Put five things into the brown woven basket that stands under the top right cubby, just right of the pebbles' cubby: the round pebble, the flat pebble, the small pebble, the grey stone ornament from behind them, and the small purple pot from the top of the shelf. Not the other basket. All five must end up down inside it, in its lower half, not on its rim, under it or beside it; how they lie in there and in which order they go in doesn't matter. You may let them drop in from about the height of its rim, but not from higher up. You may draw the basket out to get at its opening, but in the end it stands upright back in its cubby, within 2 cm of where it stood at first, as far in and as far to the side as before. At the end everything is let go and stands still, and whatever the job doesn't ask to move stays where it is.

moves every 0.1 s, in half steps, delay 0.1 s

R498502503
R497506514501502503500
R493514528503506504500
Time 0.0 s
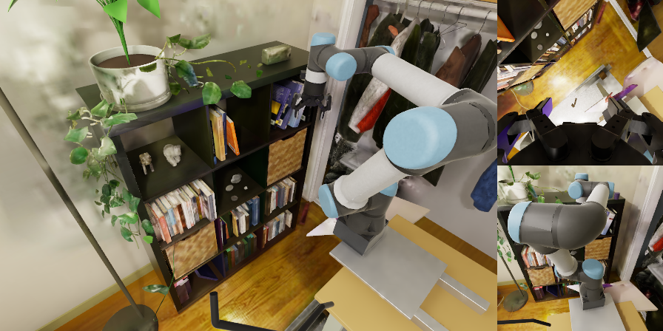C541 R560638478498600502600502496085

R487524548503508506500
R484538569504512509500
R481552588505516512500
R480564606506520515500
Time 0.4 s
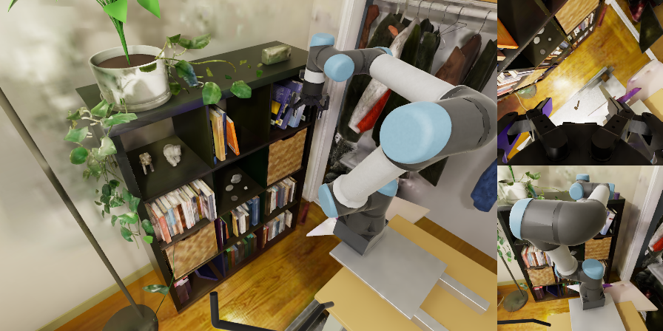C541 R559640483496600504600505493085

R480576622508524518500
R481588636509528521500
R484598647510530524500
R489610654511532525500
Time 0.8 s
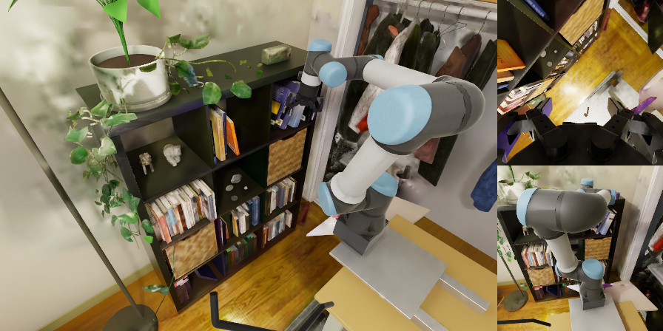C541 R556647498489599508598512484085

R496618658510532526500
R503626659512534527500
R511634657513534530500
R518638652515536531500
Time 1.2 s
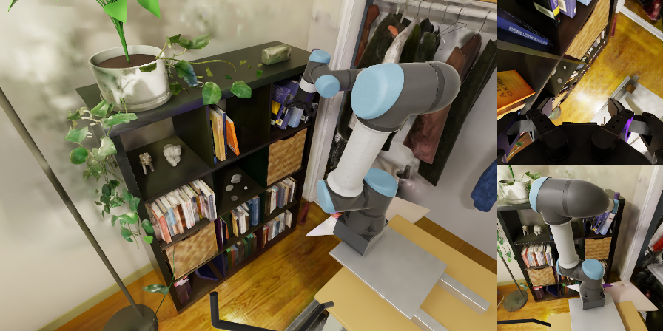C541 R555662520479596517592526471085

R528642644515536531500
R535644634516536532500
R542644622516536532500
R548642607516536532500
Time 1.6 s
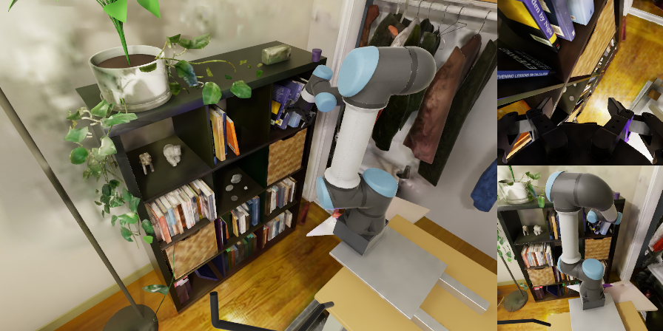C541 R558678538469591527583540460085

R551640593515534534500
R554634576516532532500
R555628561516532532500
R555620545516530532500
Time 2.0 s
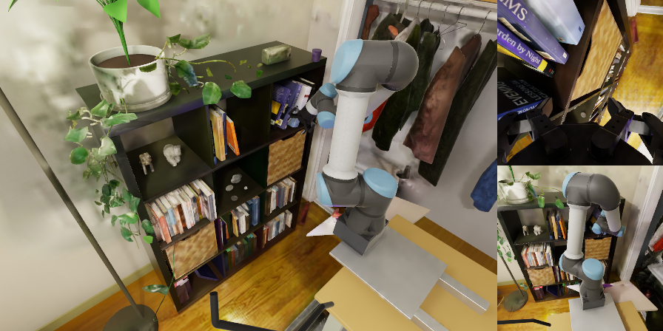C541 R564694550462584539570554453085

R556612531516528532500
R553602516516526529500
R551594503516524529500
R547584494515522527500
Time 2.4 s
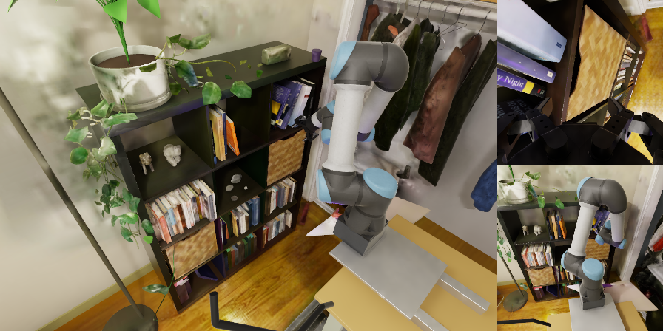C541 R570705554457576548559564450085

R543574485514522524500
R539564479514520524500
R533554473513518521500
R530544471512516520500
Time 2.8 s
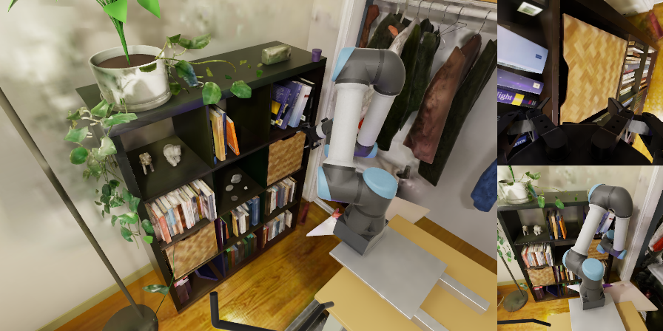C541 R576715553454567558546574451085

R524536470509512517500
R518530471507510516500
R515524474507508513500
R511520476506506510500
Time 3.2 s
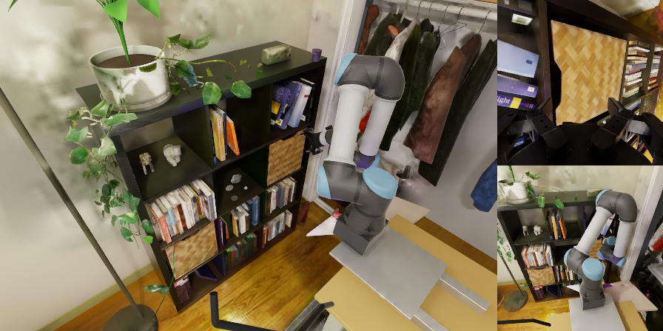C541 R578719551453561564538579452085

R508514482503506506500
R505510487502504505500
R503508490
R502506492
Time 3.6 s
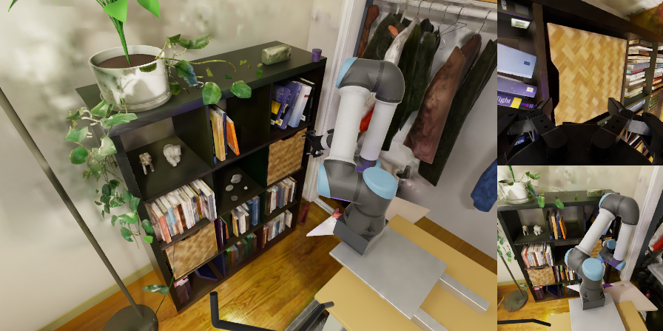C541 R579720549453559566535581453085

R499506493
R499504493
R499504493
R500502496
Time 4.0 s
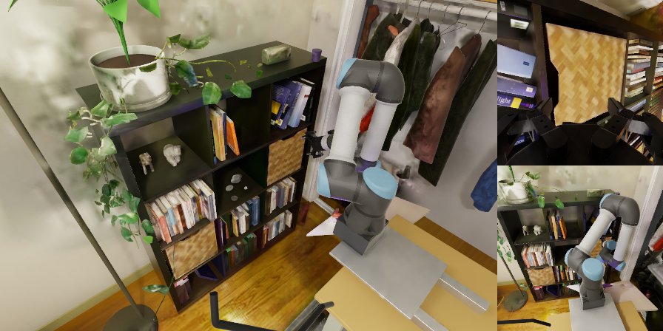C541 R579720549452558566534581453085

hold
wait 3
R490510522503500502500
R464532560512500507500
R433556591522500514500
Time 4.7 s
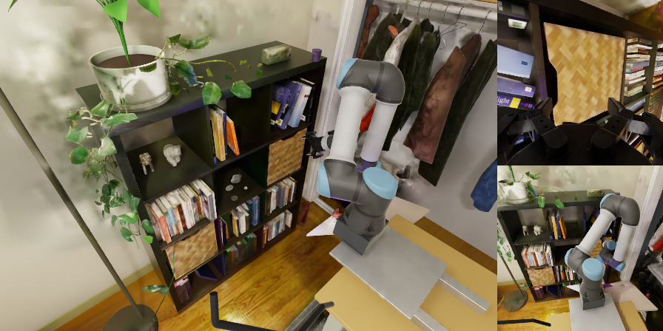C541 R579721549452558566533581453085

R422564594525500516500
R432552572520500513500
R451536546515500511500
R470520525509500505500
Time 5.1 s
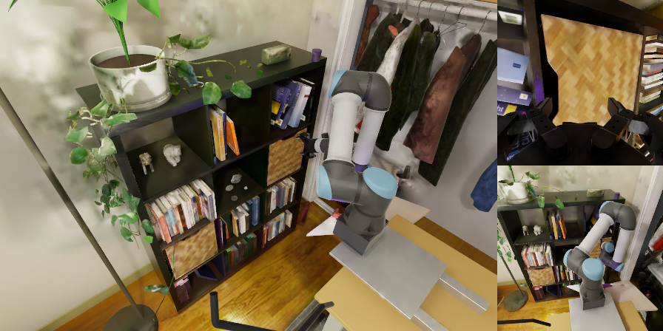C541 R571728559449549571528587460085

R482510511
R490504506
R494502503
R496500503
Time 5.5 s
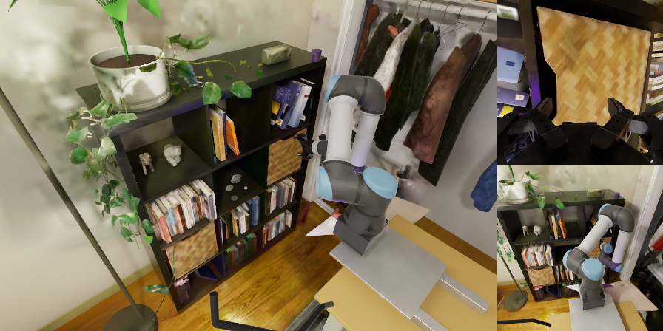C541 R570729561449547572527588461085

hold
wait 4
R493504508504500505500
R486508517508500507500
R486508517510500508500
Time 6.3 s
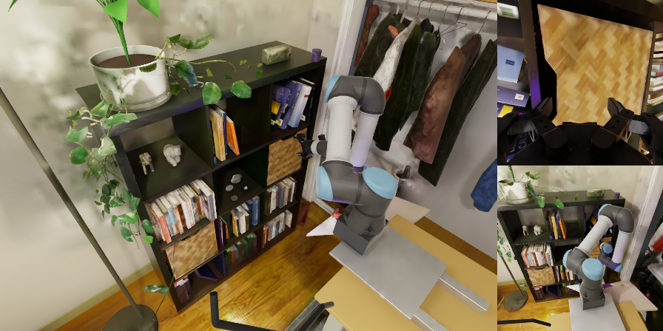C541 R569730561448546572527589463085

R480510523513500510500
R478512527516498511500
R481512522513498510500
R480512523515498511500
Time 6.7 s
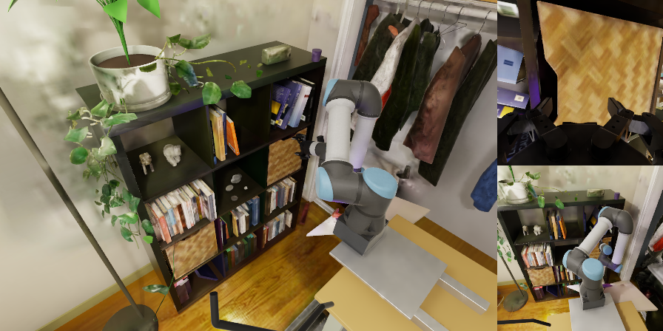C541 R567731564447541574524591467085

R479514525516500513500
R478514527516500513500
R475514528516500513500
R476512526513500510500
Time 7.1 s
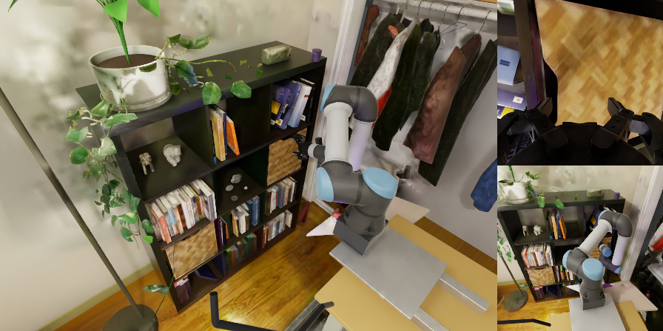C541 R564732568445532577519595474085

R480510523510500508500
R481508522507500504500
R485506519
R486506517
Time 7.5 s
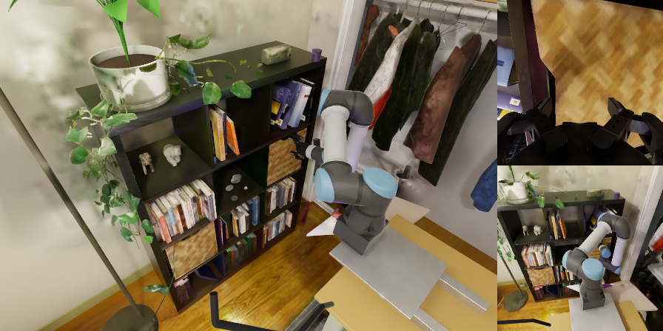C541 R562733570444528578516596477085

R487506516
R489508512
R489510512
R492510510
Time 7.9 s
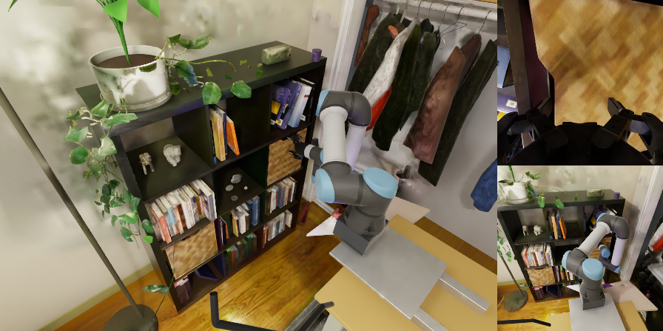C541 R561734572444527578516596478085

R494512506
R498510503
R499510502
R500508500
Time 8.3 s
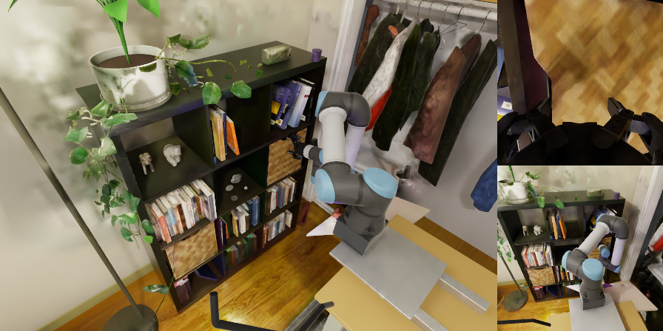C541 R560735573444527578516596478085

R500506500
R502506497
R505506491
R509506484494500499500
R514508478490500494500
R521506471479500488500
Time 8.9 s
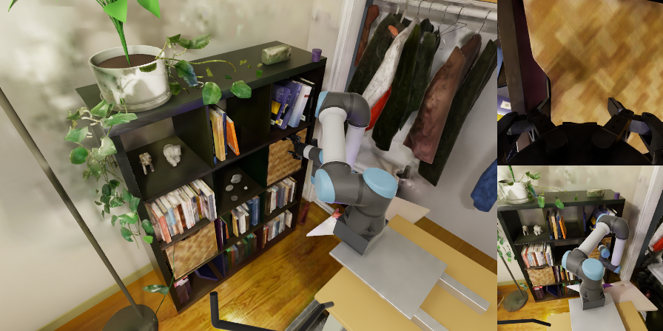C541 R560735572444528578517596478085

R526506466473500483500
R529504461466500479500
R531504458464500475500
R533504457462500474500
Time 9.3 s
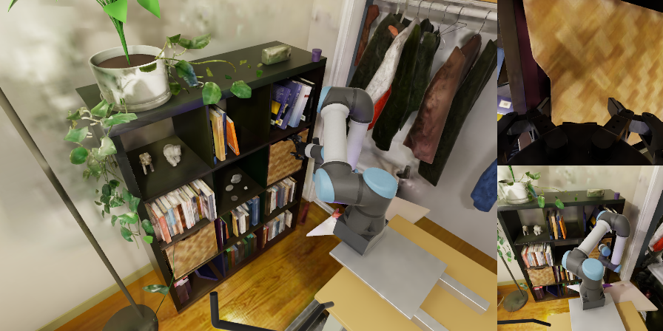C541 R563735569446540574524592468085

R534504455460500473500
R528504463469502478500
R529504461468502480500
R530502462469502478500
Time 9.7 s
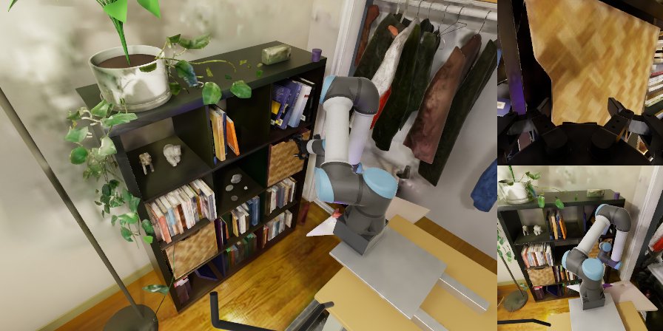C541 R566735565451554568532584457085

R525504468475502484500
R527504465473500483500
R526502462473500483500
R522502469478500486500
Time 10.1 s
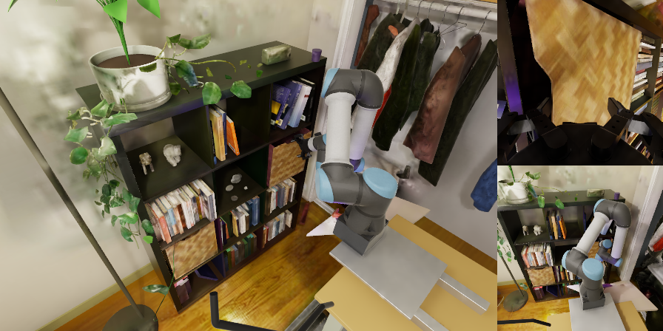C541 R569735561456565562538576447085

R524502465477500485500
R526502462475500484500
R521504466480500487500
R523504463478500486500
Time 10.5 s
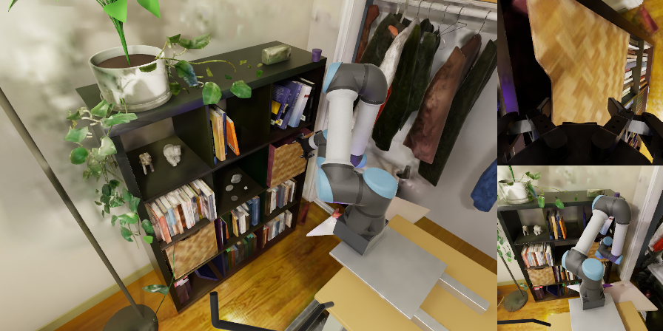C541 R572734558460573555543568441085

R524504461478500486500
R521504466482502488500
R523504463482502488500
R525504459480502487500
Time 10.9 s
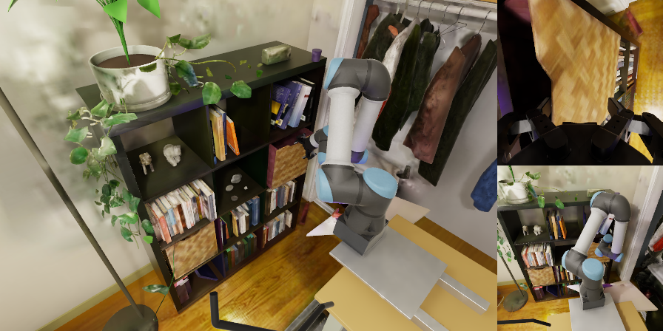C541 R574734555464579550547562437085

R522506464483500490500
R524506461483500490500
R525506459484500491500
R522506464486500492500
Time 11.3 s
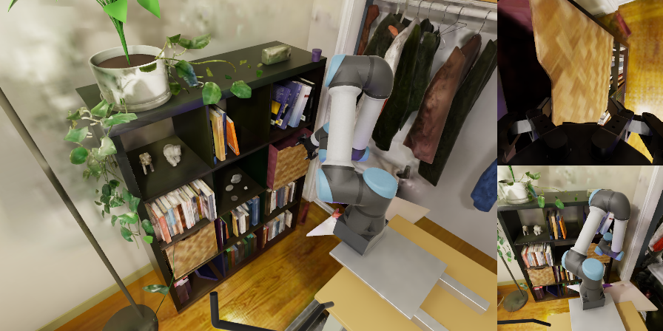C541 R576733552467583546549556434085

R526506462486502492500
R528506458486502492500
R524506465490502494500
R526506462488502493500
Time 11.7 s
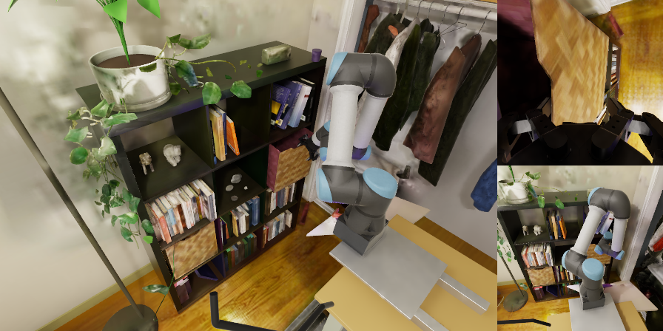C541 R579733548470586542551551431085

R530506459488502493500
R524506465490502494500
R528506463490502494500
R530506459488500493500
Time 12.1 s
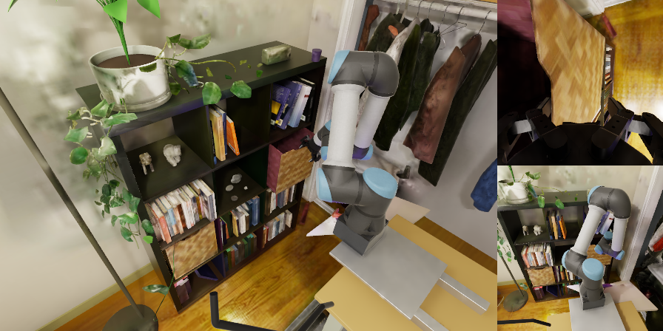C541 R581733545472588539552548429085

R526506466490500494500
R528504463490500494500
R530504459488502493500
R526504466490502494500
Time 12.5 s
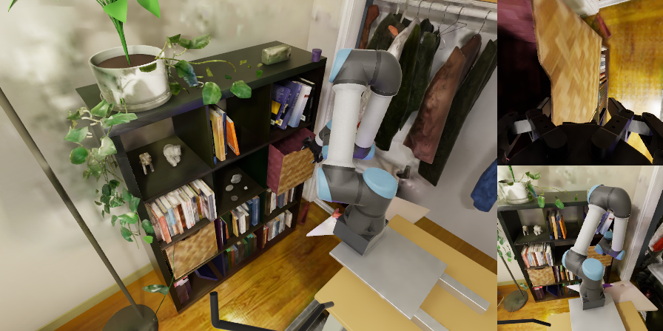C541 R584733542474589536553545428085

R511484484491502495500
R496462503493502496500
R493438508495502497500
R494418506
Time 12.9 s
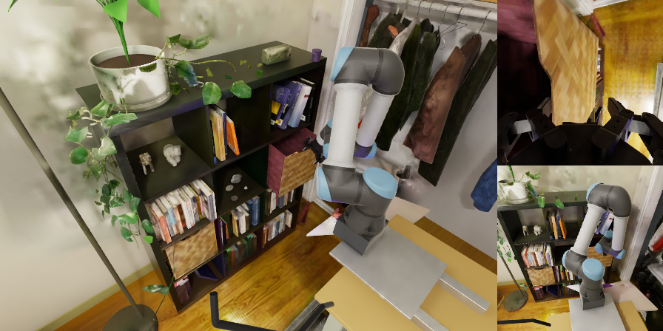C541 R585731539476591533553541426085

R499402502497500498500
R502394497
R505390496497500498500
R506388494496500495500
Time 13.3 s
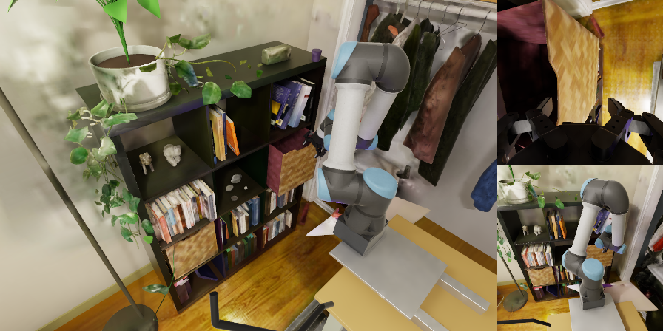C541 R585720540477592531554539425085

R505414496
R504440497
R503464499
R502480501
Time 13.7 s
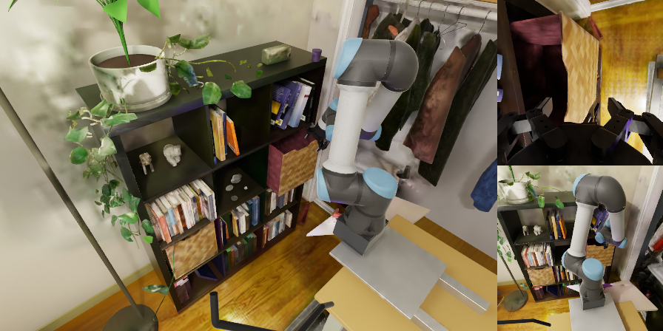C541 R586711539478593530554537425085

R502490501
hold
hold
R499506502
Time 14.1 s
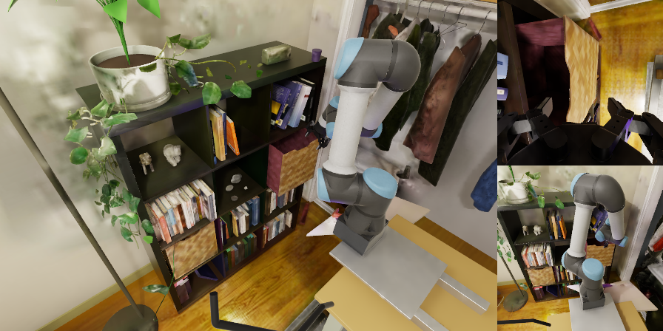C541 R586709539479593530554537425085

R499506502
R500506500
R498506499
R498504499
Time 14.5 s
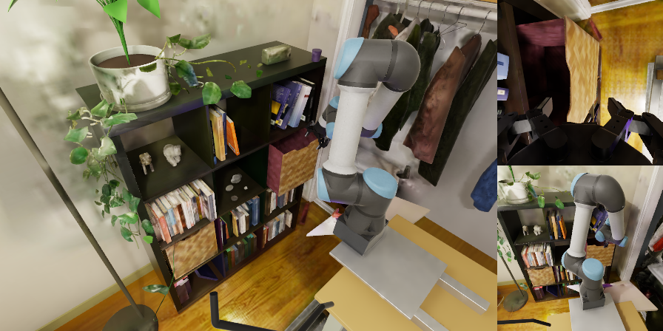C541 R586709539479593531554537425085

R499504497
hold
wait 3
R505460507507486499500
R511422518515472497500
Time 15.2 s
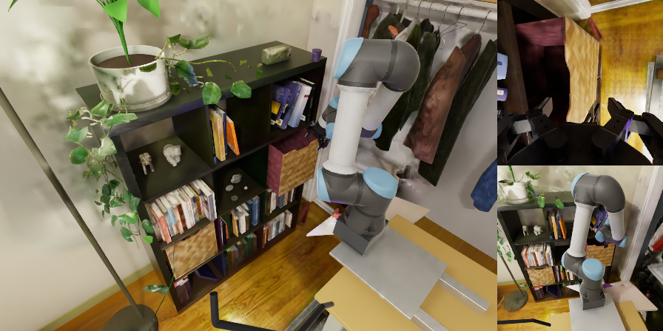C541 R586709539478593530555537425085

R517384528524460493500
R522356535531452490500
R523342540536450488500
R525334541537448486500
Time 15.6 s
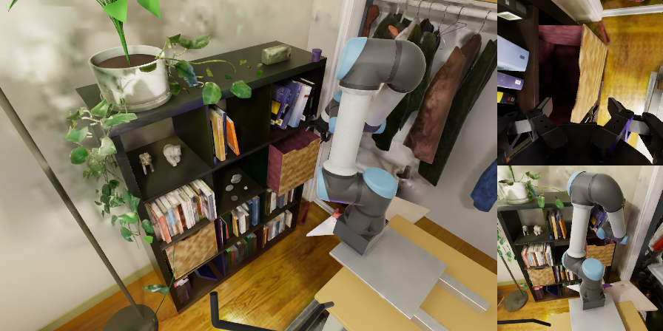C541 R587696542475590535567542439085

R527330542538448485500
R527328542539448483500
R526328544540448481500
R525328546540448481500
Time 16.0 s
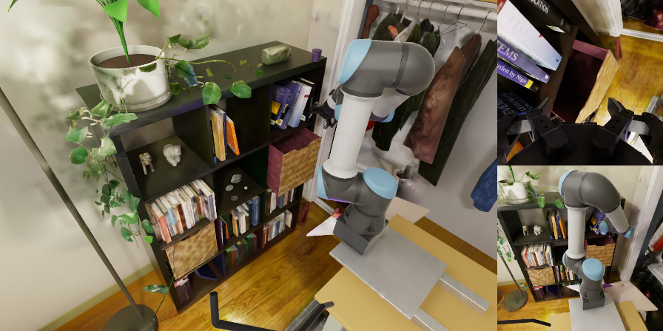C541 R590677546472586543581545462085

R522328551541450479500
R518366542532462484500
R516366545531464481500
R515362552532464479500
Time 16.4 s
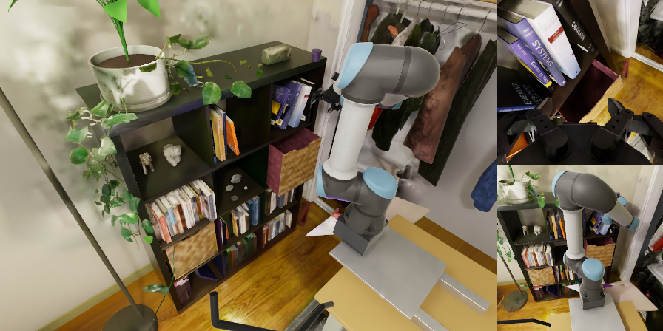C541 R591659552469581549589543485085

R513350560536462477500
R510338572540458474500
R508370559532468479500
R505366565533468477500
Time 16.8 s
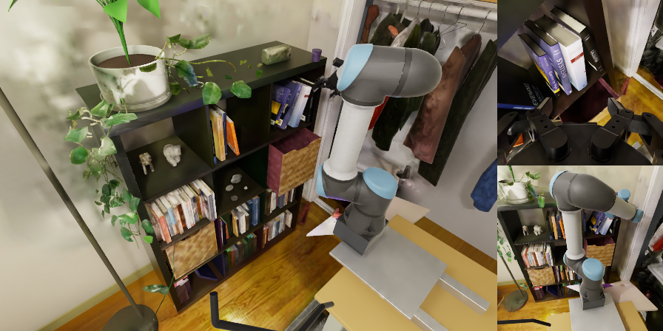C541 R592645558468577555593537503085

R502362574534468476500
R500352587536466472500
R494344602538464469500
R494378581530472475500
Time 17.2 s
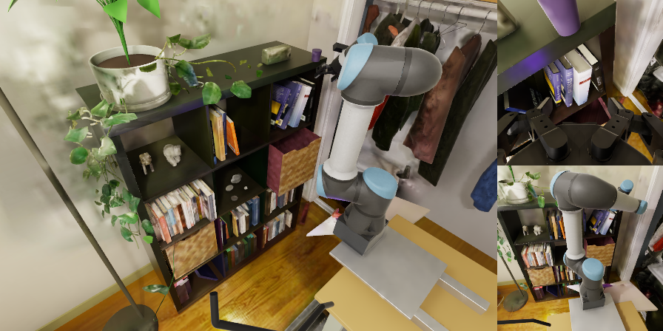C541 R593629566467573561595526520085

R490376588530472475500
R486376595531474474500
R483368609533472470500
R485394588525478475500
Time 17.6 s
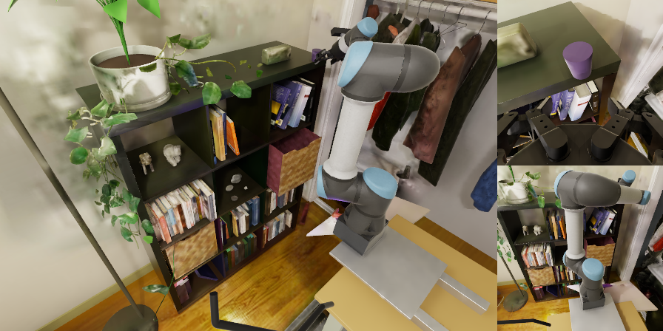C541 R591613579467567566593510535085

R487424564519486483500
R493454537510492490500
R496476519506496494500
R499486511
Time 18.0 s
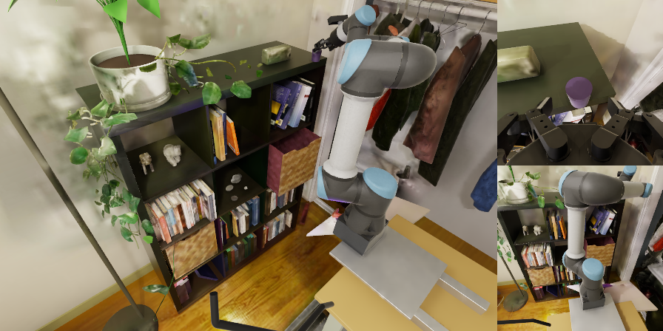C541 R590604586468565569591501541085

R500492504
R499494502
R500496500
hold
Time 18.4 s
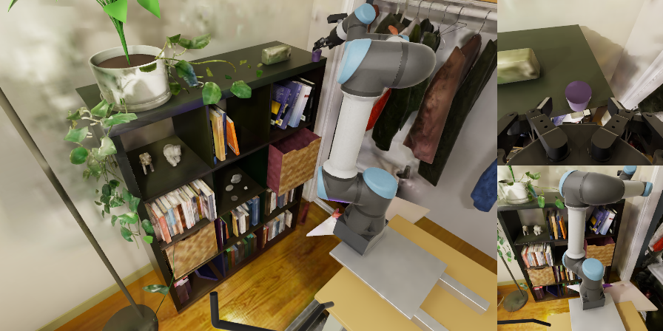C541 R590603587468565570591500542085

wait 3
R492518514
R477552542
R468570553
R471562548
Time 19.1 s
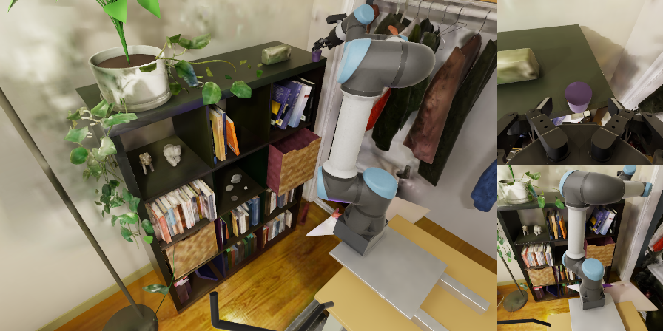C541 R589605589468565569591500542085

R479544534
R488526521
R493512512
R496506507
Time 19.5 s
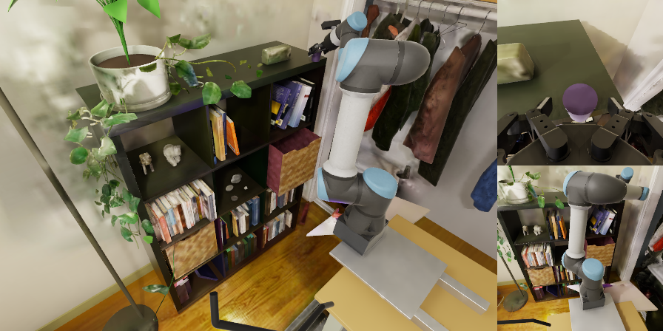C541 R586612593468565569591500542085

R498502503
hold
hold
hold
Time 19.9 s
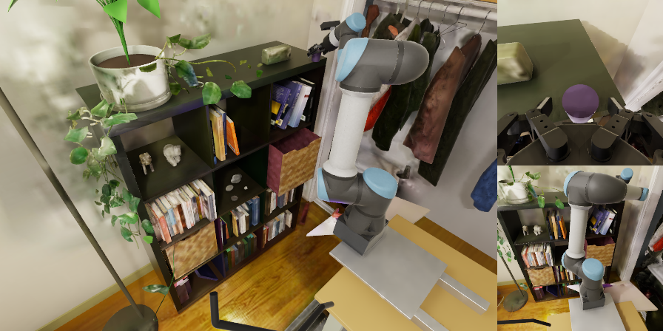C541 R586612594468565569591500542085

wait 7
R503498499500500500460
R503498499500500500460
R502500501500500500460
hold
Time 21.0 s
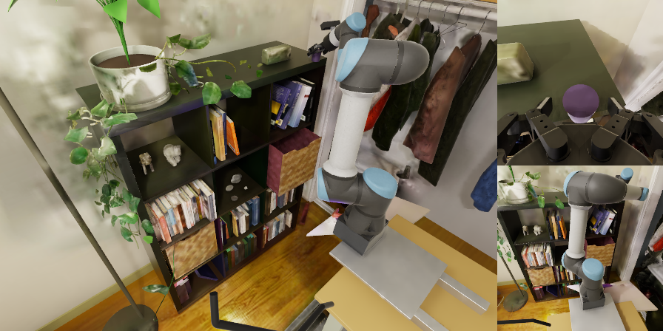C541 R586612594468565569591500542079

R502500501500500500460
R500500500500500500460
R500500500500500500460
R500500500500500500460
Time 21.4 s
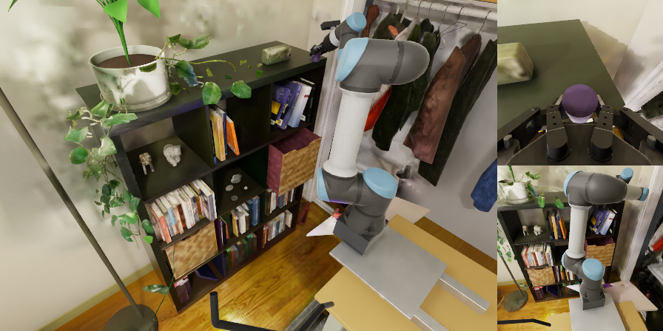C541 R586612594468565569591500542043

R500498500500500500460
R500498500500500500460
R506464490500500500460
R510430478
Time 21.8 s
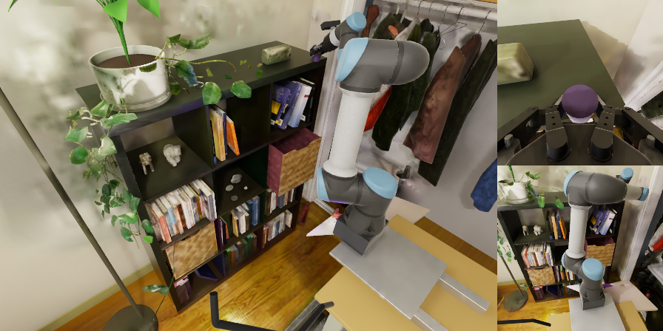C541 R586611594468565569591500542043

R525410452
R536402426
R547402407
R554406395
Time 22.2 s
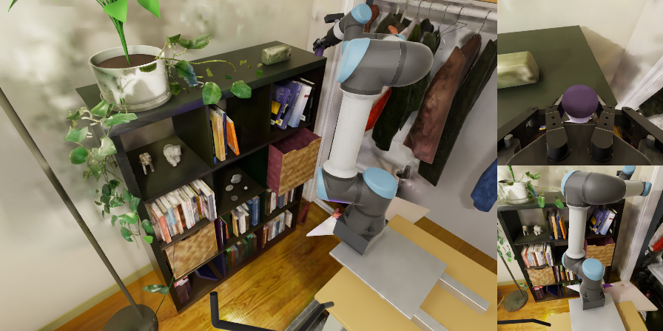C541 R588602589468565569591500542043

R542432416
R529456440
R515478465
R508492482
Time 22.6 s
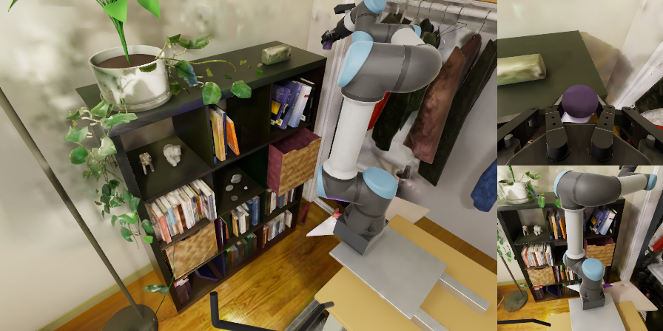C541 R594593579468564570591500542043

R503500490
R501504494
R499506497
R498506499
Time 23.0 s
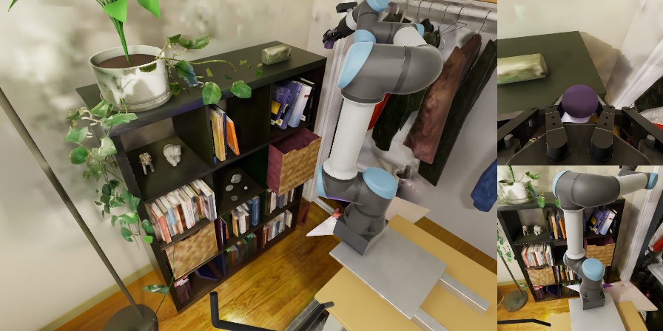C541 R595592577468564570591500542043

R500504500
hold
hold
hold
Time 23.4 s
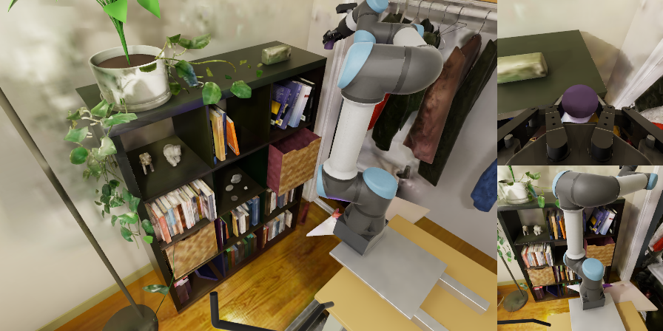C541 R595592577468565569591500542043

hold
R500522504498500499490
R497586510492500498490
R489678512485500494490
R480774503475498491490
R479744500478498490490
R470796476472498489490
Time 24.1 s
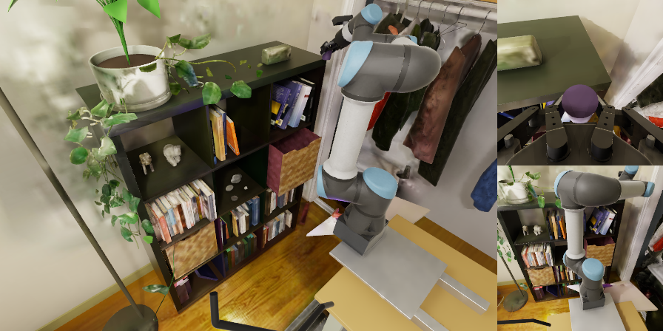C541 R594614578470570565591500542043

R474722476480498491490
R467762452476498489490
R473698458482498492490
R468728434478496490490
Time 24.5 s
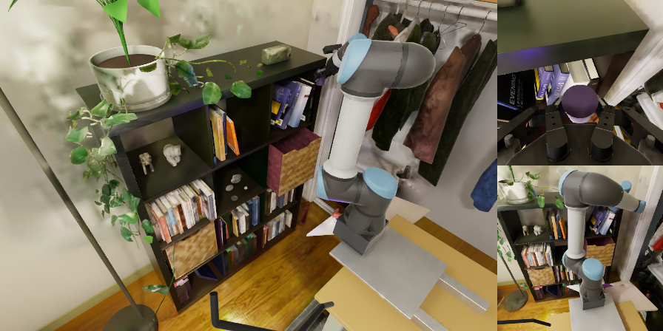C541 R591643575473577558591501542043

R466724421477496487490
R468698422481496489490
R475644438484496491490
R484590459491498495490
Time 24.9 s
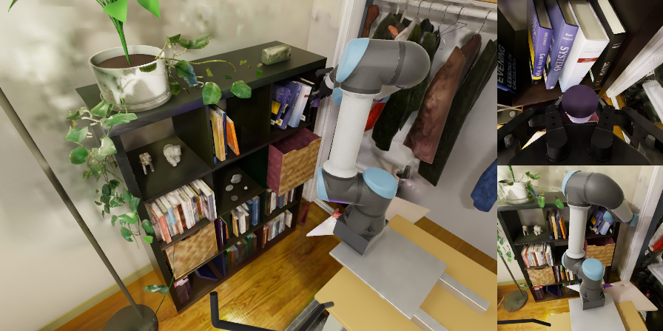C541 R587667566475582551590500543043

R490550476495498497490
R492526489
R494514494
R495510497
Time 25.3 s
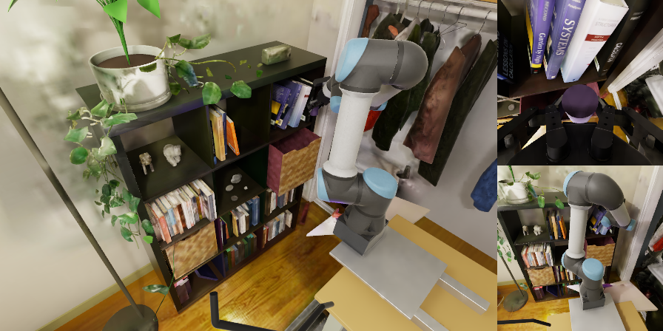C541 R587673564476583550590500544043

R497506498
R498504499
hold
hold
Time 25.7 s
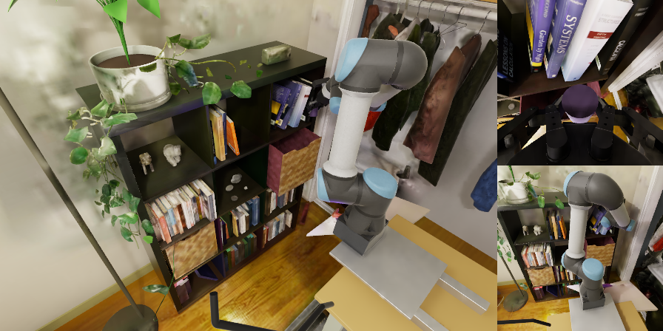C541 R586674563476584549590500544043

hold
R494518506
R480576519498498499490
R459652528495494497490
R437730527492492498490
R444702519494494499490
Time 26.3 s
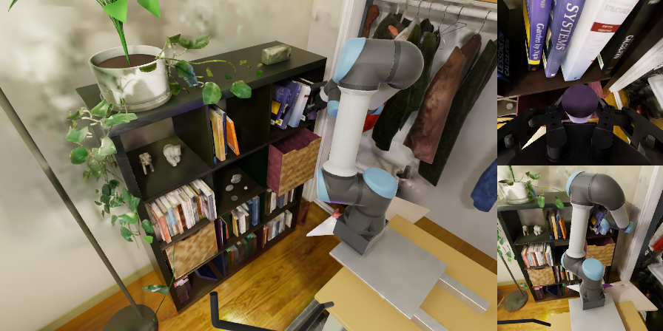C541 R583685566476584548589500545043

R433732501493492496490
R433728485495492497490
R441700479495494497490
R456648480497496498490
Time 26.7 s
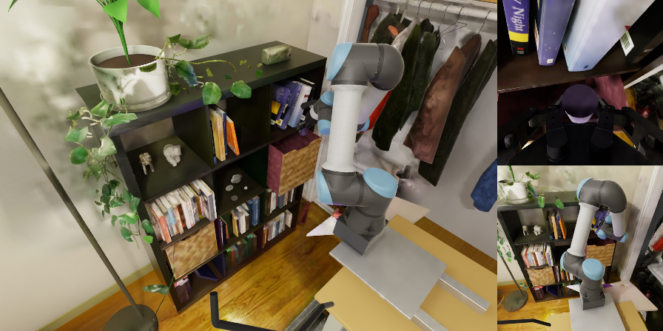C541 R576709567475586545588500548043

R472592484
R485550489
R493524496
R497510498
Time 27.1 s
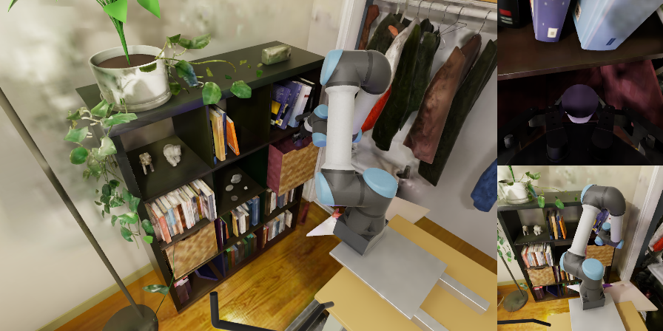C541 R572723565475587544587500549043

R498504499
hold
hold
hold
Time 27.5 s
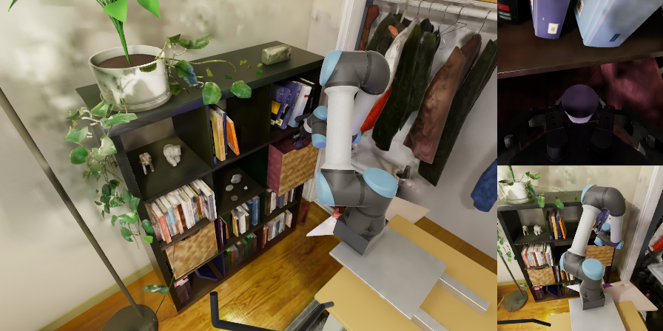C541 R572724564475587544587500549043

hold
R502498501500500500527
R502496501500500500527
R502494501500500500527
R502490501500500500527
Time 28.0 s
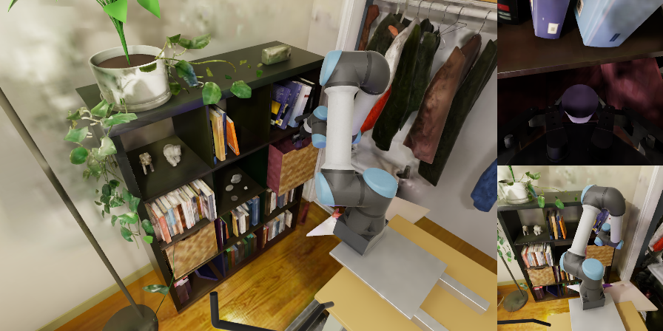C541 R572724564475587543587500549044

R497448494500498500526
R494406485502498501511
R481386453503496502500
R466378421507496504500
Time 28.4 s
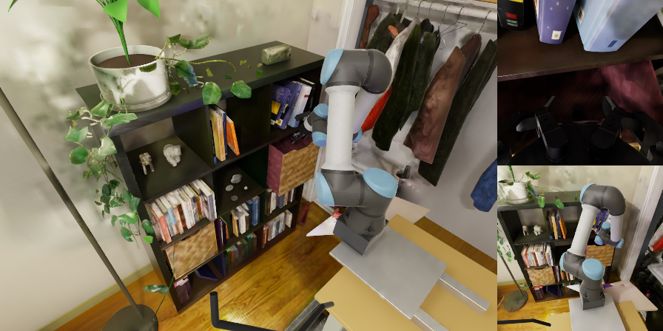C541 R571720564475587543587500549070

R454382394509494505500
R445386378510492506500
R440390366512492507500
R453418396510494506500
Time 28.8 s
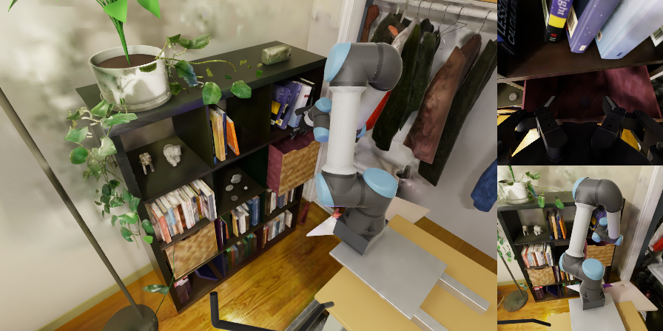C541 R567705553473585545586500551070

R452418393510494506500
R451418390510494506500
R447410381510492506500
R457428405509494505500
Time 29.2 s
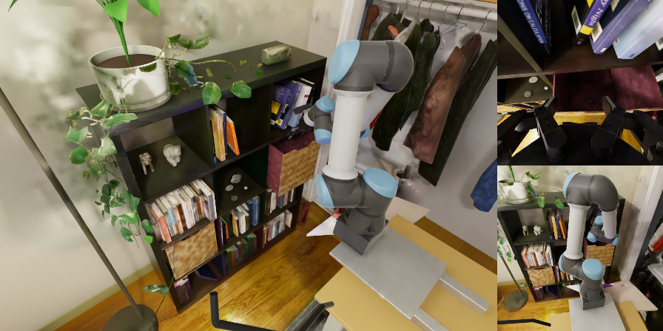C541 R560694537469582548584500554070

R469448432507496504500
R481470460
R491484479
R496492491
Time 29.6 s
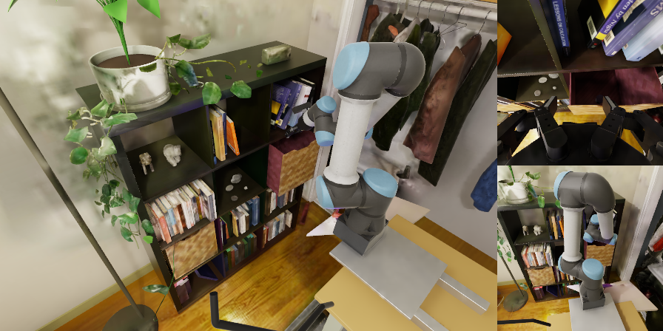C541 R557688530467580550583500555070

R497494496
R498496499
hold
hold
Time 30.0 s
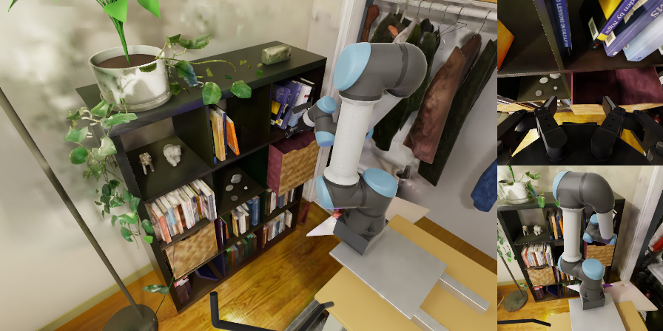C541 R556687529467580550583500555070

hold
R494506503
R477520508498500499500
R451544514494500499500
R419572519492500498500
R384604520492500498500
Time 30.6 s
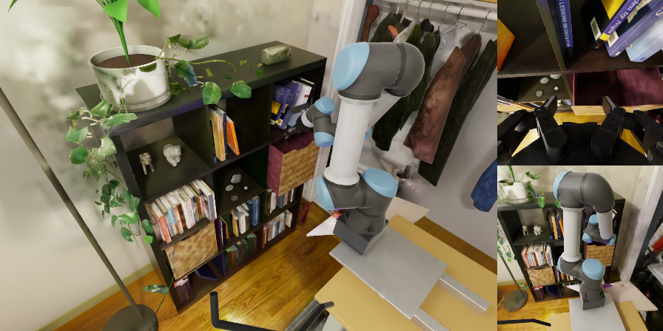C541 R552690529467581549583500555070

R351638513491500495500
R320670498491500495500
R354640494493500496500
R341662473495500497500
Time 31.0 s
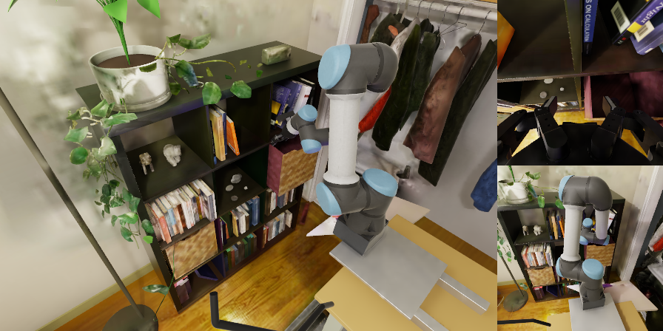C541 R537704531468582546583501555070

R333680450
R368648454
R357670432499500497500
R360682410
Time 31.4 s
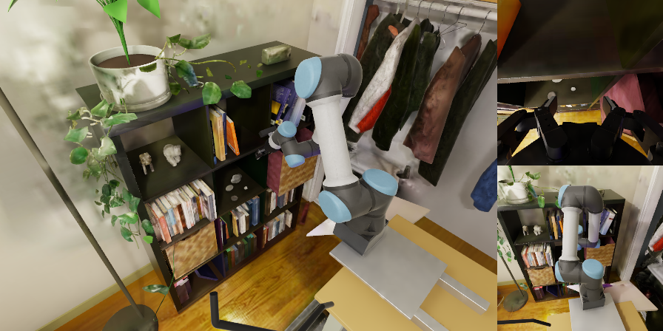C541 R517725526468584545583501556070

R361694393
R395654409
R408646405
R430626413
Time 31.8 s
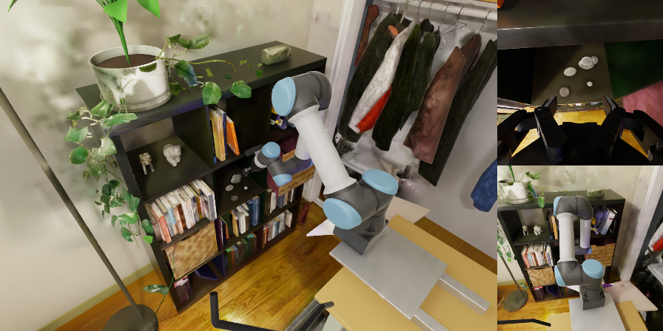C541 R502745514469584545583501556070

R446602429
R465574448
R479546468
R491528483
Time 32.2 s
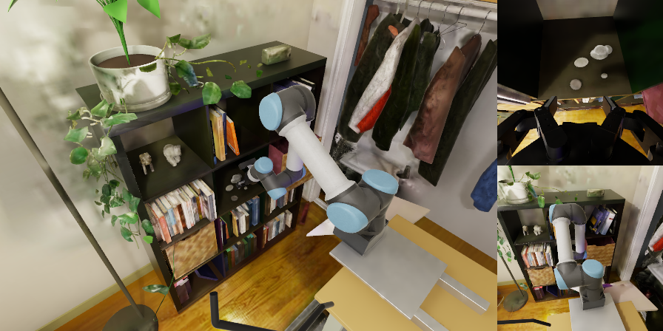C541 R496755507469584545583501556070

R495516493
R498510499
R500508500
R500506500
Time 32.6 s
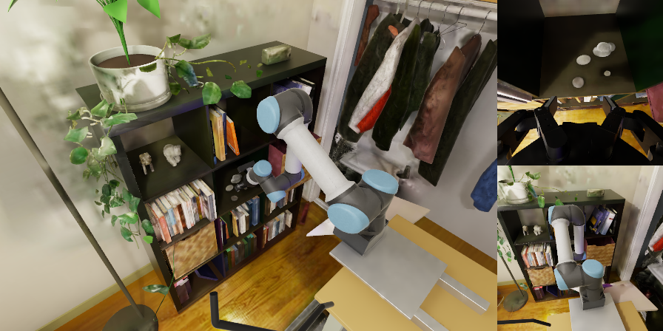C541 R495757505469584545583501556070

hold
hold
hold
hold
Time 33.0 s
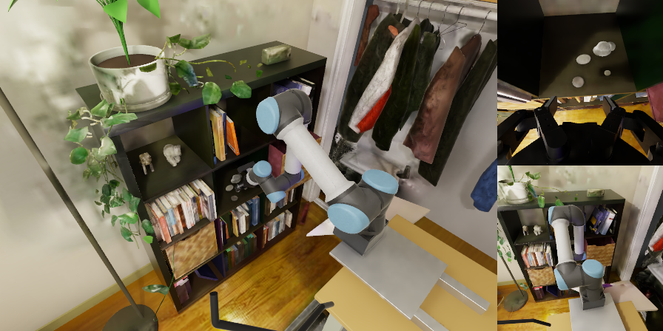C541 R495758505469584545583501556070

hold
R493512508498502499500
R478546527495508497500
R458594550490514494500
R439640572484522491500
R428668579479526488500
R429670577480526487500
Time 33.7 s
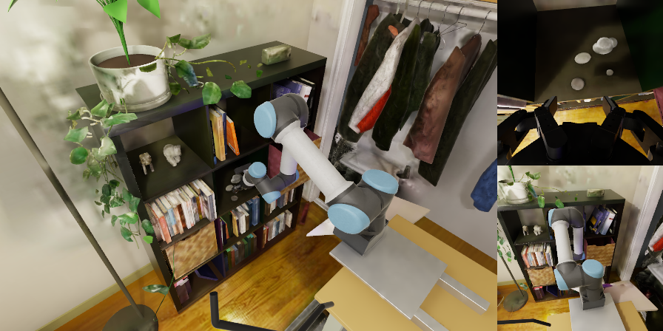C541 R489770512474587543587501550070

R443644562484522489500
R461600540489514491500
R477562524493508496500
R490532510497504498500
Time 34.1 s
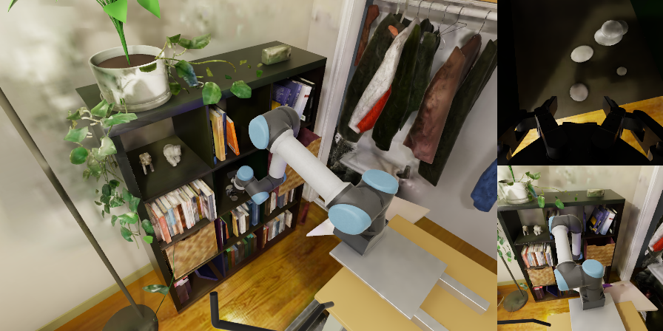C541 R483786519482590539591500543070

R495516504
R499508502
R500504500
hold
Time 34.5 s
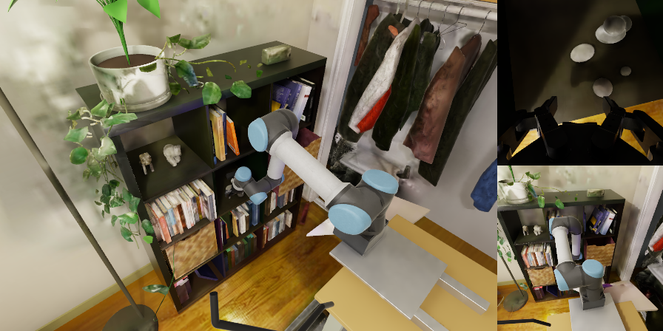C541 R482787519482590539591500542070

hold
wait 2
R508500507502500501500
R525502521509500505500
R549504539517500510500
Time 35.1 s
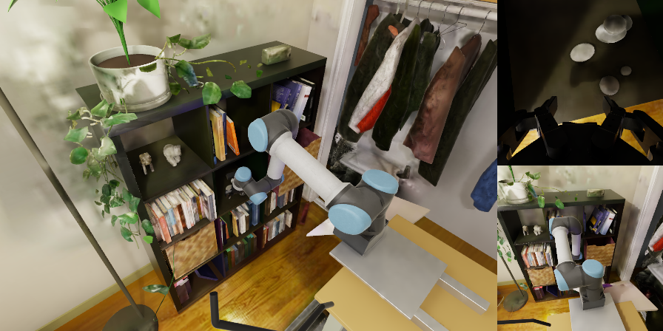C541 R482788520482590539591500542070

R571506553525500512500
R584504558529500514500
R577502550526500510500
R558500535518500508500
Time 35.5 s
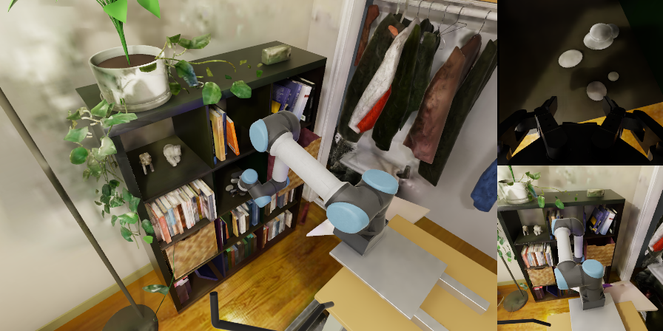C541 R489788525478586546591501542070

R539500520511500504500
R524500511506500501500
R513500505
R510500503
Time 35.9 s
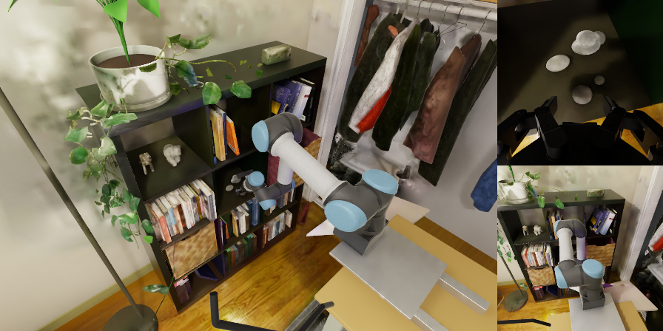C541 R494788528476582552591500542070

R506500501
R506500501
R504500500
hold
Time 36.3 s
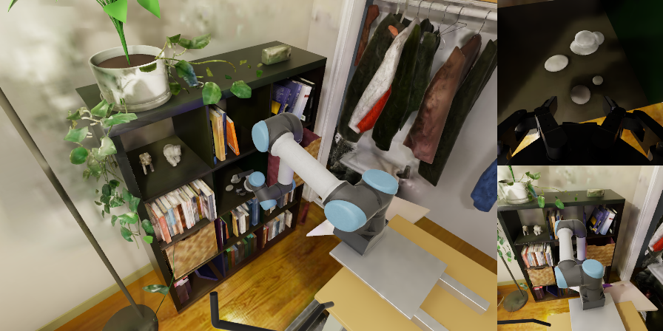C541 R495788528476582552591500542070

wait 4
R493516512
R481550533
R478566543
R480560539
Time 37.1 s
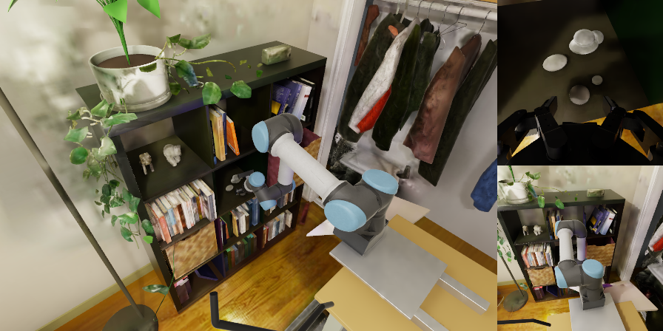C541 R494791530476582552591500542070

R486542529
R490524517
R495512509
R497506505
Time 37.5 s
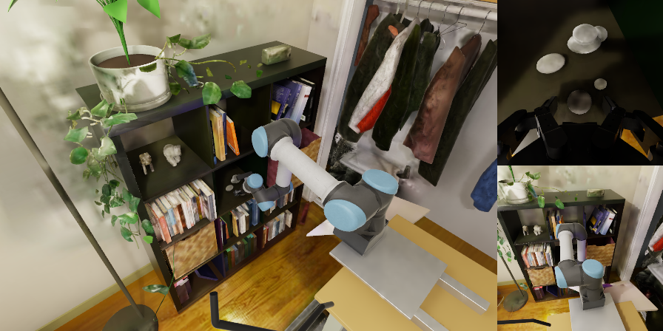C541 R493796533476582552591500542070

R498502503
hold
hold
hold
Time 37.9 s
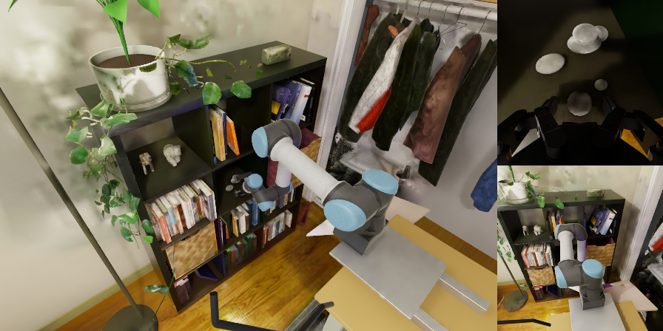C541 R492797534476582552591500542070

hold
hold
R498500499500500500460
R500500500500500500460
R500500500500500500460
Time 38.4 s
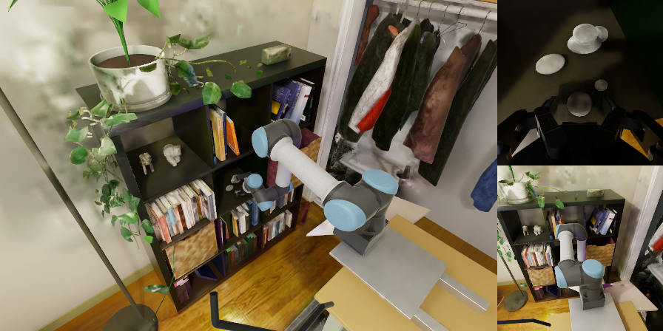C541 R492797534476582552591500542070

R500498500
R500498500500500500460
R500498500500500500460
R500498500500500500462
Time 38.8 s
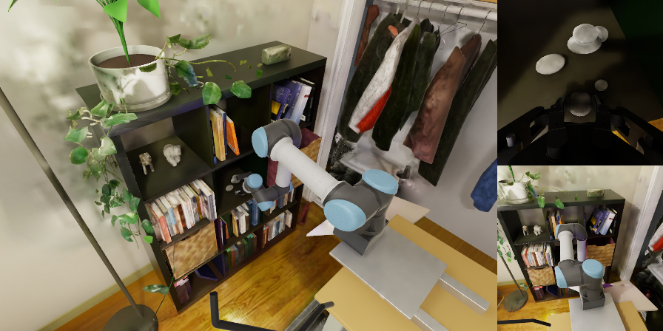C541 R492797534476582552591500542038

R500498500500500500462
R500498500500500500462
hold
R505454496
R510410494
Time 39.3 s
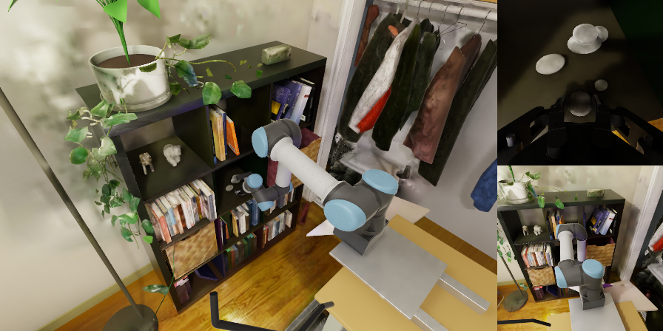C541 R492797534476582552591500542038

R535376483500502500490
R557356472
R575348464
R586344461499502502490
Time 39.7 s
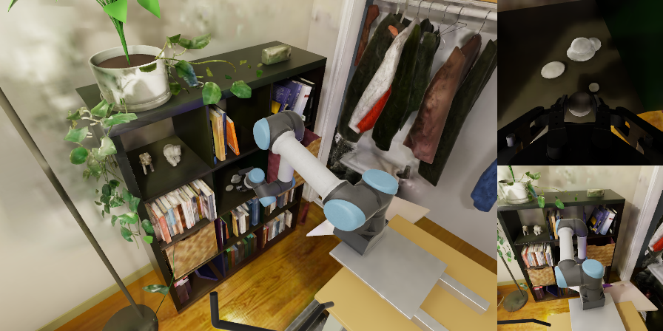C541 R496784532477582552591500542038

R569380470
R567376471500502500490
R566372473498502499490
R566354473
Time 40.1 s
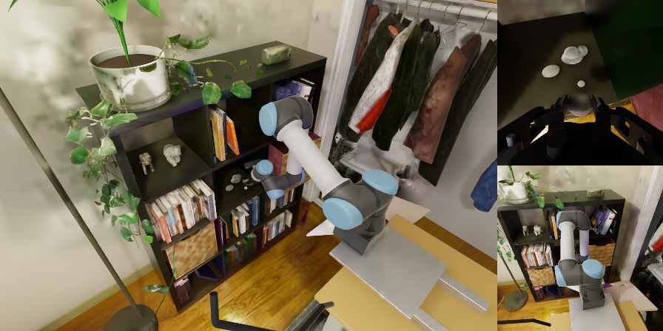C541 R506767527477583551591500541038

R567340474498504499490
R566332475
R551370483
R549368486498502499490
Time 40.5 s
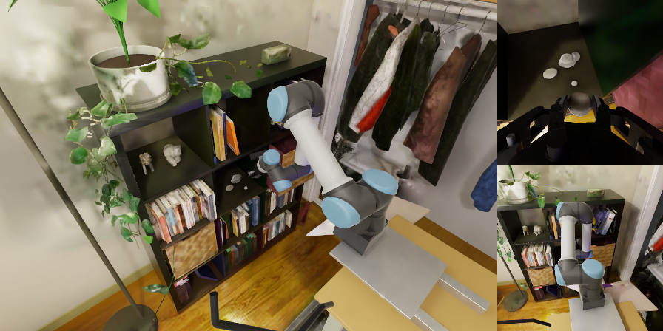C541 R514748524478583551592500540038

R554366493497502498490
R564352501496504500490
R576346515494504499490
R587344528494504499490
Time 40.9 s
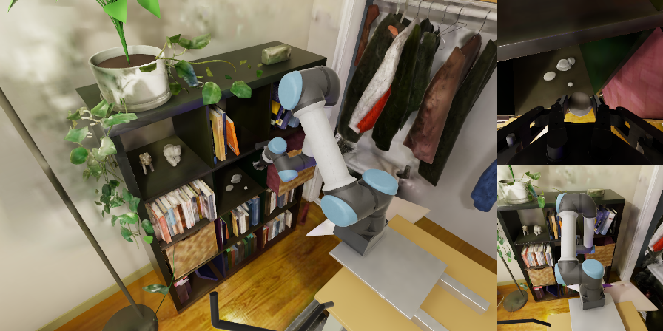C541 R520732524479584550592500539038

R596352545492506498490
R604360556493506496490
R581396548495504497490
R585400552495504497490
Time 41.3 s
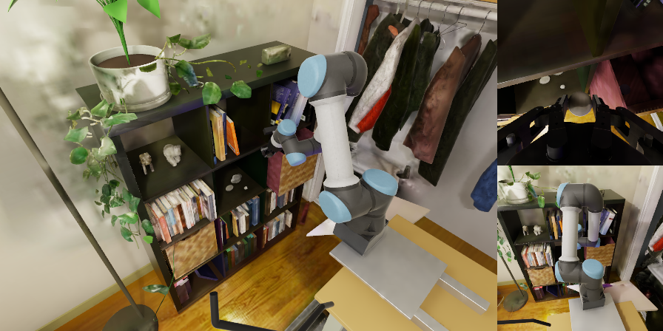C541 R532714529481586548593500537038

R589400559495504497490
R572422547494504499490
R551442535
R530464524
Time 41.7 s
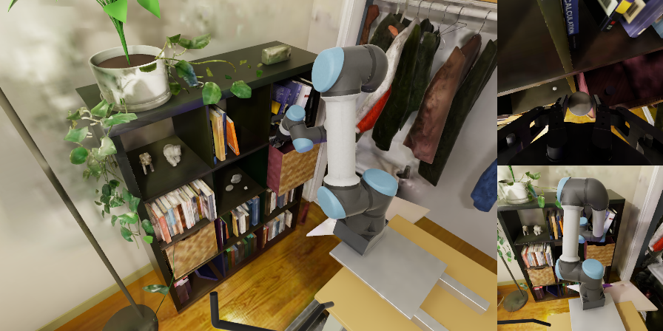C541 R541705534483587545594500535038

R515480515
R506488510
R502492508
R499494506
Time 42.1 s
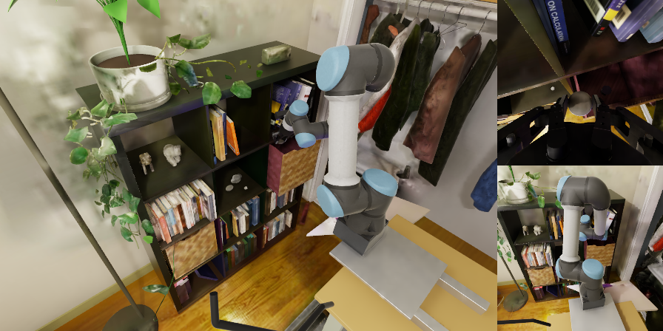C541 R543702536483588545594501535038

R498496503
hold
hold
hold
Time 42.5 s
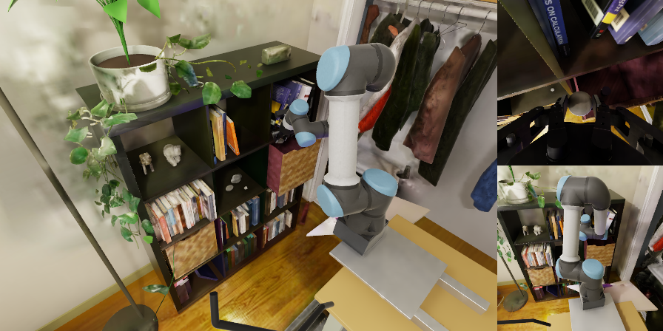C541 R543702537483588545594500535038

hold
R515524522498500499490
R555580570493500496490
R597638609487502495490
R611656617485502494490
R592630593489502496490
R565590559492502498490
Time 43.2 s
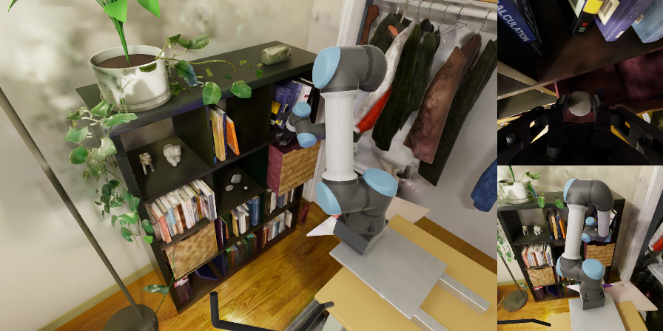C541 R551714547485589542594500534038

R538554530
R520530513
R510516506
R505510503
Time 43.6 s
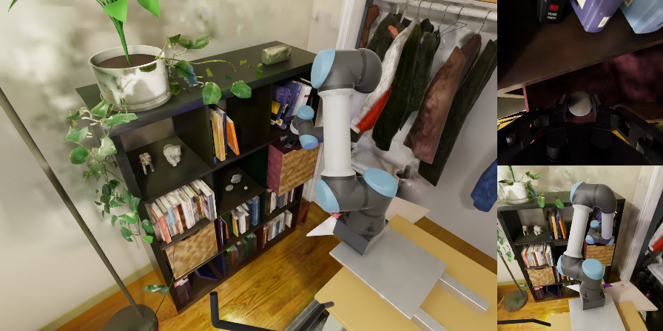C541 R557722552486590540594500534038

R504506500
R501504498
hold
hold
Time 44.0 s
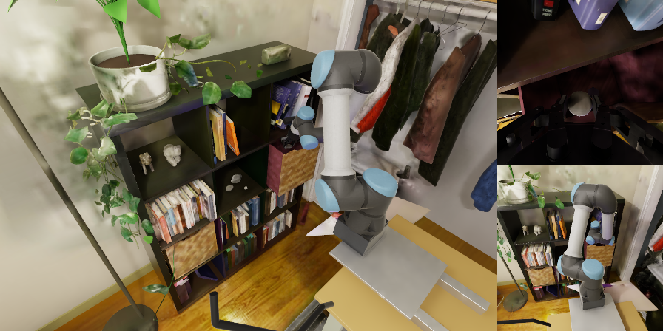C541 R558723553486591540594500533038

hold
hold
R498498499500500500524
R498496499500500500524
R498494499500500500524
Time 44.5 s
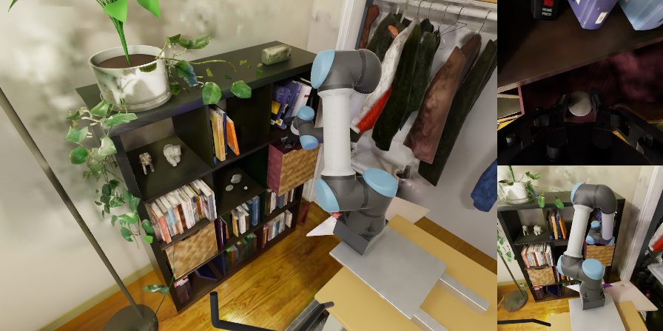C541 R558723553486591540594500533038

R498490499500500500524
R494448490504500500523
R493404480506500501508
R478384444519502506500
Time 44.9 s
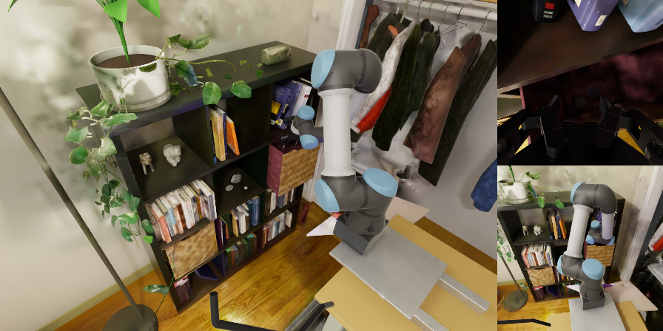C541 R558720552486590540594500533062

R466376413531504510500
R455380383541506513500
R450384364547506515500
R460412391537504512500
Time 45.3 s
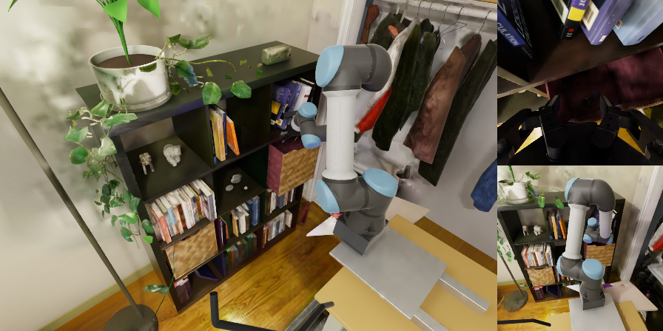C541 R553705542483584552595500532062

R459414385539504513500
R458414383541504513500
R465432407533504511500
R476450432525504509500
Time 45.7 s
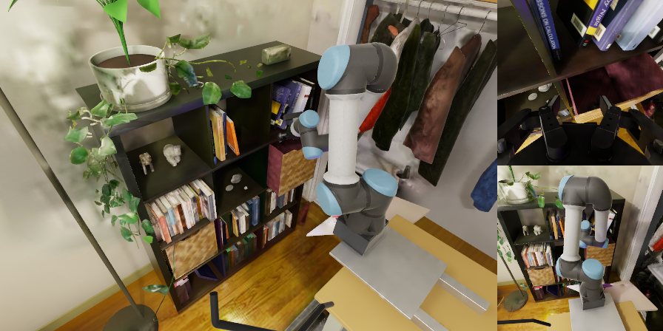C541 R548695528480573565595500530062

R486470460515502506500
R494484478508500502500
R497492489
R498494495
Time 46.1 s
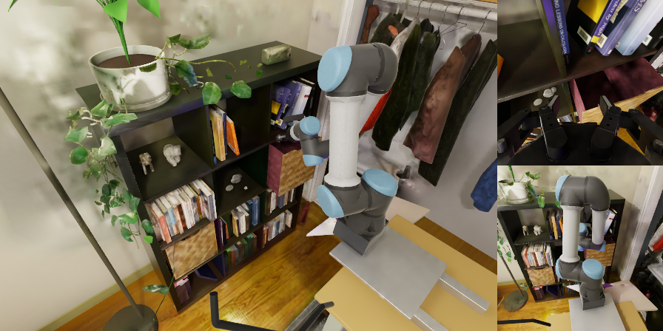C541 R547692524479569570596500529062

R499496497
hold
hold
hold
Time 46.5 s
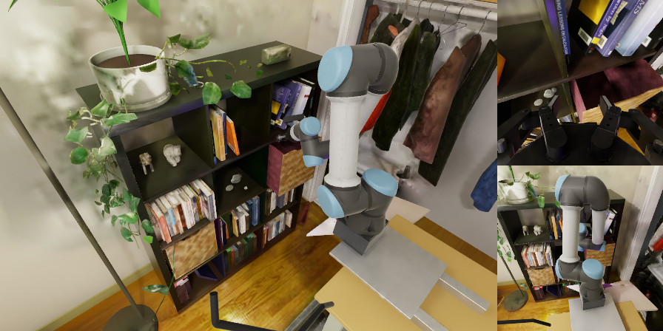C541 R547691523479568570596500529062

hold
R494510503497502501500
R477532512495506502500
R449566522490510501500
R418608528487516502500
R387654526484520500500
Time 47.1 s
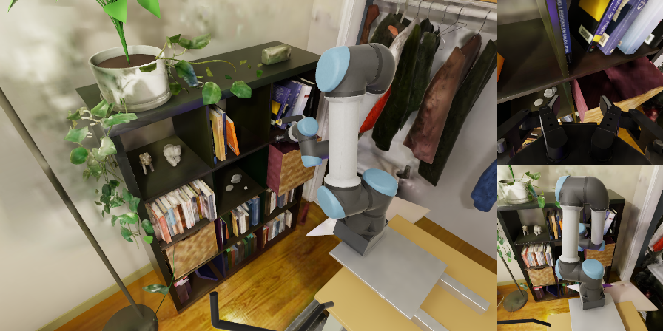C541 R543695525480570569596501527062

R359696515484524500500
R383664508487520499500
R373688489489522499500
R372706470492522498500
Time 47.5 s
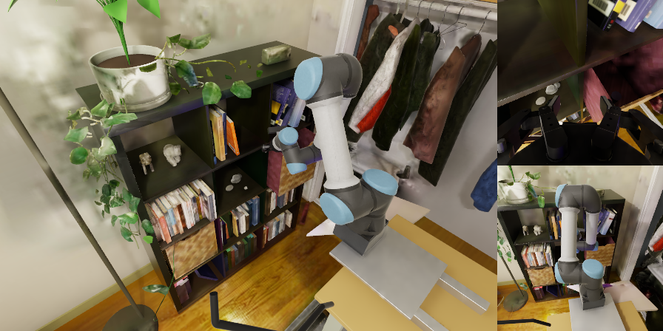C541 R528715527486574566598502518062

R368726449495524497500
R397682454497518496500
R409678442499516497500
R426656440502514497500
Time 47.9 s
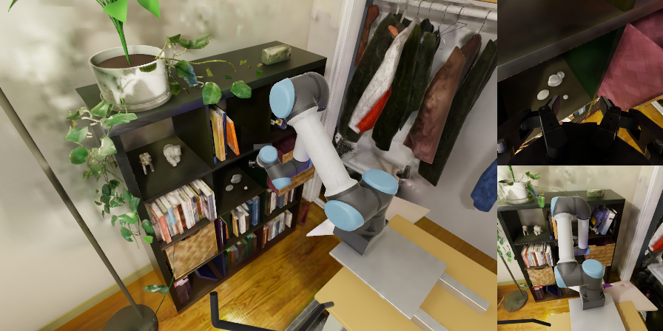C541 R514739522493576565600501510062

R442630447504512497500
R461592462503508499500
R477558476
R489534487
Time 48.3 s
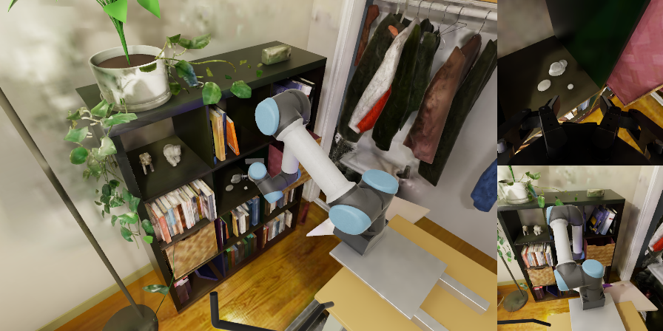C541 R508753516497575566600500505062

R495518493
R497512496
R498506499
hold
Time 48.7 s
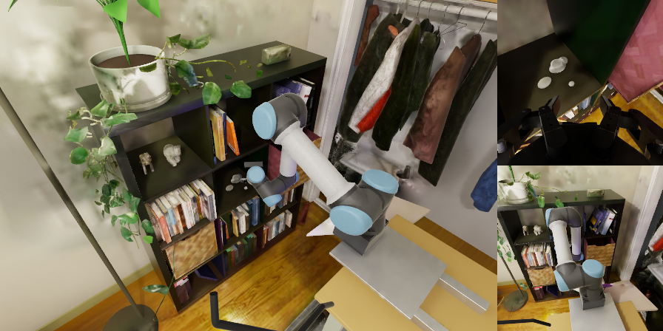C541 R507755515497575566600500505062

hold
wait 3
R495512513498502499500
R479550541498506499500
R463600578498512499500
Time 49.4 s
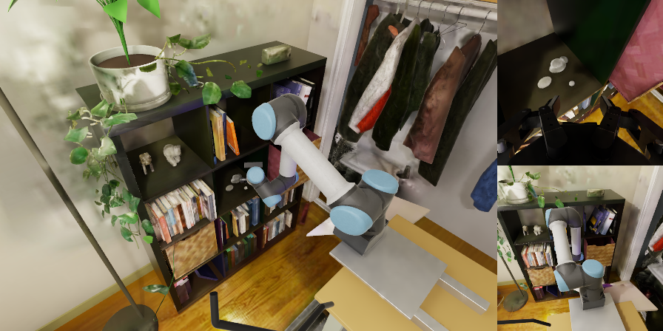C541 R507756515497575566600500505062

R449652611496520500500
R447686628496524500500
R450690626496524500500
R463662603497520501500
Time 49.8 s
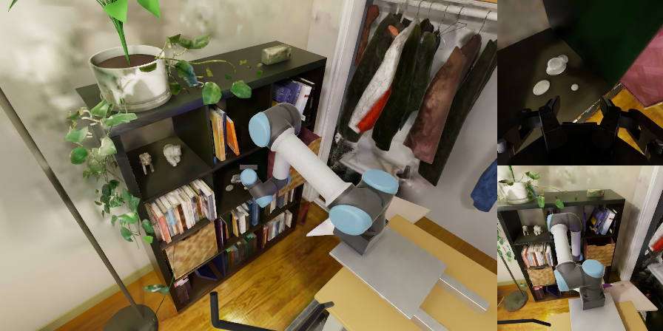C541 R500774529502576565600500497062

R479614571498514499500
R490570543498510499500
R499538522
R503520511
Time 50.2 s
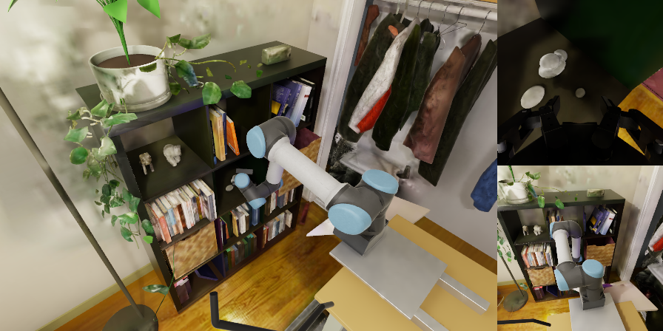C541 R497787537505577564600500491062

R503512506
R505506503
R503504502
R503502502
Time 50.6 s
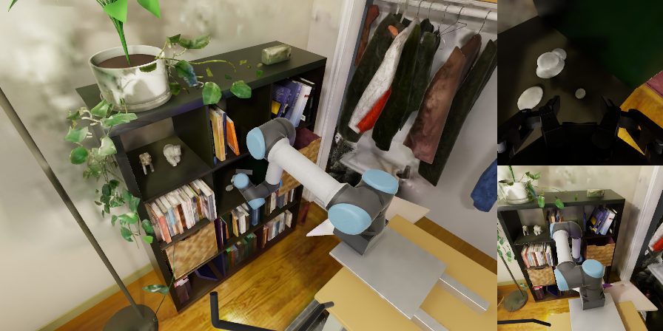C541 R497788538506577564600500490062

hold
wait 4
R499516513
R501546539
R503562552
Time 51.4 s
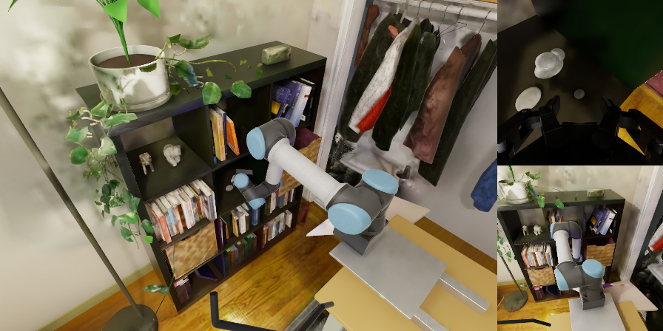C541 R497789538506577564600500490062

R501556547
R502542533
R501524519
R500514509
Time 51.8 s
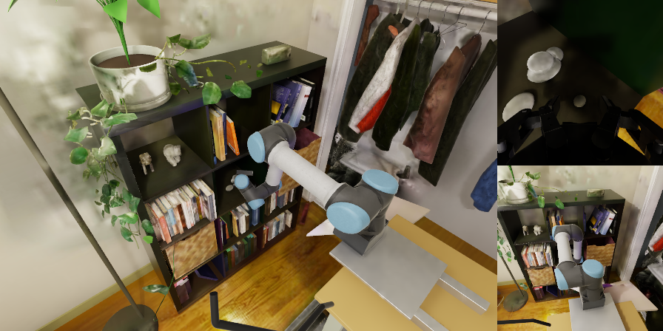C541 R498795544506577564600500490062

R500506504
R499504502
hold
hold
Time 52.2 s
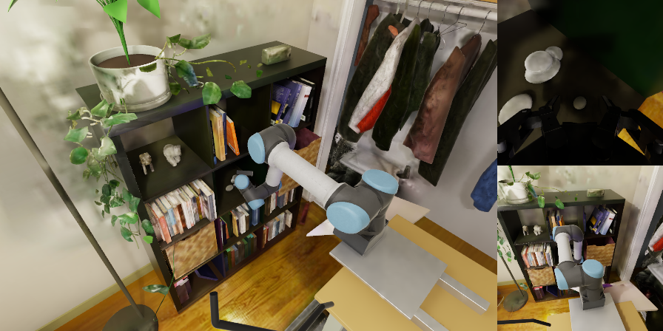C541 R498796544506577564600500490062

hold
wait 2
R501498498500500500460
R501498498500500500460
R501498498500500500460
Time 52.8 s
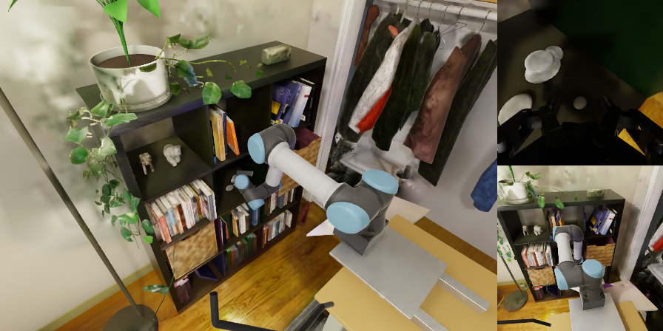C541 R498796544506577564600500490062

hold
R500498500502500501460
R499496502502500501465
R499496502502500501478
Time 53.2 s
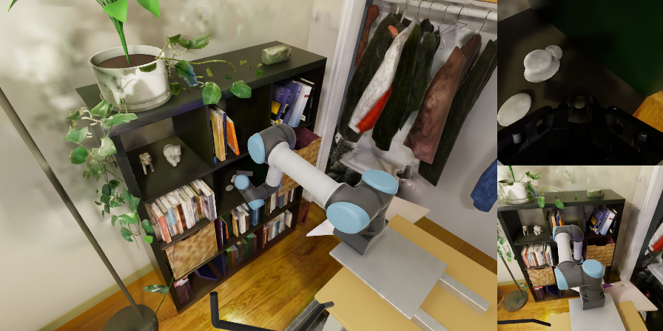C541 R498796544506577564600500490022

R499498502500500500478
R500498500500500500480
R500498500500500500480
R507452495500498500480
R513406489500494500490
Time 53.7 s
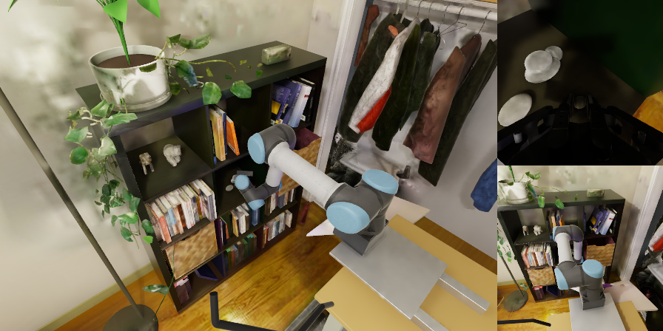C541 R498796544506577564600500490020

R537372470500488500490
R559352453498482499490
R578346438497476501490
R565380449497480501490
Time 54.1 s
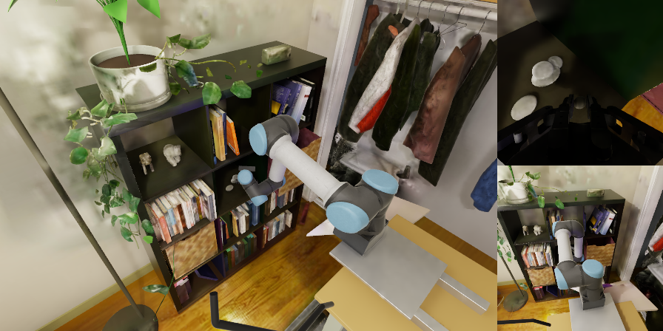C541 R503781540503577564600500496020

R572380444497478501490
R574374445497478501490
R581360442496476500490
R584344444493478501490
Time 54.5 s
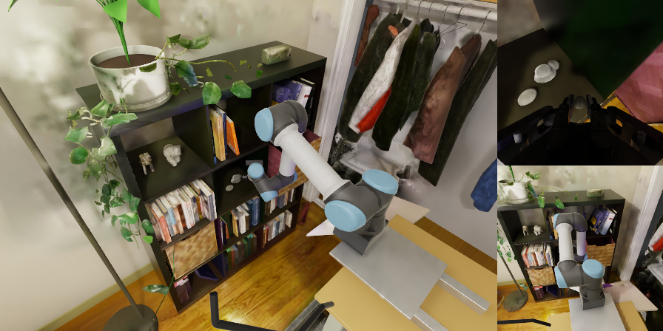C541 R510768534498578563600500504020

R565376458493482501490
R564370460491484500490
R562362466489486499490
R565346470487486499490
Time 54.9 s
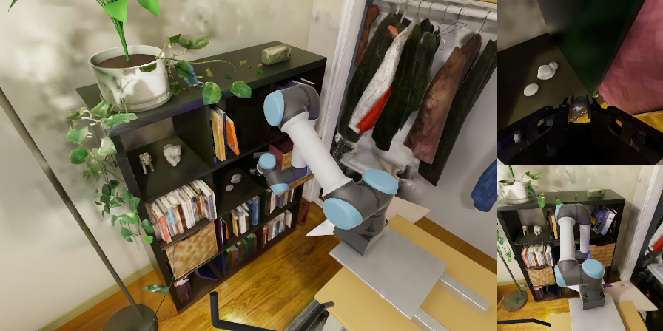C541 R520750528492580559599500513020

R572332478483486497490
R556368486487490499490
R559366492485492498490
R566364505485494498490
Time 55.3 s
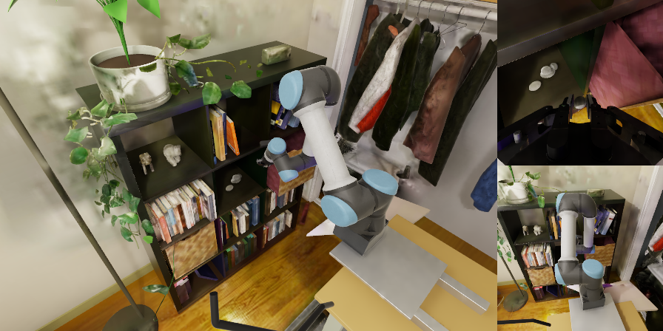C541 R527733526490583555598500518020

R578352516483494497490
R588342531481496496490
R570378526486498497490
R576376533486498497490
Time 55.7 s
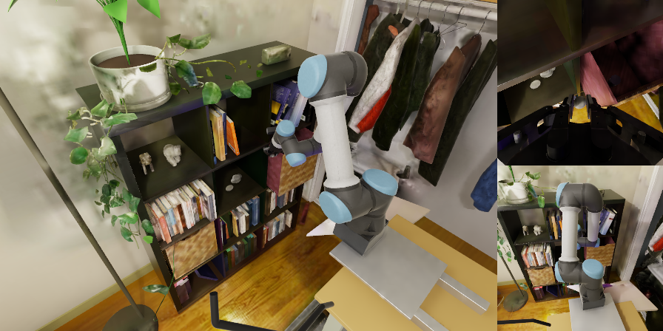C541 R535717528490587549598500520020

R555414524489500499490
R539440517494500499490
R523464513
R511480509
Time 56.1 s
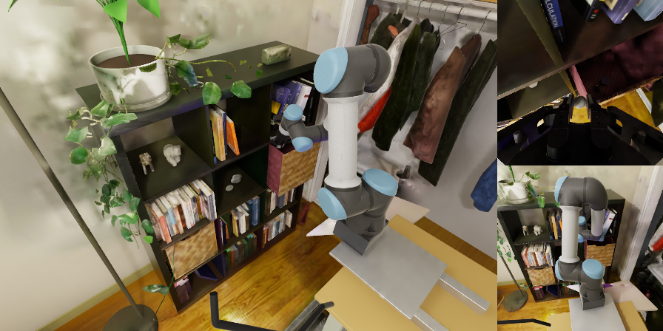C541 R543705530491589544598500520020

R503488506
R502492505
R500496504
R498498503
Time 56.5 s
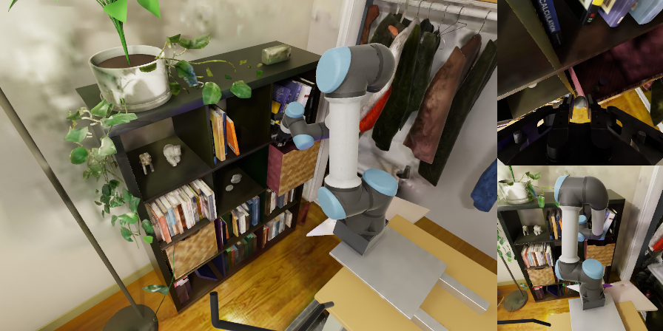C541 R543703531491589544598500520020

hold
hold
hold
hold
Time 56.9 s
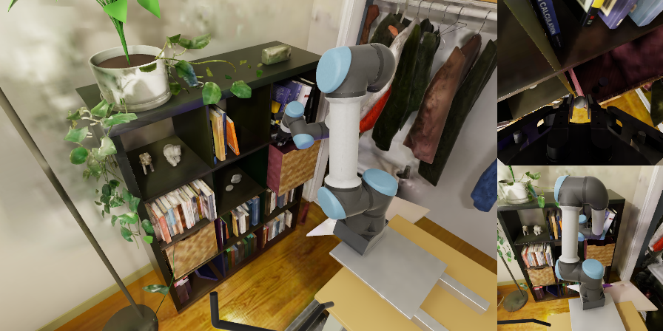C541 R543703531491589544598500520020

hold
R508512511498496499490
R524538543497492498490
R551572586494484499490
R578602619494478499490
R593618632494476499490
R589608616496478500490
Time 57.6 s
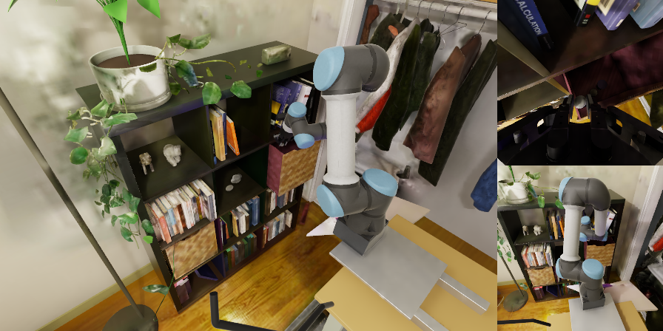C541 R549712542488590542596500527020

R567580581498484499490
R543552549498490499490
R525528525
R514514512
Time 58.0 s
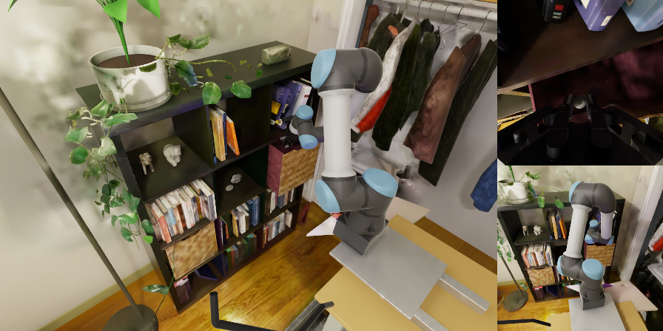C541 R556720551486591540594500533020

R508506507
R505504503
hold
hold
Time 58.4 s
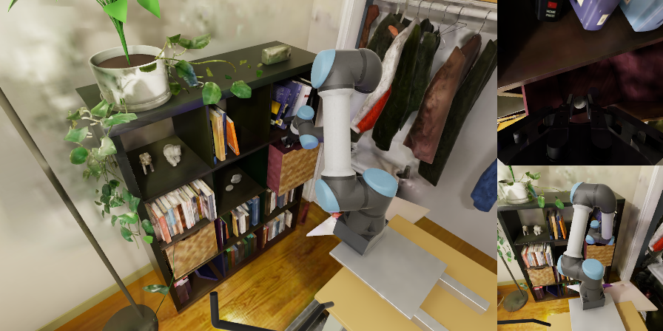C541 R558722552486591540594500534020

hold
hold
hold
R498498499500500500540
R498498499500500500540
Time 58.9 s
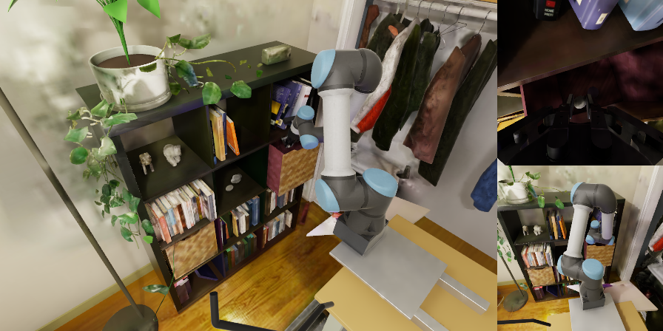C541 R558722552486591540594500534020

R498494499500500500540
R498492499500500500540
R494446490503500502540
R488402480508500502540
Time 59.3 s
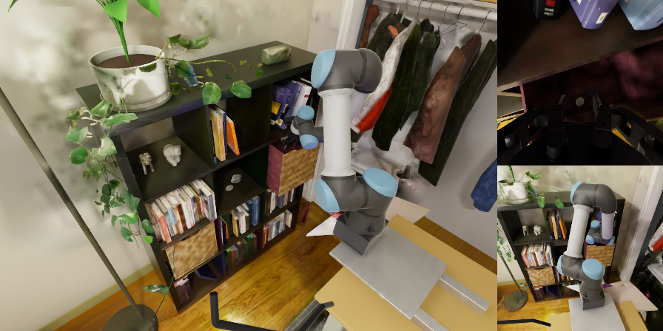C541 R558721552486591539594500533057

R474378444521500507525
R458370410533500511522
R447374381542500514518
R454404399536500513506
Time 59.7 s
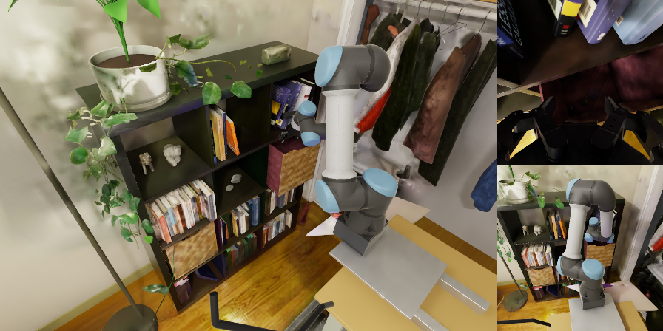C541 R555707545484586547594500533081

R450408389540498515500
R447408381541498516500
R442400369548498517500
R454418394538500514500
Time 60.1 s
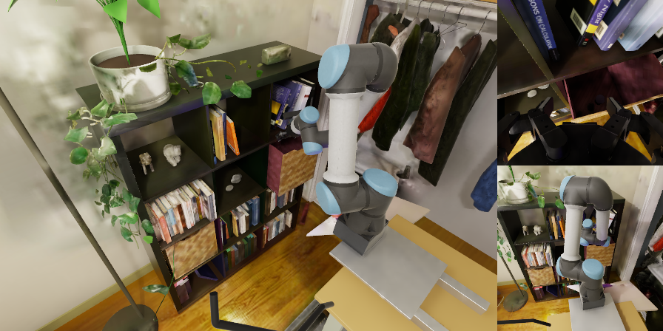C541 R549697532478576561594500533082

R468440422526500510500
R481464453515500506500
R490480474508500502500
R494490485
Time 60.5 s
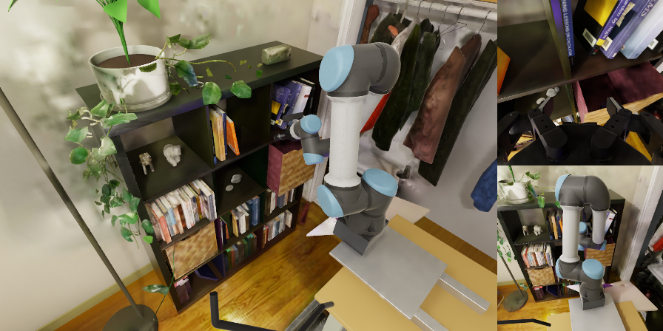C541 R545690523475568569594500533082

R496494491
R497496496
hold
hold
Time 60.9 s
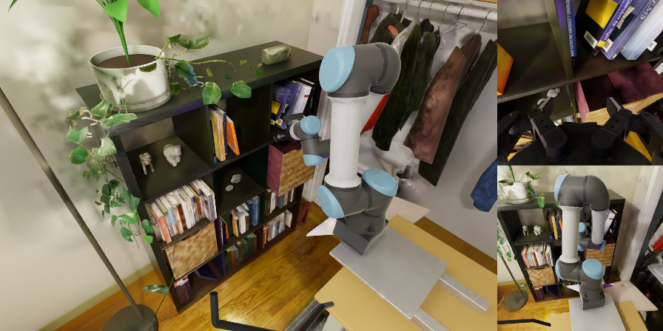C541 R544689522475567570594500533082

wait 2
R495508504
R479528513497498501500
R455558523494494499500
R425598532491492500500
R395642536488490498500
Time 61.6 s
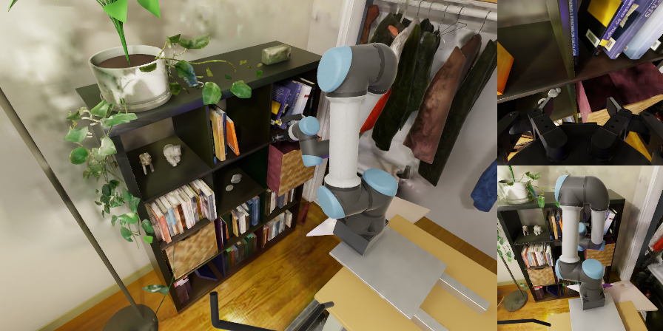C541 R541693524475568568594500535082

R372684532486488497500
R355724518485486494500
R385684509487490495500
R384706490487488495500
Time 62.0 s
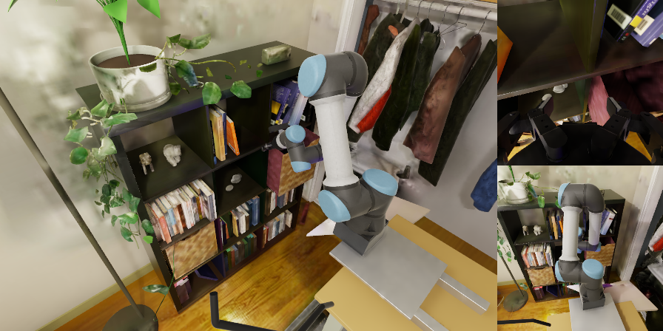C541 R526714527472573563592501539082

R388722472488488493500
R388740454488488493500
R413692458490490494500
R425686449490492494500
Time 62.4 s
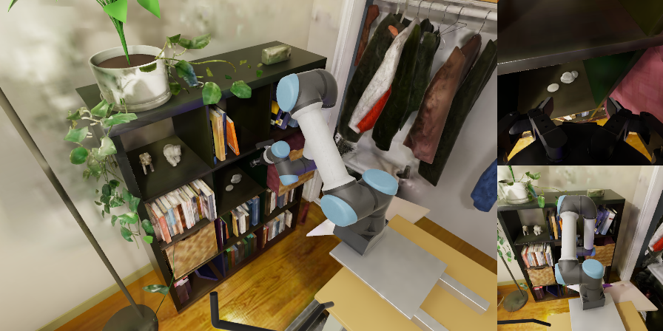C541 R513739524471576558590501544082

R440664448491492495500
R455634454493494496500
R469596465496496495500
R482560479
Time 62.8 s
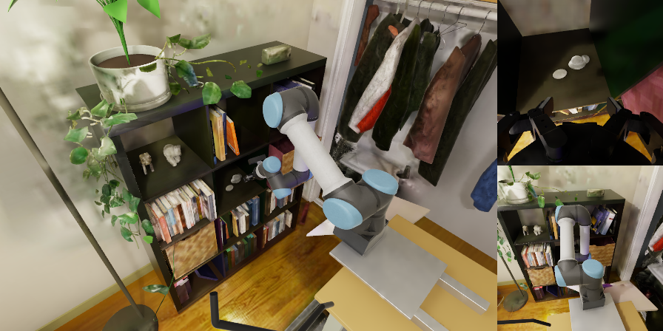C541 R506757519471579554589500546082

R491534488
R497518494
R499512497
R501508498
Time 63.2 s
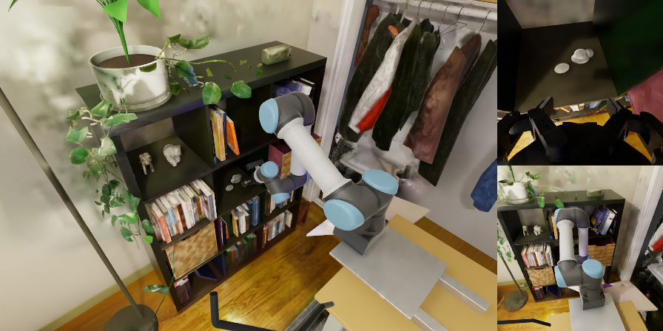C541 R505761517472579554588500547082

R500506500
hold
hold
hold
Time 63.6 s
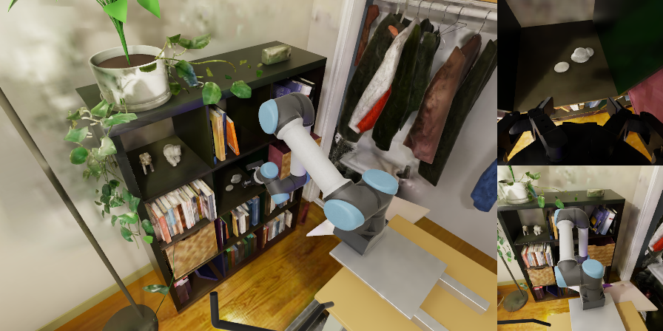C541 R505761517472580554588500547082

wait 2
R494506506
R476524523502502501500
R447550546
R417580571503504502500
R389604587503506502500
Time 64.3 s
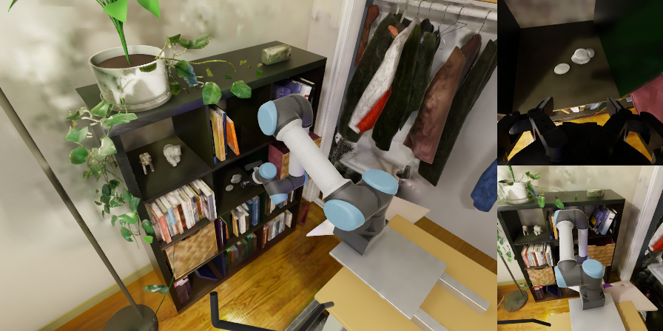C541 R501765521472579555589500546082

R370620597503506502500
R364626596503508502500
R367620586503508502500
R382604572503506502500
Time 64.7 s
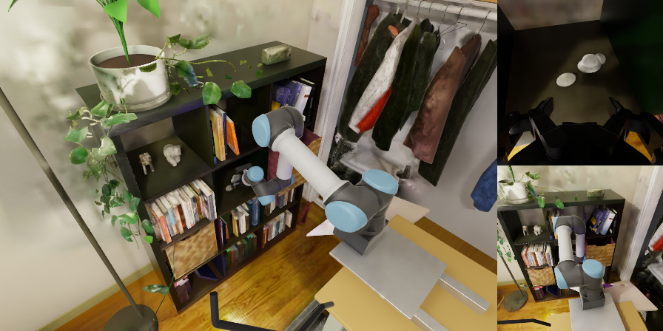C541 R488777531473578556590500544082

R409578552503504502500
R439552532
R465532517
R482518508
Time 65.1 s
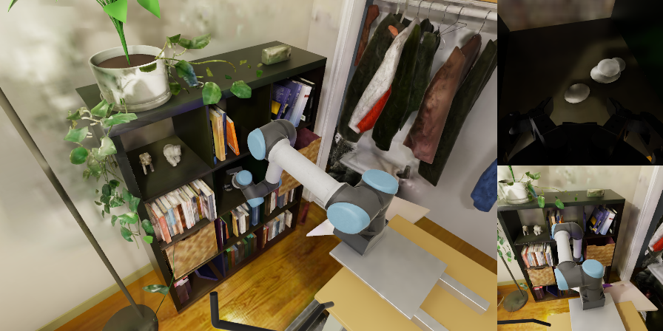C541 R476788539473577558591500542082

R492510502
R497506501
hold
hold
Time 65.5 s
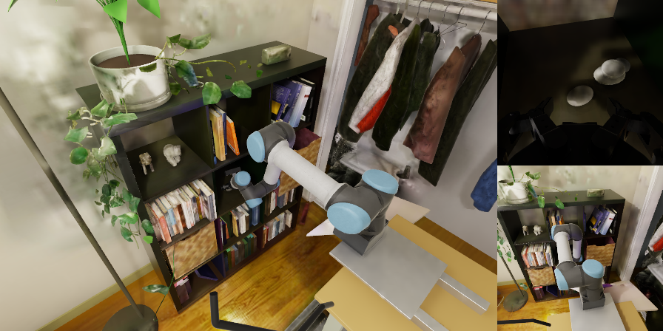C541 R475789539473576558591500542082

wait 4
R495516513
R484546537
R478562547
R482554545
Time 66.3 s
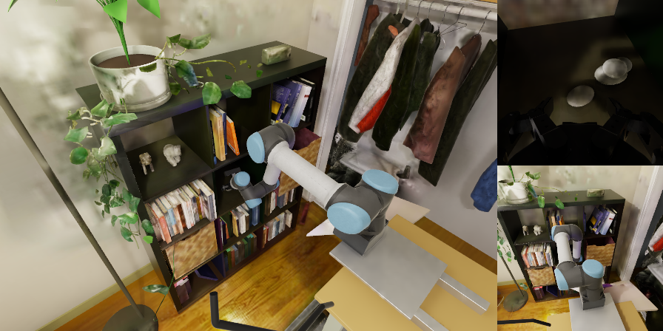C541 R474791540473577558591500542082

R489540533
R495522520
R499512513
R502504508
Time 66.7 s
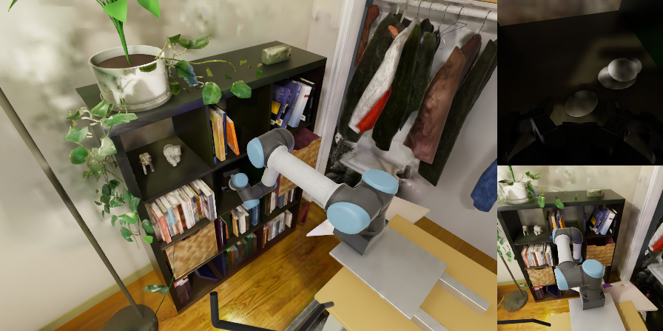C541 R472797544473577558591500542082

R503502506
R503500504
hold
hold
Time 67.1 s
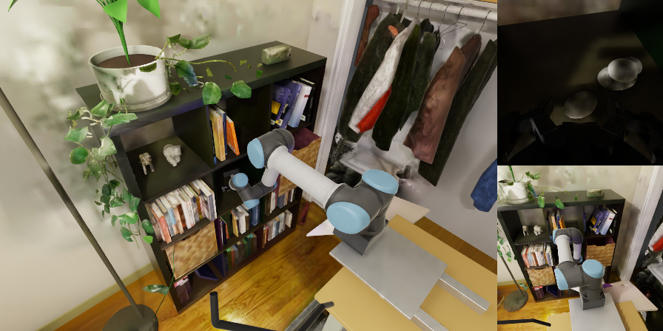C541 R472797545473577558591500542082

hold
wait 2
R500500500500500500460
R500498500500500500460
R500498500500500500460
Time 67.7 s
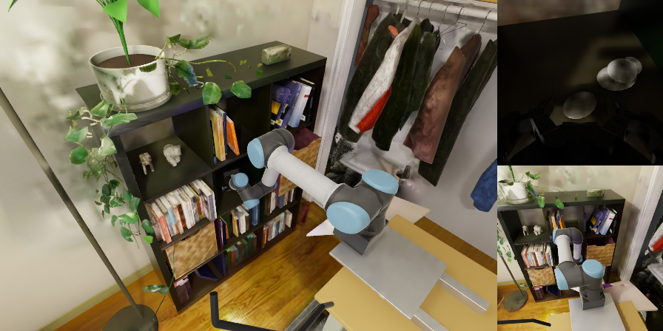C541 R472797545473577558591500542082

hold
R500498500500500500460
R500498500500500500460
R500498500500500500460
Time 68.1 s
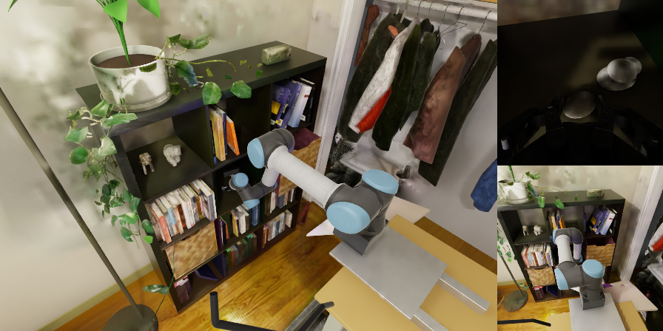C541 R472797545473577558591500542050

R500498500500500500460
R500498500500500500460
hold
R517466470500498500490
R535432442500494500490
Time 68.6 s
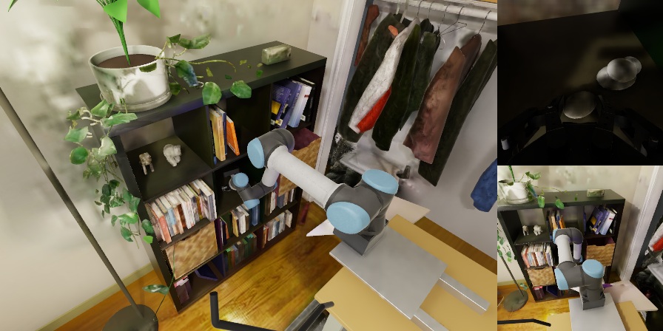C541 R472797545473577558591500542050

R556402417500488500490
R572382400500484500490
R584368398500480500490
R568394423500484500490
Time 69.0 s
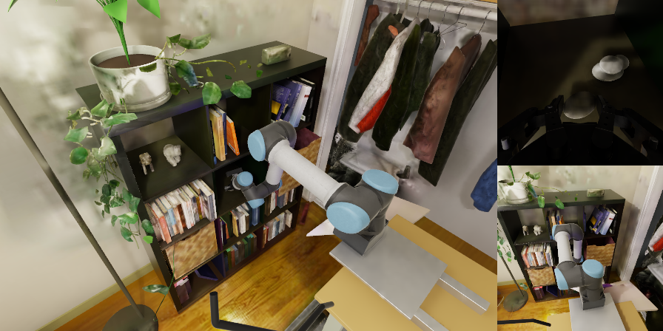C541 R479786534471577556589500546050

R572390428500484500490
R579382441500486500490
R589368447500488500490
R600354460500490500490
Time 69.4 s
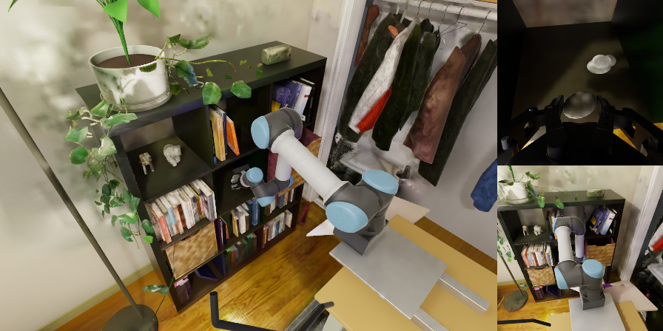C541 R489772526467578554585500552050

R579384473500492500490
R582378484500494500490
R587374496498496499490
R597362503
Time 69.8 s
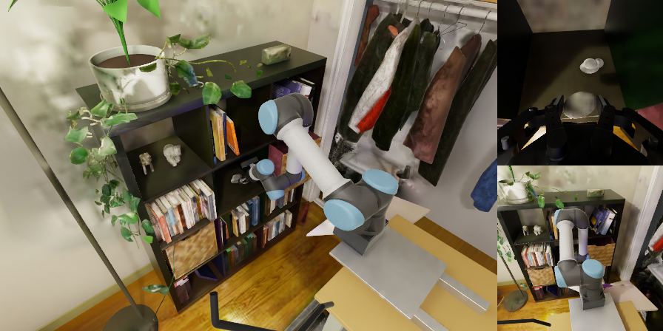C541 R499757523466578552584500555050

R607350509497498498490
R585382508
R586380509
R590376511498498499490
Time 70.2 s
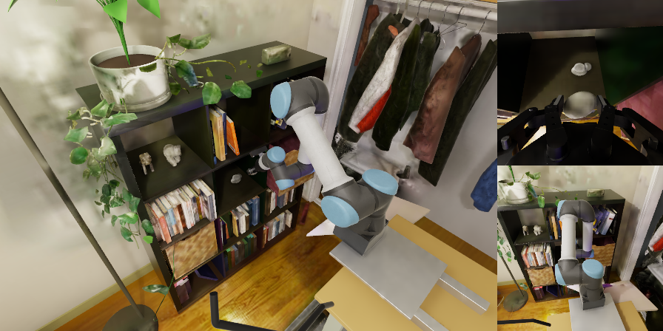C541 R511741524466579551583500555050

R598364513
R606354523498496499490
R583386519
R586384527
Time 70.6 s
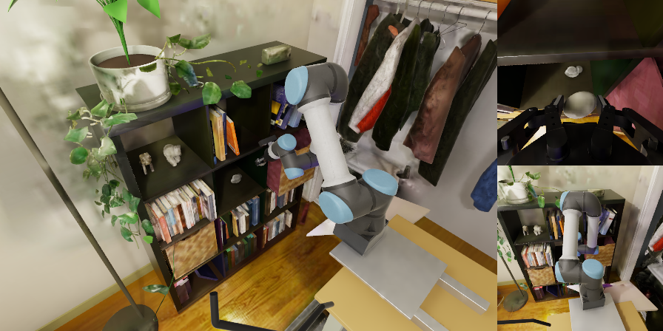C541 R522725526466579550583500556050

R587382537498498499490
R595370548498496499490
R602362564
R579392551
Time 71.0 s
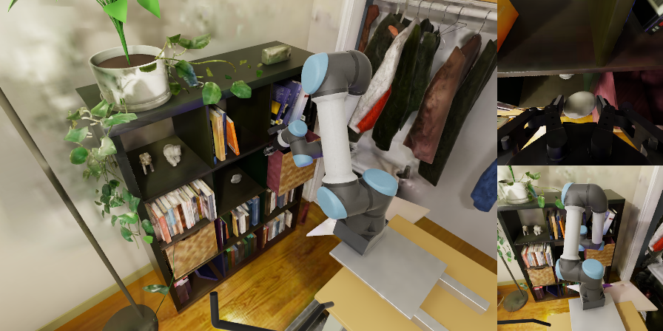C541 R533711530466580549582500557050

R581390556498496499490
R557422541
R540444531
R522466522
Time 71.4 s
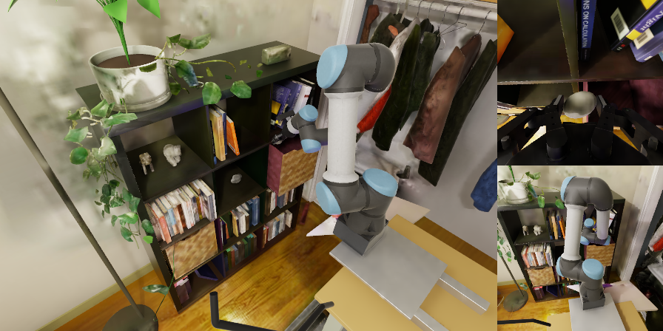C541 R541700536465581548581500559050

R511480513
R504490509
R500496504
R496502503
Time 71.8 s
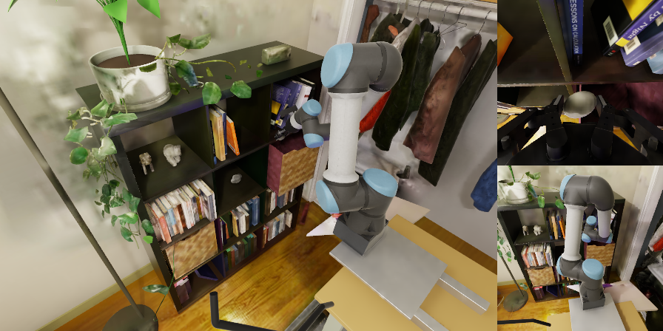C541 R543697538465581548581500559050

R496506500
R495506497
R495508497
R496506495
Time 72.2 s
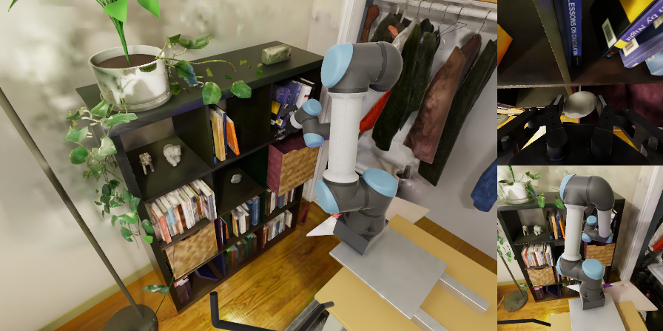C541 R543697538465580548581500559050

R497506496
R497504496
R500502496
hold
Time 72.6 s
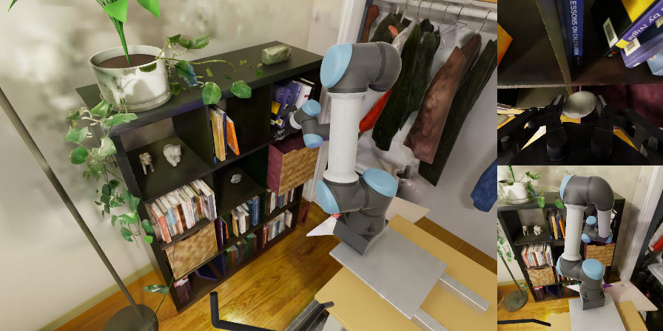C541 R543697537465581548581500559050

hold
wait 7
R508514514
R526550540498496499490
R553600569497494498490
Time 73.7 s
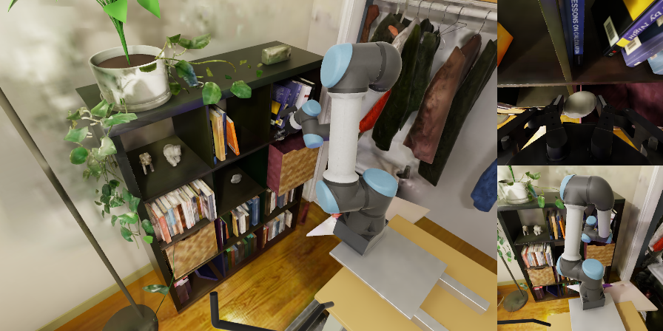C541 R543698538465581548581500559050

R577644591497490498490
R591666596497488498490
R585652582498490499490
R562612557498492499490
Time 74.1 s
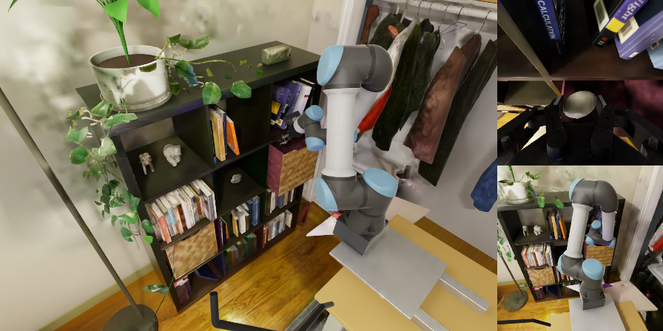C541 R552714548464582545578500562050

R540572536
R522540519
R510520510
R503510506
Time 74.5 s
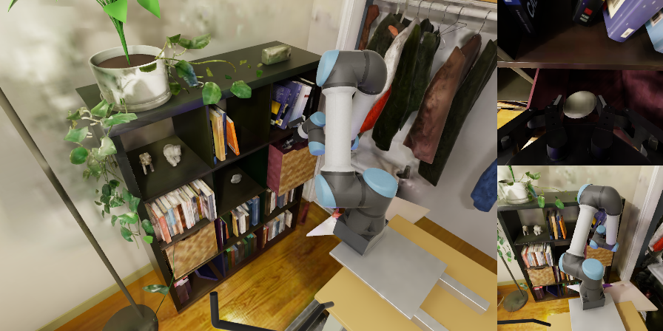C541 R557722552463582544577501564050

R503506504
R499502502
hold
hold
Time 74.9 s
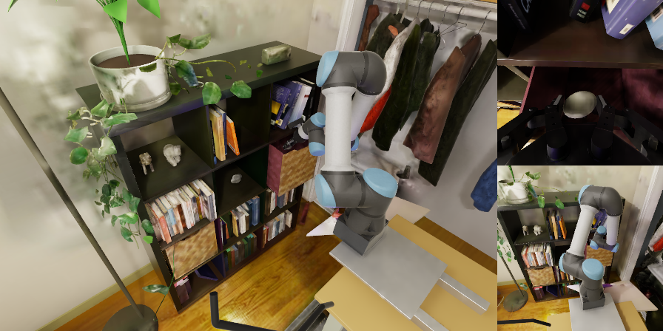C541 R557723552463582544577501564050

hold
hold
hold
hold
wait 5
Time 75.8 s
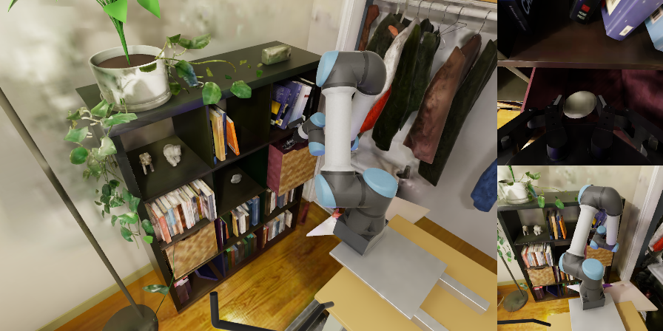C541 R557723552463582544577500564050

hold
R500500500500500500526
R500498500500500500526
R500496500500500500526
R500492500500500500526
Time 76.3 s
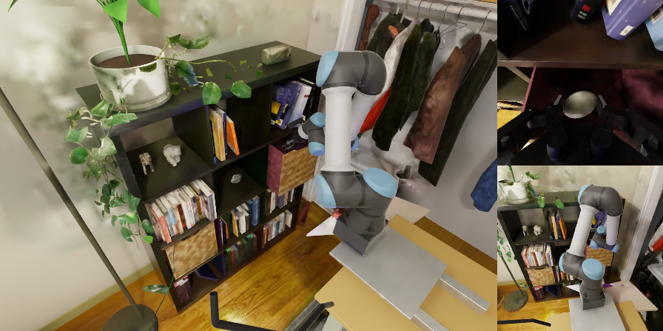C541 R557723552463582544577500564051

R496450491503502502525
R492408482505502503509
R476386448515504511500
R460378416523506517500
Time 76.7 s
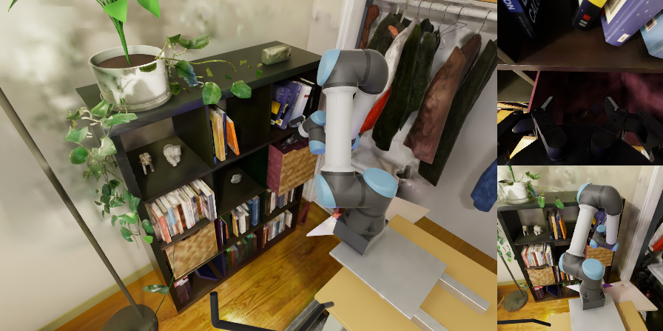C541 R556716551463581545577500563076

R448380388530506524500
R440386370535508528500
R450414397529506523500
R449414391529506523500
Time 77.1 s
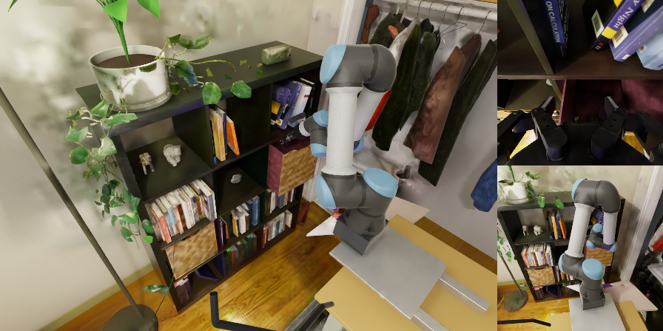C541 R550702538457571556579500561076

R447414386530506524500
R458432410524506518500
R470450435518504512500
R482470462511502509500
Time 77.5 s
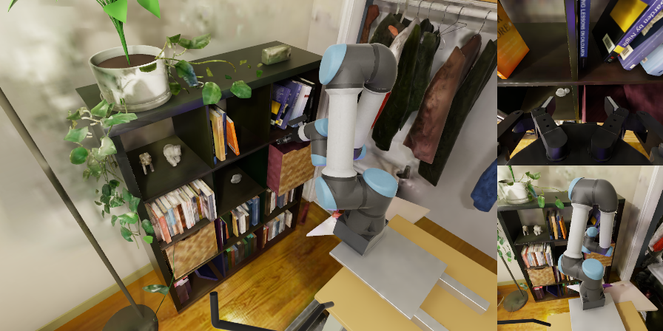C541 R545693526453561564581500559076

R492484482507502504500
R496492491
R497496496
hold
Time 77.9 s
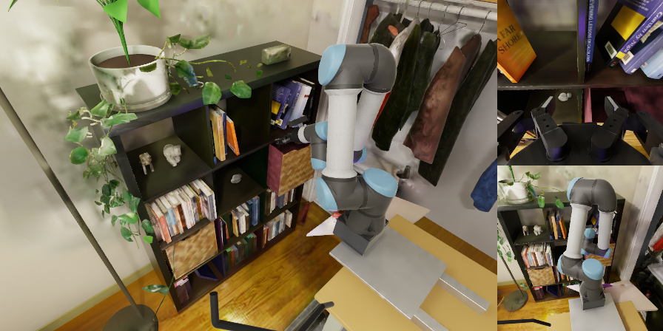C541 R544691524452558566581500559076

hold
R502504501
R502504501
R502504501
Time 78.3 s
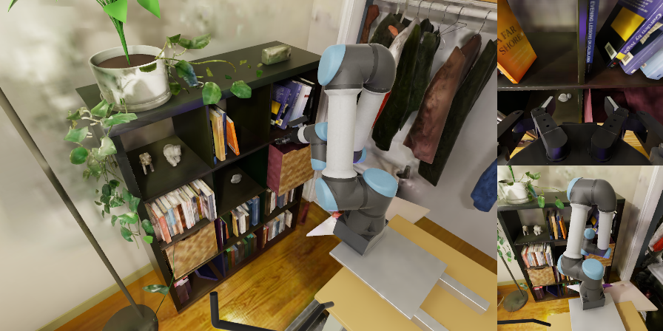C541 R543691524452558567581500558076

hold
hold
R494508506497500501500
R478530515496500500500
R449564526494502499500
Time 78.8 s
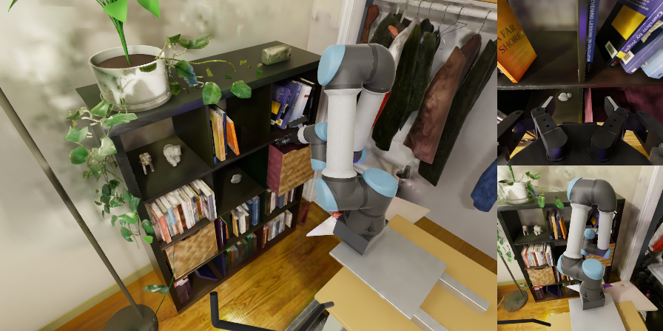C541 R543692524452558566581500558076

R412606535490506497500
R375650536491508495500
R341692521491510495500
R368658511494508494500
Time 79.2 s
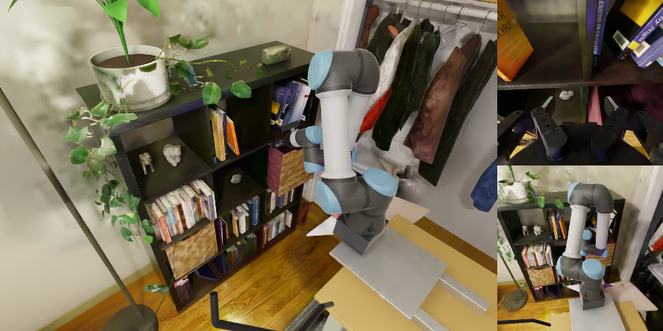C541 R533706528455562564582501557076

R353682489496510495500
R350698462497510496500
R379660462499508497500
R376676442501508498500
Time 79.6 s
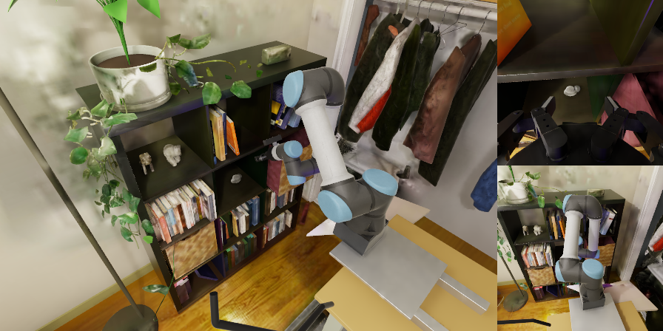C541 R517725527459564564584501554076

R385674427502508501500
R396666419502508501500
R417638426503506502500
R445594446
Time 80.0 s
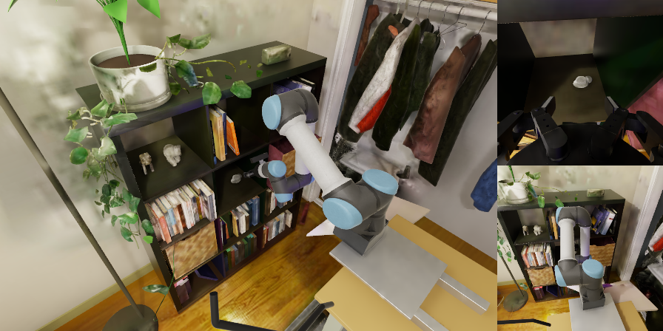C541 R504746520461565566586500551076

R467556465
R483528481
R490512490
R493504496
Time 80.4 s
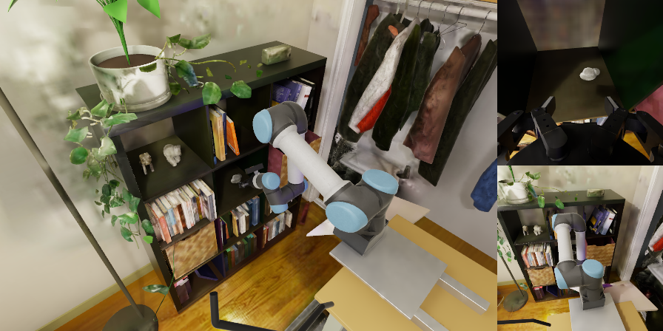C541 R499756514462564567587500550076

R495500497
R496498500
hold
hold
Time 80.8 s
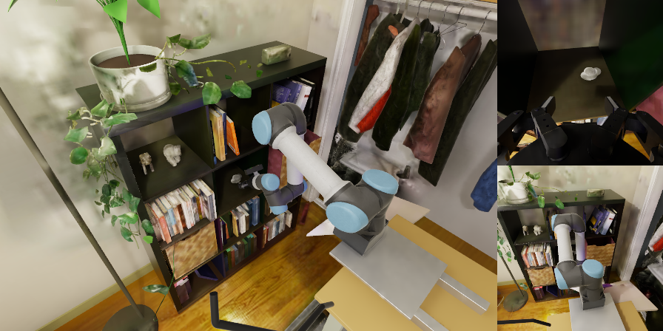C541 R498756514462563567587500550076

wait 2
R498504508498502499500
R491522529498508499500
R479546557497516498500
R467572592497526498500
R454594619496534500500
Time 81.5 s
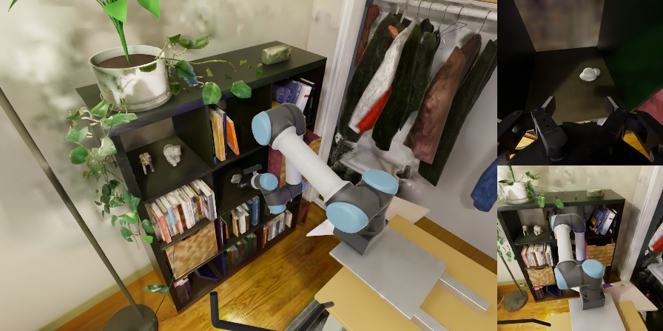C541 R497758517464564568588500547076

R446608642496542500500
R440614652497546498500
R439610654498548499500
R443598647501548498500
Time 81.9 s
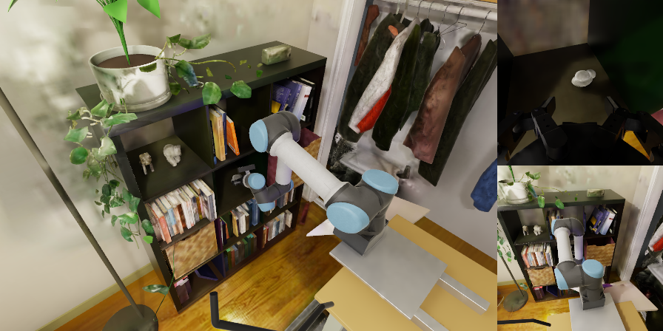C541 R490772536477565572595501530076

R447584631501544498500
R457566609503538499500
R470546579501528498500
R481530551500518500500
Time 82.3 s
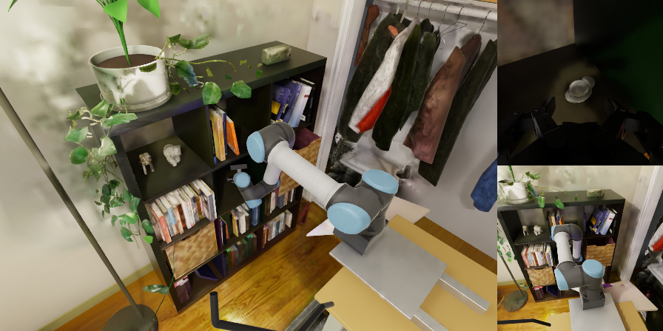C541 R484781551490564576599500513076

R489518528500510500500
R495510513
R499508506
R499506502
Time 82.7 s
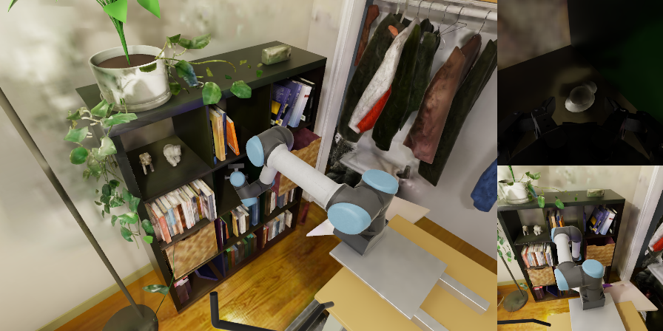C541 R482783554493564576600500509076

R500504500
R501504498
hold
hold
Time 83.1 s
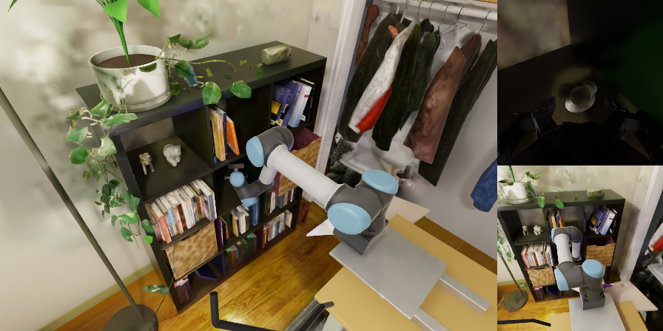C541 R482783554494564576600500508076

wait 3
R499514518
R496540548
R496552564
R497546558
R501532544
R501518528
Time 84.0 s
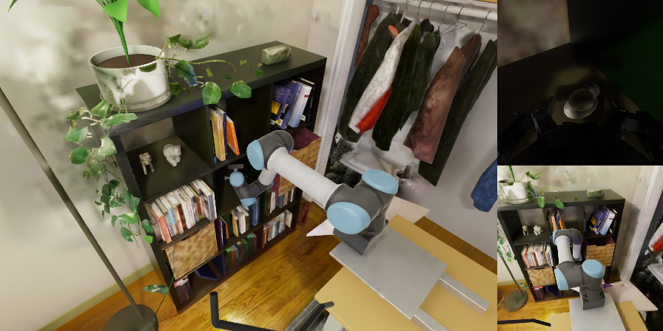C541 R482789560493565576600500508076

R502510517
R503504511
R502502508
R503500506
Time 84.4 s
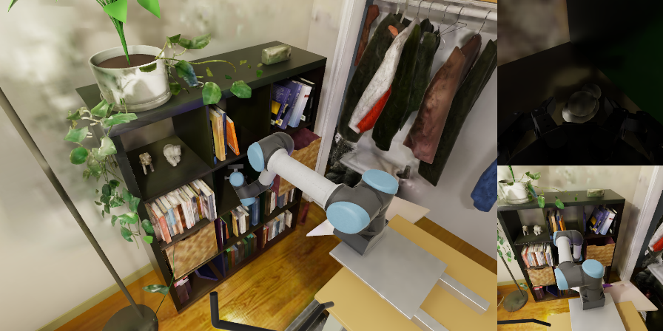C541 R481790562493565576600500508076

R503500504
hold
hold
hold
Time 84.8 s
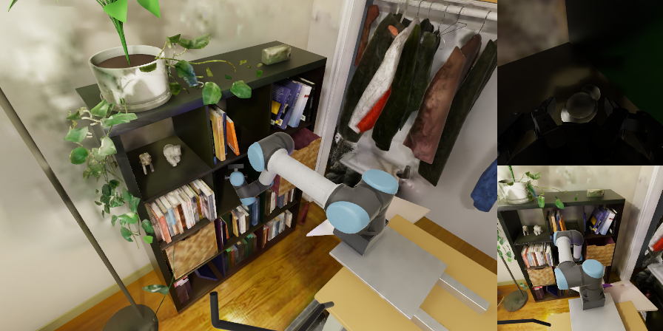C541 R482790563494564576600500508076

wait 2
R499498497500500500460
R499498497500500500460
R499498497500500500460
hold
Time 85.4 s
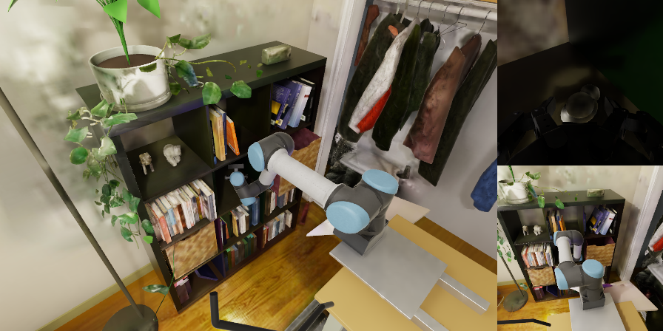C541 R482790563494565576600500508070

R498496499500500500460
R497496501500500500460
R497496501500500500460
R497496501500500500460
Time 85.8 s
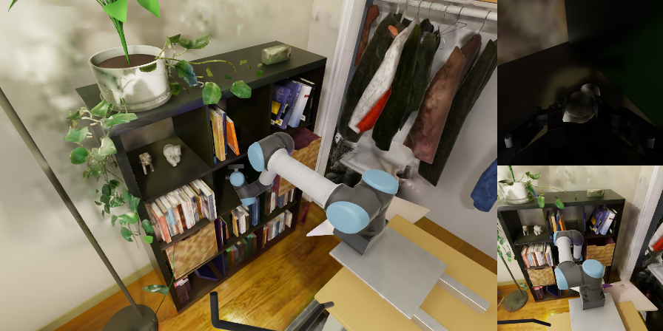C541 R482790562494565576600500508042

R497496501500500500460
R497496501
R511466467
R525438434
R547414403
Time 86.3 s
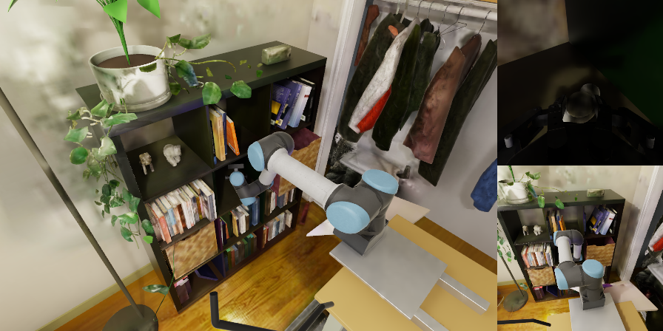C541 R482789561494565576600500508042

R565400380
R579392370
R564414398
R568412398
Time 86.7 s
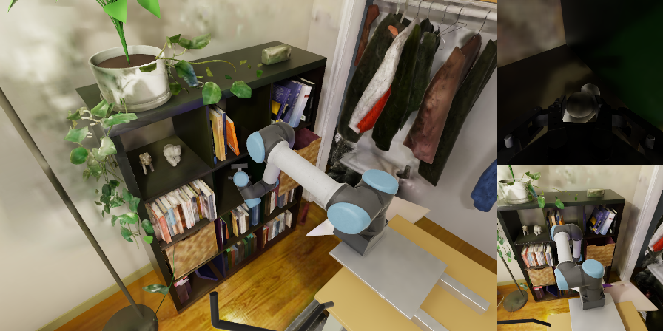C541 R490777547494565576600500508042

R572404403
R582390399
R590374401500502500490
R571398425
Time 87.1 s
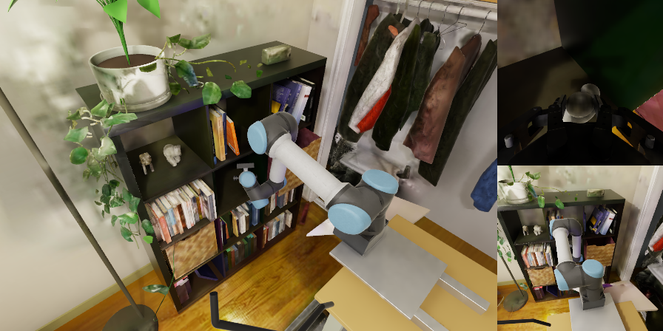C541 R499765535494565576600500508042

R573390431
R574380441497504501490
R581364445
R587348450497506501490
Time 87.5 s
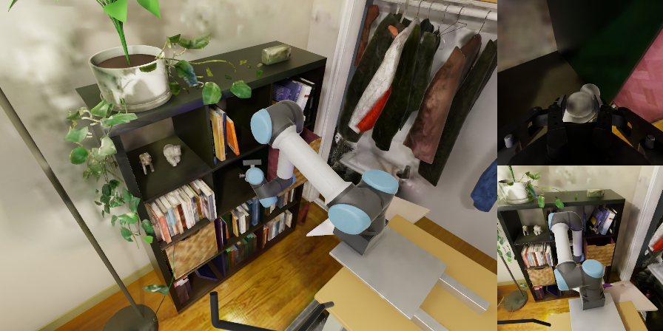C541 R507751526495565575600500507042

R570380466497506501490
R572374469499506502490
R575368473498508499490
R582354472498508499490
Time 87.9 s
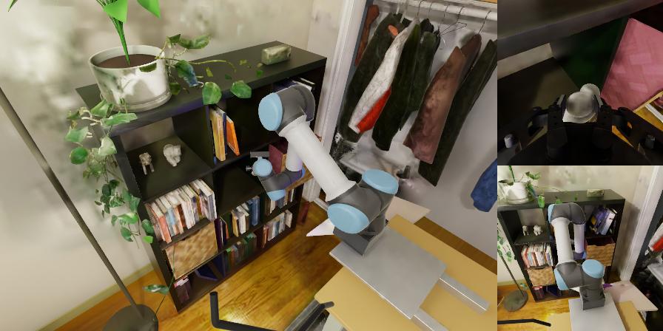C541 R515737522496566575600500505042

R589342481498508499490
R571376487498506499490
R573372497497506501490
R573368513497506501490
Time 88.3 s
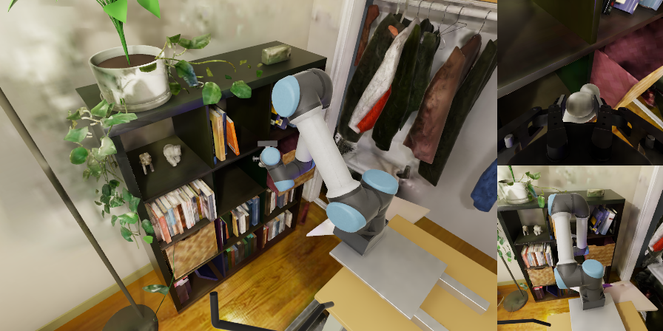C541 R525717519499566575600500502042

R578356528497508501490
R581344543497508501490
R565380539498506499490
R565376548498506499490
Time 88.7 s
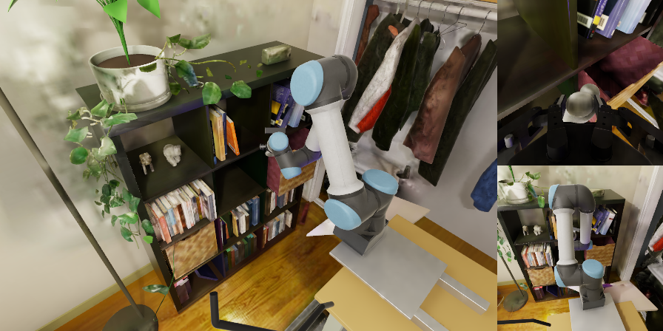C541 R534700523500567574600500499042

R547414535
R534440526
R521466516
R512484511
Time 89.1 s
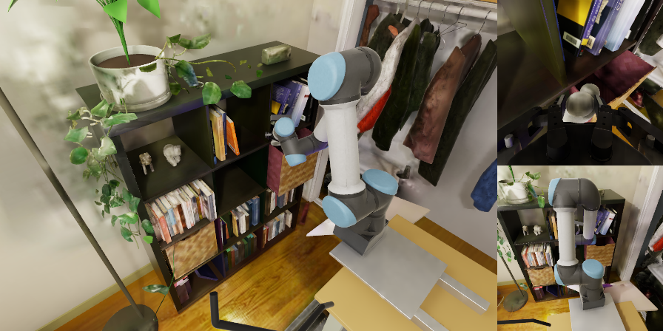C541 R539690526502568574600500498042

R508494507
R504498505
R503500504
hold
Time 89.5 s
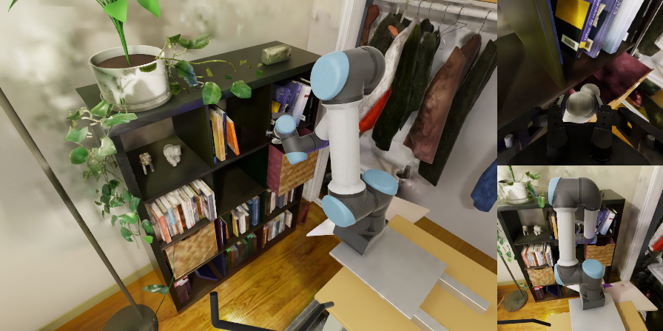C541 R540689527502568574600500497042

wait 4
R509516521
R535558568496500500490
R578612623493498501490
R622662667491496500490
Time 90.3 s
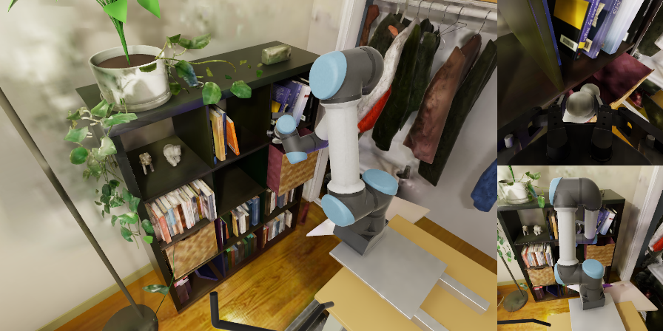C541 R541691530502568573600500497042

R609642641493496501490
R628650636495496502490
R612626604
R584592572
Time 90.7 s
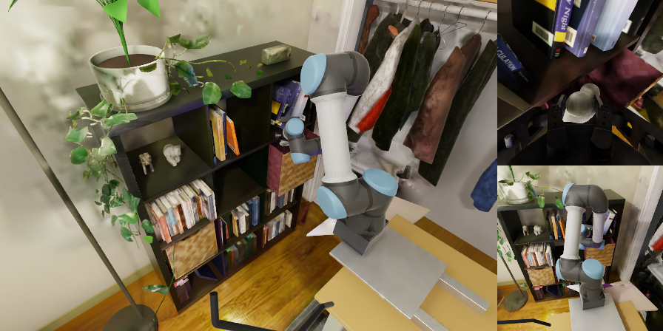C541 R556711550501570571600500499042

R555560545
R531534522
R515518511
R507508504
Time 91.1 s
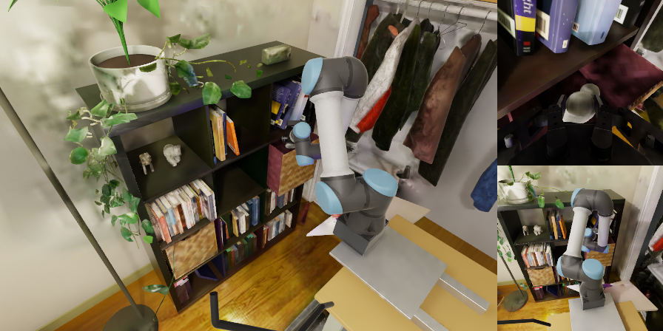C541 R563718555500571571600500499042

hold
R496496495
R494494494
R494494494
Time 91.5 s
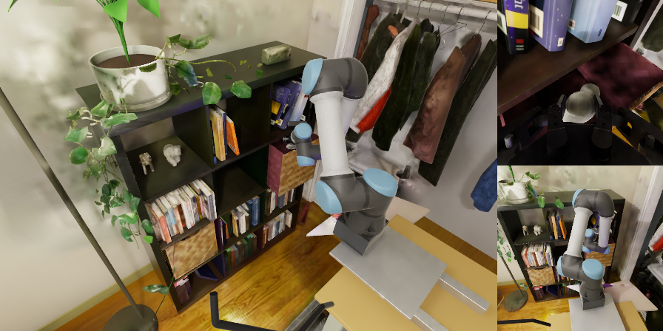C541 R563719556500571571600500499042

R494494494
R496496495
R497496496
hold
hold
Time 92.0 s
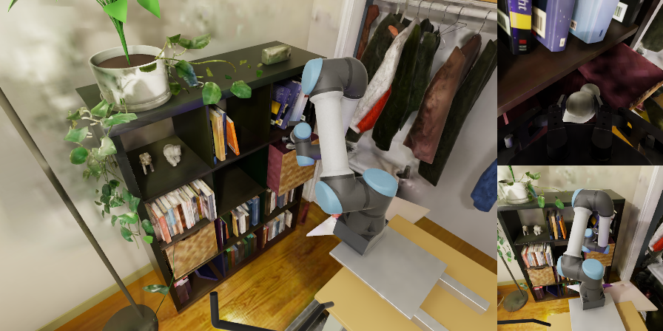C541 R563718555500571571600500499042

hold
hold
hold
R501500503500500500528
R501500503500500500528
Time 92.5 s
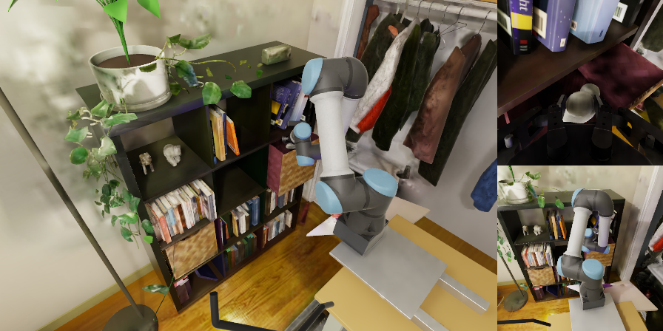C541 R563718555500571571600500499042

R501496503500500500528
R501494503500500500528
R506452497501500498525
R510414490503498499510
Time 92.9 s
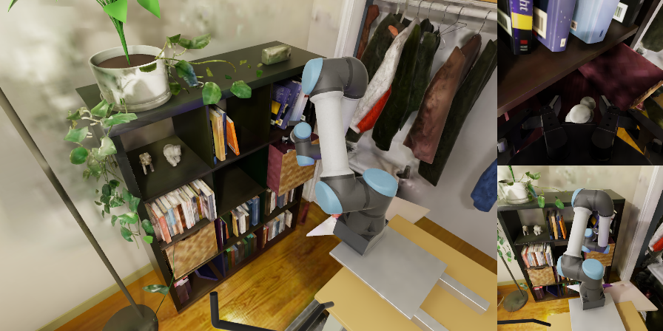C541 R563717555500571571600500500070

R534394464507496499500
R556388440510492499500
R576392417513488501500
R589398403516486500500
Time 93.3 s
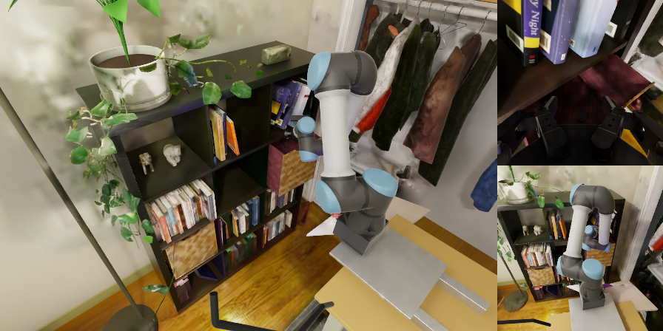C541 R567705551499569573600500502070

R594402392518486501500
R596404389520486502500
R597406387520486502500
R597406387520486502500
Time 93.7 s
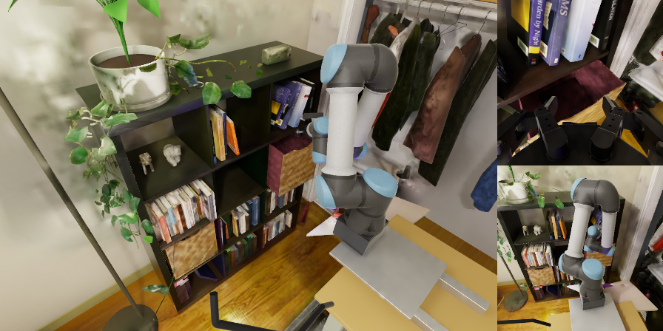C541 R578693538493563577600501508070

R574428413516488500500
R549450440512492500500
R528472465507496499500
R514486483
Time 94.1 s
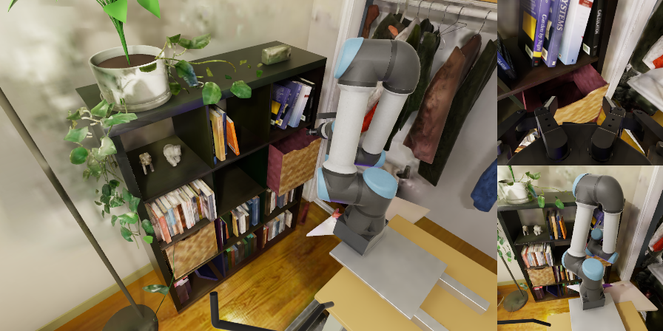C541 R587685528490558581599500513070

R507494492
R505498496
hold
hold
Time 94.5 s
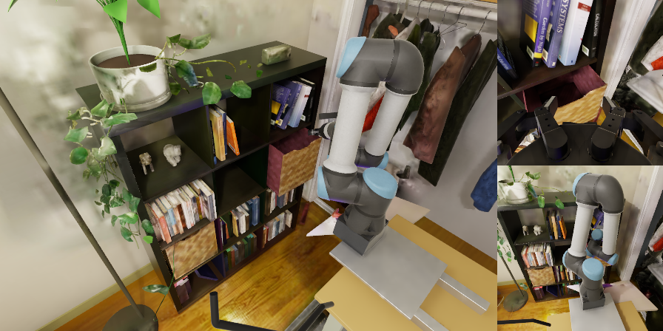C541 R588684527489558581599500513070

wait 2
R499510506498498499500
R498532520495492497500
R496568539488482493500
R495610559483472490500
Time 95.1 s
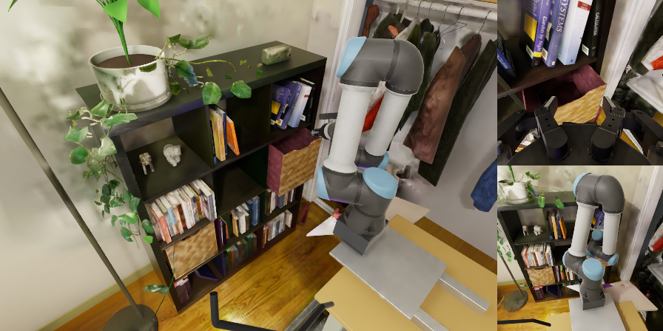C541 R588686528489559580599499515070

R493656574479462488500
R491696577475454488500
R487730573474448490500
R485750560474446493500
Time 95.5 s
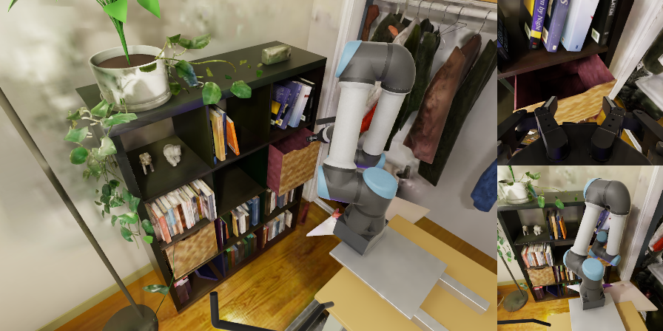C541 R587705537479566572595497530070

R487698541482458495500
R484698525483460497500
R482686511487462499500
R483674502488466500500
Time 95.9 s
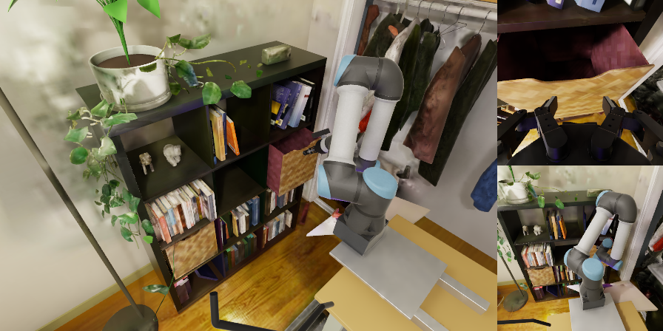C541 R585730542468572561588498548070

R485644498490472501500
R489600496495482502500
R493562496497488501500
R495534497497494501500
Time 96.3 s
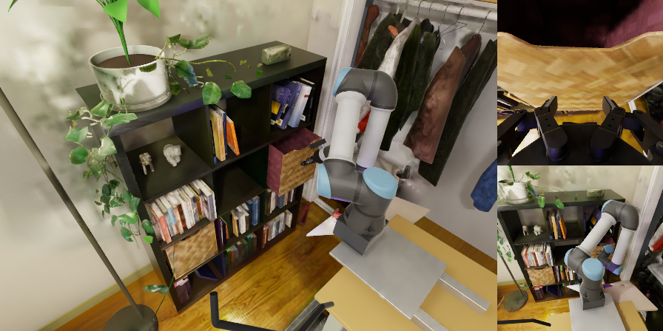C541 R583745541462574555582500557070

R498518499
R498510499
R500506500
R500504500
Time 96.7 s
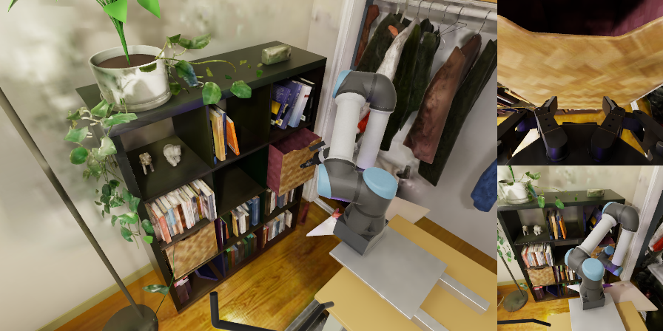C541 R583747541461574554581500558070

hold
hold
hold
hold
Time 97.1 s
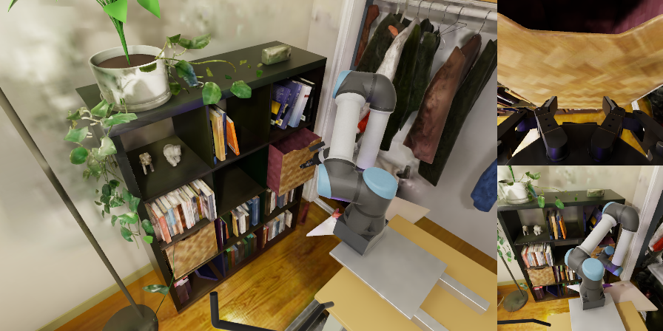C541 R583748541461575554581500558070

hold
R492500510500500500515
R485500519502500501515
R479500529500500500515
R473498535500500500515
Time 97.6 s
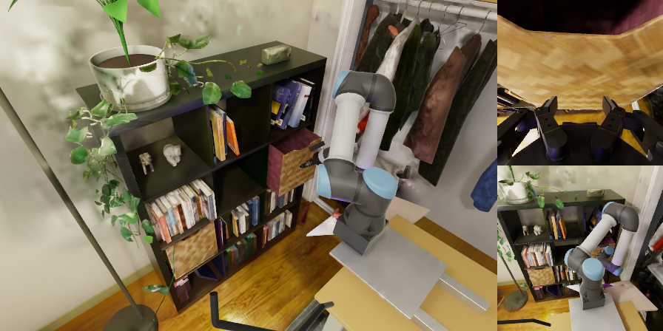C541 R583748542461575554581500558075

R470500538500500500506
R469498540
R468496542
R471496536
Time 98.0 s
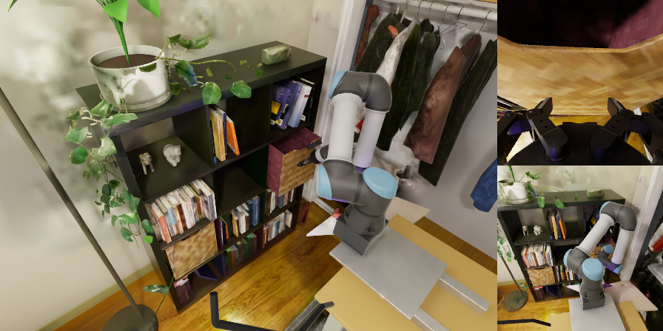C541 R579748547461575554581501558085

R471494536
R470494538
R469494540
R468494542
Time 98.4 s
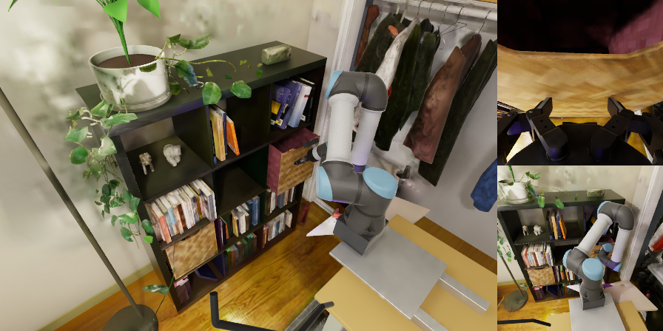C541 R576748551461575554582501558085

R467494543
R467494543
R467492543
R470492538
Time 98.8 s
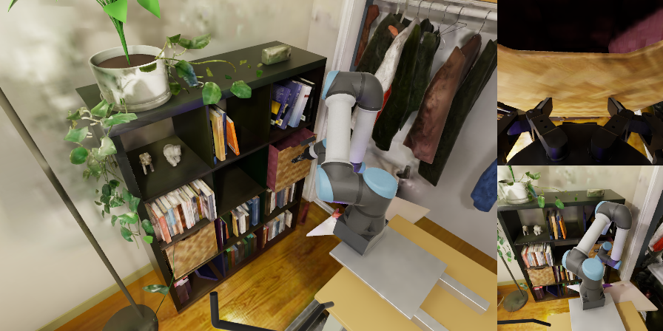C541 R573749556461575554582501558085

R470492538
R469492540
R468492542
R467492543
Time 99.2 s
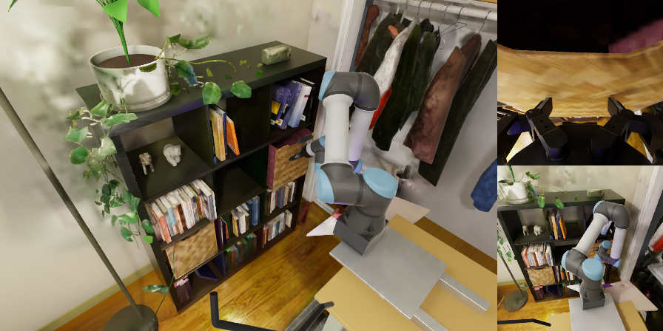C541 R570749559461575554582501558085

R465494542
R465494542
R465494542
R469496535
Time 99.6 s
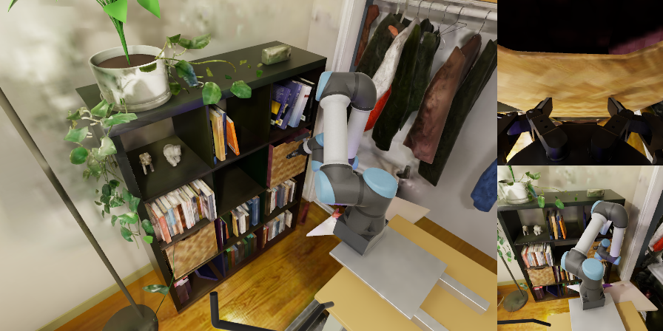C541 R567748564461575554582501558085

R471496532
R473498528
R477498524
R479500521
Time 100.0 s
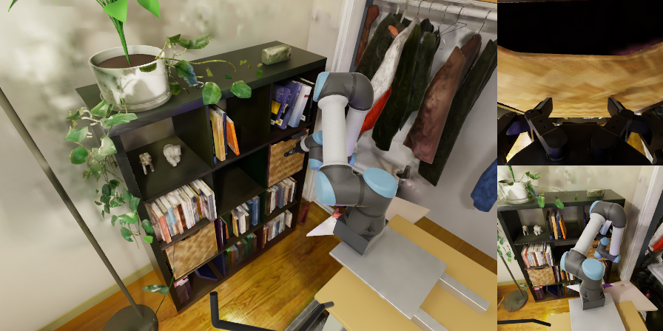C541 R564748569461575554582500558085

R482500515
R486500513
R489500508
R491500504
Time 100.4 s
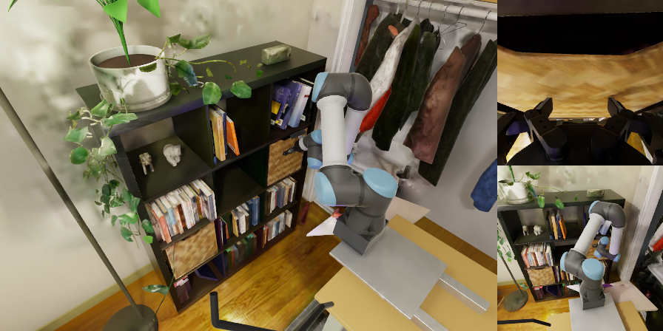C541 R562748571461575554582500558085

R492500502
R493500501
R508476482
R522452464
R534424452
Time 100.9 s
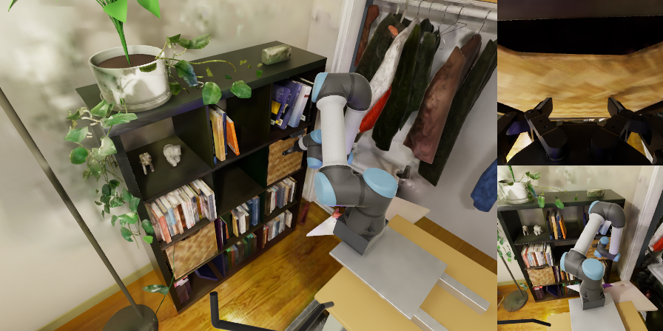C541 R562747570461575554581501558085

R542402445
R546388443
R548382442
R548378442
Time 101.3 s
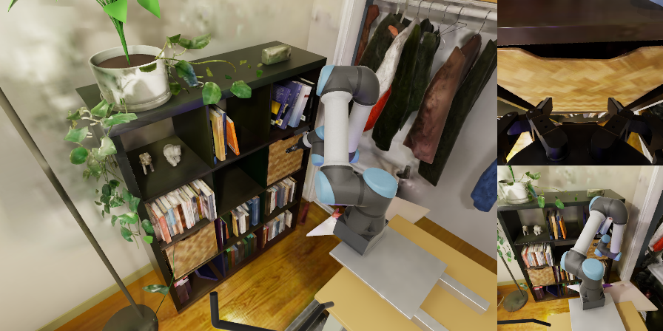C541 R567737565461575554581501558085

R548378442
R536406456
R525434468
R515462481
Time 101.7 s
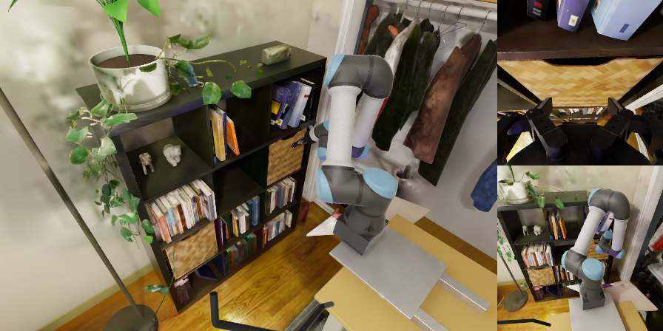C541 R572723558461575554581501558085

R509478489
R506488494
R502492497
R501496498
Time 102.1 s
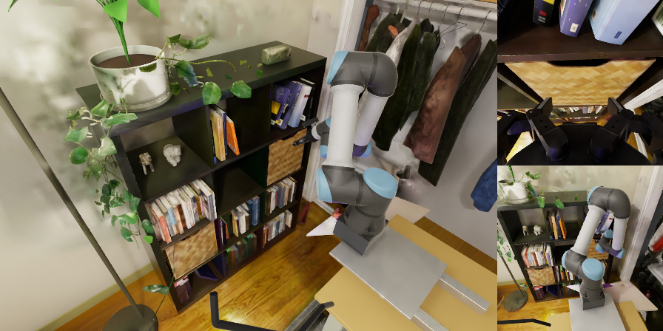C541 R573721557461575554581501558085

hold
hold
hold
hold
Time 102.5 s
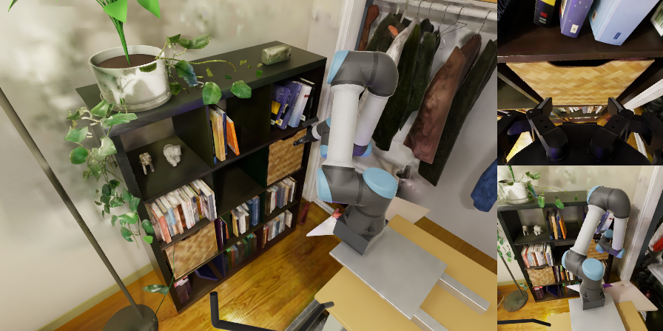C541 R573720556461574554581500558085

hold
hold
hold
hold
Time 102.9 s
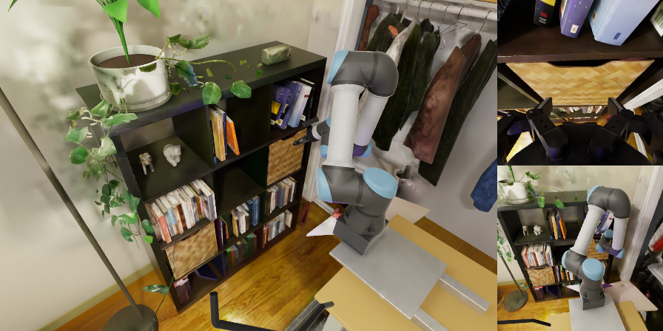C541 R573720557461574554581500558085

hold
hold
hold
hold
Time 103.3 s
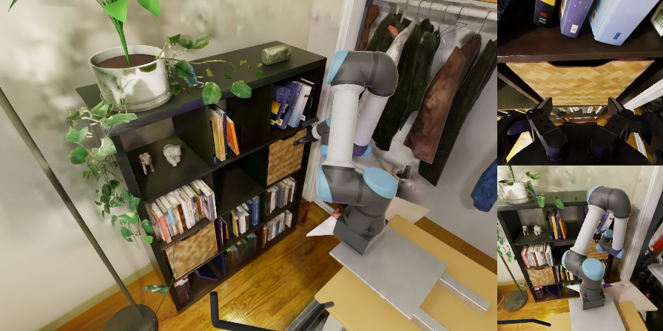C541 R573720557461574554581500558085

hold
hold
hold
hold
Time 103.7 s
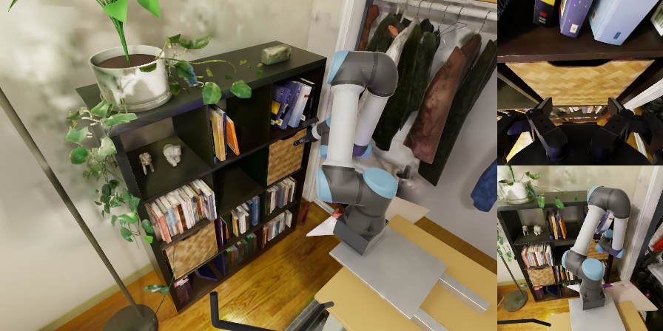C541 R573720557461574554581500558085

done
